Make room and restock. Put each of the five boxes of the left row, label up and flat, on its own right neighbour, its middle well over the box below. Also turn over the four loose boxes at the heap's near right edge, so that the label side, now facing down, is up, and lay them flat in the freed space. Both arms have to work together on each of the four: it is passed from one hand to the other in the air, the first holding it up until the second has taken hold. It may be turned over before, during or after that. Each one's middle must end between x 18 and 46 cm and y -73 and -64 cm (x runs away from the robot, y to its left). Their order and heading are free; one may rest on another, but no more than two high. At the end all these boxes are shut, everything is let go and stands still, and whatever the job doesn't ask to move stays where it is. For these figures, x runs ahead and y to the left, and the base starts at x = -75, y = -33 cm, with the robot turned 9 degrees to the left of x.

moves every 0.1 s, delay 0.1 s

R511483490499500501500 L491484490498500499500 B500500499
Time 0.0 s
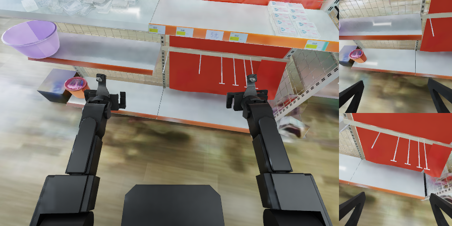C560 R577630350511553584599483498099e581605232 L438628350491552585599513502099e431605231

R520465481498500503500 L481468481497500498500
R533448477500501502500 L470451478501500499500
R534444479501501501500 L466451476500499500500
R529444480501500502500 L470453475499500500500
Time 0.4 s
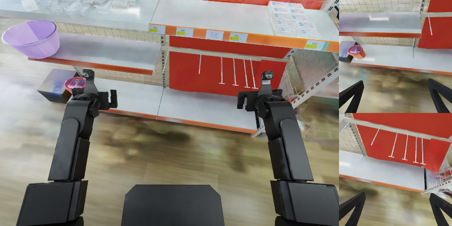C560 R584619343509559580599488498099e587603227 L432619343494558581600509501099e426604227

R527447478500500502500 L474453475500500499500
R530448477501500501500 L471453475500500500500
R529448477501500501500 L472455474499500499500
R530450476499500501500 L471454474499500500500
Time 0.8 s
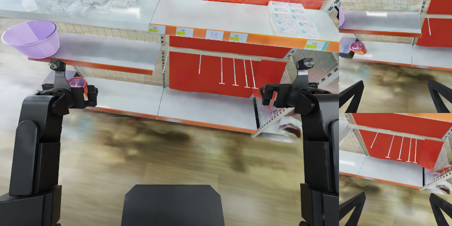C560 R595601334505563578600493499099e597599223 L422603334498562578600504500099e417600222

R528449477500500501500 L472455475499500500500
R530448478500501500500 L472455475499499501500
R528450477500500501500 L472456475499499501500
R528450477500500501500e541468489 L473456474499500500500
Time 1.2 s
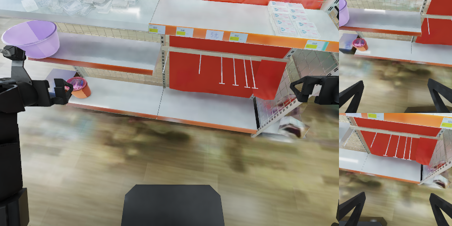C560 R605584324501566575600498500099e608593220 L412588324501566575600501499099e407594219

R530451476499501501500e546460486 L471456474499499500500e458465484
R519470484 L481472484e468473487
R507486496 L491489492499500506500
R495500500 L503500498
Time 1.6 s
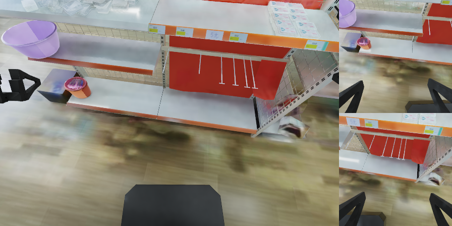C560 R615569317502567574600499499099e620582216 L403574317500567574600500499099e394585215

R495501500 L504501498
R495501500 L504500498
R495501500 L504500499
R495501500 L503501499
R495501500 L503501499
R496501500 L503501499
R497501500 L503501499
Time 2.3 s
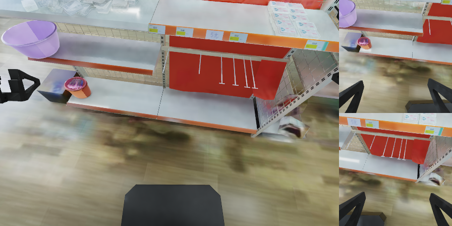C560 R614569317501567574600499499099e620582216 L403574317500567574600501499099e394585215

L503501499
L503501499
L503500499
L502500499
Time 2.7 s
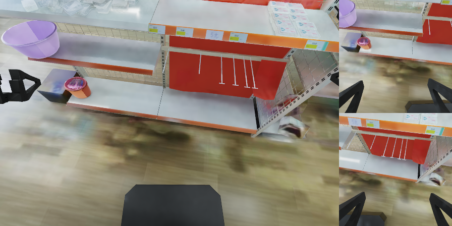C560 R614569317501567574600499499099e620582216 L404574317500567574600501499099e395585215

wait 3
B505500499
B510500498
B515500497
B518500497
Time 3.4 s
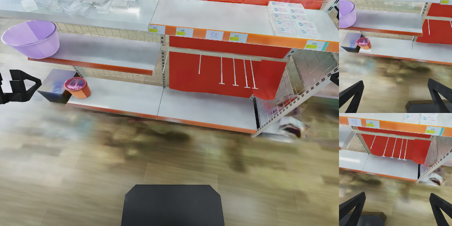C560 R614569317501567574600500499099e620582217 L404574317500567574600501499099e395585216

B520500497
B520500496
B520501496
B520501496
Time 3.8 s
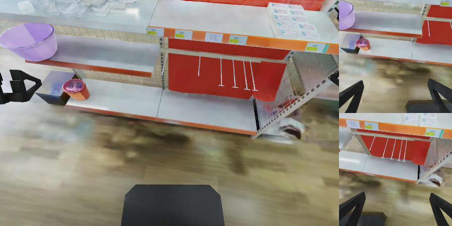C560 R614570316501567574600500499099e620583215 L405576316500567574600501499099e395586214

B521501496
B521501496
B521501497
B521501497
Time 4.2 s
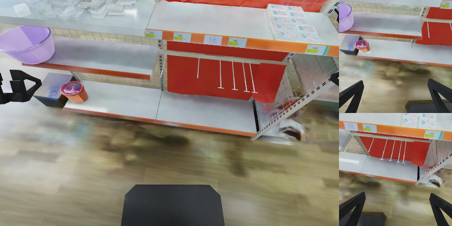C561 R611574313501567574600500499099e617587212 L401579312500567574600501499099e392590211

B520501497
B520501496
B520501496
B520501496
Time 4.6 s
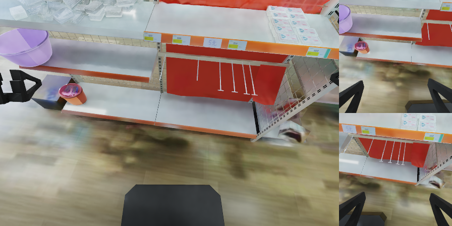C560 R613571318500567574600500500099e620584218 L404576317500567574600501500099e395587215

B520501496
B520501496
B520500497
B520500497
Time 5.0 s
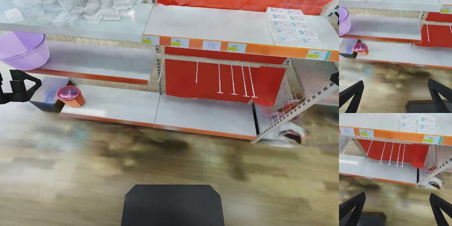C561 R616569315501567574600500499099e622582214 L407574316501567574600501499099e397584214

B521500497
B521500496
B521500496
B521500496
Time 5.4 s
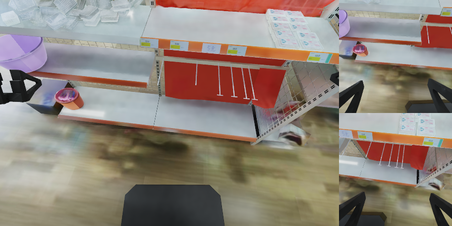C559 R619568314501567574600500499099e624581214 L409573316501567574600501498099e399584214

B520500496
B520500497
B520500496
B520500497
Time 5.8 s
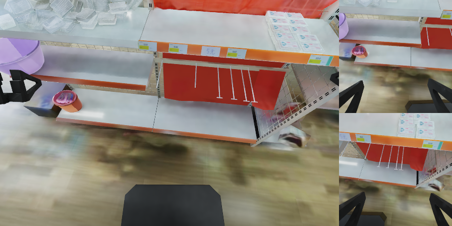C561 R612572313501567574600500499099e618585212 L403577314501567574600501498099e393588213

B520500497
B521499496
B521499496
B521499496
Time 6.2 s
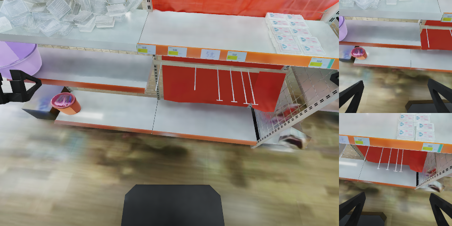C560 R614569317501567574600500499099e620582216 L404574316500567574600501499099e395585215

B521499496
B520499496
B520499496
B520499497
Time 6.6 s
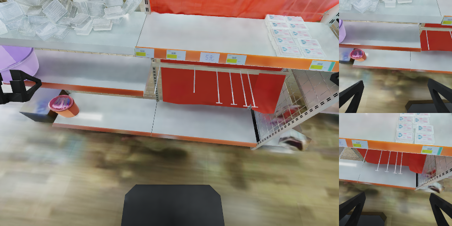C560 R614570316501567574600500498099e620584215 L405576317501567574600501498099e394586216

B520499497
B520499497
B521499496
B521499496
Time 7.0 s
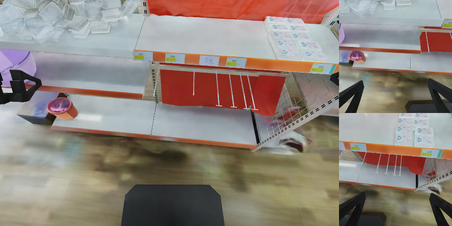C560 R613571319500567574600500501099e621584219 L403576316499567574600501501099e396586214

B521499496
B521499496
B520499497
B520499497
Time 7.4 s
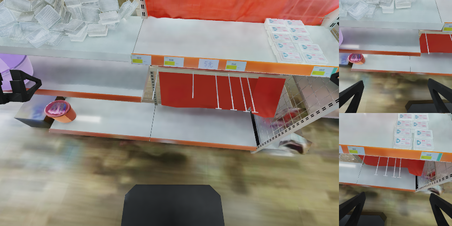C560 R611569318500567574600500501099e619582217 L402574315499567574600501500099e394584213

B520499496
B520499496
B520499496
B521499497
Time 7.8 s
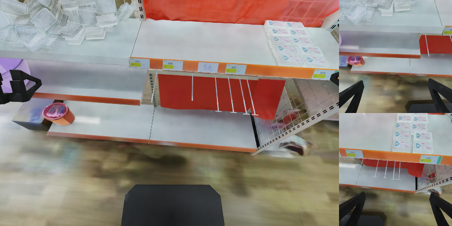C559 R613568318500567574600500500099e620581217 L404573316500567574600501500099e395584214

B521499497
B521499496
B521499496
B520499496
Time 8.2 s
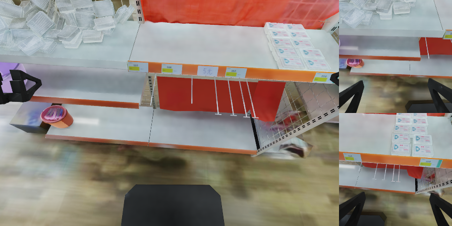C560 R613570318501567574600500499099e619583217 L403575318500567574600501499099e394586216

B520499496
B520499497
B520499497
B521499497
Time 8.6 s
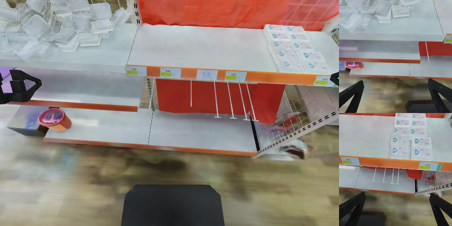C560 R614568318500567574600500500099e621581218 L404573316499567574600501500099e396584214

B521499496
B521499496
B521499496
B520499496
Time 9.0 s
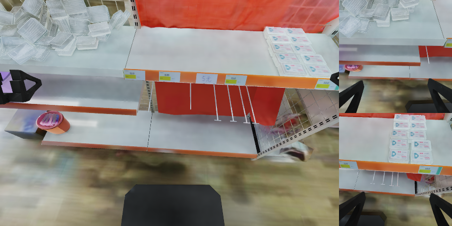C560 R613569316501567574600500499099e619582215 L404574317501567574600501498099e394585215

B520499497
B520499497
B520499497
B521499496
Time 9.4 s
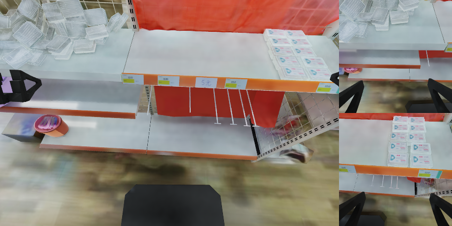C560 R612570317501567574600500500099e619583216 L403575316500567574600501499099e394585214

B521499496
B521499496
B521499496
B520499497
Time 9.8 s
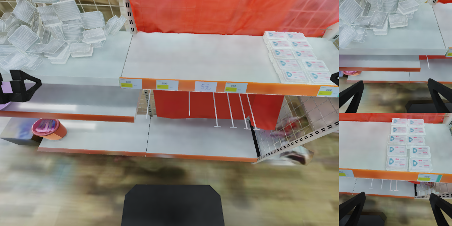C560 R612569317500567574600500500099e619582216 L402574314500567574600501500099e394585213

B520499497
B520499496
B520499496
B521499496
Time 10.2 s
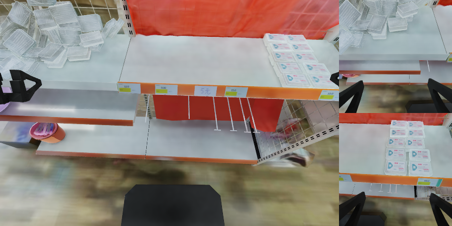C561 R610569311501567574600500499099e616582210 L400574311501567574600501499099e390585210

B521499496
B521499497
B521499497
B521499497
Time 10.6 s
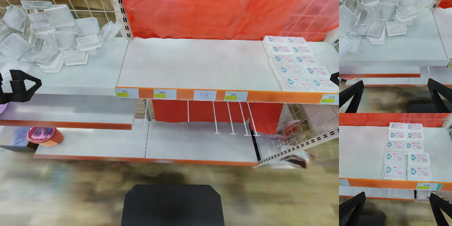C560 R613569318500567574600500500099e620582218 L403574316500567574600501500099e395585215

B520499496
B520499496
B520499496
B520499496
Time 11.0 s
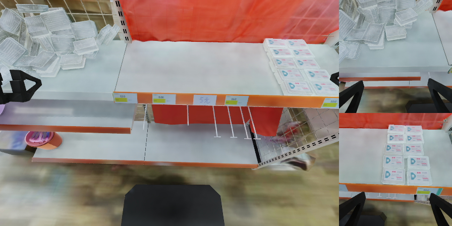C560 R612572316501567574600500498099e618585215 L403577317501567574600501498099e393587216

B521499497
B521499497
B521499496
B521499496
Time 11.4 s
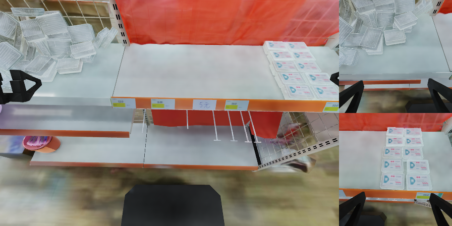C560 R615572316500567574600500500099e622585216 L405577314500567574600501500099e397587213

B520499496
B520499496
B520499497
B520499497
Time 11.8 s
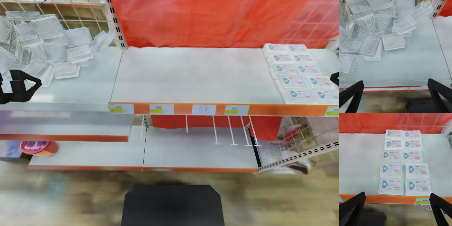C560 R612569317501567574600500499099e618582216 L403574318501567574600501499099e393585216

B521499496
B521499496
B521499496
B521499496
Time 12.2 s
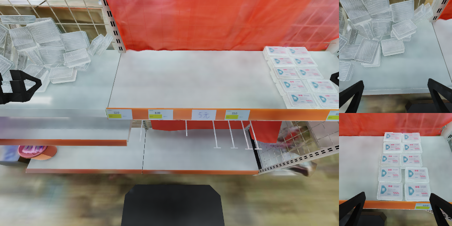C559 R613570316501567574600500500099e619583216 L403575315500567574600501499099e394585213

B521499497
B516499498
B511499498
B506499499
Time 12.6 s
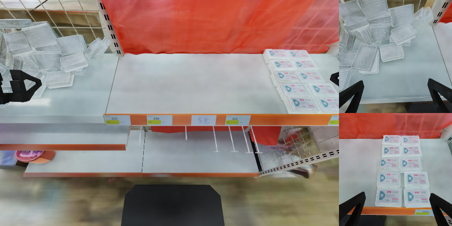C560 R614570317501567574600500499099e620583216 L404576317500567574600501499099e395586215

hold
hold
hold
hold
R499504515499501500460
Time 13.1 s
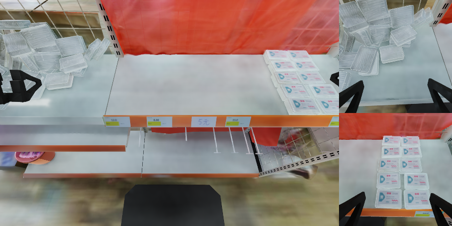C560 R613571317501567574600500500099e620584217 L404576316500567574600501499099e395587214

R497508529499501500460
R496508539499500501464e515485531
R499510539498502501485e517481530
R502511536495500498500
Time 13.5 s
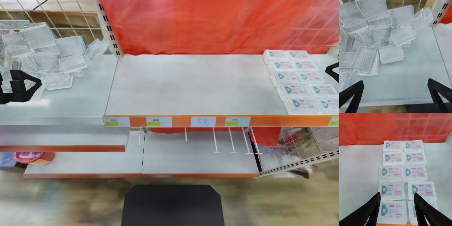C560 R611574327500568574600501498050e621583225 L404576316500567574600501499099e395587214

R503505539498501499500
R503507539498503499500
R501510538497502500500e502489534
R497512538497501502500e501489533
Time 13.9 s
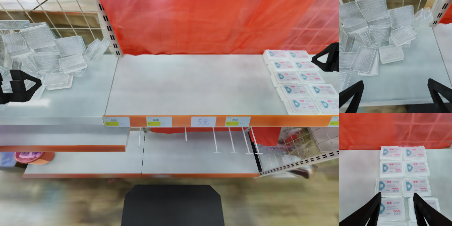C560 R610577341503570572600499497049e623579238 L404576316500567574600501499099e395587214

R501512537497502500500
R504509538498503500500
R500510539497502501500
R498513538497502501500
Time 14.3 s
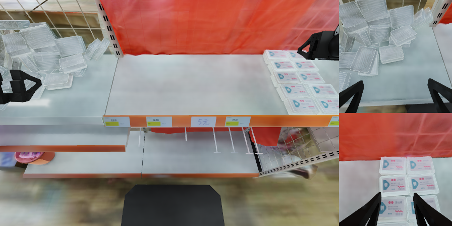C560 R609581355503572570600499496049e622577250 L404576316500567574600501499099e395587214

R500513538497502501500
R500514537497502501500e490490532
R502522531498502500500
R503529525498502500500
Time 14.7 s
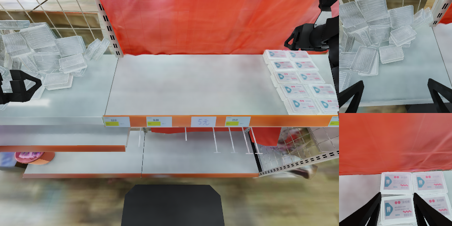C560 R607585370503573568600500495049e617575262 L404576316500567574600501499099e395587214

R503526514497502500500
R502528509497501500500
R503527510
R505529506
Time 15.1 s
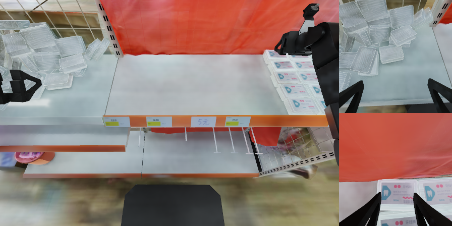C560 R607596375504574568600500494049e614575266 L404576316500567574600501499099e395587214

R502527502
R503515500
R503512498
R496512497497501500500
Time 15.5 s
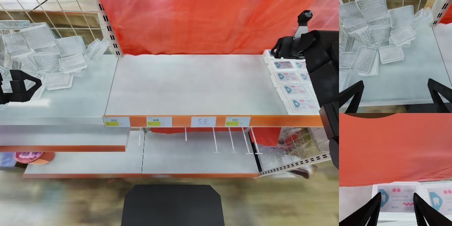C560 R607600377504572569600500494049e613576267 L404576316500567574600501499099e395587214

R491512497497501500500
R484512497
R479512496497499501500
R476512496497498501500
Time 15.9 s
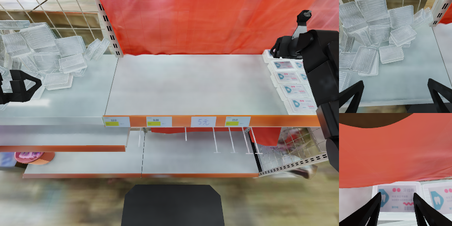C560 R606600377506572569600500491049e612577267 L404576316500567574600501499099e395587214

R476512495498498500500
R485498495
R491484495497498500500
R500486498499499500540
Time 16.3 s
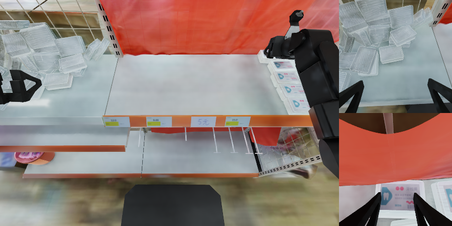C560 R600600376505574567600500493049e610578268 L404576316500567574600501499099e395587214

R507488502502500500540
R511491502501501500537
R512491502501501499517
R512491502502501499507
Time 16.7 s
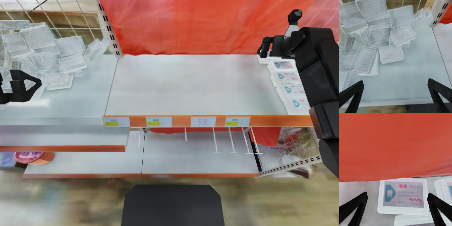C560 R599599375504576565600500494095e610578268 L404576316500567574600501499099e395587214

R511491502
R510493501
R510494501
R510494501
R510494501
R510493501
R510493501
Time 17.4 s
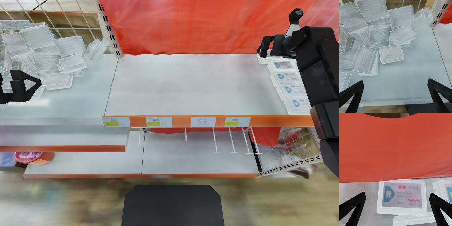C560 R599599376504575566600500494098e610578268 L404576316500567574600501499099e395587214

R507494501
R505494501
R505494502
R506495501
R506495501
R506494501
R506495501
R506495501
R506495501
R506495501
R506495501
R505495501
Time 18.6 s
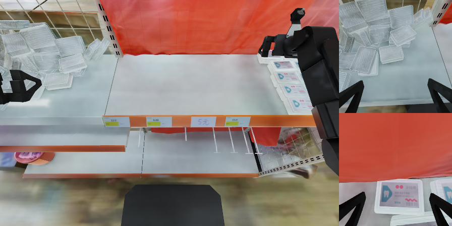C560 R600598376504575566600499494098e611578268 L404576316500567574600501499099e395587214

R503495501
R502497501
hold
hold
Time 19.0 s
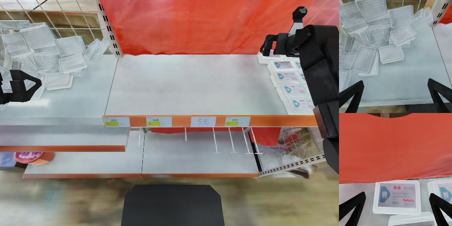C560 R601597376505574567600499493098e611577268 L404576316500567574600501499099e395587214

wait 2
R498503506500501500500
R496507510500502500500
R494510509
R490516504
R489519501
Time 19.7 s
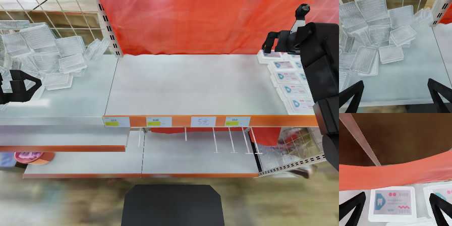C560 R603597379507573568600500491098e610576270 L404576316500567574600501499099e395587214

R491519499
R491517498
R490517498497499500500
R490520498497499500500
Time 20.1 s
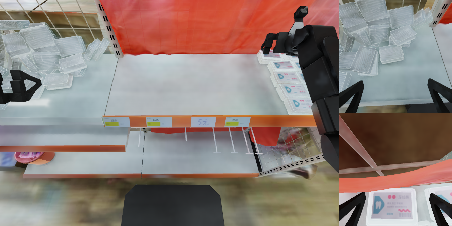C560 R604598379507573568600500490098e610577270 L404576316500567574600501499099e395587214

R489522498497499500500
R490522497497499500500
R489520496497499500500
R490518496497498500500
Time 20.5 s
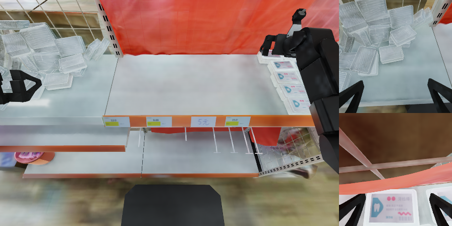C560 R604601380507573568599500490098e609577270 L404576316500567574600501499099e395587214

R489515497497498500500
R490514497497499500500
R490513497
R489513497
R490513497
R489513497
R489513497
R489513497
R489513497
R489513497
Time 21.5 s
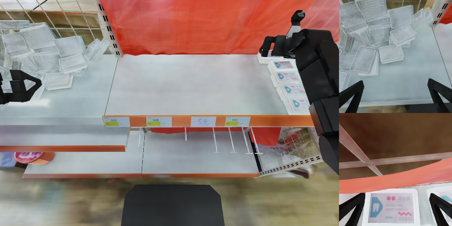C560 R603602380507573568600500490098e609577270 L404576316500567574600501499099e395587214

R491511498
R497506499
R500502499
hold
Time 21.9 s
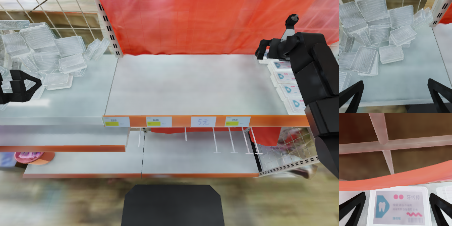C560 R601604379506574567600500491098e608578270 L404576316500567574600501499099e395587214

hold
R500501500500500500470
R501501500500500500470
R500501499500500500482
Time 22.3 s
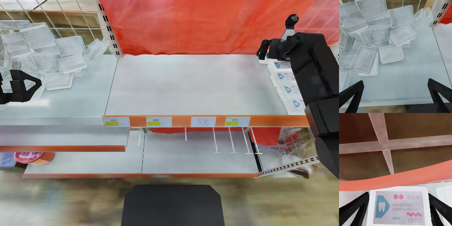C560 R601604379506574567600500491083e608578270 L404576316500567574600501499099e395587214

R501501499499500500491
R500501499499500500491
R501500500500500500491
R502483501
R504466502
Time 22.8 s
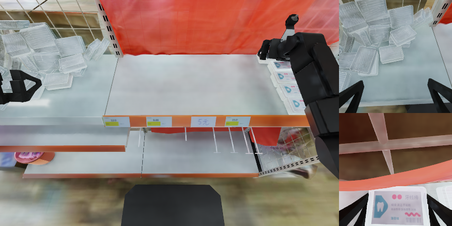C560 R601604379506575566600500491078e609578270 L404576316500567574600501499099e395587214

R518457500501499499490
R534449498505497499490
R549461498505498499490
R551477499504498499490
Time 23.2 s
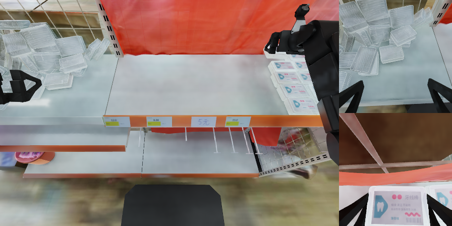C560 R606595377502576565600500496078e613574270 L404576316500567574600501499099e395587214

R546489501502498500490
R535495500
R535495501500501500490
R529493503502499501490
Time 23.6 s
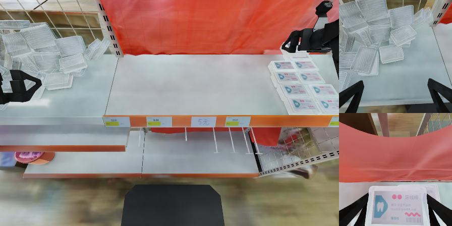C560 R618594377500576566600499501078e619569267 L404576316500567574600501499099e395587214

R534494502501501500490
R531495500501500500490
R525494501
R517496501
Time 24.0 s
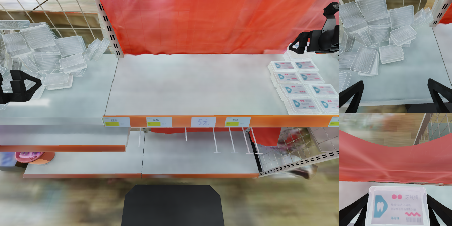C560 R626595377497575566600500504078e621565267 L404576316500567574600501499099e395587214

R511498502
R507499503
R505500503
R504500504
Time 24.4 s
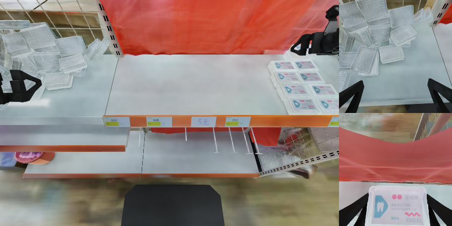C560 R628597377498575566600501503078e622565268 L404576316500567574600501499099e395587214

R503500505
R502498504
R500498503
R499498502
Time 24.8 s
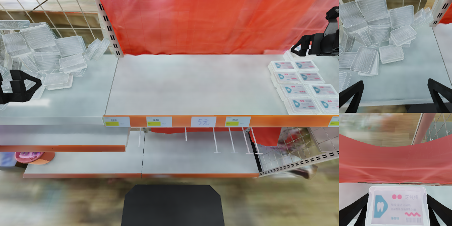C560 R629598378498574567600500502078e622564268 L404576316500567574600501499099e395587214

R499498502
R499498502
R499498502
R499498502
R499498502
R499498502
R499498501
R499498501
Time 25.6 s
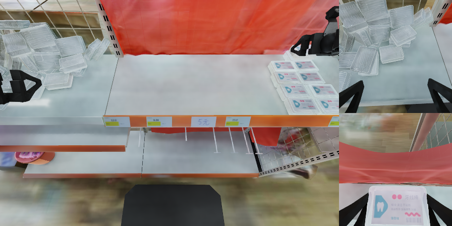C560 R629598378498574567600500503078e622564268 L404576316500567574600501499099e395587214

R500498501
R500498501
R500498501
R500498501
R500498501
R500498501
R500498501
R499498501
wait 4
R500499500500500500522
R500499500500500500522
R500498500500500500516
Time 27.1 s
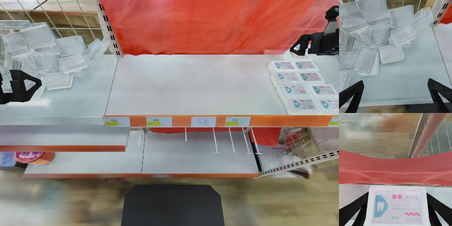C560 R629598379498574567600500503090e622564269 L404576316500567574600501499099e395587214

hold
hold
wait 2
R500484498
R500469496
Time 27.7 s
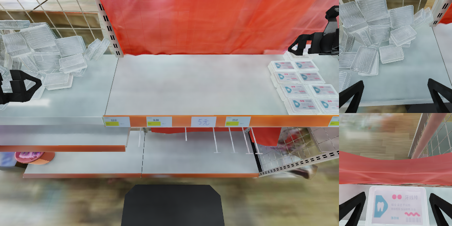C560 R629598378498575566600500502098e622564268 L404576316500567574600501499099e395587214

R489467490
R483472482504500499500
R483486478
R479500475497498499500
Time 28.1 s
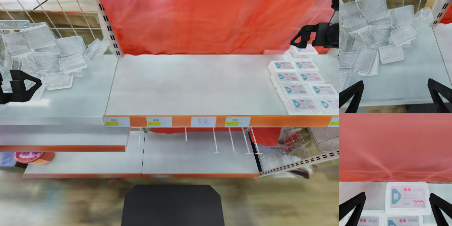C560 R623589375498575566600500502098e622566266 L404576316500567574600501499099e395587214

R478498475494499500500
R477496478495498500500
R476503479493498500460
R474511477490498500460
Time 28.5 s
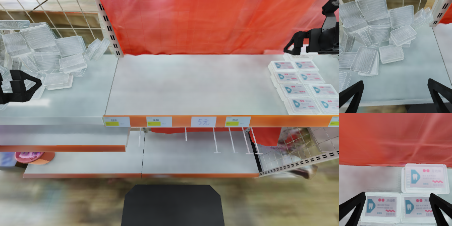C560 R615590366499581559600499503092e622570261 L404576316500567574600501499099e395587214

R479511485494497500465
R483522493498497500485
R491533496e499505494
R494537494e500504493
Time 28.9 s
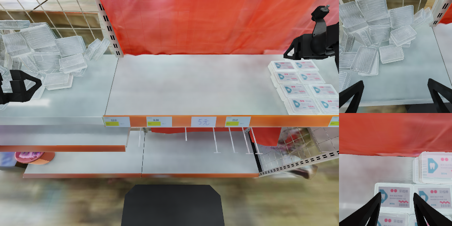C560 R608594363498583555600500505049e621572260 L404576316500567574600501499099e395587214

R498534493496499500500
R504520494
R503512495
R496511495497501501500
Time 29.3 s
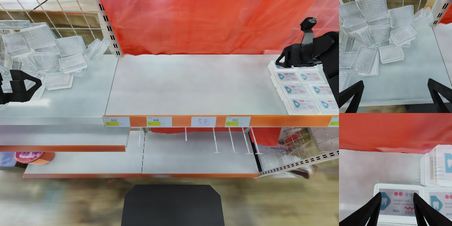C560 R607600363498583555600499506049e621573259 L404576316500567574600501499099e395587214

R490511495497501501500
R483511495
R478511495
R476512495497498500500
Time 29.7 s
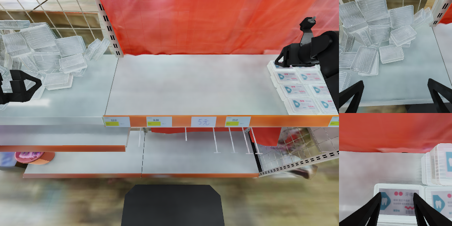C560 R605600363498583555600500503049e620573260 L404576316500567574600501499099e395587214

R476512495497498500500
R483498495498498500500
R491483494498498500500
R500485497499499500540e510487501
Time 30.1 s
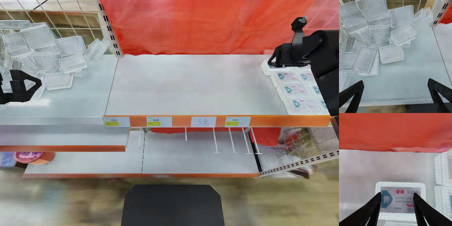C560 R599600362498585553600500504049e618575261 L404576316500567574600501499099e395587214

R506488501502499500540e512485500
R515494498500500498537
R515498497499501499517
R509500498500500499507
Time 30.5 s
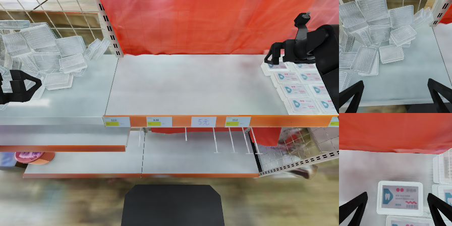C560 R599597362497585553600500505095e620572261 L404576316500567574600501499099e395587214

R508499498
R508500497
R508500497
R507500497
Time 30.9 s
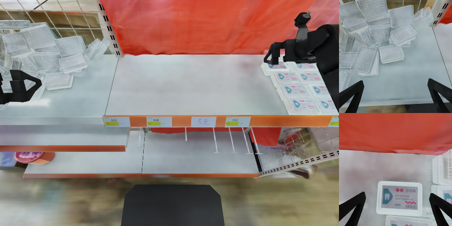C560 R600597362497585553600500506098e621572261 L404576316500567574600501499099e395587214

R505500498
R504501498
R504501498
R504501498
R504501498
R504501498
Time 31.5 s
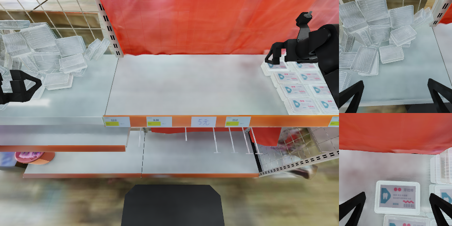C560 R600597362497585553600500506098e621571261 L404576316500567574600501499099e395587214

R504501498
R502500499
hold
hold
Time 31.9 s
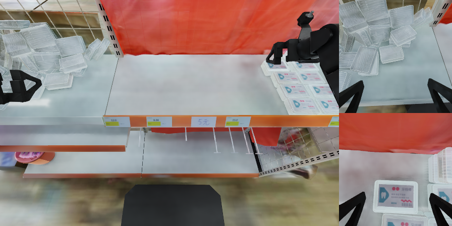C560 R601596361498585553600499505098e621571261 L404576316500567574600501499099e395587214

hold
R497505502499501500500
R493510505499502500500
R492515505
R491516504
R493515502
R496511500
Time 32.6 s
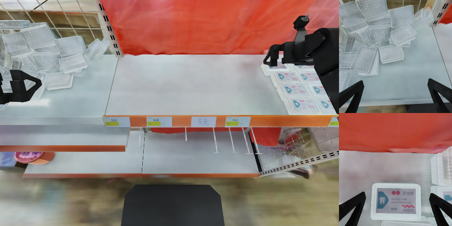C560 R601600363499585553600499503098e620572262 L404576316500567574600501499099e395587214

R494512499
R493513499e499501500
R494514500e499501501
R495514499
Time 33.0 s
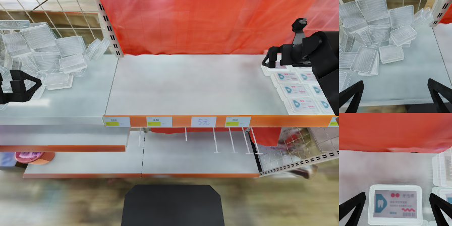C560 R601602363499584554600499504098e620572261 L404576316500567574600501499099e395587214

R499511499
R497509499
R497508498
R497506499
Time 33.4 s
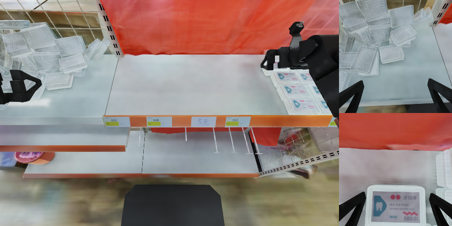C560 R601604363499585553600499503098e620572261 L404576316500567574600501499099e395587214

R496506499
R496506499
R496505499
R496505499
R496505499
R496505499
R496505499
R496505499
R496504499
R497502500
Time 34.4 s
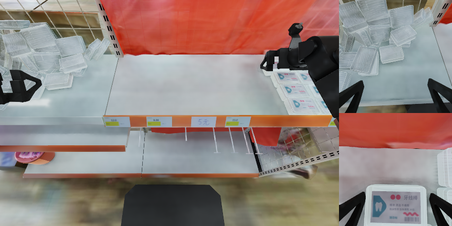C560 R601605363499585553600499503098e620572261 L404576316500567574600501499099e395587214

hold
hold
hold
hold
R499499500501500500470
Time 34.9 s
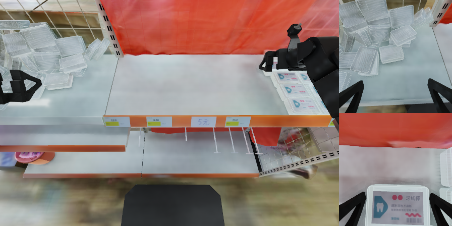C560 R600606363499585552600499504098e620572261 L404576316500567574600501499099e395587214

R499499500501500501470
R499500500500500500482
R500499500500500500491
R499499500500500500491
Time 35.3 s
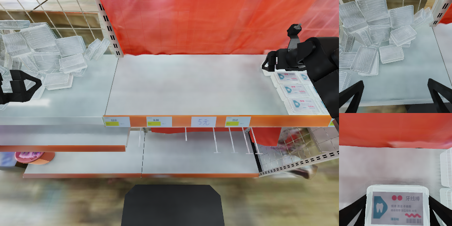C560 R600606363498585553600500504078e620572262 L404576316500567574600501499099e395587214

R499499500500500500491
R500483503
R501467505
R508449503
R513435500505499500490
R531451499506501499490
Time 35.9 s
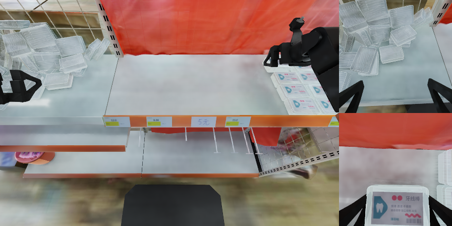C560 R600599362497587548600501505078e621570263 L404576316500567574600501499099e395587214

R543471501505502499490
R544489500e520477490
R548495500501503499490e519477490
R552494499501503497490
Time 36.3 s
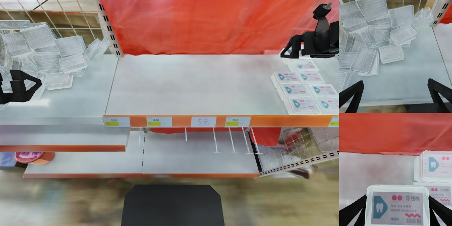C560 R611591361496585552600501506078e627564260 L404576316500567574600501499099e395587214

R544495500501503499490
R532494500501503500490
R526496502502503500490
R522498504502502500490
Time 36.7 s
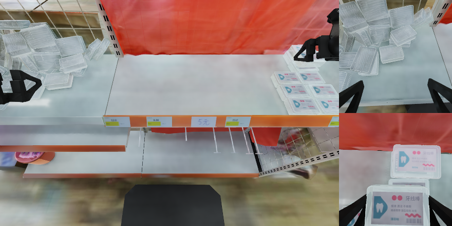C560 R622594361497586551600500505078e630560258 L404576316500567574600501499099e395587214

R521500503
R518497503502503499490
R512497503
R508497503
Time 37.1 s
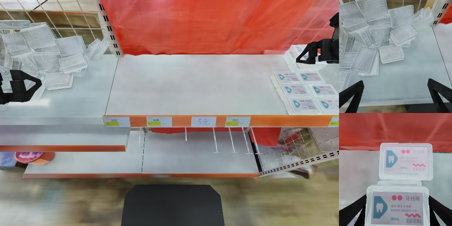C560 R627597362497586552600501504078e630559258 L404576316500567574600501499099e395587214

R506500503
R505501503
R502502503
R500503503
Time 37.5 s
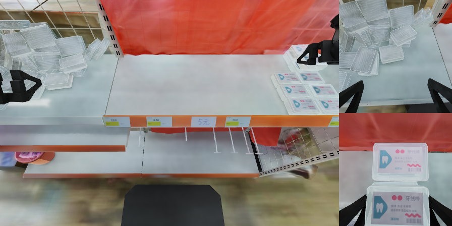C560 R629598362499585552600500502078e630559258 L404576316500567574600501499099e395587214

R500501503
R501499502
R501497502
R501496501
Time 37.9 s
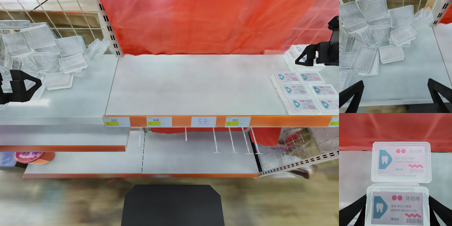C560 R628600362499585552600500503078e630560259 L404576316500567574600501499099e395587214

R501496501
R501496502
R501496502
R501496501
R501497501
R501496502
R501496502
R501496501
R501496501
R501496502
R501496502
R501496501
R501496501
R501496502
R501496502
R501496501
R501496501
R501496502
R501496502
R501496501
R501496501
R501496502501500500522
R501496502501500500522
R501496502500500500516
R501496502
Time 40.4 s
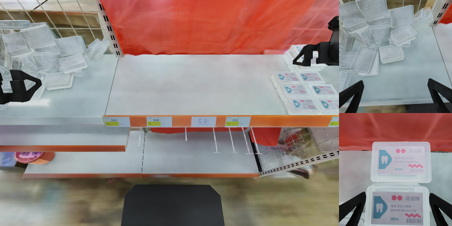C560 R628600362499585552600500503097e630560259 L404576316500567574600501499099e395587214

R501495502
R500494503
R500494503
R500479501
R500464500
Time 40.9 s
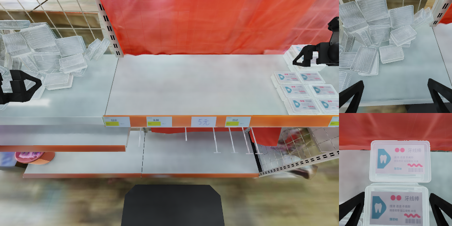C560 R629600362499586551600500502098e630560258 L404576316500567574600501499099e395587214

R489459495504499500500
R481460488506499499500
R483473486504498498500
R478489483502498499500
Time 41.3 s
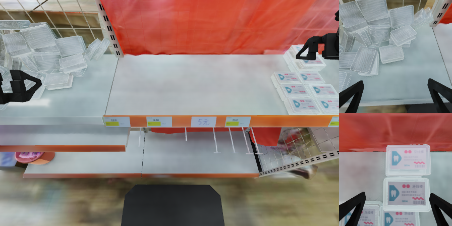C560 R623591359498586551600501502098e631559256 L404576316500567574600501499099e395587214

R476491482502501499500
R471492479
R470496481503500499460
R470500482504501499460e502504488
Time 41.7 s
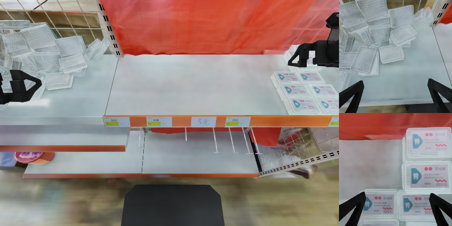C560 R614592351500586551600500499092e631562251 L404576316500567574600501499099e395587214

R473502485503500500464e502502492
R479513490501497499485
R489522497
R495526498
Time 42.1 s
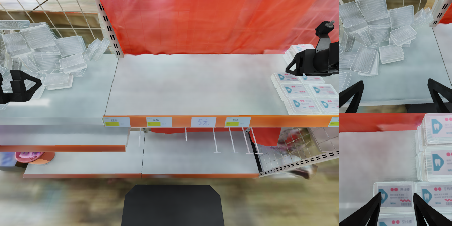C560 R606596347501585553600500498048e631565248 L404576316500567574600501499099e395587214

R495525498
R502512499
R502511496
R496510496
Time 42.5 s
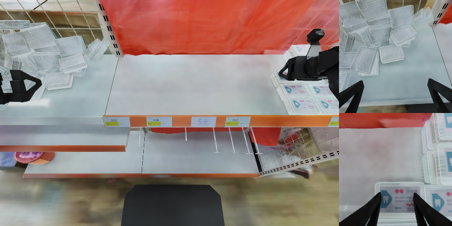C560 R605600348500583555600500499049e630567248 L404576316500567574600501499099e395587214

R490510496
R483510496
R478510496497498500500
R473510496497497501500
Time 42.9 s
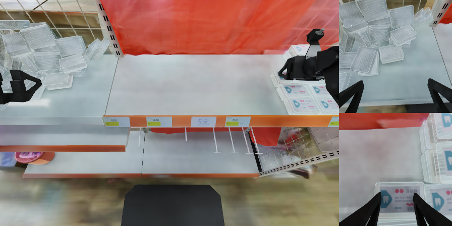C560 R604600348503583556600499496049e629568249 L404576316500567574600501499099e395587214

R471510495497497501500
R478496495497497501500
R485482495497497501500
R495483498500497500540
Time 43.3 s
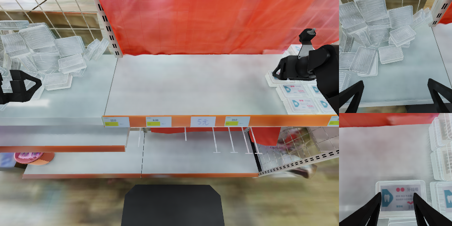C560 R599600347502585552600499496049e627570251 L404576316500567574600501499099e395587214

R502486502503498500540
R508489502502500500537
R511489501502500499518e510485499
R510490501502501499507e510486499
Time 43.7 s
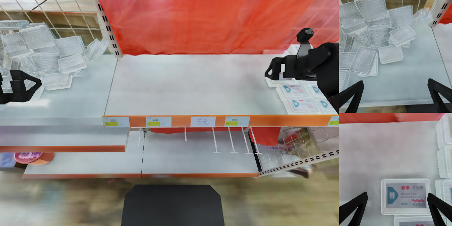C560 R597600346499586551600502499095e628569251 L404576316500567574600501499099e395587214

R510490501501500497500
R504490503
R503491502
R503491502
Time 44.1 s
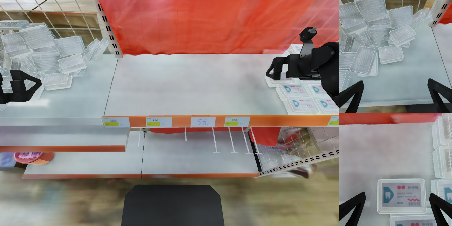C560 R598599346500586551600500499098e629567251 L404576316500567574600501499099e395587214

R503491502
R504491502
R504491502
R504491502
R503491502
R504491502
R504493501
R503494500
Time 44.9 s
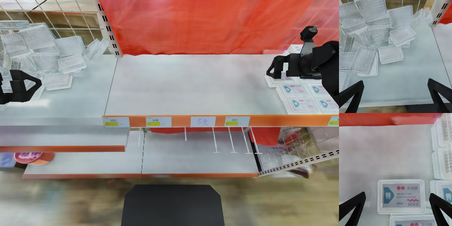C560 R598598347500586552600500499098e629566251 L404576316500567574600501499099e395587214

R503494500
R504494500
R504495501
R504495501
R503495500
R502494500
R503494500
R503495501
R503495501
R503495500
R503495500
R503495501
R503495500
R503494500
R502499504501499500500
R502504508501497499500
R503509506
R505511503
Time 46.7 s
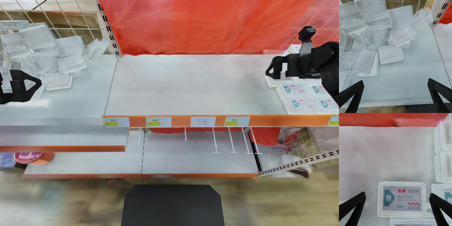C560 R598599348499585553600499502098e629566251 L404576316500567574600501499099e395587214

R502510501
R500508500
R499510499
R499511498
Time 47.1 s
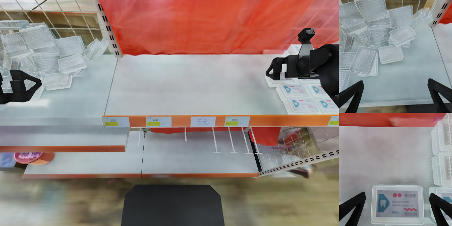C560 R600601349500584554600499502098e629566252 L404576316500567574600501499099e395587214

R499513498
R499512498
R498511499
R498509498
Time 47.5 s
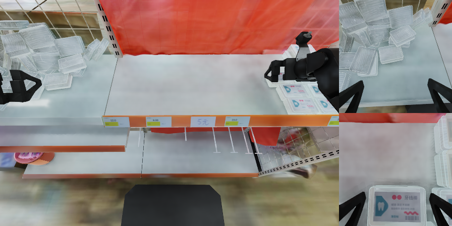C560 R600604349500585553600499502098e629567251 L404576316500567574600501499099e395587214

R498506498
R498504498
R498503499
R498503499
R498503499
R498503499
R499503499
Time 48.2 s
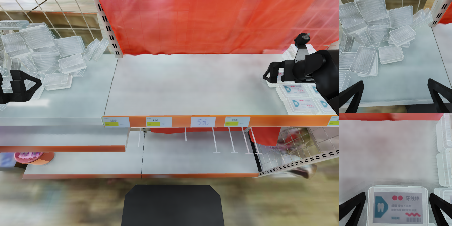C560 R600605349500585553600499502098e629567251 L404576316500567574600501499099e395587214

R500502499
hold
hold
hold
R500501500500500500470
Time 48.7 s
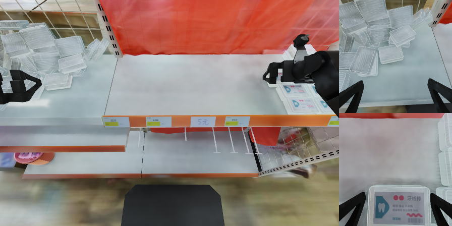C560 R599606349499585553600500502098e628568251 L404576316500567574600501499099e395587214

R500500500500500500470
R500500500500500500482
R500500500500500500491
R500500500500500500491
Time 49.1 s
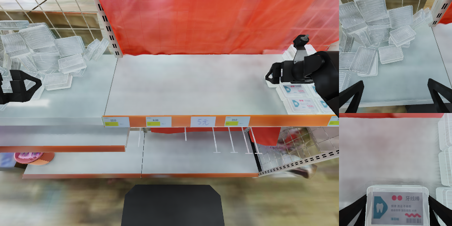C560 R600606349500585553600500502078e628567251 L404576316500567574600501499099e395587214

R500500500500500500491
R501484502
R502468505
R507450500
R511436496504499500490
R528450496505500499490
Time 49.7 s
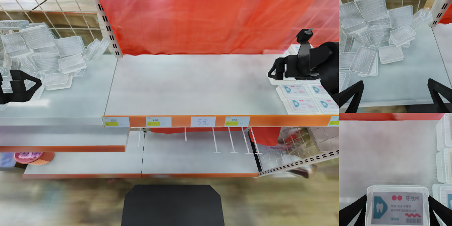C560 R600599347498587548600501502078e630565252 L404576316500567574600501499099e395587214

R538470501506500499490
R541488500503501499490
R547498498
R547498498
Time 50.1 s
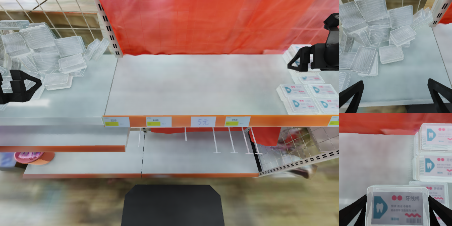C560 R610590347497585552600500505078e635558247 L404576316500567574600501499099e395587214

R544496499e511481489
R534495499
R526501500
R517505502
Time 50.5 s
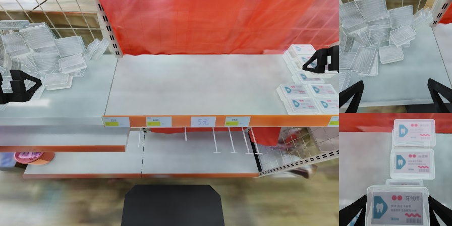C560 R622591346498585553600500503078e638554244 L404576316500567574600501499099e395587214

R515508501500501500490
R510507500
R506506500
R503505500
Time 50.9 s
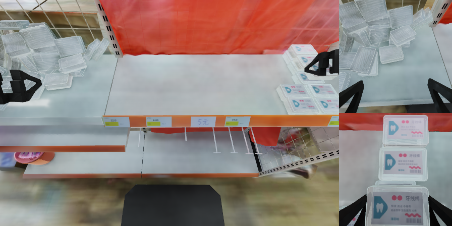C560 R626595347499585553600499503078e638554244 L404576316500567574600501499099e395587214

R501505501
R500507501
R499507502
R499507502
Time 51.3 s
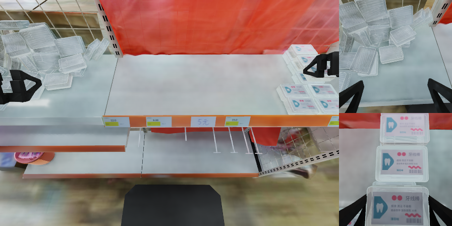C560 R627597347499585553600500503078e638554244 L404576316500567574600501499099e395587214

R500503501
hold
hold
R500498501
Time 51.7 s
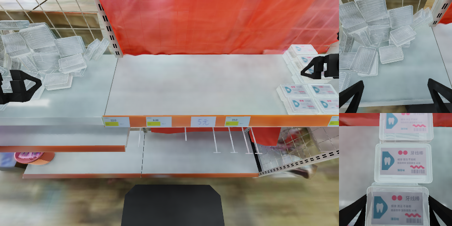C560 R626599348499585553600500503078e637555244 L404576316500567574600501499099e395587214

R500498501
R501498501
R501498501
R500498501
R500498501
R500498501
R500498501
R500498501
R500498501
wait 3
R500499500500500500522
R500499500500499500522
R500499500500499500516
hold
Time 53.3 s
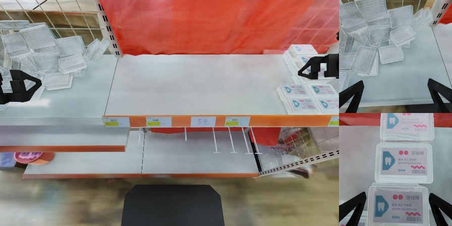C560 R626599348498585553600500503097e637555244 L404576316500567574600501499099e395587214

hold
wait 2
R501485499
R501470497
R490465491
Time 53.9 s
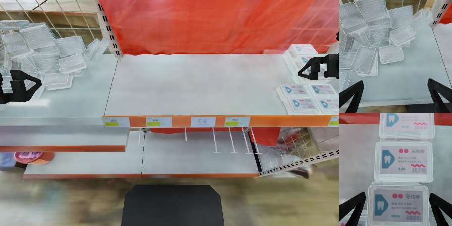C560 R626598347498586551600500503098e638555244 L404576316500567574600501499099e395587214

R480464485504500499500
R479478487503497500500
R475494483501496500500
R474498480
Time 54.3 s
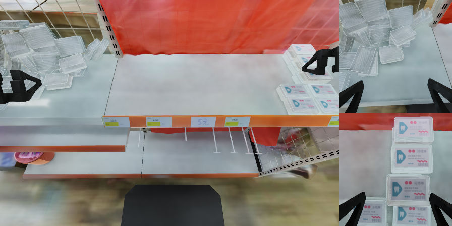C560 R621590343499585553600500502098e639552241 L404576316500567574600501499099e395587214

R470498477500497499500
R470501479501496499460
R472505480502497499460
R477506484501497499464
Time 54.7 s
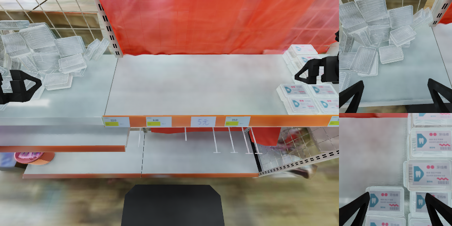C560 R611593335499586552600500502075e639554238 L404576316500567574600501499099e395587214

R483514492501497500485
R488524498
R489532495
R494529495e492517497
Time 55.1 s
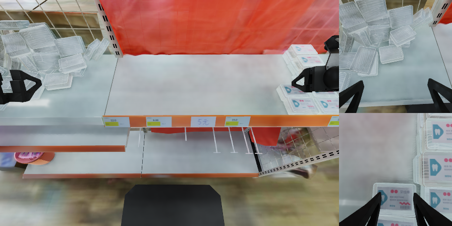C560 R606598333498584554600499505049e638556236 L404576316500567574600501499099e395587214

R500515498e495510497
R501512496498502501500
R496511495497501500500
R492510495497501500500
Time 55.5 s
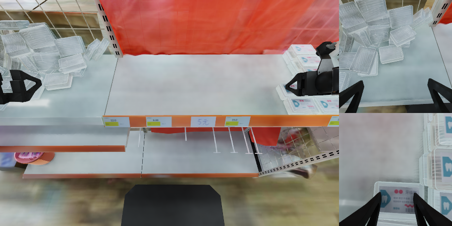C560 R605600334498583556600499505049e637560236 L404576316500567574600501499099e395587214

R486510495497500501500
R482510495497499501500
R479510495497498502500
R476511495497497502500
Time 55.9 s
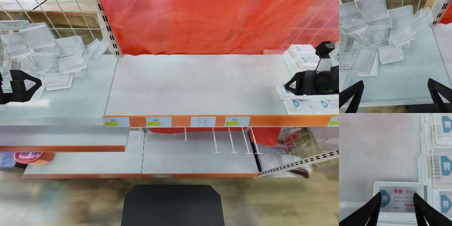C560 R605600334500583555600498502049e636561237 L404576316500567574600501499099e395587214

R481497494497497501500
R485483493497497502500
R493484496500498501540
R502486502503499500540
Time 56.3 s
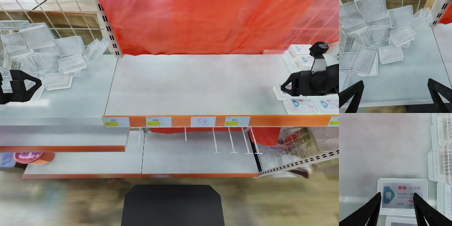C560 R600600332498586551600500504056e636562238 L404576316500567574600501499099e395587214

R509491501501500499537
R511492500501500500517
R509493501501500500507
R509495500
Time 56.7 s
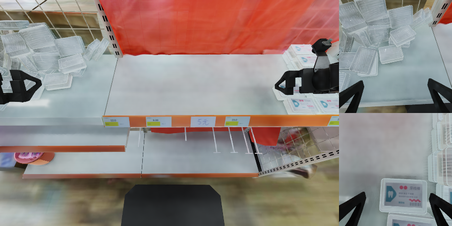C560 R600598332497585552600501506098e636561238 L404576316500567574600501499099e395587214

R506497499
R505497499
R505497499
R505496499
R505497499
R505497499
R505496499
R505497499
R505496500
R505497499
R505496500
R505496499
R505497499
R505496500
R505497499
R505496500
R505497499
R505496500
R505497499
R505496500
R505496499
R505496500
R505496500
R505496500
R505496500
R505496500
R504496500
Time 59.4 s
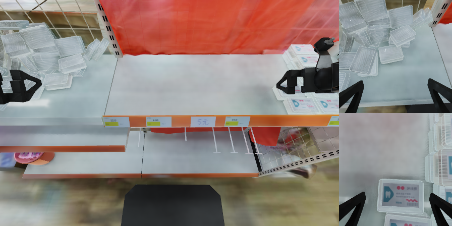C560 R601597332497585553600500505098e637560238 L404576316500567574600501499099e395587214

R503498500
R499504504500501500500
R497509507500503500500
R496513507
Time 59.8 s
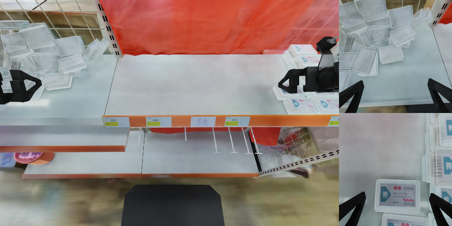C560 R603597333499585553600499503098e637560238 L404576316500567574600501499099e395587214

R491516503
R494516500
R496512499
R494514498
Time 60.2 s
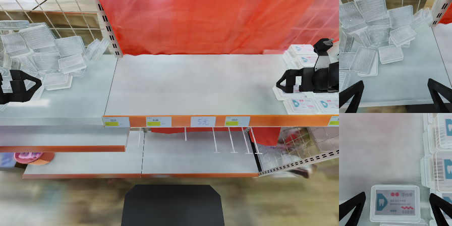C560 R604600335500584554600499501098e636562239 L404576316500567574600501499099e395587214

R493515498
R494516498
R494516497
R494515497
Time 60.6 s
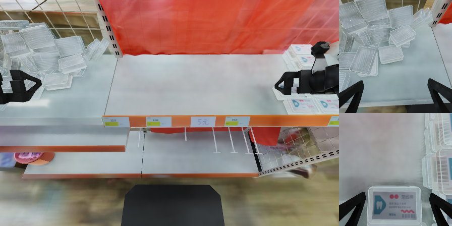C560 R604602335500584554600499501098e635562238 L404576316500567574600501499099e395587214

R493513497
R493510497
R493508497
R493508498
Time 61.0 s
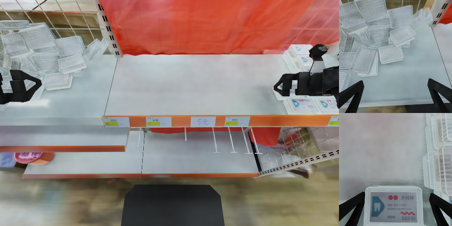C560 R604604335500584554600499501098e635563238 L404576316500567574600501499099e395587214

R493508498
R493508498
R493507498
R493507498
R494506498
R496505498
R496505498
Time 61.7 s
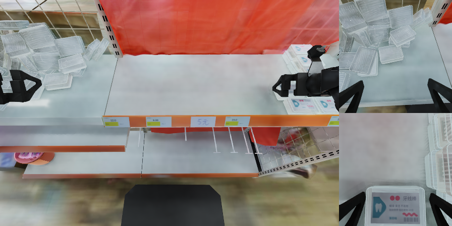C560 R603605335500585553600500502098e635563238 L404576316500567574600501499099e395587214

R496505498
R496505498
R496503499
R498501499
hold
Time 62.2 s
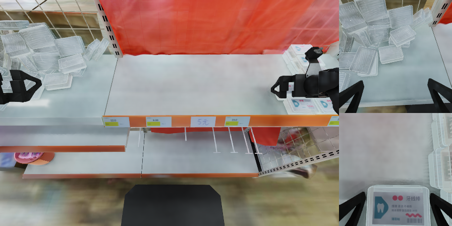C560 R602606334499585553600500502098e634564238 L404576316500567574600501499099e395587214

hold
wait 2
R500499500500500500470
R500499500500500500470
R500499500500500500482
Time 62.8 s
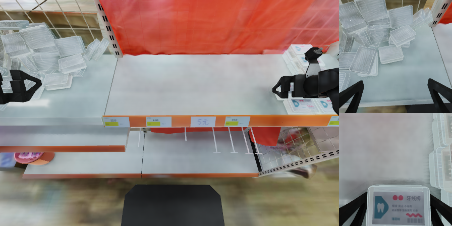C560 R602606334499585553600500502083e634564238 L404576316500567574600501499099e395587214

R500499500500500500491
R500499500500500500491
R499499501501499500491
R501483503
R503467504
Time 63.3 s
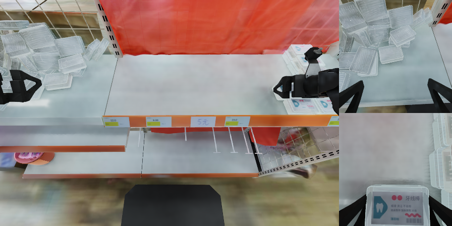C560 R602606334499585552600500503078e635563238 L404576316500567574600501499099e395587214

R508450498
R514435493504500499490
R528452494504500498490
R534476500504499499490
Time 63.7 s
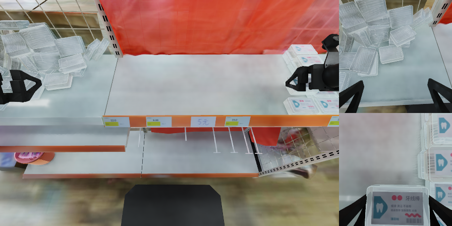C560 R605592332498586551600501503078e638557237 L404576316500567574600501499099e395587214

R540495498
R547502498499503499490
R548498500500503498490
R545497501501503499490
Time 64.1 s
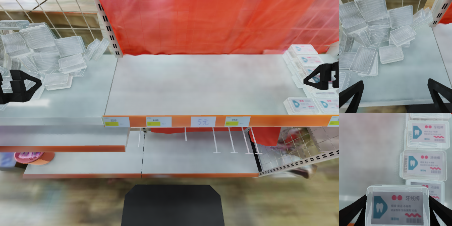C560 R617591331496585552600501506078e642550231 L404576316500567574600501499099e395587214

R534497499500503499490
R526502501500503499490
R518505503
R517507502
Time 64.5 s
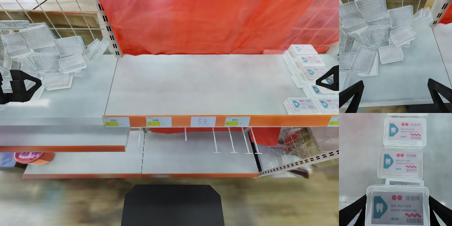C560 R627592331498585553600500505078e643547229 L404576316500567574600501499099e395587214

R513506501
R508505502
R504505502
R500507503
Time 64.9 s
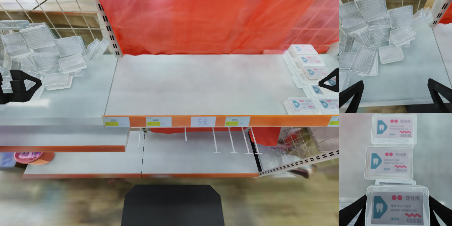C560 R631595332499585553600500503078e643547229 L404576316500567574600501499099e395587214

R499508503
R499508503
R501505504
R500502503
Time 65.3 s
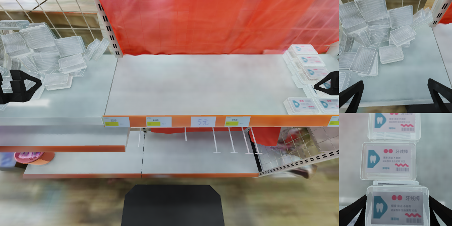C560 R630599332498585552600500503078e642549230 L404576316500567574600501499099e395587214

R500499504
R500496504
R500496504
R500496504
R500496504
R500496503
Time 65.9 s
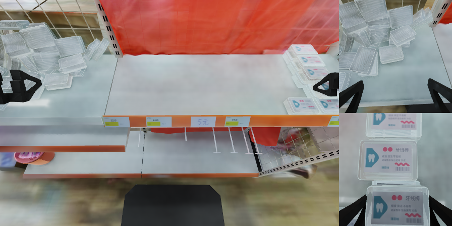C560 R630599332498586552600500503078e642549230 L404576316500567574600501499099e395587214

R501497502
R501498501
R501498501
R501498501
R501498501
R501498501
R501498501
R501498501
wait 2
R500499500500500500522
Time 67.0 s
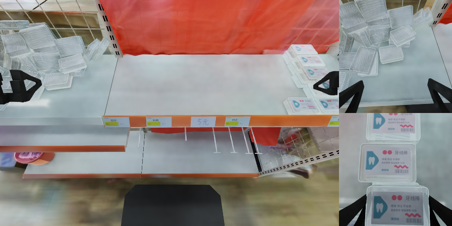C560 R631599332498585552600500503078e642549230 L404576316500567574600501499099e395587214

R500499500500500500522
R500500500500500500516
hold
hold
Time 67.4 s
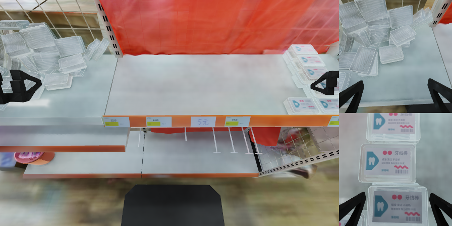C560 R631599333498585553600500503098e642549230 L404576316500567574600501499099e395587214

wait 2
R500485499
R500470497
R500471499 Le486486493
R488473494503498498500 Le482481492
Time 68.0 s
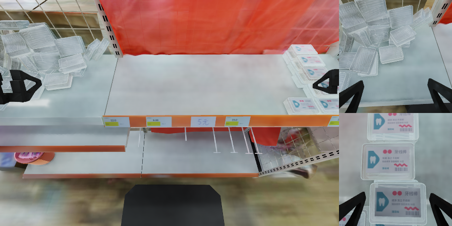C560 R631595332498586551600501502098e643548230 L404576316500567575600499500099e395586214

R474482484 L501502497498502502500
R472487483500496499500 L502500498
R471493482500497499500 L503500499e489487495
R469497481500500499500 L502501498e486484495
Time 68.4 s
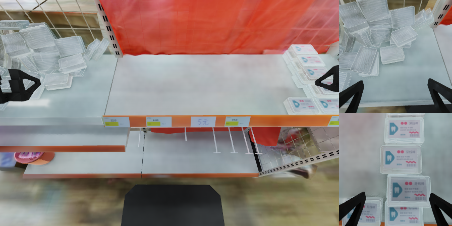C560 R625589328499585553600500501098e644545227 L403576316500566575600499501099e391582212

R463501477 L502501497498502503500
R460505479500498500460 L502499499
R461511478500500500460e494520495 L504500499
R463513481499499502465 L503499499e490487497
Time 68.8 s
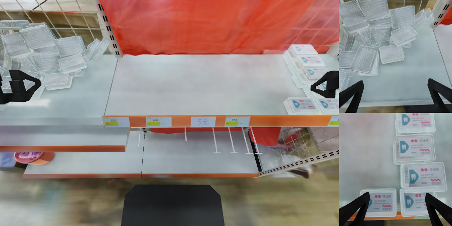C560 R616589322504584554600498496075e643546225 L403577316500567574600499501099e388579211

R470526486498497503485 L503499499e488485497
R483532493 L502501498498503502500
R490534493 L502500499
R495531493497500501500
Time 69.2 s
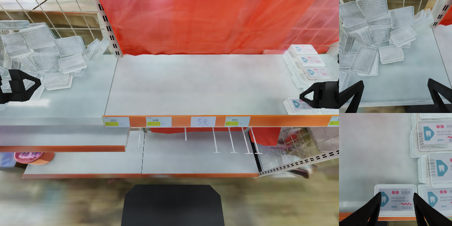C560 R607597319501584555600499498049e641554224 L404576316500567574600499500099e385576211

R501518494
R499511494 Le495492498
R494511493496500500500 Le494491498
R489511494497500500500
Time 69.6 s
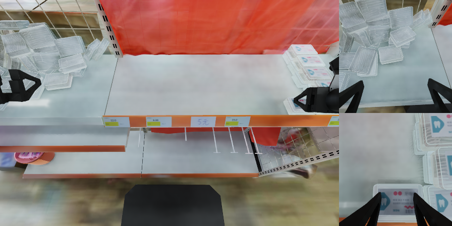C560 R607600319502583556600499498049e640556224 L404576316501567574600499500099e385575210

R482510494497499501500 L502502499
R478511492496498502500 L502502499
R475511492496497502500 L502502499
R474511492497497502500 L502501499e495492499
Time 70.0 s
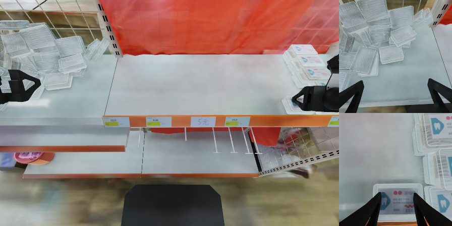C560 R605600320505583556600498495049e639558226 L404576316501567574600500500099e384573210

R480502491497498503500 L491505508495503501500e486481507
R486491491496498502500 L479509516491506503500
R491484493497497501500 L466509521490504503500
R499485498500497501540 L464507524491503501500
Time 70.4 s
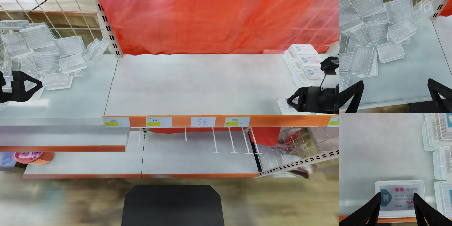C560 R600600318502585552600500496049e638560227 L401579318505573568600500492099e379567213

R508490499501498499540 L466507524491504502500
R513494498501500499537e503493492 L467507522491503502500
R508500496499500499518e502497493 L476503515495500501500
R506502496499501499507 L481502512496500500500e492481514
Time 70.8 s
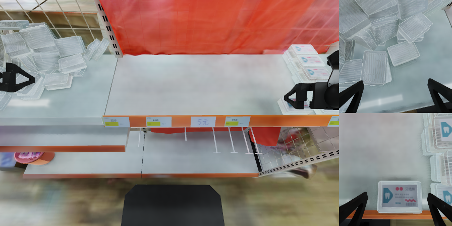C560 R601596318501584554600500499095e639558226 L391583326508581559599501485099e374558221

R503501497 L486503512495503500500e492481515
R502501497 L480500512495501503500
R502501497 L482497512498500501500
R502501497 L489500509498501500500
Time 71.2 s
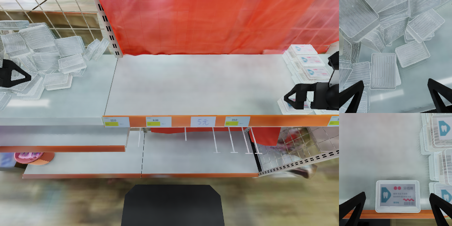C560 R602596318501584554600500498098e639558226 L386584329510584553598500481099e371553226

R502501497 L489499508498500500500
R502501497 L489497508499500501500e496488509
R502501497 L489497507499500501500e496487508
R502500498 L489497506498501501500
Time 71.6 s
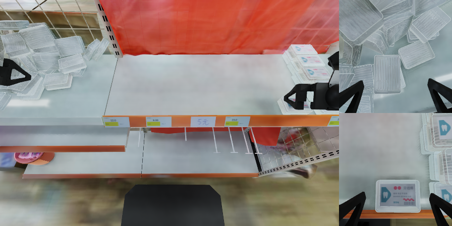C560 R602597318501585553600500498098e639558226 L384586331511586550598500480099e371551229

R502499499 L491496507
R501499499 L494496505
R502499499 L496496503
R501499499 L498496503
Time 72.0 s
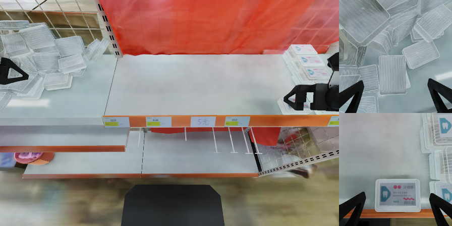C560 R602597318501585553600500498098e639558226 L381586332511587549598500479099e370550231

R501498500 L498495503
R501498500 L498495503
R501498500 L498495503
R501498500 L498495503
R501498500 L498495503
R501498500 L498496502
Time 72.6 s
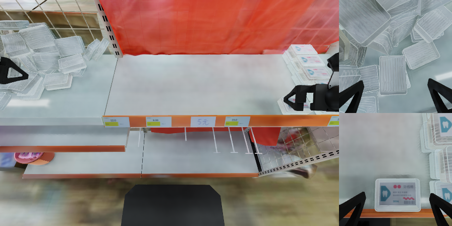C560 R602597318501585553600500498098e639558225 L381586333511587549598500479099e370550231

R501498500 L499498501
R501498500
hold
hold
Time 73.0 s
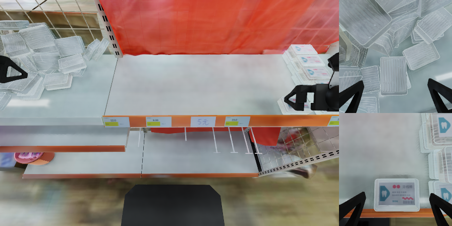C560 R602597318501585553600500498098e639557226 L381585333511586549598500479099e370549231

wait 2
R497504505500499500500
R493508510
R493509508
R493513504499499503500
R495516500
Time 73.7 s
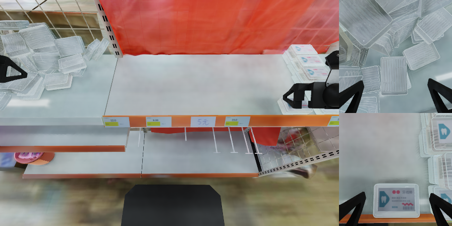C560 R602597320502584554600498499098e638558227 L381585333511586549598500479099e370549231

R496518500
R494517498498500502500
R494516497498500502500
R495515497
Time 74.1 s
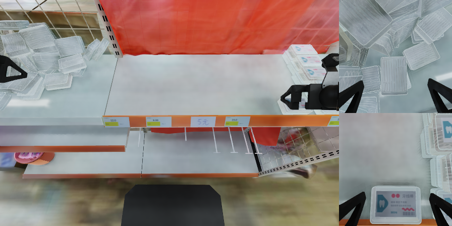C560 R602600321502584554600498499098e638559227 L381585333511586549598500479099e370549231

R495517497498500502500
R495518497498500502500
R495517497498500502500
R495513498
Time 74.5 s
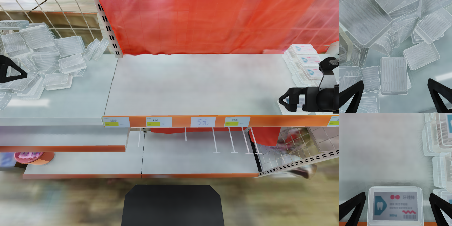C560 R603603321502584555600498499098e638560226 L381585333511586549598500479099e370549231

R494510498
R494509498
R494508498
R494508498
R494508498
R494508498
R494508498
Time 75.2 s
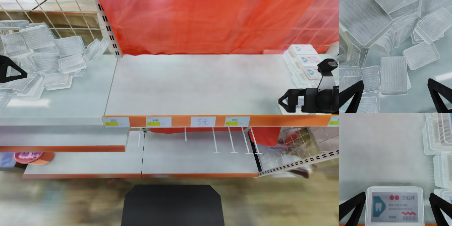C560 R603604320502584554600499499098e637561226 L381585333511586549598500479099e370549231

R496507499
R498504499
hold
hold
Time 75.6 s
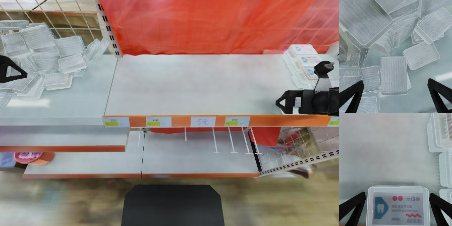C560 R602606320501585553600500499098e637562226 L381585333511586549598500479099e370549231

hold
R499501500499500500470
R499501500499500500470
R499499501500500500482
R499499501500500500491
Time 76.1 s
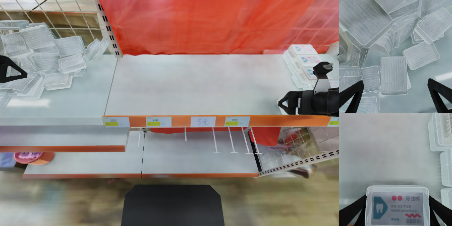C560 R602606320501585553600500500078e637562227 L381585333511586549598500479099e370549231

R499499501500500500491
R499499501500500500491
R500484503
R501469504
R501468506
R505459502505499499490
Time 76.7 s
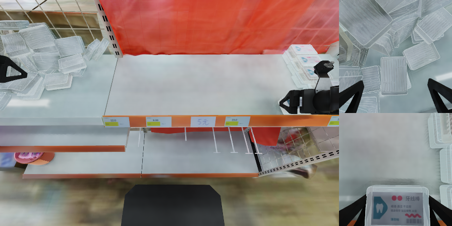C560 R602604319501587550600500499078e637560227 L381585333511586549598500479099e370549231

R508456494504499500490 Le498493501
R510453490503499498490 Le497491501
R522470493502498498490
R529484498503497499490 L501498501
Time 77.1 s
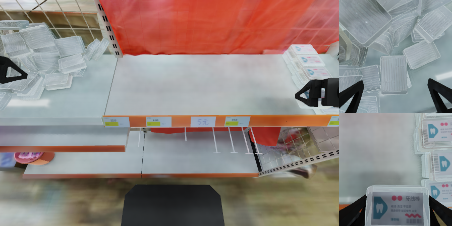C560 R604591317499586552600501500078e641553224 L381586333511587549598500479099e370547231

R543494497 L502499501
R547497500500501498490 L503507504500500500479
R547497502 L505514506500500500479
R545497502e502489489 L506517507499500499490
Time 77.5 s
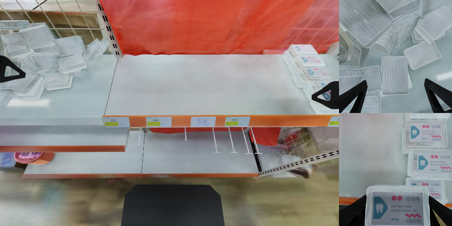C560 R616591316497585552600501504078e643545217 L380586333509587549598501479083e370547232

R533495502e501494493 L508516505
R523500504501501499490 L505515504
R515506504 L503514503
R515508503 L504515503
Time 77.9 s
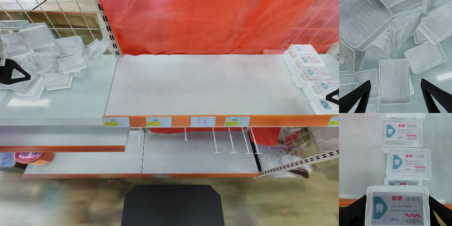C560 R627592316498585553600500504078e644543215 L381591335509587548598501479078e371550233

R511506502 L505513502
R506506502 L504511502
R502505503 L502509501
R500505503 L503510501
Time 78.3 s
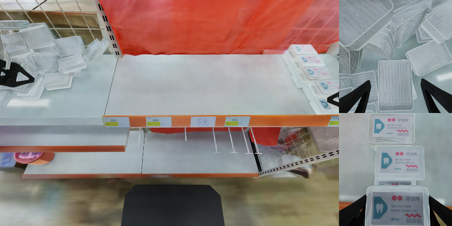C560 R630596316499585552600500503078e644543215 L381594335510587548598501479078e371551234

R499503505 L504511500
R500503506 L504512500
R500503506 L504512499
R500500505 L504511499
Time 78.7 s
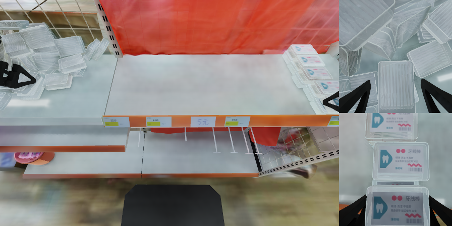C560 R630599317499586552600500503078e643544216 L381596336510587549598501479078e371552234

R500497504 L504509499
R500495504 L504508499
R500495504 L504507499
R500495504 L505506499
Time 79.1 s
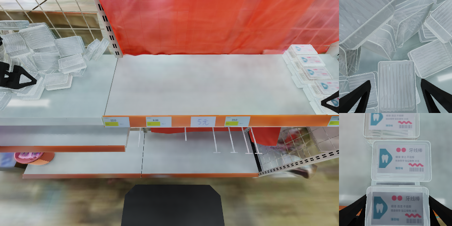C560 R630600317499586552600500503078e643545216 L380597336510587548598501479078e372552234

R500495504 L505506499
R500496503 L505506499
R500497502 L505506499
L505506499
L504505499
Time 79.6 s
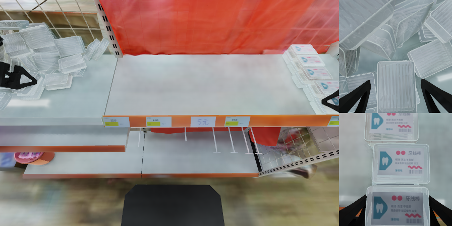C560 R630599317499585552600500503078e643545216 L381597336510587548598500479078e372553234

L502502499
hold
hold
hold
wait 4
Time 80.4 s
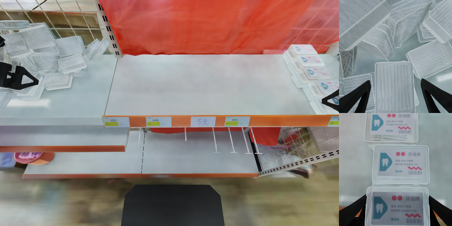C560 R630598318499585553600500503078e643545216 L381598336510587548598500479078e372553235

hold
hold
hold
R500500500500500500516 L500500500500500500468
R500500500500500500516 L500500500500500500468
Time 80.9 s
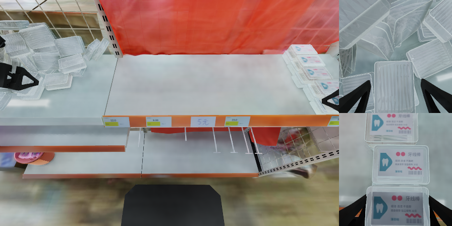C560 R630598318499585553600500503079e643545216 L381598336510587548598500479071e372553234

R500500500500500500512 L500500500500500500481
L500500500500500500492
L500500500500500500492
L500500500500500500492
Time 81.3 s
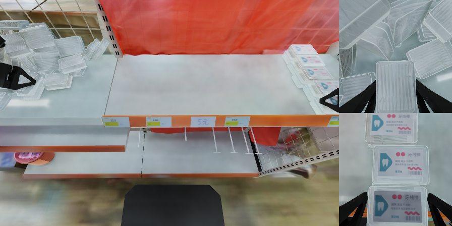C560 R630598318499585553600500503092e643545216 L381598336510587548598500479054e372553234

hold
R501477498 L502480500
R501454497 L504461500
R489446500506496502500 L519453501501502496490
R475451504510492503500 L529450502502502492490
R465471500510492506507 L536459502502502491490
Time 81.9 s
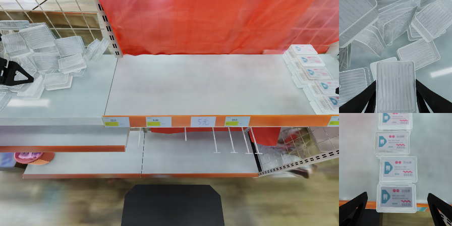C560 R629584318496583556600502504092e644541214 L387591333516589543598493480054e371552234

R463482499511492508507e493520489 L537470501501503491490
R467488497509493508500 L533477501501503492490e497489506
R469488498509493507500 L534478503501502491490e496487507
R467483499510492507500 L534480497498503493490
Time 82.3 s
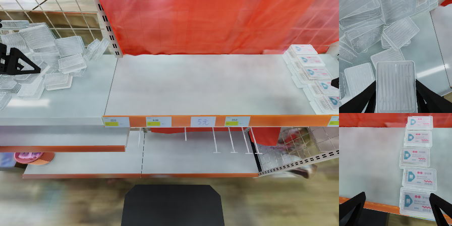C560 R618577319484573566599510514098e642547211 L400583333529586541595478479054e372552236

R470485498509493507500 L529478499500502494490
R470485499510493507500 L533479499501503493490
R468483500511493507500 L539480498500503490490e499491509
R469483500509493507500 L536481499500503491490e497487510
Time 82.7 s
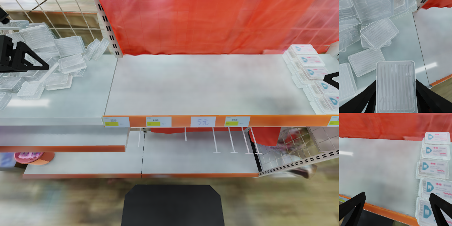C560 R607573319472562573596516524098e640553209 L412578331540584538592466480054e372551238

R468482500510493507500 L530482496499504495490
R467482500511493507500e490520502 L530479497499502493490
R467488498509492507500e490521502 L532480498500503493490
R467488499509492507500 L538482498500504491490e502497513
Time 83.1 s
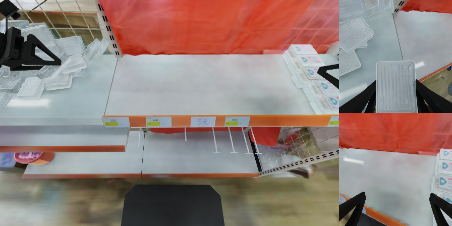C560 R597566320460548578592521534098e637559209 L424574330549580534587455480054e372550241

R467487499510492507500 L539483497499503490490e502495514
R467487498509493507500 L531484497499503494490
R467490498509493507500 L533482498500502492490
R465488498511492507500 L539482498499503490490
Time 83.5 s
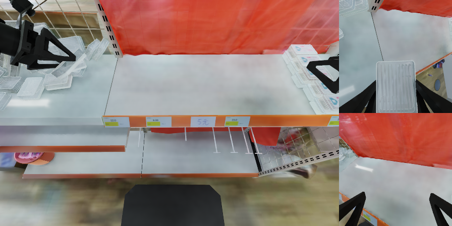C560 R586562320450533580586524544098e633567211 L436570328559575530581444481054e373551246

R469491498509493506500 L537483497500504491490e506503516
R470492498509493506500 L535482498500503491490e506501516
R470491498510492506500 L534483498499502491490
R473493498509493506500 L534482499500503490490
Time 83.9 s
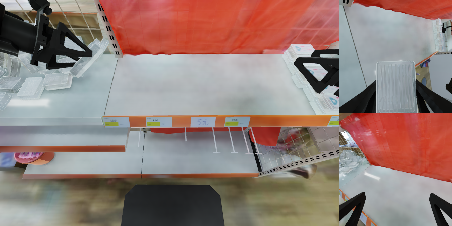C560 R575558321440517579580524555098e629573213 L450567327569567527572433483054e377555251

R475495499508494507500 L538483498500504490490
R473495499509493508500 L536482500499502490490
R476497501508494506500 L534482499500503490490
R478499502507495506500 L535483499500503490490
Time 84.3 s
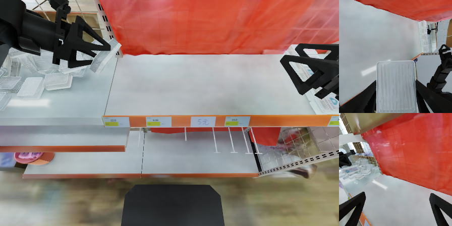C560 R564555320432500573572522566098e623581217 L463563327579557523561422485054e383561258

R476498502509494507500 L535482500498502489490
R477500501508494507500 L534481500500503490490
R478501503507494507500 L534481500501503490490
R477500502508494507500 L534481500499502489490
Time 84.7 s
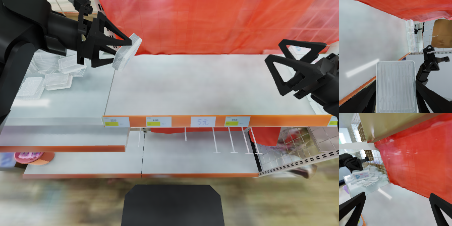C560 R555553320427484566564518575098e617588221 L477561327586547519549414488054e391569264

R478500503507495507500 L532481500499502489490
R477501502507494507500 L532480501500502489490
R476500502509493507500 L532480502500501489490
R478500503507495507500 L531482501499502490490
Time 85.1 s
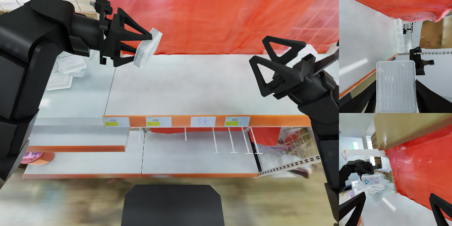C560 R545552319424468556556512582098e609594226 L490557327592535516536407491054e401576269

R478501504506495507500e474515514 L531483501498502490490e537519514
R477500501508494507500 L529483503499501490490e538519511
R479499504507495507500 L531483502499501488490
R488502503503497504500 L516492502498501493490
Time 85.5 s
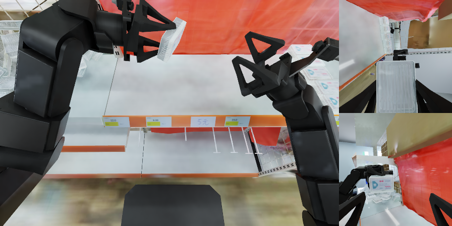C560 R536551320423454545548506587098e599599232 L503551326597522513523403492054e414583274

R490502502502497503500 L510496503497500495490
R489501501503497502500 L511496504497500495490
R488500502503497503500 L514494501498501494490
R491500501503497503500 L512496500498501496490
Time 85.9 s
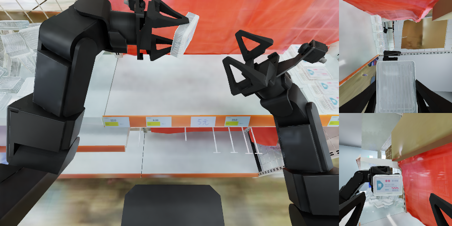C560 R532551320424449540544503590098e594601236 L509550327598515512516401494054e421586275

R493502501502498502500 L508497501498500497490
R494502501501499502500 L507497502499500497490e513505500
R494501501501498502500 L507497501499501497490
R493501501502498501500 L506497502499500497490
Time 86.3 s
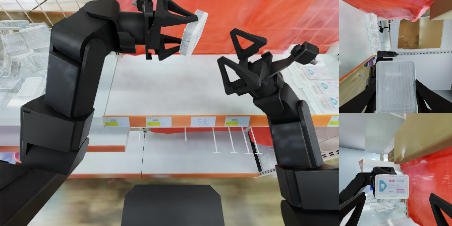C560 R529550320425445536542501591098e591603238 L513549326599511511512401495054e426588276

R494500502502499501500 L505497502499500497490
R496500501 L504498502
R497501500 L501498502
L498498502
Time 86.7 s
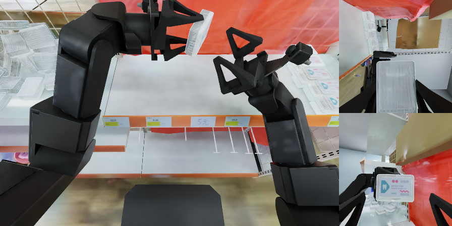C560 R527550321425443534541499591098e589603240 L516548326599509511509401496054e429590276

L498498502
L498498502
L498498502
L498499502
L499499502
hold
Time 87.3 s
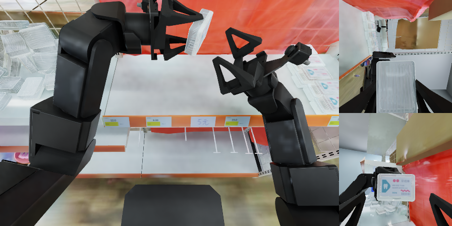C560 R527550320425443534541499591098e589603240 L516548327599508511509400496054e430590276

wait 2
R491495504
R483490507
R482488506
R485490504
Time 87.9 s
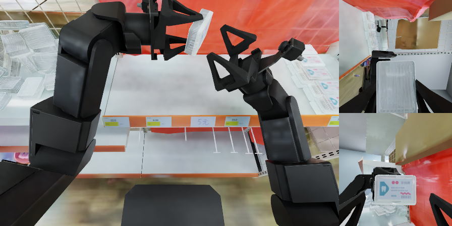C560 R523549322425443534541501591098e586604242 L516548327599508511509400497054e430590276

R487494504
R487494504
R491495503
R493497503
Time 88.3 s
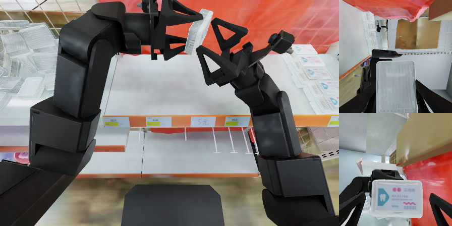C560 R518547324425443533541500591098e582604245 L516548327599508511509400497054e430590276

R493499504
R492498504
R493497504
R493498504
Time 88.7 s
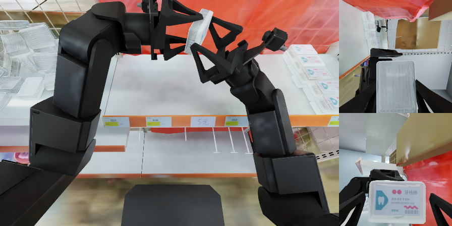C560 R516546325425443533541500591098e580604247 L515548327599508511509400497054e430590276

R494499503
R497498501
hold
R500498500501499500470
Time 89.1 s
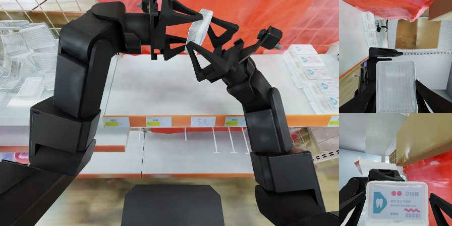C560 R514546326425443533541500591098e579604248 L515548327599508511509400497054e430590276

R500498500501499500470
R501499501500500500482
R501499501500500500491
R501499500500500500491
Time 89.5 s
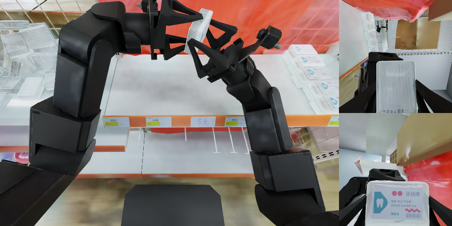C560 R514546326425443533540500592078e579604248 L515548327599508511509400497054e430590276

R501499501500500500491
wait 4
L500500499500500500540
L500500499500500500540
L500499500500500500537
L500499500500500500517
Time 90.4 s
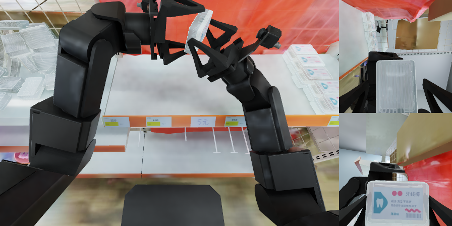C560 R514546326425443533540500592078e579604249 L515548327599508511509400497089e430590276

L500499500500500500506
hold
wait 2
R515501496499501499490 L486499504
R529503493497502498490 L472499509500500501500
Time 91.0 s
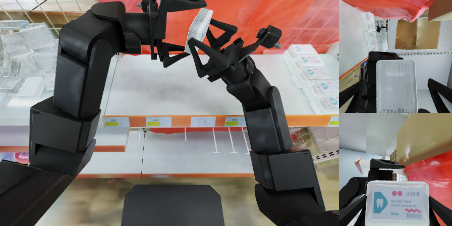C560 R514546326425442533540501592078e580604248 L515548327599508510508400497099e429589276

R534507492498503496490 L467501514500497502500
R531507498494506494490 L464505512501496508500
R526505505490508492490 L465505504503497512500
R520502501493506493490 L470503503504497511500e474486498
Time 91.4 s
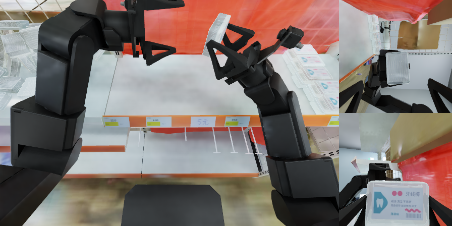C560 R525549327424450542544507589078e588602244 L503550330598513512513401498099e421587274

R521502502493506493490 L472504499505497511500e475488495
R522504506490507492490 L472503497504498511500
R520502503493506493490 L472505498504497511500
R521502503493506493490 L469505500504497512500
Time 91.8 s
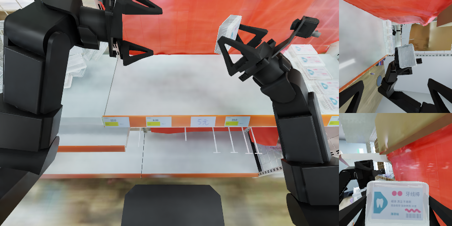C560 R532550331424464554553514584078e596600241 L491553330595527516528404495099e410582271

R522504506490507493490 L471505496504498512500
R521502504493506493490 L474504497504498511500
R521500504494506493490 L472505498504498512500
R522502506491507492490 L470507497504498513500
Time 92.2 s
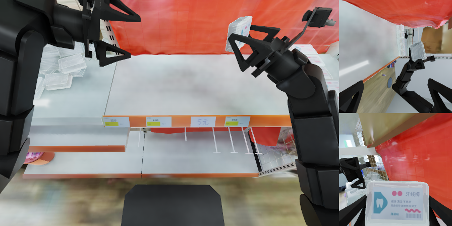C560 R539553334426479564561520577078e601597240 L479556330589540521542409494099e399575267

R520500504493506493490 L474506497503499512500
R520498504494505493490 L472506498503498512500
R522500508491506492490 L471508497503498513500
R521496507495506493490 L475507496503498511500
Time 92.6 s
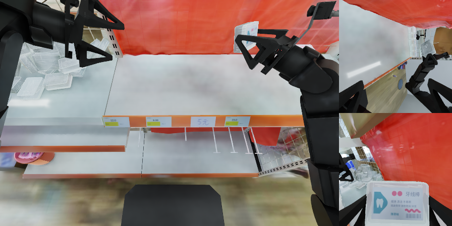C560 R546557338430497571569526568078e606594240 L468559330582552525555417492099e390569263

R520495506495506493490 L471508497503498512500
R521501507491507492490 L470511496503499513500e476473483
R518498506494506493490 L474512495501498511500e478474484
R518497506495506493490 L470513495500497512500
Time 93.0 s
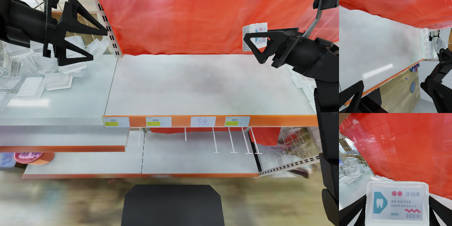C560 R554559341437514576577528558078e610591242 L456561330572562531567427490099e382560257

R521503508492507492490 L471514496501498513500
R519501507494505492490 L476516495500499511500
R520503508494505492490 L472516495500498510500
R522510511490507492490 L469518496500498510500
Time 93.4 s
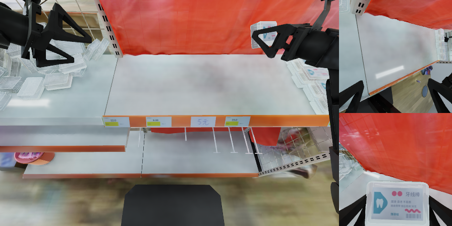C560 R560560344445527579583527549078e613587245 L446563329562570535577437490099e376552251

R521510511491506492490 L468518496499497510500
R522511512492506492490 L465517499500496510500e488478481
R526515512490507491490 L465518498501497510500e489479481
R523514511490507493490 L465520495498497510500
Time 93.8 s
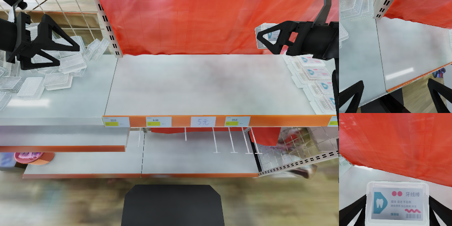C560 R567565348454543578589524539078e616583248 L434567329552576539585448490099e372547245

R524514512491507492490 L466521497498497510500
R524516512490507491490 L465518499501497511500
R523516511490506492490 L466519496499496510500
R523514512491506493490 L466520495499497510500
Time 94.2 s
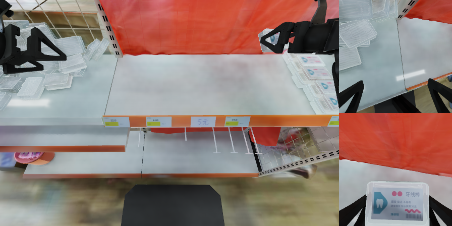C560 R575570352465558574594520528078e618579252 L421573328540581542591460492099e369541239

R526517512490508492490 L465520497500498510500
R524516511490507492490 L466520495498496509500
R524516510490507492490 L465519496499496510500
R526516511489507492490 L465520496500498511500
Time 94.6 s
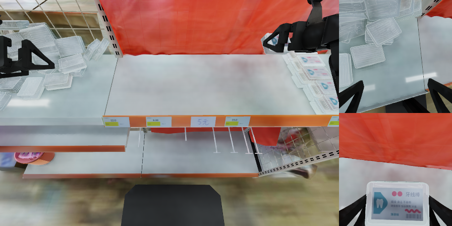C560 R582576356477570568597514518078e620575257 L409578328528584546596471494099e367535234

R524515510490507493490e511479511 L466520495499497510500
R526515511491508492490e511477513 L465520495499496510500
R526517509490506491490 L467519495499497510500
R524516509490506493490 L468520493498497509500
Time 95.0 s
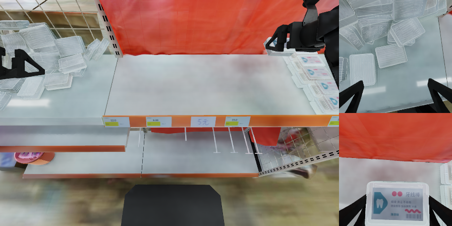C560 R590582360489580559599507508078e622569262 L397583329515586549599484497099e366531232

R516511506494504496490 L479514495498498505500
R510512505497503497490e505488504 L483512495498499505500e500500497
R508515505498502498490e505489503 L483512496499499505500
R511515503497501497490 L484511496499498504500
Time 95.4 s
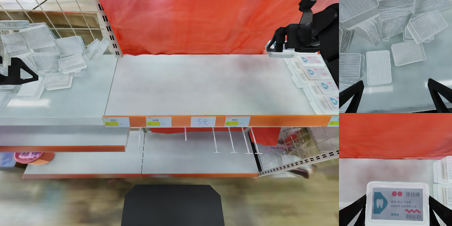C560 R594587363496585553600503503078e622566266 L389587328507587549600492498099e366529231

R514511503498502498490 L486507498500499504500
R511509503 L488506498500499503500
R509508502499502498490 L488507496499499503500
R508507502e504492502 L488506496499499504500
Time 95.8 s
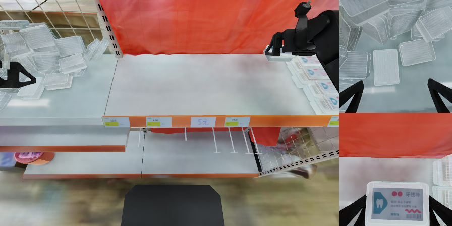C560 R596592364497586551600502502078e623564267 L386589328504586550600495500099e366530230

R506507502e504491502 L488506497499499504500
R509506501498501498490 L489506497499499503500
R511505501498502498490 L490506496499499503500
R507502501 L493506495498500502500
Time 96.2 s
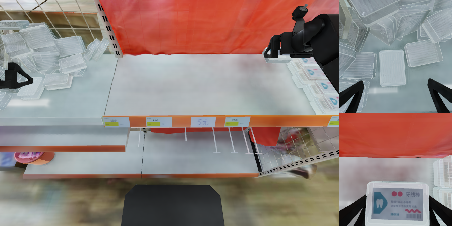C560 R597594365499587550600501502078e623563267 L383590328501586551600498501099e366529230

R505500500 L496505495
R504500500 L496504496
R504500500 L497504496
R504500500 L497504496
R504500500 L497504496
R504500500 L497504496
R503500500 L497504496
R503499500 L497504497
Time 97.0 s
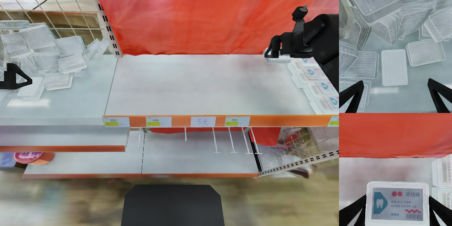C560 R598595365499587550600500501078e623563268 L382590328501586551600499500099e366529230

R503499500 L498503498
R502499500 L499502499
R502499500
R502499499
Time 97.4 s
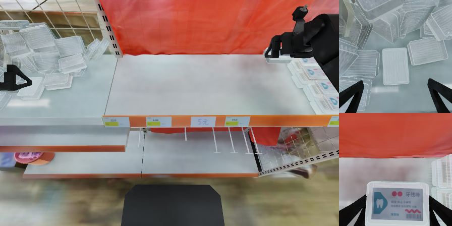C560 R598595365499587550600500501078e623562268 L381591327500587550600499501099e366528230

R502499500
R502499500
R502499500
R502500500
R502500499
R502500499
R502500499
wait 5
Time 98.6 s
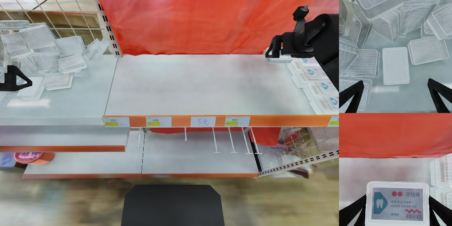C560 R599595365500587550600500501078e623562268 L381591327500587550600500501099e366529230

hold
R499509501 L505511495500499500479
R498516502 L509519491500498500479
R498519501 L512520490499499500489
R496522499 L512515498
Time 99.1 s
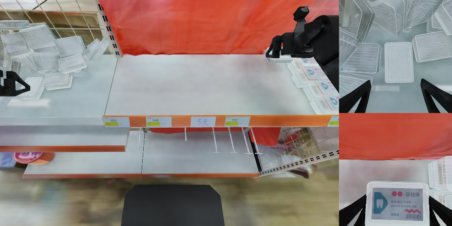C560 R600596366501586551600499500078e623562267 L381596325497587549600501504077e366529230

R493520500 L510514504
R492519500 L508515504
R491515500 L503508504
R492513500 L500504506
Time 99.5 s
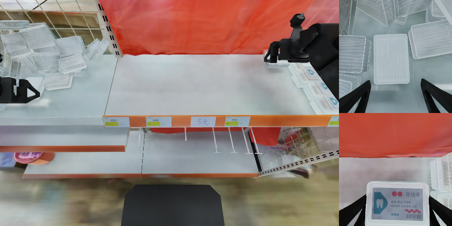C560 R601601366501586550600499500078e623564267 L383602324498587549600501503077e366533230

R493511500 L500503507
R493512499 L502506507
R493513499 L502503509
R493513499 L501501510
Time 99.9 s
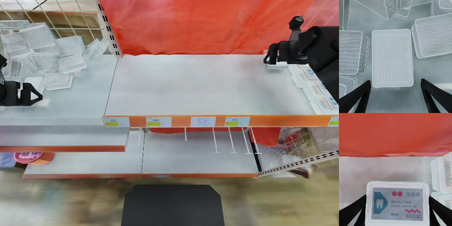C560 R601602366501586550600498500078e623564267 L383605324497588548600502503077e367536231

R492512500 L500500510
R491510500 L501499509
R491508499 L502496508
R491507499 L503496506
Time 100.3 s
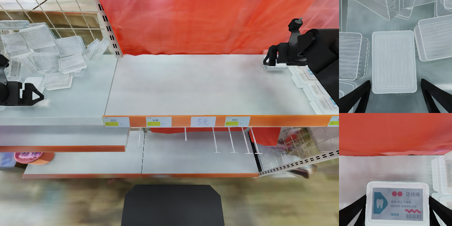C560 R602604366502586550600498500078e622564267 L382607325497588548600502503077e367537232

R491507499 L503496506
R491506500 L503496506
R491506500 L503496506
R492505500 L503496506
R495505499 L503496506
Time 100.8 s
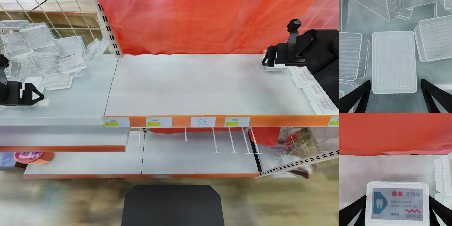C560 R601604366501587550600499500078e622565267 L382607325497588548600501503077e367537232

R495505499 L502497505
R494504500 L501497503
R495504500 L500498502
R494503500 L500499501
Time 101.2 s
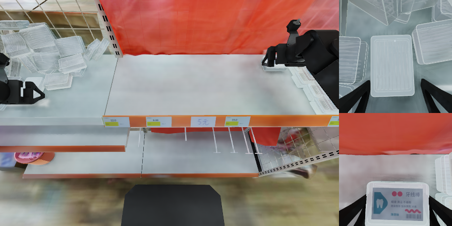C560 R601605366501587550600499500078e622565267 L383606327498587549600501503077e367538232

R495503500 L500498501
R494504500
R495503500
R494503500
R495504500
R494504500
R495503500
R495503500
R495504500
R495504500
R495504500
R495503500
R495503500
R495503500
R495503500
R495503500
R497502500
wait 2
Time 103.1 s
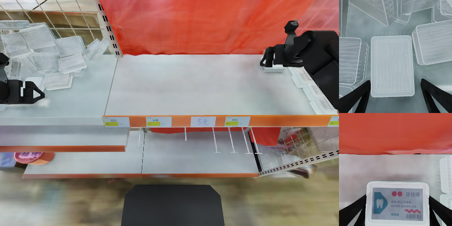C560 R600606366500587550600499500078e622565267 L383606327498587549600501503077e367538232

hold
hold
R500500500501500500516 L500500500500500500468
R499500500500500500516 L500500500500500500468
R499500499500500500513 L500500500500500500481
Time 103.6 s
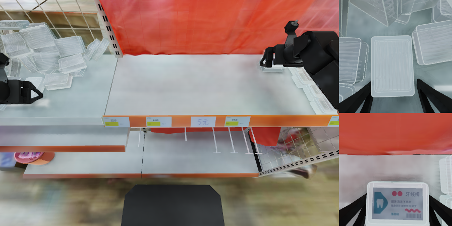C560 R600606366500587550600499500086e622566267 L383606327498587549600501503060e367538232

L500500500500500500491
L500500500500500500491
L500500500500500500491
hold
R500476499 L500481501
R502453498 L500462501
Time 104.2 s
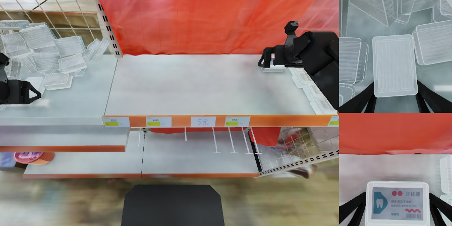C560 R600606365500587549600500500093e622565267 L383606327498587549600500503055e367537232

R499433501504499500500 L508450502501501498490
R500423503506500500500 L515447504502502497490
R493441498510497504506 L529463503501503493490
R486460495514493507506 L537475502500504490490
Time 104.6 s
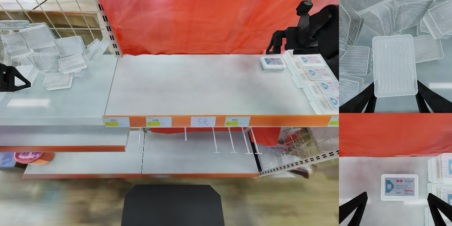C560 R597588364498587549600501501094e624561268 L387591327502588547600495504055e366531231

R492478490511495505500e514495482 L531484501500504492490
R491483487509496505500e513495481 L532485502501503491490
R488478487511494504500 L537486501499503489490
R485482487510494505500 L534485502500504491490
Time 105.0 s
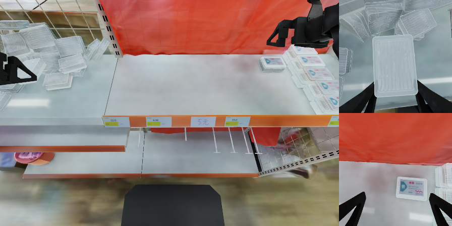C560 R591579362486578561599510510098e628560263 L398585326514588545599483501055e366533232

R486481487510494506500 L535484503501504491490
R486477487512494506500 L536485500499503490490e505520508
R490479488511496504500 L534485501500503490490e505520508
R488479487511495505500 L536485502501503490490
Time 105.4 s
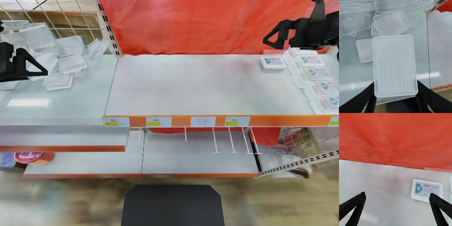C560 R583575357474567569597517520098e629563257 L410580327527587542596471499055e368538235

R485478486512494507500 L535484500500503490490
R489480487510495505500 L534484501500504491490
R488481487510495505500 L534486500500504491490
R485478487512494506500 L536485500500504489490
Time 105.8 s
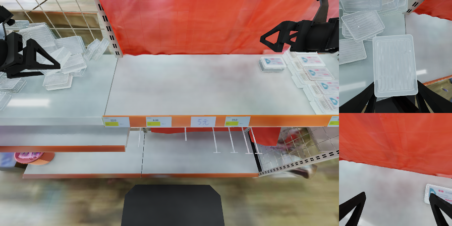C560 R576570353463555575593522530098e629567251 L422575327539583540591459497055e370544239

R486483487510495505500 L534488498499504491490
R484484487510494505500 L534487499499504491490
R481482486511493507500 L536486498499504490490
R483485487509495506500 L533489498500504491490
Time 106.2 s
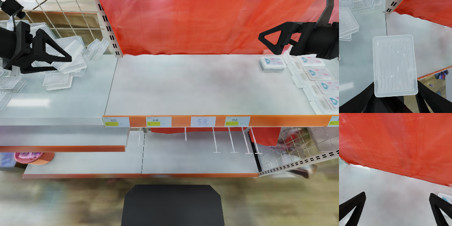C560 R570565349453540579588524541098e629569247 L434570327551578537585447496055e372549244

R481486487510495507500 L535489496499504491490
R479484487512493508500e491516490 L536488496498503490490e509509516
R483488488509494506500 L535488497500504491490e508508515
R485488489510495507500 L533492495499504492490
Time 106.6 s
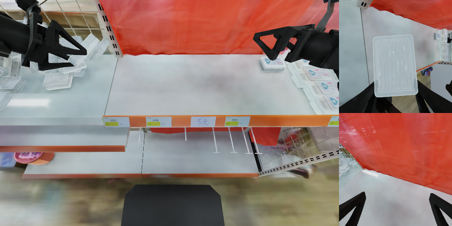C560 R562561344443525578582525552098e627574243 L446566327562571534576436494055e376555250

R484486488512494507500 L537491495498504489490
R487491490509495506500 L535490495500505490490
R486491490509495506500 L534489495500504490490
R486489490511495507500 L534487495499503488490
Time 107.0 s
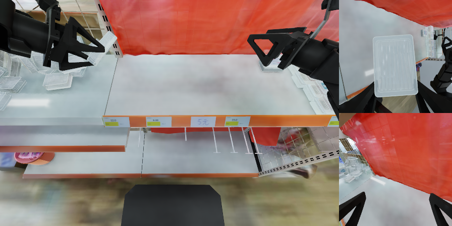C560 R555558340435509575574525562098e624578240 L459564325572563529567426494055e381561256

R488493492509496506500 L532487496500504489490
R488495492509496506500 L532488495500504490490
R487494490511495507500 L533487495499503489490
R490498493507496506500 L532487495500503489490
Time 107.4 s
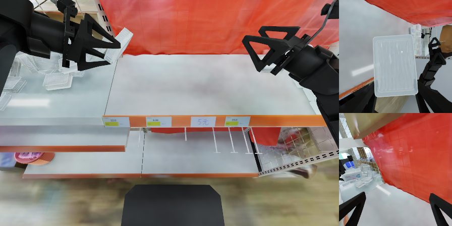C560 R548554334428490569566521572098e621582239 L470560324581553525556417494055e388567261

R489500495507496506500 L533488494500504489490
R486497492510495507500 L533489494499503488490
R487501494507496506500 L531490494499503489490
R486504493506496505500 L532491491498504489490
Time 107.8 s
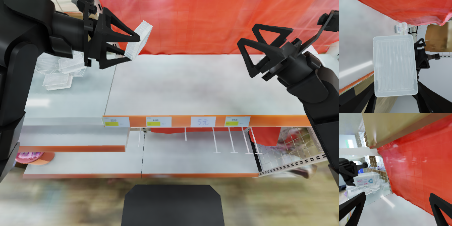C560 R542552330425474561559516579098e616586238 L483556323589541521543410493055e398575266

R485501492509494506500 L533491492498503489490
R486501493507495506500 L531492493498503490490
R486502495507496506500 L532493491497504489490
R486499493509495506500 L529495492497503489490e535523501
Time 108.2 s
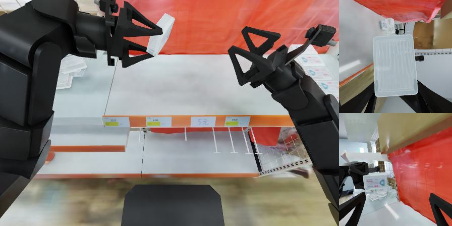C560 R536551326423461551551510585098e611591239 L495552322594528518530405493055e409582270

R486501495506495506500 L529497492497503489490e537524499
R492501500503498503500 L518500495497501494490
R494499500503498502500 L511502497497501496490
R493497498505498502500 L511500498498501495490
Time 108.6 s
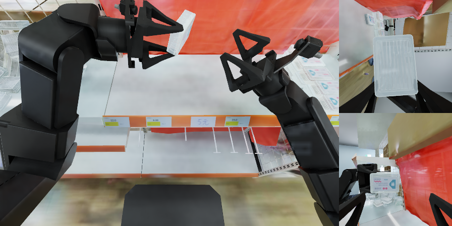C560 R532552323424452543545507589098e606594240 L505549319597518513519402494055e420588271

R493497499505498502500 L514500497498501494490
R494496499504498503500 L513502497497501495490
R496497501503499502500 L509504498497501497490
R496498501503499501500 L508504498497501497490
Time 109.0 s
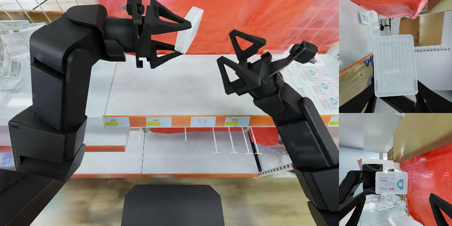C560 R529551321424447538543503590098e604595240 L509547319598513513514401494055e424590272

R495498501503499501500 L509504498497501497490
R496497502503499501500 L510504497497501497490
R495496501503498502500 L510505497497501497490
R497497502 L507506496497501498490
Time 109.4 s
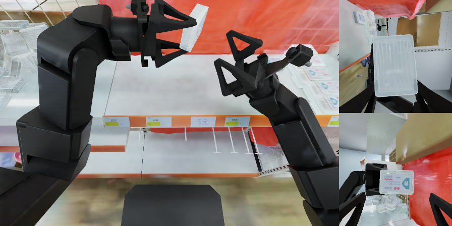C560 R528551320425444534541501591098e602596241 L512546319599509512510401494055e427591272

R499498503 L505507497497501499490
R500498503 L503507497
R500498503 L503507497
R500498503 L503507497
R500498503 L503507497
R500498502 L503507497
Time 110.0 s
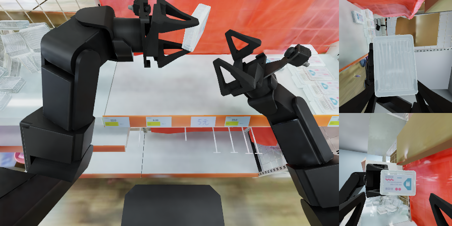C560 R527551320425443533540500592098e601596242 L512546319599508512509401494055e428592272

L503507497
L503507497
L502505498
L501502499
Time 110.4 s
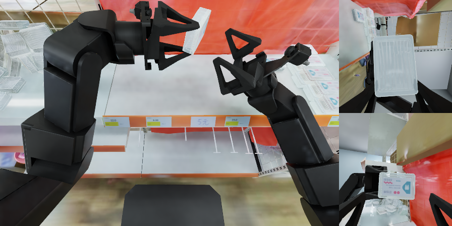C560 R527551320425443533540500592098e601596242 L513548319599508512509400496055e428592271

hold
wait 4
R489494505
R481490509
R481488506
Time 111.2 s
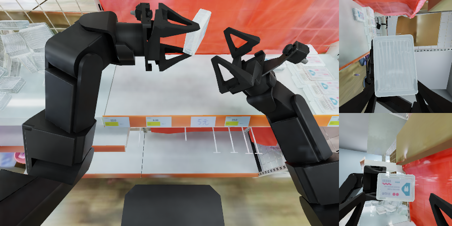C560 R525550322425443533540500591098e601596244 L513548318599508511509400496055e428593271

R484492505
R486496505
R486494505
R490496503
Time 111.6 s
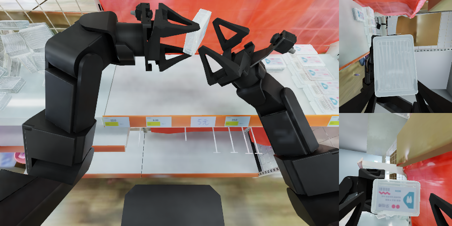C560 R519547324425443532540499592098e596598249 L513548318599508511509400496055e428593271

R492499503
R493500504
R492499504
R492498504
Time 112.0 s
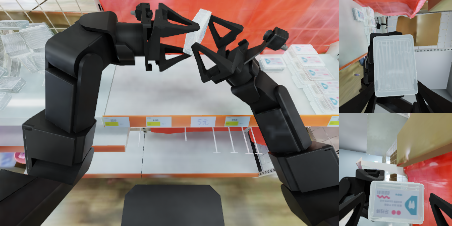C560 R516546325425443532540499592098e593598251 L513548318599508511509400496055e428593271

R492499503
R493499502
R496499502
R498500501
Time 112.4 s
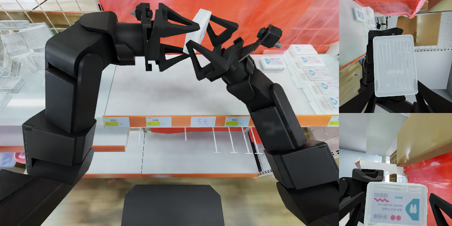C560 R514546326425442532540499592098e591598252 L513548318599508511509400496055e428593271

R499500501500500500470
R499500500500500500470
R499499500499500500482
R500499501499501500490
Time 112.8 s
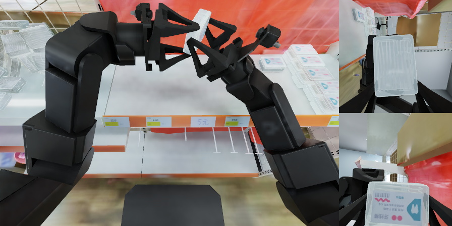C560 R513546326424443532540499592079e591598253 L513548319599508512509400497055e428593271

R500499500500501500490
R500498500500500501490
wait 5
L500499500500500500540
L500499500500500500540
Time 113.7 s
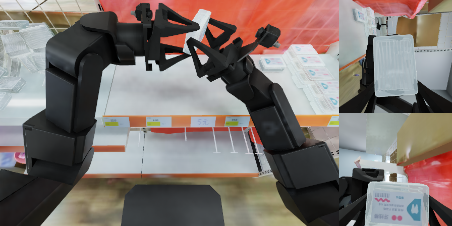C560 R513546327425443533540499592079e591598253 L513548319599508512509400497059e428593271

L500499500500500500536
L500499500500500500516
L500499500500500500505
hold
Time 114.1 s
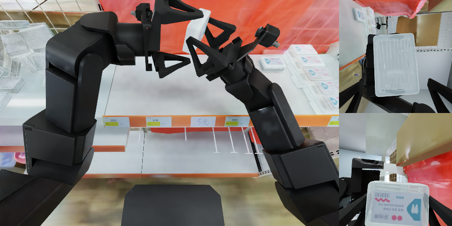C560 R513546327425443533540500592079e591599253 L513548319599508511509400497099e428593270

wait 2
R515502496499501499490 L486499506
R530503492497502498490 L473499511501499501500
R536506491497503497490 L466500518501496503500
R533507496493506493490 L464505518500492509500
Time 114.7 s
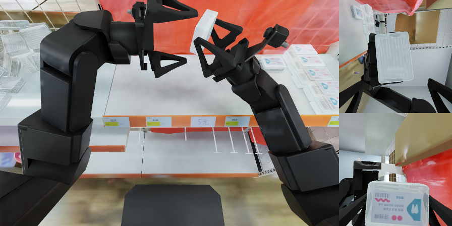C560 R519547326425444535541502591079e595597250 L509548319599508509509400496099e425592270

R528505503488508491490 L467506513501491513500e473485502
R530502503488508490490 L466504510503491516500
R531502503488508490490 L467500506504491515500
R530502504488508490490 L467502506505491516500
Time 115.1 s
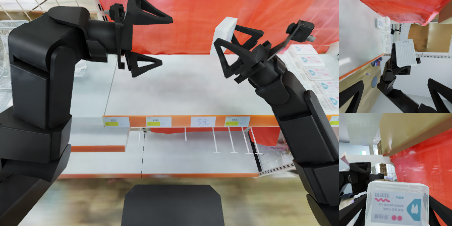C560 R530550329424462552551514585079e605593243 L497553323595525519526403501099e415587269

R529503503488508490490 L470504505504492516500
R528503503488508489490 L470505505504492517500
R528502503488508490490 L470505505504492517500
R528502503488508490490 L469505505504492517500
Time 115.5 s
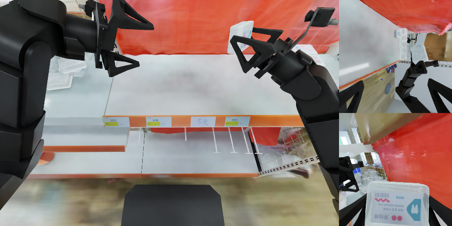C560 R541554334428485567564522574079e614588240 L485557325584544530546411504099e403578269

R527503504488508490490 L470505506504492516500
R527504504488508490490 L470505507503492516500
R526503504488508490490 L470505507503493517500
R526501504489508489490 L470504508503493517500
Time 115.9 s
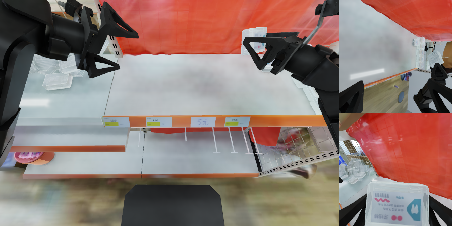C560 R552559337436511576576527559079e621582239 L474562327569561539563423508099e394569268

R526500505489507490490 L469505509503492517500
R528504505489507490490e511486504 L469506510503492517500
R530508506488508490490e510486505 L468507510503492517500
R531510508489509490490 L465508512502492516500
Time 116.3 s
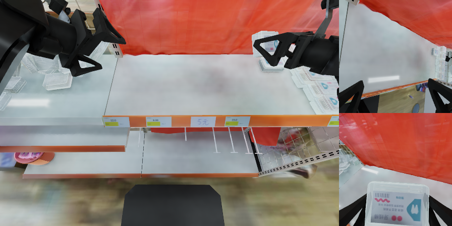C560 R562564339448535578585527545079e625577241 L463566330549574546578439515099e387558269

R531510508489508489490 L463509514502492515500
R522510506492506492490 L471505513502494510500
R521514505492506493490 L470506514501494510500
R524519505488507491490 L466508517502492513500
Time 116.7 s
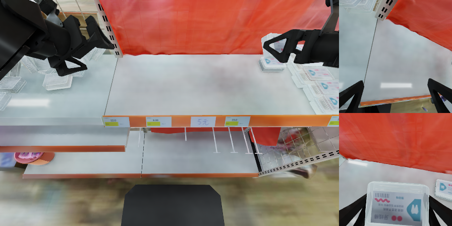C560 R572567342460550577592523533079e628572243 L452571333533580551585452520099e383551268

R522513505491506492490 L470505515501493511500
R523511506492506493490 L471506515501493511500
R526518505489507491490 L466507519502492513500
R523515505491506492490 L470506515500493510500
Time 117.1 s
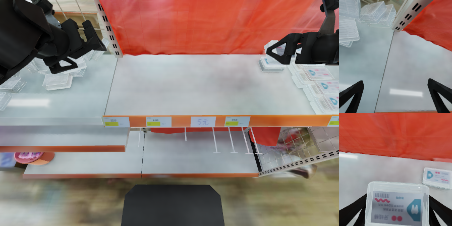C560 R579574343472565571596518522079e629569246 L443575338517583554590465526099e382546269

R523513505491506493490 L468505516501493511500e498492501
R527517504488507491490 L465506519503492513500e500493503
R523513505491506492490 L473508513500493509500
R524513505491507493490 L472507514500494510500
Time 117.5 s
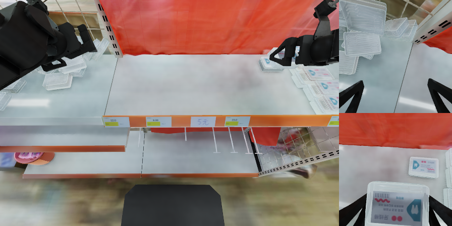C560 R587580345484576563599511513079e630566250 L433580343500584555592478534099e382544270

R524516504490507492490 L468503518502493512500
R523515505491506493490 L469505516501493511500
R518515504494504495490e506484506 L475503512501495509500
R515515504497503496490e507485503 L480500511502495507500
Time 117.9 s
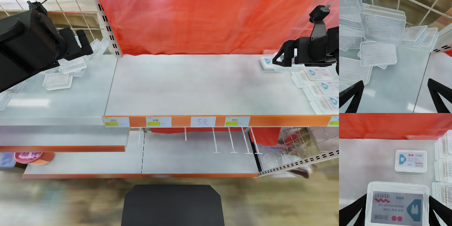C560 R593586347494584554600504504079e630563253 L424584348485583554591491540099e382542273

R514515501497502497490 L483498510502496506500e502501502
R512512502498502498490 L485497509502497505500e501502501
R509510501 L491502506500497502500
R507510500498501499490 L493502505500498502500
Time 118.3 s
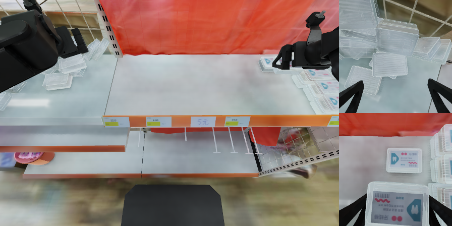C560 R596590348498585552600501502079e631560254 L418584351476580555590497544099e383541273

R506510500e503493501 L492501505501498503500
R505511500e503493502 L491501505501498503500
R508508500498501498490 L492501505500498503500
R511503501498502498490 L493501505
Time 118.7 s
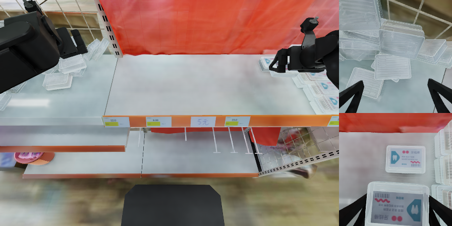C560 R596594348498586551600501503079e632560255 L416585352473580554589499546099e383542274

R508501500 L496500504
R506500500 L498497503
R505501499 L498497503
R505500499 L498496503
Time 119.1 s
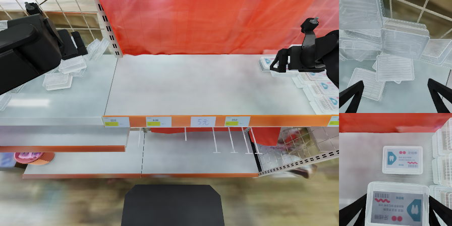C560 R597595349499586550600501502079e632559255 L415586352472580553589500546099e383542274

R505500499 L498496503
R505500499 L498496503
R505500499 L498496503
R505500499 L498496503
R505500499 L498496503
R504499499 L499496502
L499497502
L500498502
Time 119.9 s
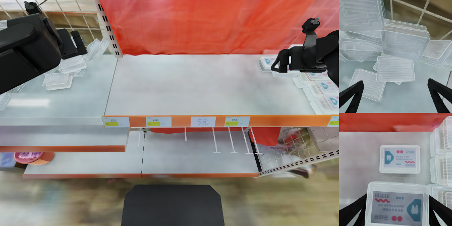C560 R599595349500587550600500501079e632559255 L415586352471580553588501547099e383542274

L500498501
L500498501
L500498501
L500498501
L500498501
L500498501
L500498501
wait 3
R499509501 L498509508
R498517502 L497517514
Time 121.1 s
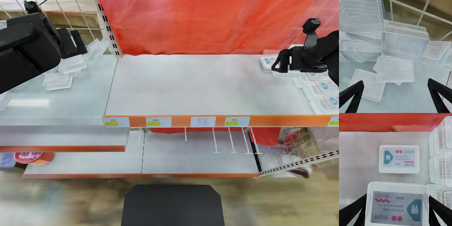C560 R599595349500587550600500501079e632559255 L414586353471579554589501546099e384542275

R498519501 L497519511
R496522499 L496523503
R494522500 L495523500
R493522499 L496522499
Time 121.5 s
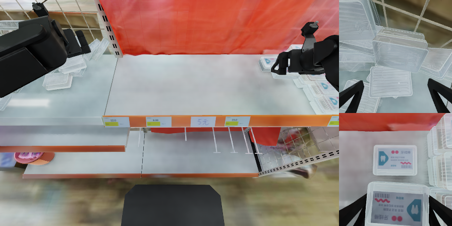C560 R600598350501586551600499500079e632559255 L414590359471578556589501546099e386545276

R494517499 L499517497
R495514499 L499514497
R495513499 L498513496
R495514498 L498515495
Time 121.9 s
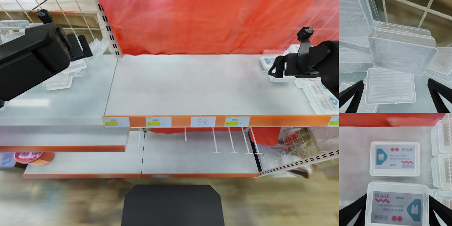C560 R601602350501586550600499500079e631561255 L413594359470578556589501546099e387547276

R494514498 L499516495
R494513498 L499515496
R494512498 L499514496
R494511498 L499510496e501510495
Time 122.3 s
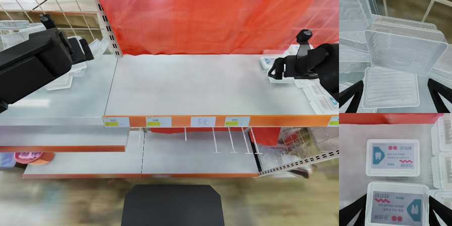C560 R601603350501586550600499500079e631561255 L413597359471578555589501546099e387549275

R493510498 L499508495e500509495
R493509498 L501508496
R492509498 L500508495
R492508499 L500507496
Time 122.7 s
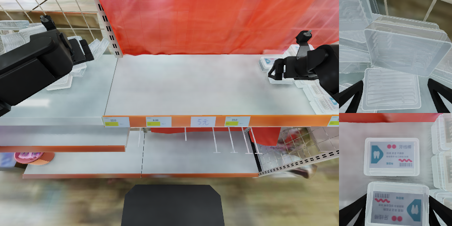C560 R602604350501586550600499500079e631561254 L413597359470578556589501546099e387551275

R492508499 L500507495
R493508499 L500507495
R493508499 L500507495
R493507499 L500507496
R493507498 L500507495
R492507498 L500505496
R492507499 L500504497
R492507499 L500504497
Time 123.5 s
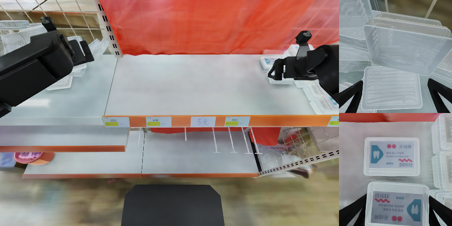C560 R602604350501587550600499500079e631561254 L413598359470578555589501546099e387551275

R492507499 L500504497
R492507499 L500504497
R492507499 L500504497
R495506498 L500503498
R499504498
hold
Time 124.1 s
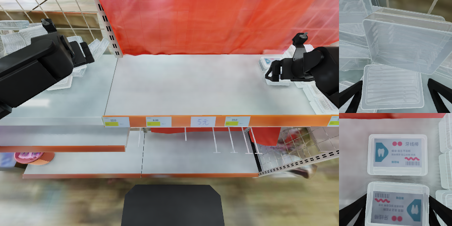C560 R600606350500587550600500501079e630563255 L413599358471579554588501547099e387552274

hold
L498500499
L497500499
R500501500500500500515 L497499499500500500470
R500501499500500500515 L497499499500500501470
R500501500500500500512 L497498499501500501483
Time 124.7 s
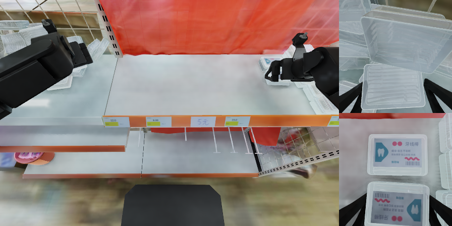C560 R600606350500587550600500501086e630563255 L413599358472579554589500546083e387552274

L497499499501500501492
R500498501 L498499499500500500492
L498500499500500500492
R500498501 L498499499
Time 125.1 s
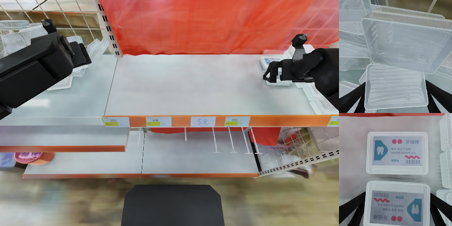C560 R600606349500587549600500501092e630563254 L413599358472579555589500546079e387552274

R501483501 L501495492
R501468500 L505491486
R502455502 L508488482
R503459505505500500500 L504491488
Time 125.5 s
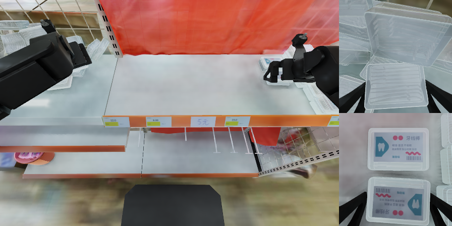C560 R599604348500589546600500501093e631562255 L414598355472579554588499547079e387552273

R500451503505500500500 L505479488
R493444498 L506466484
R485441500511495504491 L517458486503505497490
R481451499517492508491 L527458490505507491490
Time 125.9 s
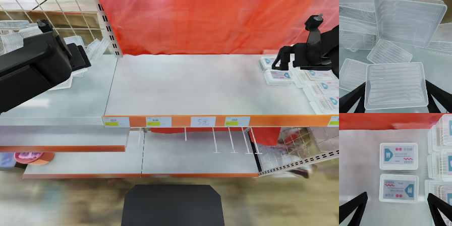C560 R598589348499587549600501501091e633558255 L418593349473581552588500547079e385549273

R480471489514491508494e510496479 L532471486503507487490e497504492
R478478487513491507500e508498480 L532473488503507487490e499510492
R485480490510494504500 L523484490502505491490
R484479491510494506500 L527488489502506491490
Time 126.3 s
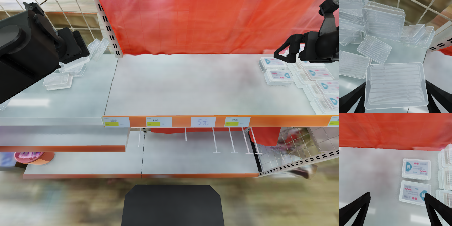C560 R590579346484576563599511512083e635557250 L428582344489582556590484540079e383548270

R480477491512493508500 L532485487502507488490
R486480491510495505500 L527485489502506490490
R484480490510494505500 L527484489502506490490
R479477490512493507500 L531484487501506488490
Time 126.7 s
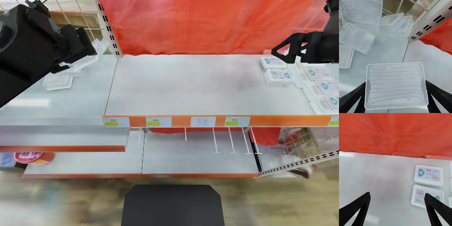C560 R583573344472564571596518522083e635559245 L438578340505582556590471533079e384552269

R484482490509494505500 L527486489502506490490
R481482490510494505500 L528486489502506490490e509517500
R478479490512493507500 L529484487502506488490
R479483489509493507500 L527486490503505490490
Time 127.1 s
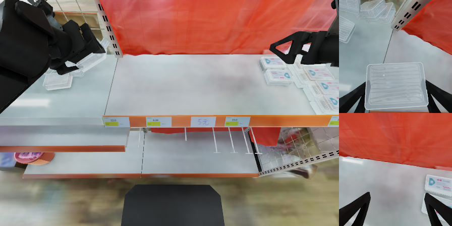C560 R576568342462551577593521532083e635561241 L448574336522580555586458527079e387557269

R478485490509494507500 L527486490502506490490
R475482490512493508500 L529484490501506489490
R478485490509493507500 L526486491502505491490
R478487490509493507500 L528486491502506490490
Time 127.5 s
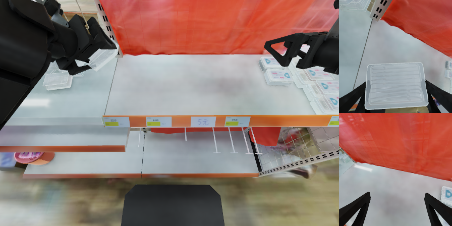C560 R568564338451537579587524543083e634565238 L459569333537575554581445521079e392564270

R476482490513493509500 L530486490501506487490
R481488490509494507500 L525488493502505490490
R482490490509494507500 L525488493502506490490
R481485491514493508500e489517494 L527487493501506487490
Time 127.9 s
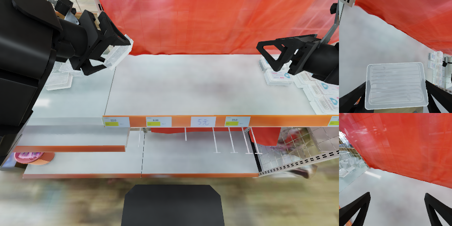C560 R560560335441521578580526554083e631570236 L469565330551569551573434515079e399571272

R477489490514492509500e484523495 L533485493502507484490
R478491491513492511500 L537485492502508484490
R482493494513493510500 L533485494501507484490
R482495495513494509500 L533485496501507484490
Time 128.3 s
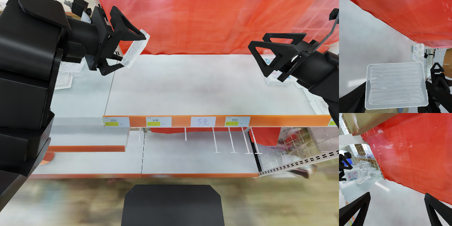C560 R550555330430495571568522570083e626577234 L482560327569556546559420508079e409580272

R480497493512493510500 L532487498501506484490
R476499492511492510500 L532489499500506485490
R477501493511492509500 L532490500500506485490e535518498
R476499493512492509500 L532489501500507485490
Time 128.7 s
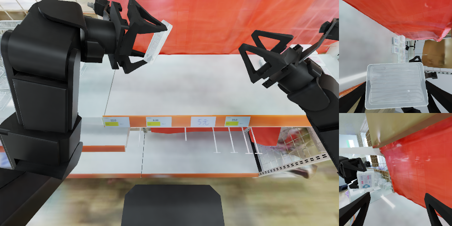C560 R541552326424472559558515580083e619584236 L496555325585537538540408500079e424590272

R487499499507496505500 L517495502499503492490
R488496500506496505500 L515496502499502492490
R487493497510495506500 L517493501500503491490
R484495498508495507500 L521495500498504490490
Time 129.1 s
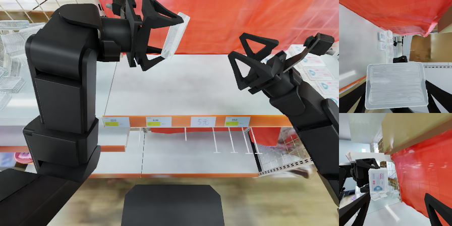C560 R535552323423458548550509586083e614589237 L505551325591524533527404498079e433594271

R491497500504497504500 L514496501500503494490
R494496500504498502500 L508498502500501496490
R493494499506498502500 L507498502499501496490
R492494500505497503500 L511497500499502495490
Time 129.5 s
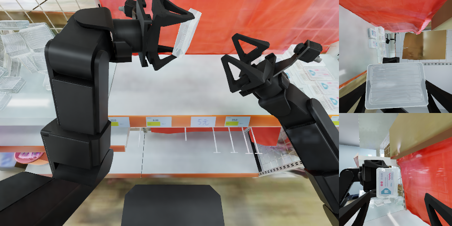C560 R531552321424451542545505589083e610592240 L510550325594516529518402497079e441597270

R492495500504497503500 L509497500500502496490
R494496501504498502500 L507498500500501497490
R494495501504498502500 L506498501500501497490
R494495500504498502500 L508498501500502496490
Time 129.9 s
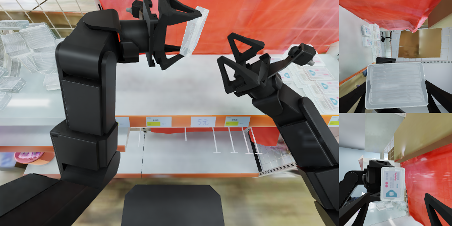C560 R529552320424446536542502591083e607593241 L514549325596511526512401496079e445598269

R494495500503499502500 L507498501499501497490
R496496501 L504500501
R498496501
R499496501
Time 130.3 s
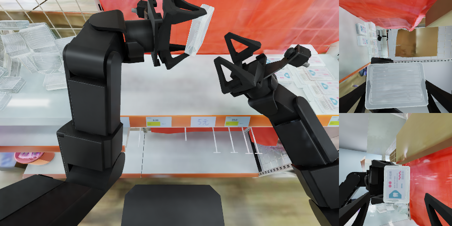C560 R527552320425444534541501591083e605594242 L516548325597508525509400496079e448599268

R499496501
R499496501
R499496501
R499496501
R499497501
hold
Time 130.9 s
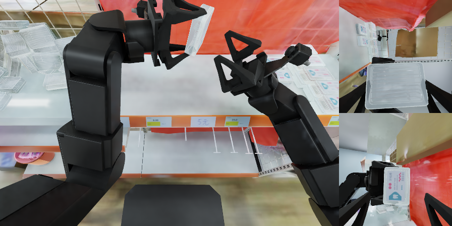C560 R527551320425444533541500591083e605594243 L516548325597508525509400496079e448599268

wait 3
R490494505
R482490509
R483488506
R486492505
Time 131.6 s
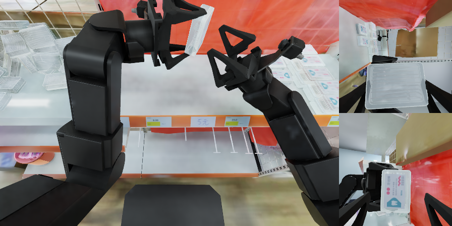C560 R523548322425443533541500591083e602595247 L516548325597508525509400497079e448599268

R488497505
R487496505
R491498504
R493500504
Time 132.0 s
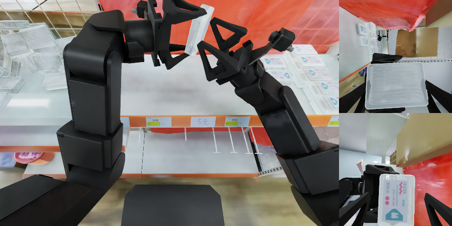C560 R518546324425443533540500592083e598596251 L516548325597508525509400497079e448599268

R494501503
R493500503
R493500503
R493500504
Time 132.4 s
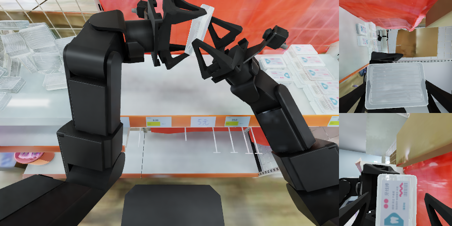C560 R516546325425443533540500591083e596596252 L516548325597508525509400497079e448599268

R494501503
R497501502
hold
R500501501500500500461
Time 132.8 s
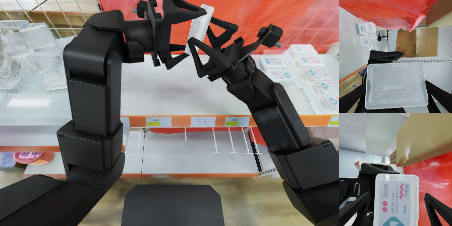C560 R514546326425443533540500592083e595597253 L516548325597508525509400497079e448599268

R500501501500500500461
R500500501500500500475
R500500501500500500490
R500500501500500500490
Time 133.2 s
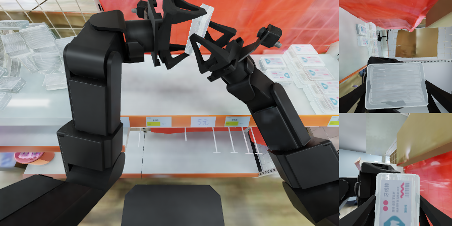C560 R514546326425443533540500592055e595597254 L516548325596508525509400497079e448599268

R500500501500500500490
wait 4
L500499500500500500523
L500499500500500500523
L500500500500500500516
R500499498 L500500500
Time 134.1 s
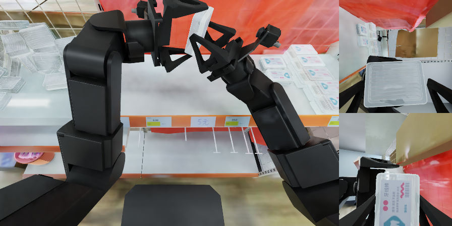C560 R514546327425443533540500592055e595596254 L516548325596508525509400497098e448599268

R500498498
R500498498
R500498498
R514500494500501499490 L487499504
R528502490498502498490 L474499509
R537504488497502498490 L468501514
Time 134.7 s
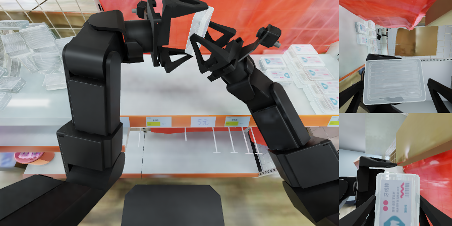C560 R515546326425443534540501592055e596596253 L515548325597507523508400497099e446598268

R537506493493506493490 L463506514501496508500
R533504498489508491490 L464506508501496514500
R533500495489508491490 L460506506502494517500
R533502496488509490490 L463506501504496517500
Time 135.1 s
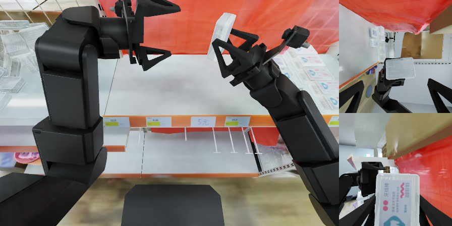C560 R528550327424456547548510587055e607592244 L501551329595518527519402500099e434595269

R531501495488508489490 L466507498504497516500e447476500
R530500495488508490490 L464508499503496516500e446473498
R531499496488508490490 L462508499502496518500
R530501495488507490490 L464507500502496517500
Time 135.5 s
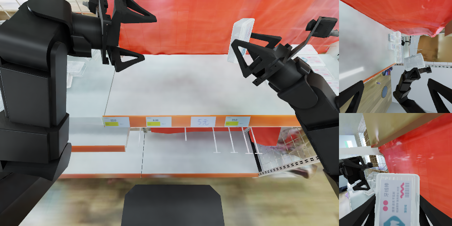C560 R539553329427479564561520576055e617586237 L487556329587537532539408500099e415587269

R530502495488508489490 L466507499503497516500
R529502496488508489490 L465509499503496517500
R527502495488507490490 L464509500502496517500e458466490
R527503496488507490490e516482491 L465508500502497517500e460463490
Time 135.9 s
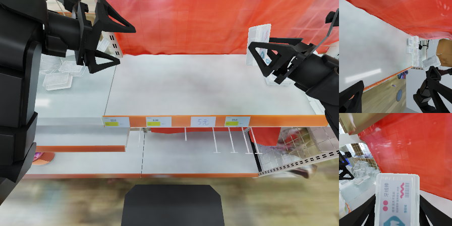C560 R551557330434504575573526563055e625579233 L473560329575554537558418502099e400578266

R527505496487508490490e514483491 L462509502502497517500
R527505496488508490490 L465509502502497516500
R528507494488506490490 L465512503501496516500
R530508496488507490490 L463512503501496516500
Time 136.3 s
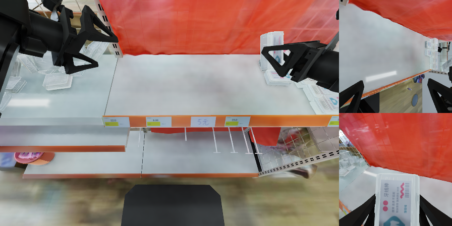C560 R562562330445528579583527548055e630573231 L460565329560568541574433503099e388566261

R520504497493505493490 L473508503500497510500e481475490
R517504496494504493490 L473509504500497509500e482476489
R521509496491505492490 L467511506501497512500
R521507497492504492490 L466511505500496511500
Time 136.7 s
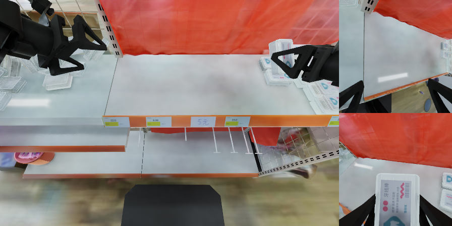C560 R571566330455544578589525537055e633567230 L450569330549576543583444504099e381558257

R521509497492505492490 L466513505500496511500
R523513498490506491490 L465516506500497512500
R519510498492504492490 L467516504499497510500
R522510500492505492490 L465518504498495511500
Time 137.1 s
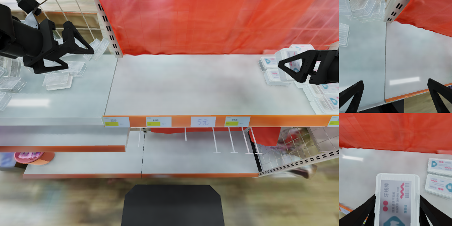C560 R578571328465558574594521527055e636562231 L438572333536581547590456505099e376552254

R527515499489507491490 L464522504498496512500
R524512500491506492490 L469520503498497510500
R524511500491506492490e504490504 L465519503498495511500
R526515499489507491490 L464521503499496512500
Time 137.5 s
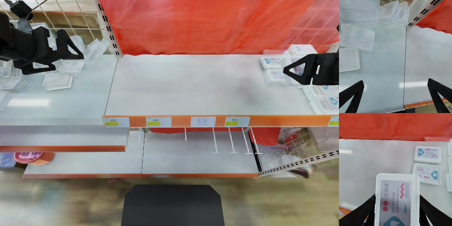C560 R586577328477570567597515517055e638559232 L427577335523584549595469509099e374548251

R523512500491506493490 L468519502498496510500
R524513499491506492490 L465519502498496511500
R526512499491506491490 L467519503499497511500
R523512500491506493490 L467518502498496510500
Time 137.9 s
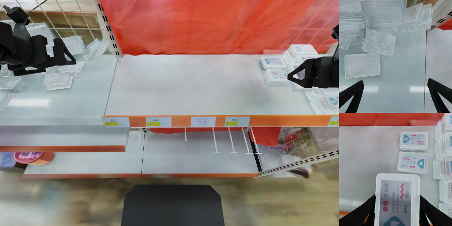C560 R593583327490581558599507508055e638557235 L416583338509586550598483512099e373546250

R520513502494504495490 L471516500498496508500
R515513503497502496490 L477513500498497507500
R513514501497502497490 L479511499498498506500
R510511501498502498490 L483510499498498505500
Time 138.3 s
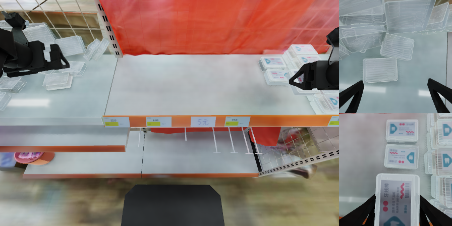C560 R599589328497585552600502503055e639556237 L408587339499587550599492515099e372545249

R508509501e502494501 L484507499499498504500
R507508500e503493501 L487506498499499504500
R506507499497500499490 L486505498499498504500
R511504500498501498490 L486506498499498504500
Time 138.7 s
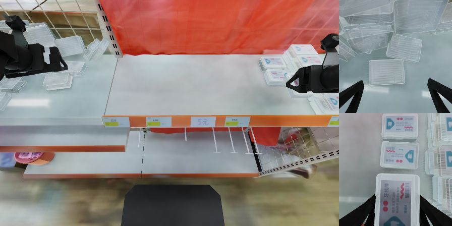C560 R600593329498586551600502502055e639556237 L405589340495587550599496516099e372545249

R510505501 L486506499499498504500
R508504499 L488505498499499503500
R507503498 L491503498
R505501498 L492502497
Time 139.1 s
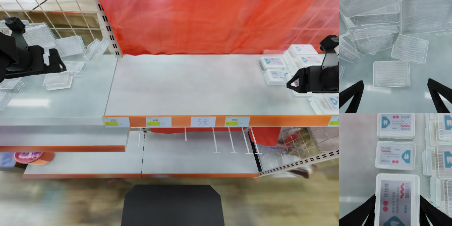C560 R601594330498586551600501501055e639556238 L403590340493586550599499517099e372545249

R505501498 L493502497
R505501497 L493502497
R505501497 L493502497
R505500498 L493502497
R505500498 L493502497
R504500497 L493502497
R504501497 L495503497
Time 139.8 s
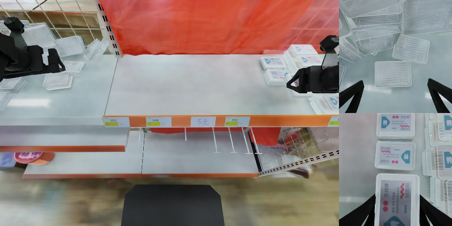C560 R601594330499586551600501501055e639556238 L402590340492586550598499517099e372544249

R504500498 L498503498
R504500498 L500502498
R504500497
R505500497
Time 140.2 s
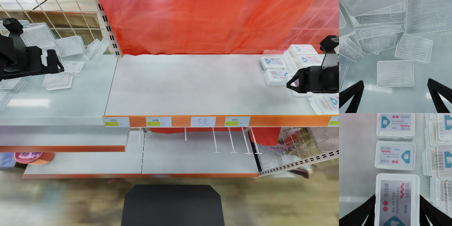C560 R601595330499586551600501501055e639556238 L401591340491587549598500518099e372544249

R504500497
R504500498
R504500498
R504500497
R505500497
R504500497
R505500498
R504500498
R505500498
R504500497
R505500497
R504500497
R504509499 L502511506
R503516500 L504519510
R503518498 L504520510
R501520497 L507520507
R501518498 L503517505
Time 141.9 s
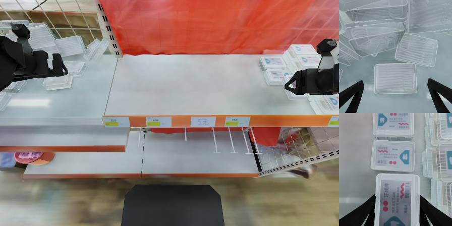C560 R602598331499586551600500501055e638557238 L401596342490587549598501518099e373546250

R502518497 L501516503
R502514496 L503512503
R503511496 L504510503
R503509497 L503509503
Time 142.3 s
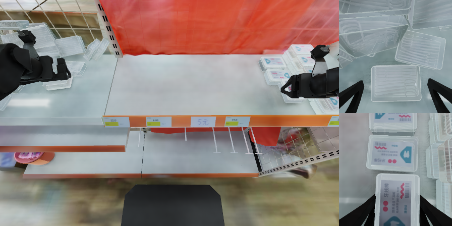C560 R602602331499586551600500501055e637558238 L400600343490587549598501518099e374548251

R503510497 L503511502
R502511496 L503511502
R502511495 L503510502
R502509496 L503509502
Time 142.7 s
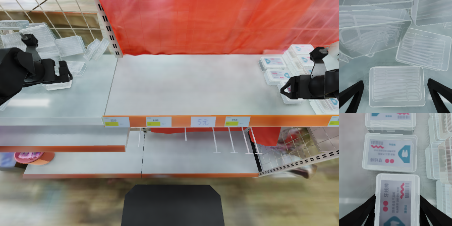C560 R603604331499586551600500501055e637559238 L400603343490587549598501518099e374550251

R502507496 L504506502
R501505496 L505504502
R501505496 L505502502
R500504496 L505502502
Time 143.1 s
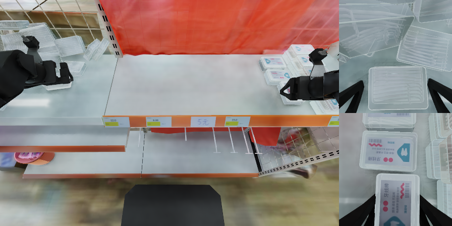C560 R603605331499586551600500501055e637559237 L400605343490587549598501518099e375550251

R501504496 L504502502
R501504497 L505502502
R500504496 L504502502
R501504496 L505502502
R500504497 L504502502
R500504496 L505502502
R501504497 L505502502
R500504496 L505502502
R501504496 L505502502
R500504496 L505502502
R501504497 L503502502
R500504496
R501504496
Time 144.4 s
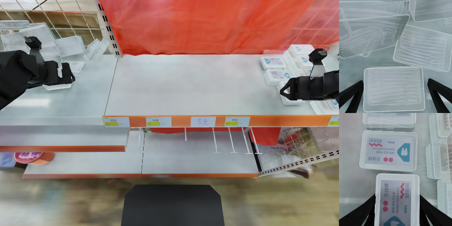C560 R603605331499586551600500501055e637559237 L401605343491587549598500518099e375551251

R500504496
R500504496
R500504497
R500504496
R501504497
R500504496
R501504496
R501504496
R501504496498501499521 L500499500500500500470
R501504496498501499521 L500499500500500500470
R498503498499499500516 L500499500500500500483
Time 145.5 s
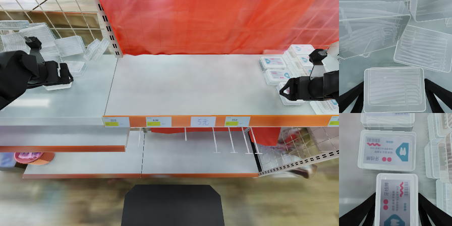C560 R604605331500586551600499500066e637559237 L401605343491587549598500518083e375551251

R498502498 L500499500500500500492
R500502498 L500499500500500500492
R500502498 L500499500500500500492
R501502498
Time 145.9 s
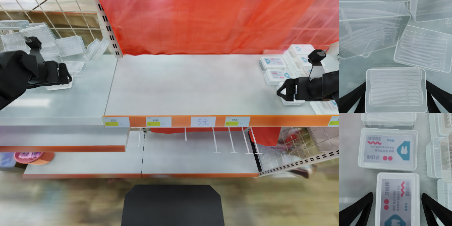C560 R603606331500586550600499501075e637559238 L401605343491587549598500518078e375551251

R502479497 L501481498
R503456496 L501462496
R499436500503499500500 L509452495502502498490
R497427503506499499500 L512444499504502497490
R486448500509496503509 L524455497503503492490
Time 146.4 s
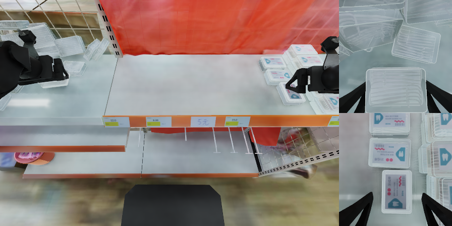C560 R603592329500588547600500499075e639555238 L403597340492589545598499518078e374548251

R480465498513492506509 L533464497503505489490
R487482494509494504505 L524474497502504492490
R487486492508495504500 L525475498503504491490
R481481495511493506500 L530474497502503489490
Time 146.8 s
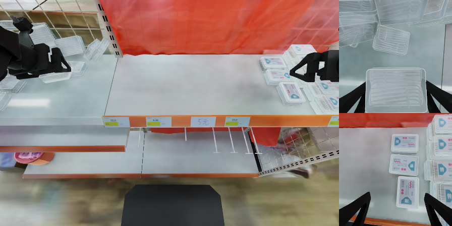C560 R597580330490580559600507507083e640553236 L413588337505589545598487514078e373546250

R483484493509493505500 L528476497502503491490
R482485493509494506500 L533477497502505490490
R479484494510493507500 L535475496502505488490
R479486493508494506500 L529475498503504490490
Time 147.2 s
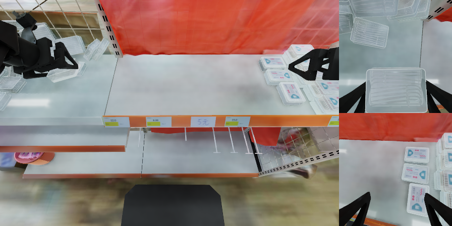C560 R590574330479570569598513517083e640554232 L423584334519589542596474511078e374548251

R478487494509494506500 L530475498503504491490
R475484494511492508500 L533475495502504489490
R479488493508494507500 L531476497503504490490
R480488494508494506500 L530477496503504490490
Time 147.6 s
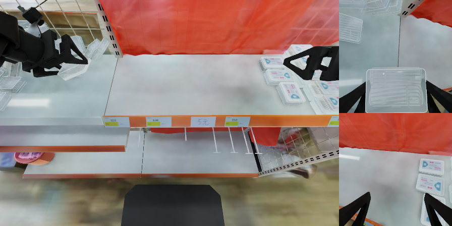C560 R582569329467557575594519527083e639558229 L435578332533585540592461508078e376551253

R476485494511493507500 L533476495502504488490
R479488493509494507500 L529476497503504490490
R478490492508494507500 L531478497502504490490
R477487494510493508500 L533476496501504489490e509505514
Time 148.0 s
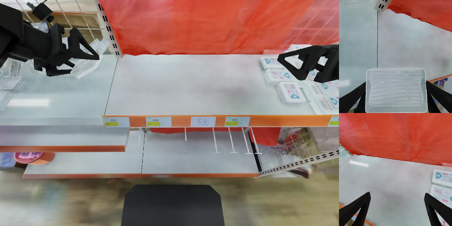C560 R574565328456544579590522537083e636563228 L446574330546580538586449505078e379556256

R479489494509494507500 L530477497503504490490e508504513
R480491493509494507500 L528478498503504491490
R477489493511493507500 L532480496501504488490
R483493494507495506500 L529480499503504490490
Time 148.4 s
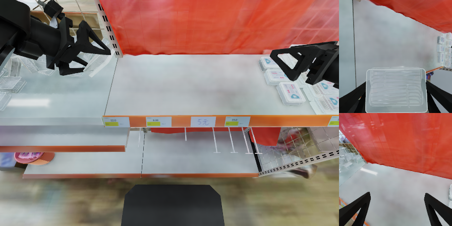C560 R565560327445527579583525549083e633568227 L458569328559574534578437503078e383559260

R483495495508494506500 L528480498502504490490
R480494495512493508500 L530480498501504488490
R487502497506496506500 L523480500503503490490
R487506498504496506500 L526482498502503490490
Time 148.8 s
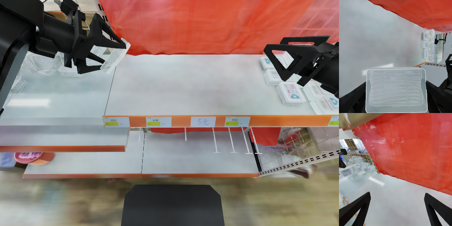C560 R557555325436508576576523561083e629574227 L469565327570564530568426500078e390566265

R483500497510493507500 L528482498501503488490
R487503498505495506500 L524485498501503490490
R488504500505496506500 L526487498500504489490
R483497498511494507500e483517504 L527486499500503488490
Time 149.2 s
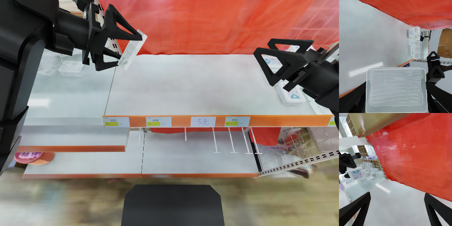C560 R551554324430494571569522569083e625579228 L480560327580554527557418497078e398573269

R486501500506496506500 L521489500500502490490
R487500501506496506500 L525492498498503490490
R483497498511493507500 L525491501498503488490
R487500501507496506500 L521491501499503490490
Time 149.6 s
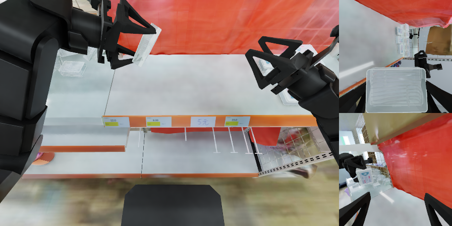C560 R544552322425478563561517578083e620585229 L490556326587543523545411495078e406578272

R486503502506496506500 L524493499498503490490
R482499498511494507500 L525491501498502488490
R486500501506495506500 L521493501498502490490
R487501502505496505500 L522494499498503491490
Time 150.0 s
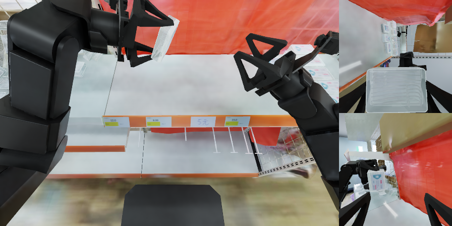C560 R537552322424463553553511584083e613590234 L501553326594530518531405495078e416584274

R488500499508495505500 L517494502499502491490
R486500501507495506500 L521493500498502490490
R492502502503498503500 L514496500498501493490
R494501502502498503500 L508496501499501495490
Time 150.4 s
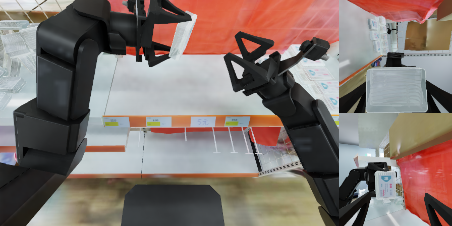C560 R532551321423453543546506588083e608593238 L509551325597520514521402495078e425588275

R493500499504497503500 L507496502498501495490
R492501501503498503500 L509496501498501494490
R495501501502498502500 L509496500499501495490
R496501500503498502500 L505498501499500496490
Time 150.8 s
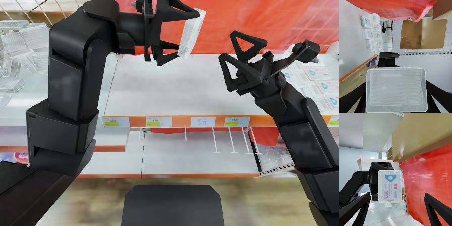C560 R530551321424447538543503590083e604595240 L513549325598514512515401496078e430590275

R496500501503499501500 L505497501499500496490
R495500501502499502500 L506497500498501496490
R495500500502498502500 L506497501499501496490
R497501501 L503497502500500497490
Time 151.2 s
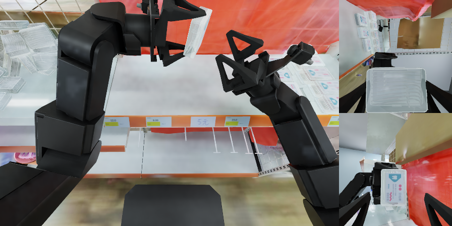C560 R528550320425444534541500591083e602596242 L516548325599510511511401496078e433591275

Le507504497
L498500501e505503497
L498499501
L497500501
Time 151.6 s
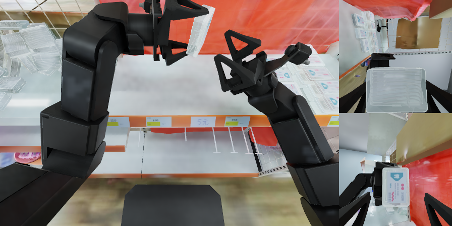C560 R527550321425443533540500591083e602596242 L517548326599509511509401496078e435592275

L497499501
L497499501
L497499501
L497499501
L497499501
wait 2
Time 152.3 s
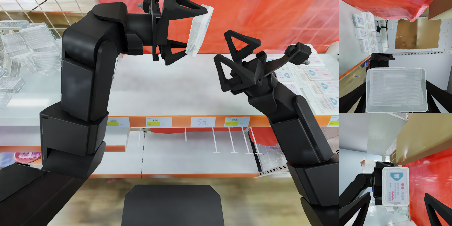C560 R527551321425443533540500591083e601596243 L516548326599509512509400496078e435592275

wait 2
R490494504
R482489507
R481486505
R483487503
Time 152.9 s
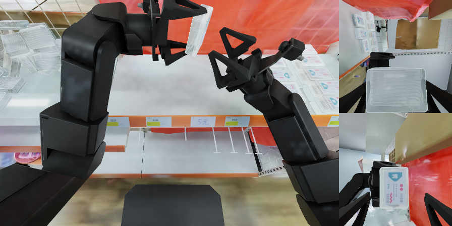C560 R524549323425444534541501591083e599597245 L516548326599508511509400496078e435592274

R485492503
R485491503
R489492502
R492495502
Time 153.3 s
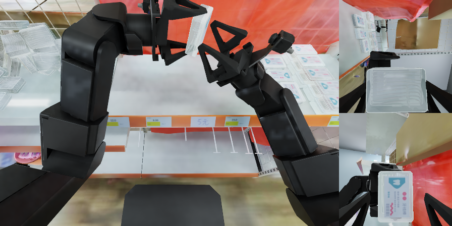C560 R519547324425443533540500591083e595598249 L516548326599508511509400496078e435592274

R492497503
R491497504
R491496504
R492496504
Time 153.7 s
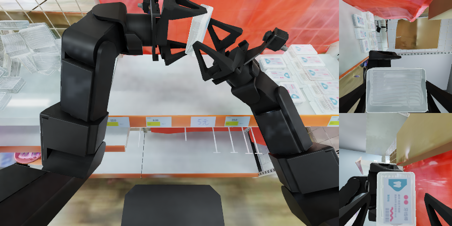C560 R516547325425443533540500592083e593598250 L516548326599508511509400496078e435592274

R493497503
R495497501
R497497500
R498497500501500501462
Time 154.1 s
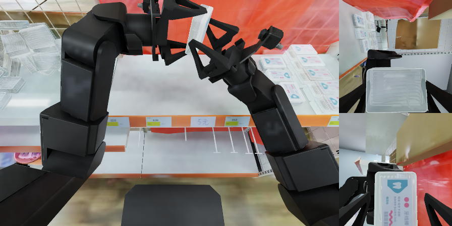C560 R514547326425443533540500591083e592599251 L516548326599508511509400496078e435592274

R499497500501500501462
R499497501500500501475
R500497502500501501490
R500497502500500501490
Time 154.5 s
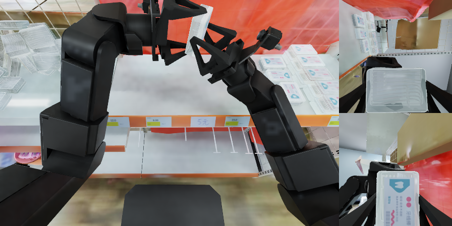C560 R514547326424444532540499592055e592599252 L516548326599508512509400496078e435593274

R500497502500500501490
R500497502
R500497502
R500497502
R500497502
R500498502
R500498502
R501498501
R501498501
R501498501 L501500500500500500523
R501498501 L501500500500500500523
R500498500 L501500500500500500517
R500498498
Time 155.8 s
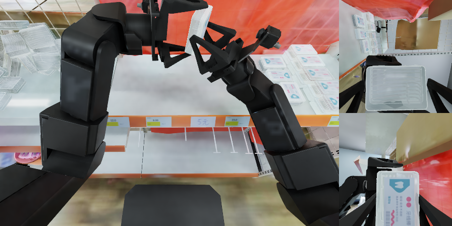C560 R514547326424444533540500592055e592599252 L516548326599508512509400496098e435593274

R500498498
R501498498
R501498498
R515500494499501499490 L488499503
R529502489498502498490 L475499507
R535505488498503497490 L469499513
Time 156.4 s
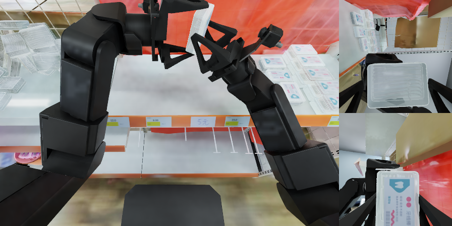C560 R516546326425443534540502592055e593598251 L515547325599507509508400496099e434592274

R532507491494505494490 L461502510499497501500
R526504495490506491490 L461502501
R520500493494504493490 L467503500500497501500
R521500493495505493490 L467504496500497501500
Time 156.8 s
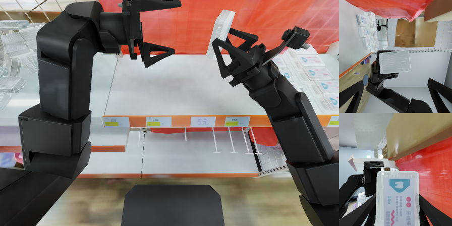C560 R527549326424453545547509588055e602596243 L503549327599508510508400498099e426592271

R522503497490506492490 L465501491
R520502493493505492490 L467501494502498501500
R522500494493505491490 L481500499
R525502496489507491490 L494497500
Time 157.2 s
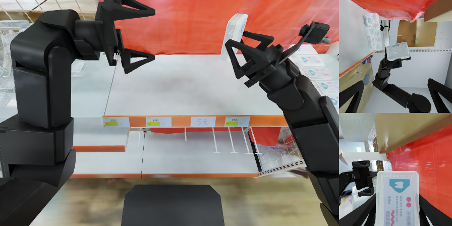C560 R534551327425467557555516582055e610592238 L492551324599509511509400498099e419592265

R530503496488508489490 L497496500
R529502494488507489490 L497497500
R527501494488507489490 L497496500
R527502495488507489490 L497497500
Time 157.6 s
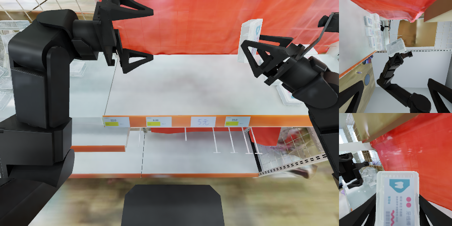C560 R546554329430490570567524570055e618586233 L492551324599509511509400498099e418592265

R526504494488507489490 L498496500
R526505495488507489490 L497496500e494497499
R525505494488507489490 L497496500e494497499
R525505495488507489490e515483494 L496499501
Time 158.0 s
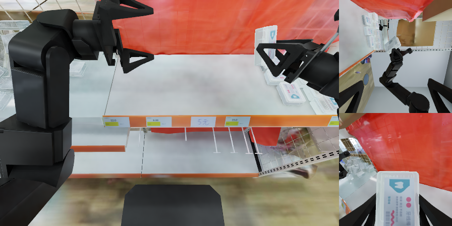C560 R557559330439515578578528556055e625579231 L492550324599507510508400498099e418592265

R526507494488507489490e514482494 L498499501
R529508495488507489490 L498499501
R530510495488507488490 L498499500
R531511496488507489490 L498499500
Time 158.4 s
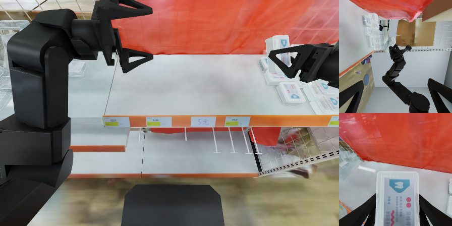C560 R568564329452539579588526541055e630573230 L491550324599507510508400498099e418591265

R529513496488507489490 L498499500
R531515497487508488490 L498499500
R530516497487508488490 L498499500
R529518498486507488490 L498499500
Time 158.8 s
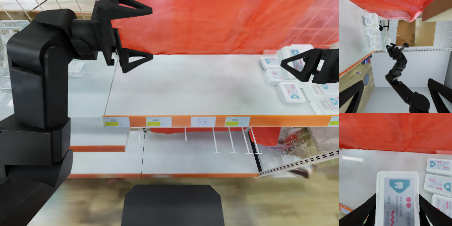C560 R580571328467559574594521525055e634566230 L491550324599508510508400498099e417591264

R531520498485508488490
R533519499486508488490
R533520498486508488490
R534520498486509488490
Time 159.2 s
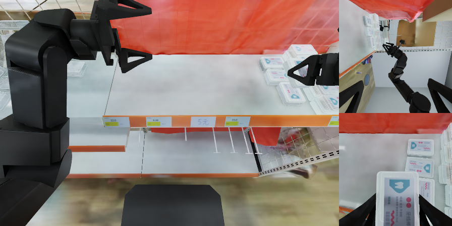C560 R590579327484577562599511511055e637560233 L491550324599508511508400497099e417591264

R529523501488507491490
R525523503491505493490
R519518501494503495490
R512515501498501497490
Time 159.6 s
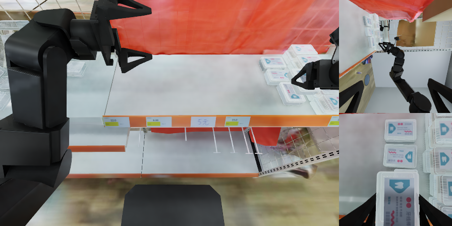C560 R600588328497586551600503501055e638557236 L491550324599508511508400497099e417591264

R508514502e503493501
R507518501e502494501
R506518497496500498490
R508511499498501498490
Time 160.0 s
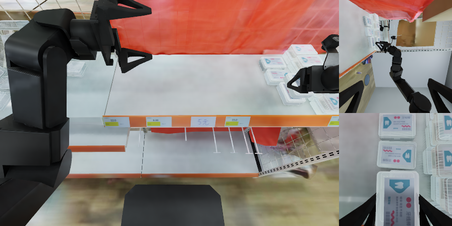C560 R601594329498586551600502501055e638557237 L491550324599508511508400497099e417591264

R506509499
R504509499
R504510498
R503511498
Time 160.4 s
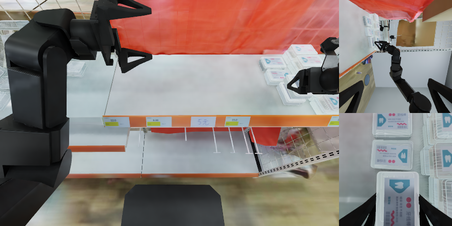C560 R603596330499586551600501500055e638557237 L491550324599508511509400497099e417591264

R501512497
R500510496
R500508496
R501505496
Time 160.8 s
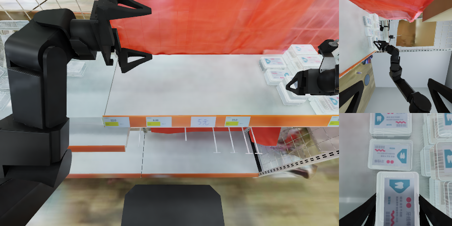C560 R603598330499586551600501500055e638558237 L491550324599508511509400497099e417591264

R501505496
R500505496
R500505496
R500505496
R500505496
R500505496
R500504497
R500501498
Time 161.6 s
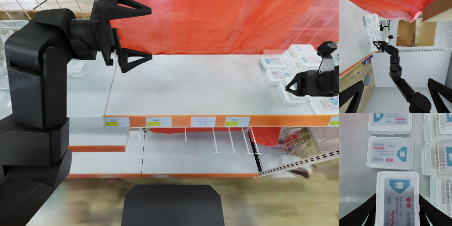C560 R603599330500587550600500500055e638558237 L491550324599508511509400497099e417591264

hold
hold
R500500499500500499521
R500500499500500499521
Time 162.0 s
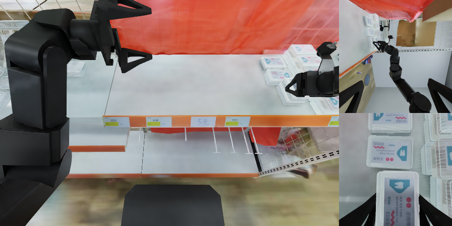C560 R603599330500587550600500500057e638558237 L491550324599508511509400497099e417591264

R499500499500499500516
hold
hold
hold
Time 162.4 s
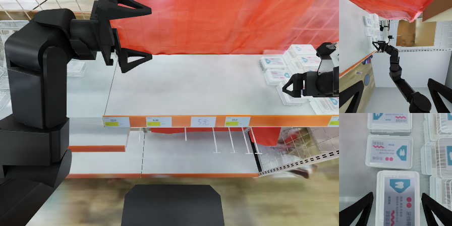C560 R603599329500587550600499501074e638557237 L491550324599508511509400497099e417591264

hold
R500481499
R500464498
R505449496505500500500
R511440495510500499500
R519449481513499498525
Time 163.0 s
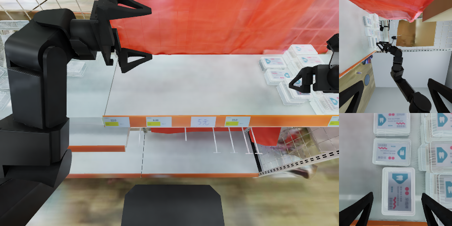C560 R604589327499587550600501500074e640553234 L491550324599508511509400497099e417591264

R522461469515499499525
R526466462514500497515
R524462465515499497500
R512473480510499499500
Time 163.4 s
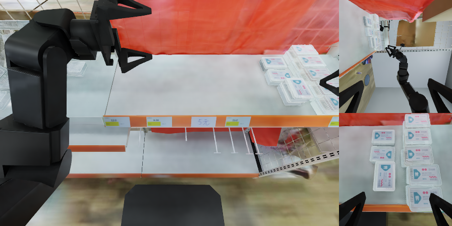C560 R613576316500576565600500501098e645539216 L491550324599508511509400497099e417591264

R505487493506502501500
R498494500
R498493501
R498494501
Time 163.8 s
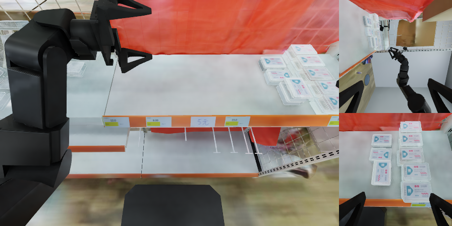C560 R616572313500572569600500500098e643540207 L491550324599508511509400497099e417591264

R499494501
R498494501
R499494501
R498494501
R499494501
R498494501
R499494501
R498494501
R499494501
R499494501
R499494501
R499495501
R499495501
R499495501
R499495501
R499495501
R498495501
R499496500
R499497500
R500498501
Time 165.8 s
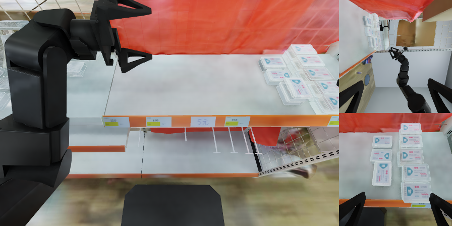C560 R615571313500571570600500500098e643540207 L491550324599508511509400497099e417591264

hold
hold
hold
hold
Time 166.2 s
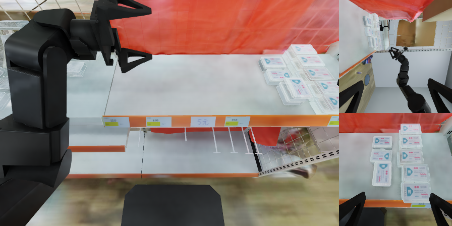C560 R615571313500571570600500500098e643540207 L491550324599508511509400497099e417591264

hold
hold
hold
hold
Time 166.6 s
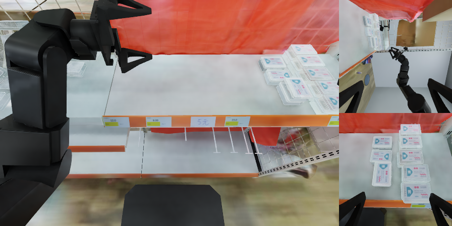C560 R615571313500571570600500500098e643540207 L491550324599508511509400497099e417591264

hold
hold
hold
hold
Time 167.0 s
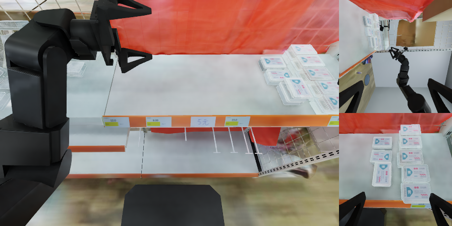C560 R615571313500571570600500500098e643540207 L491550324599508511509400497100e417591264

done
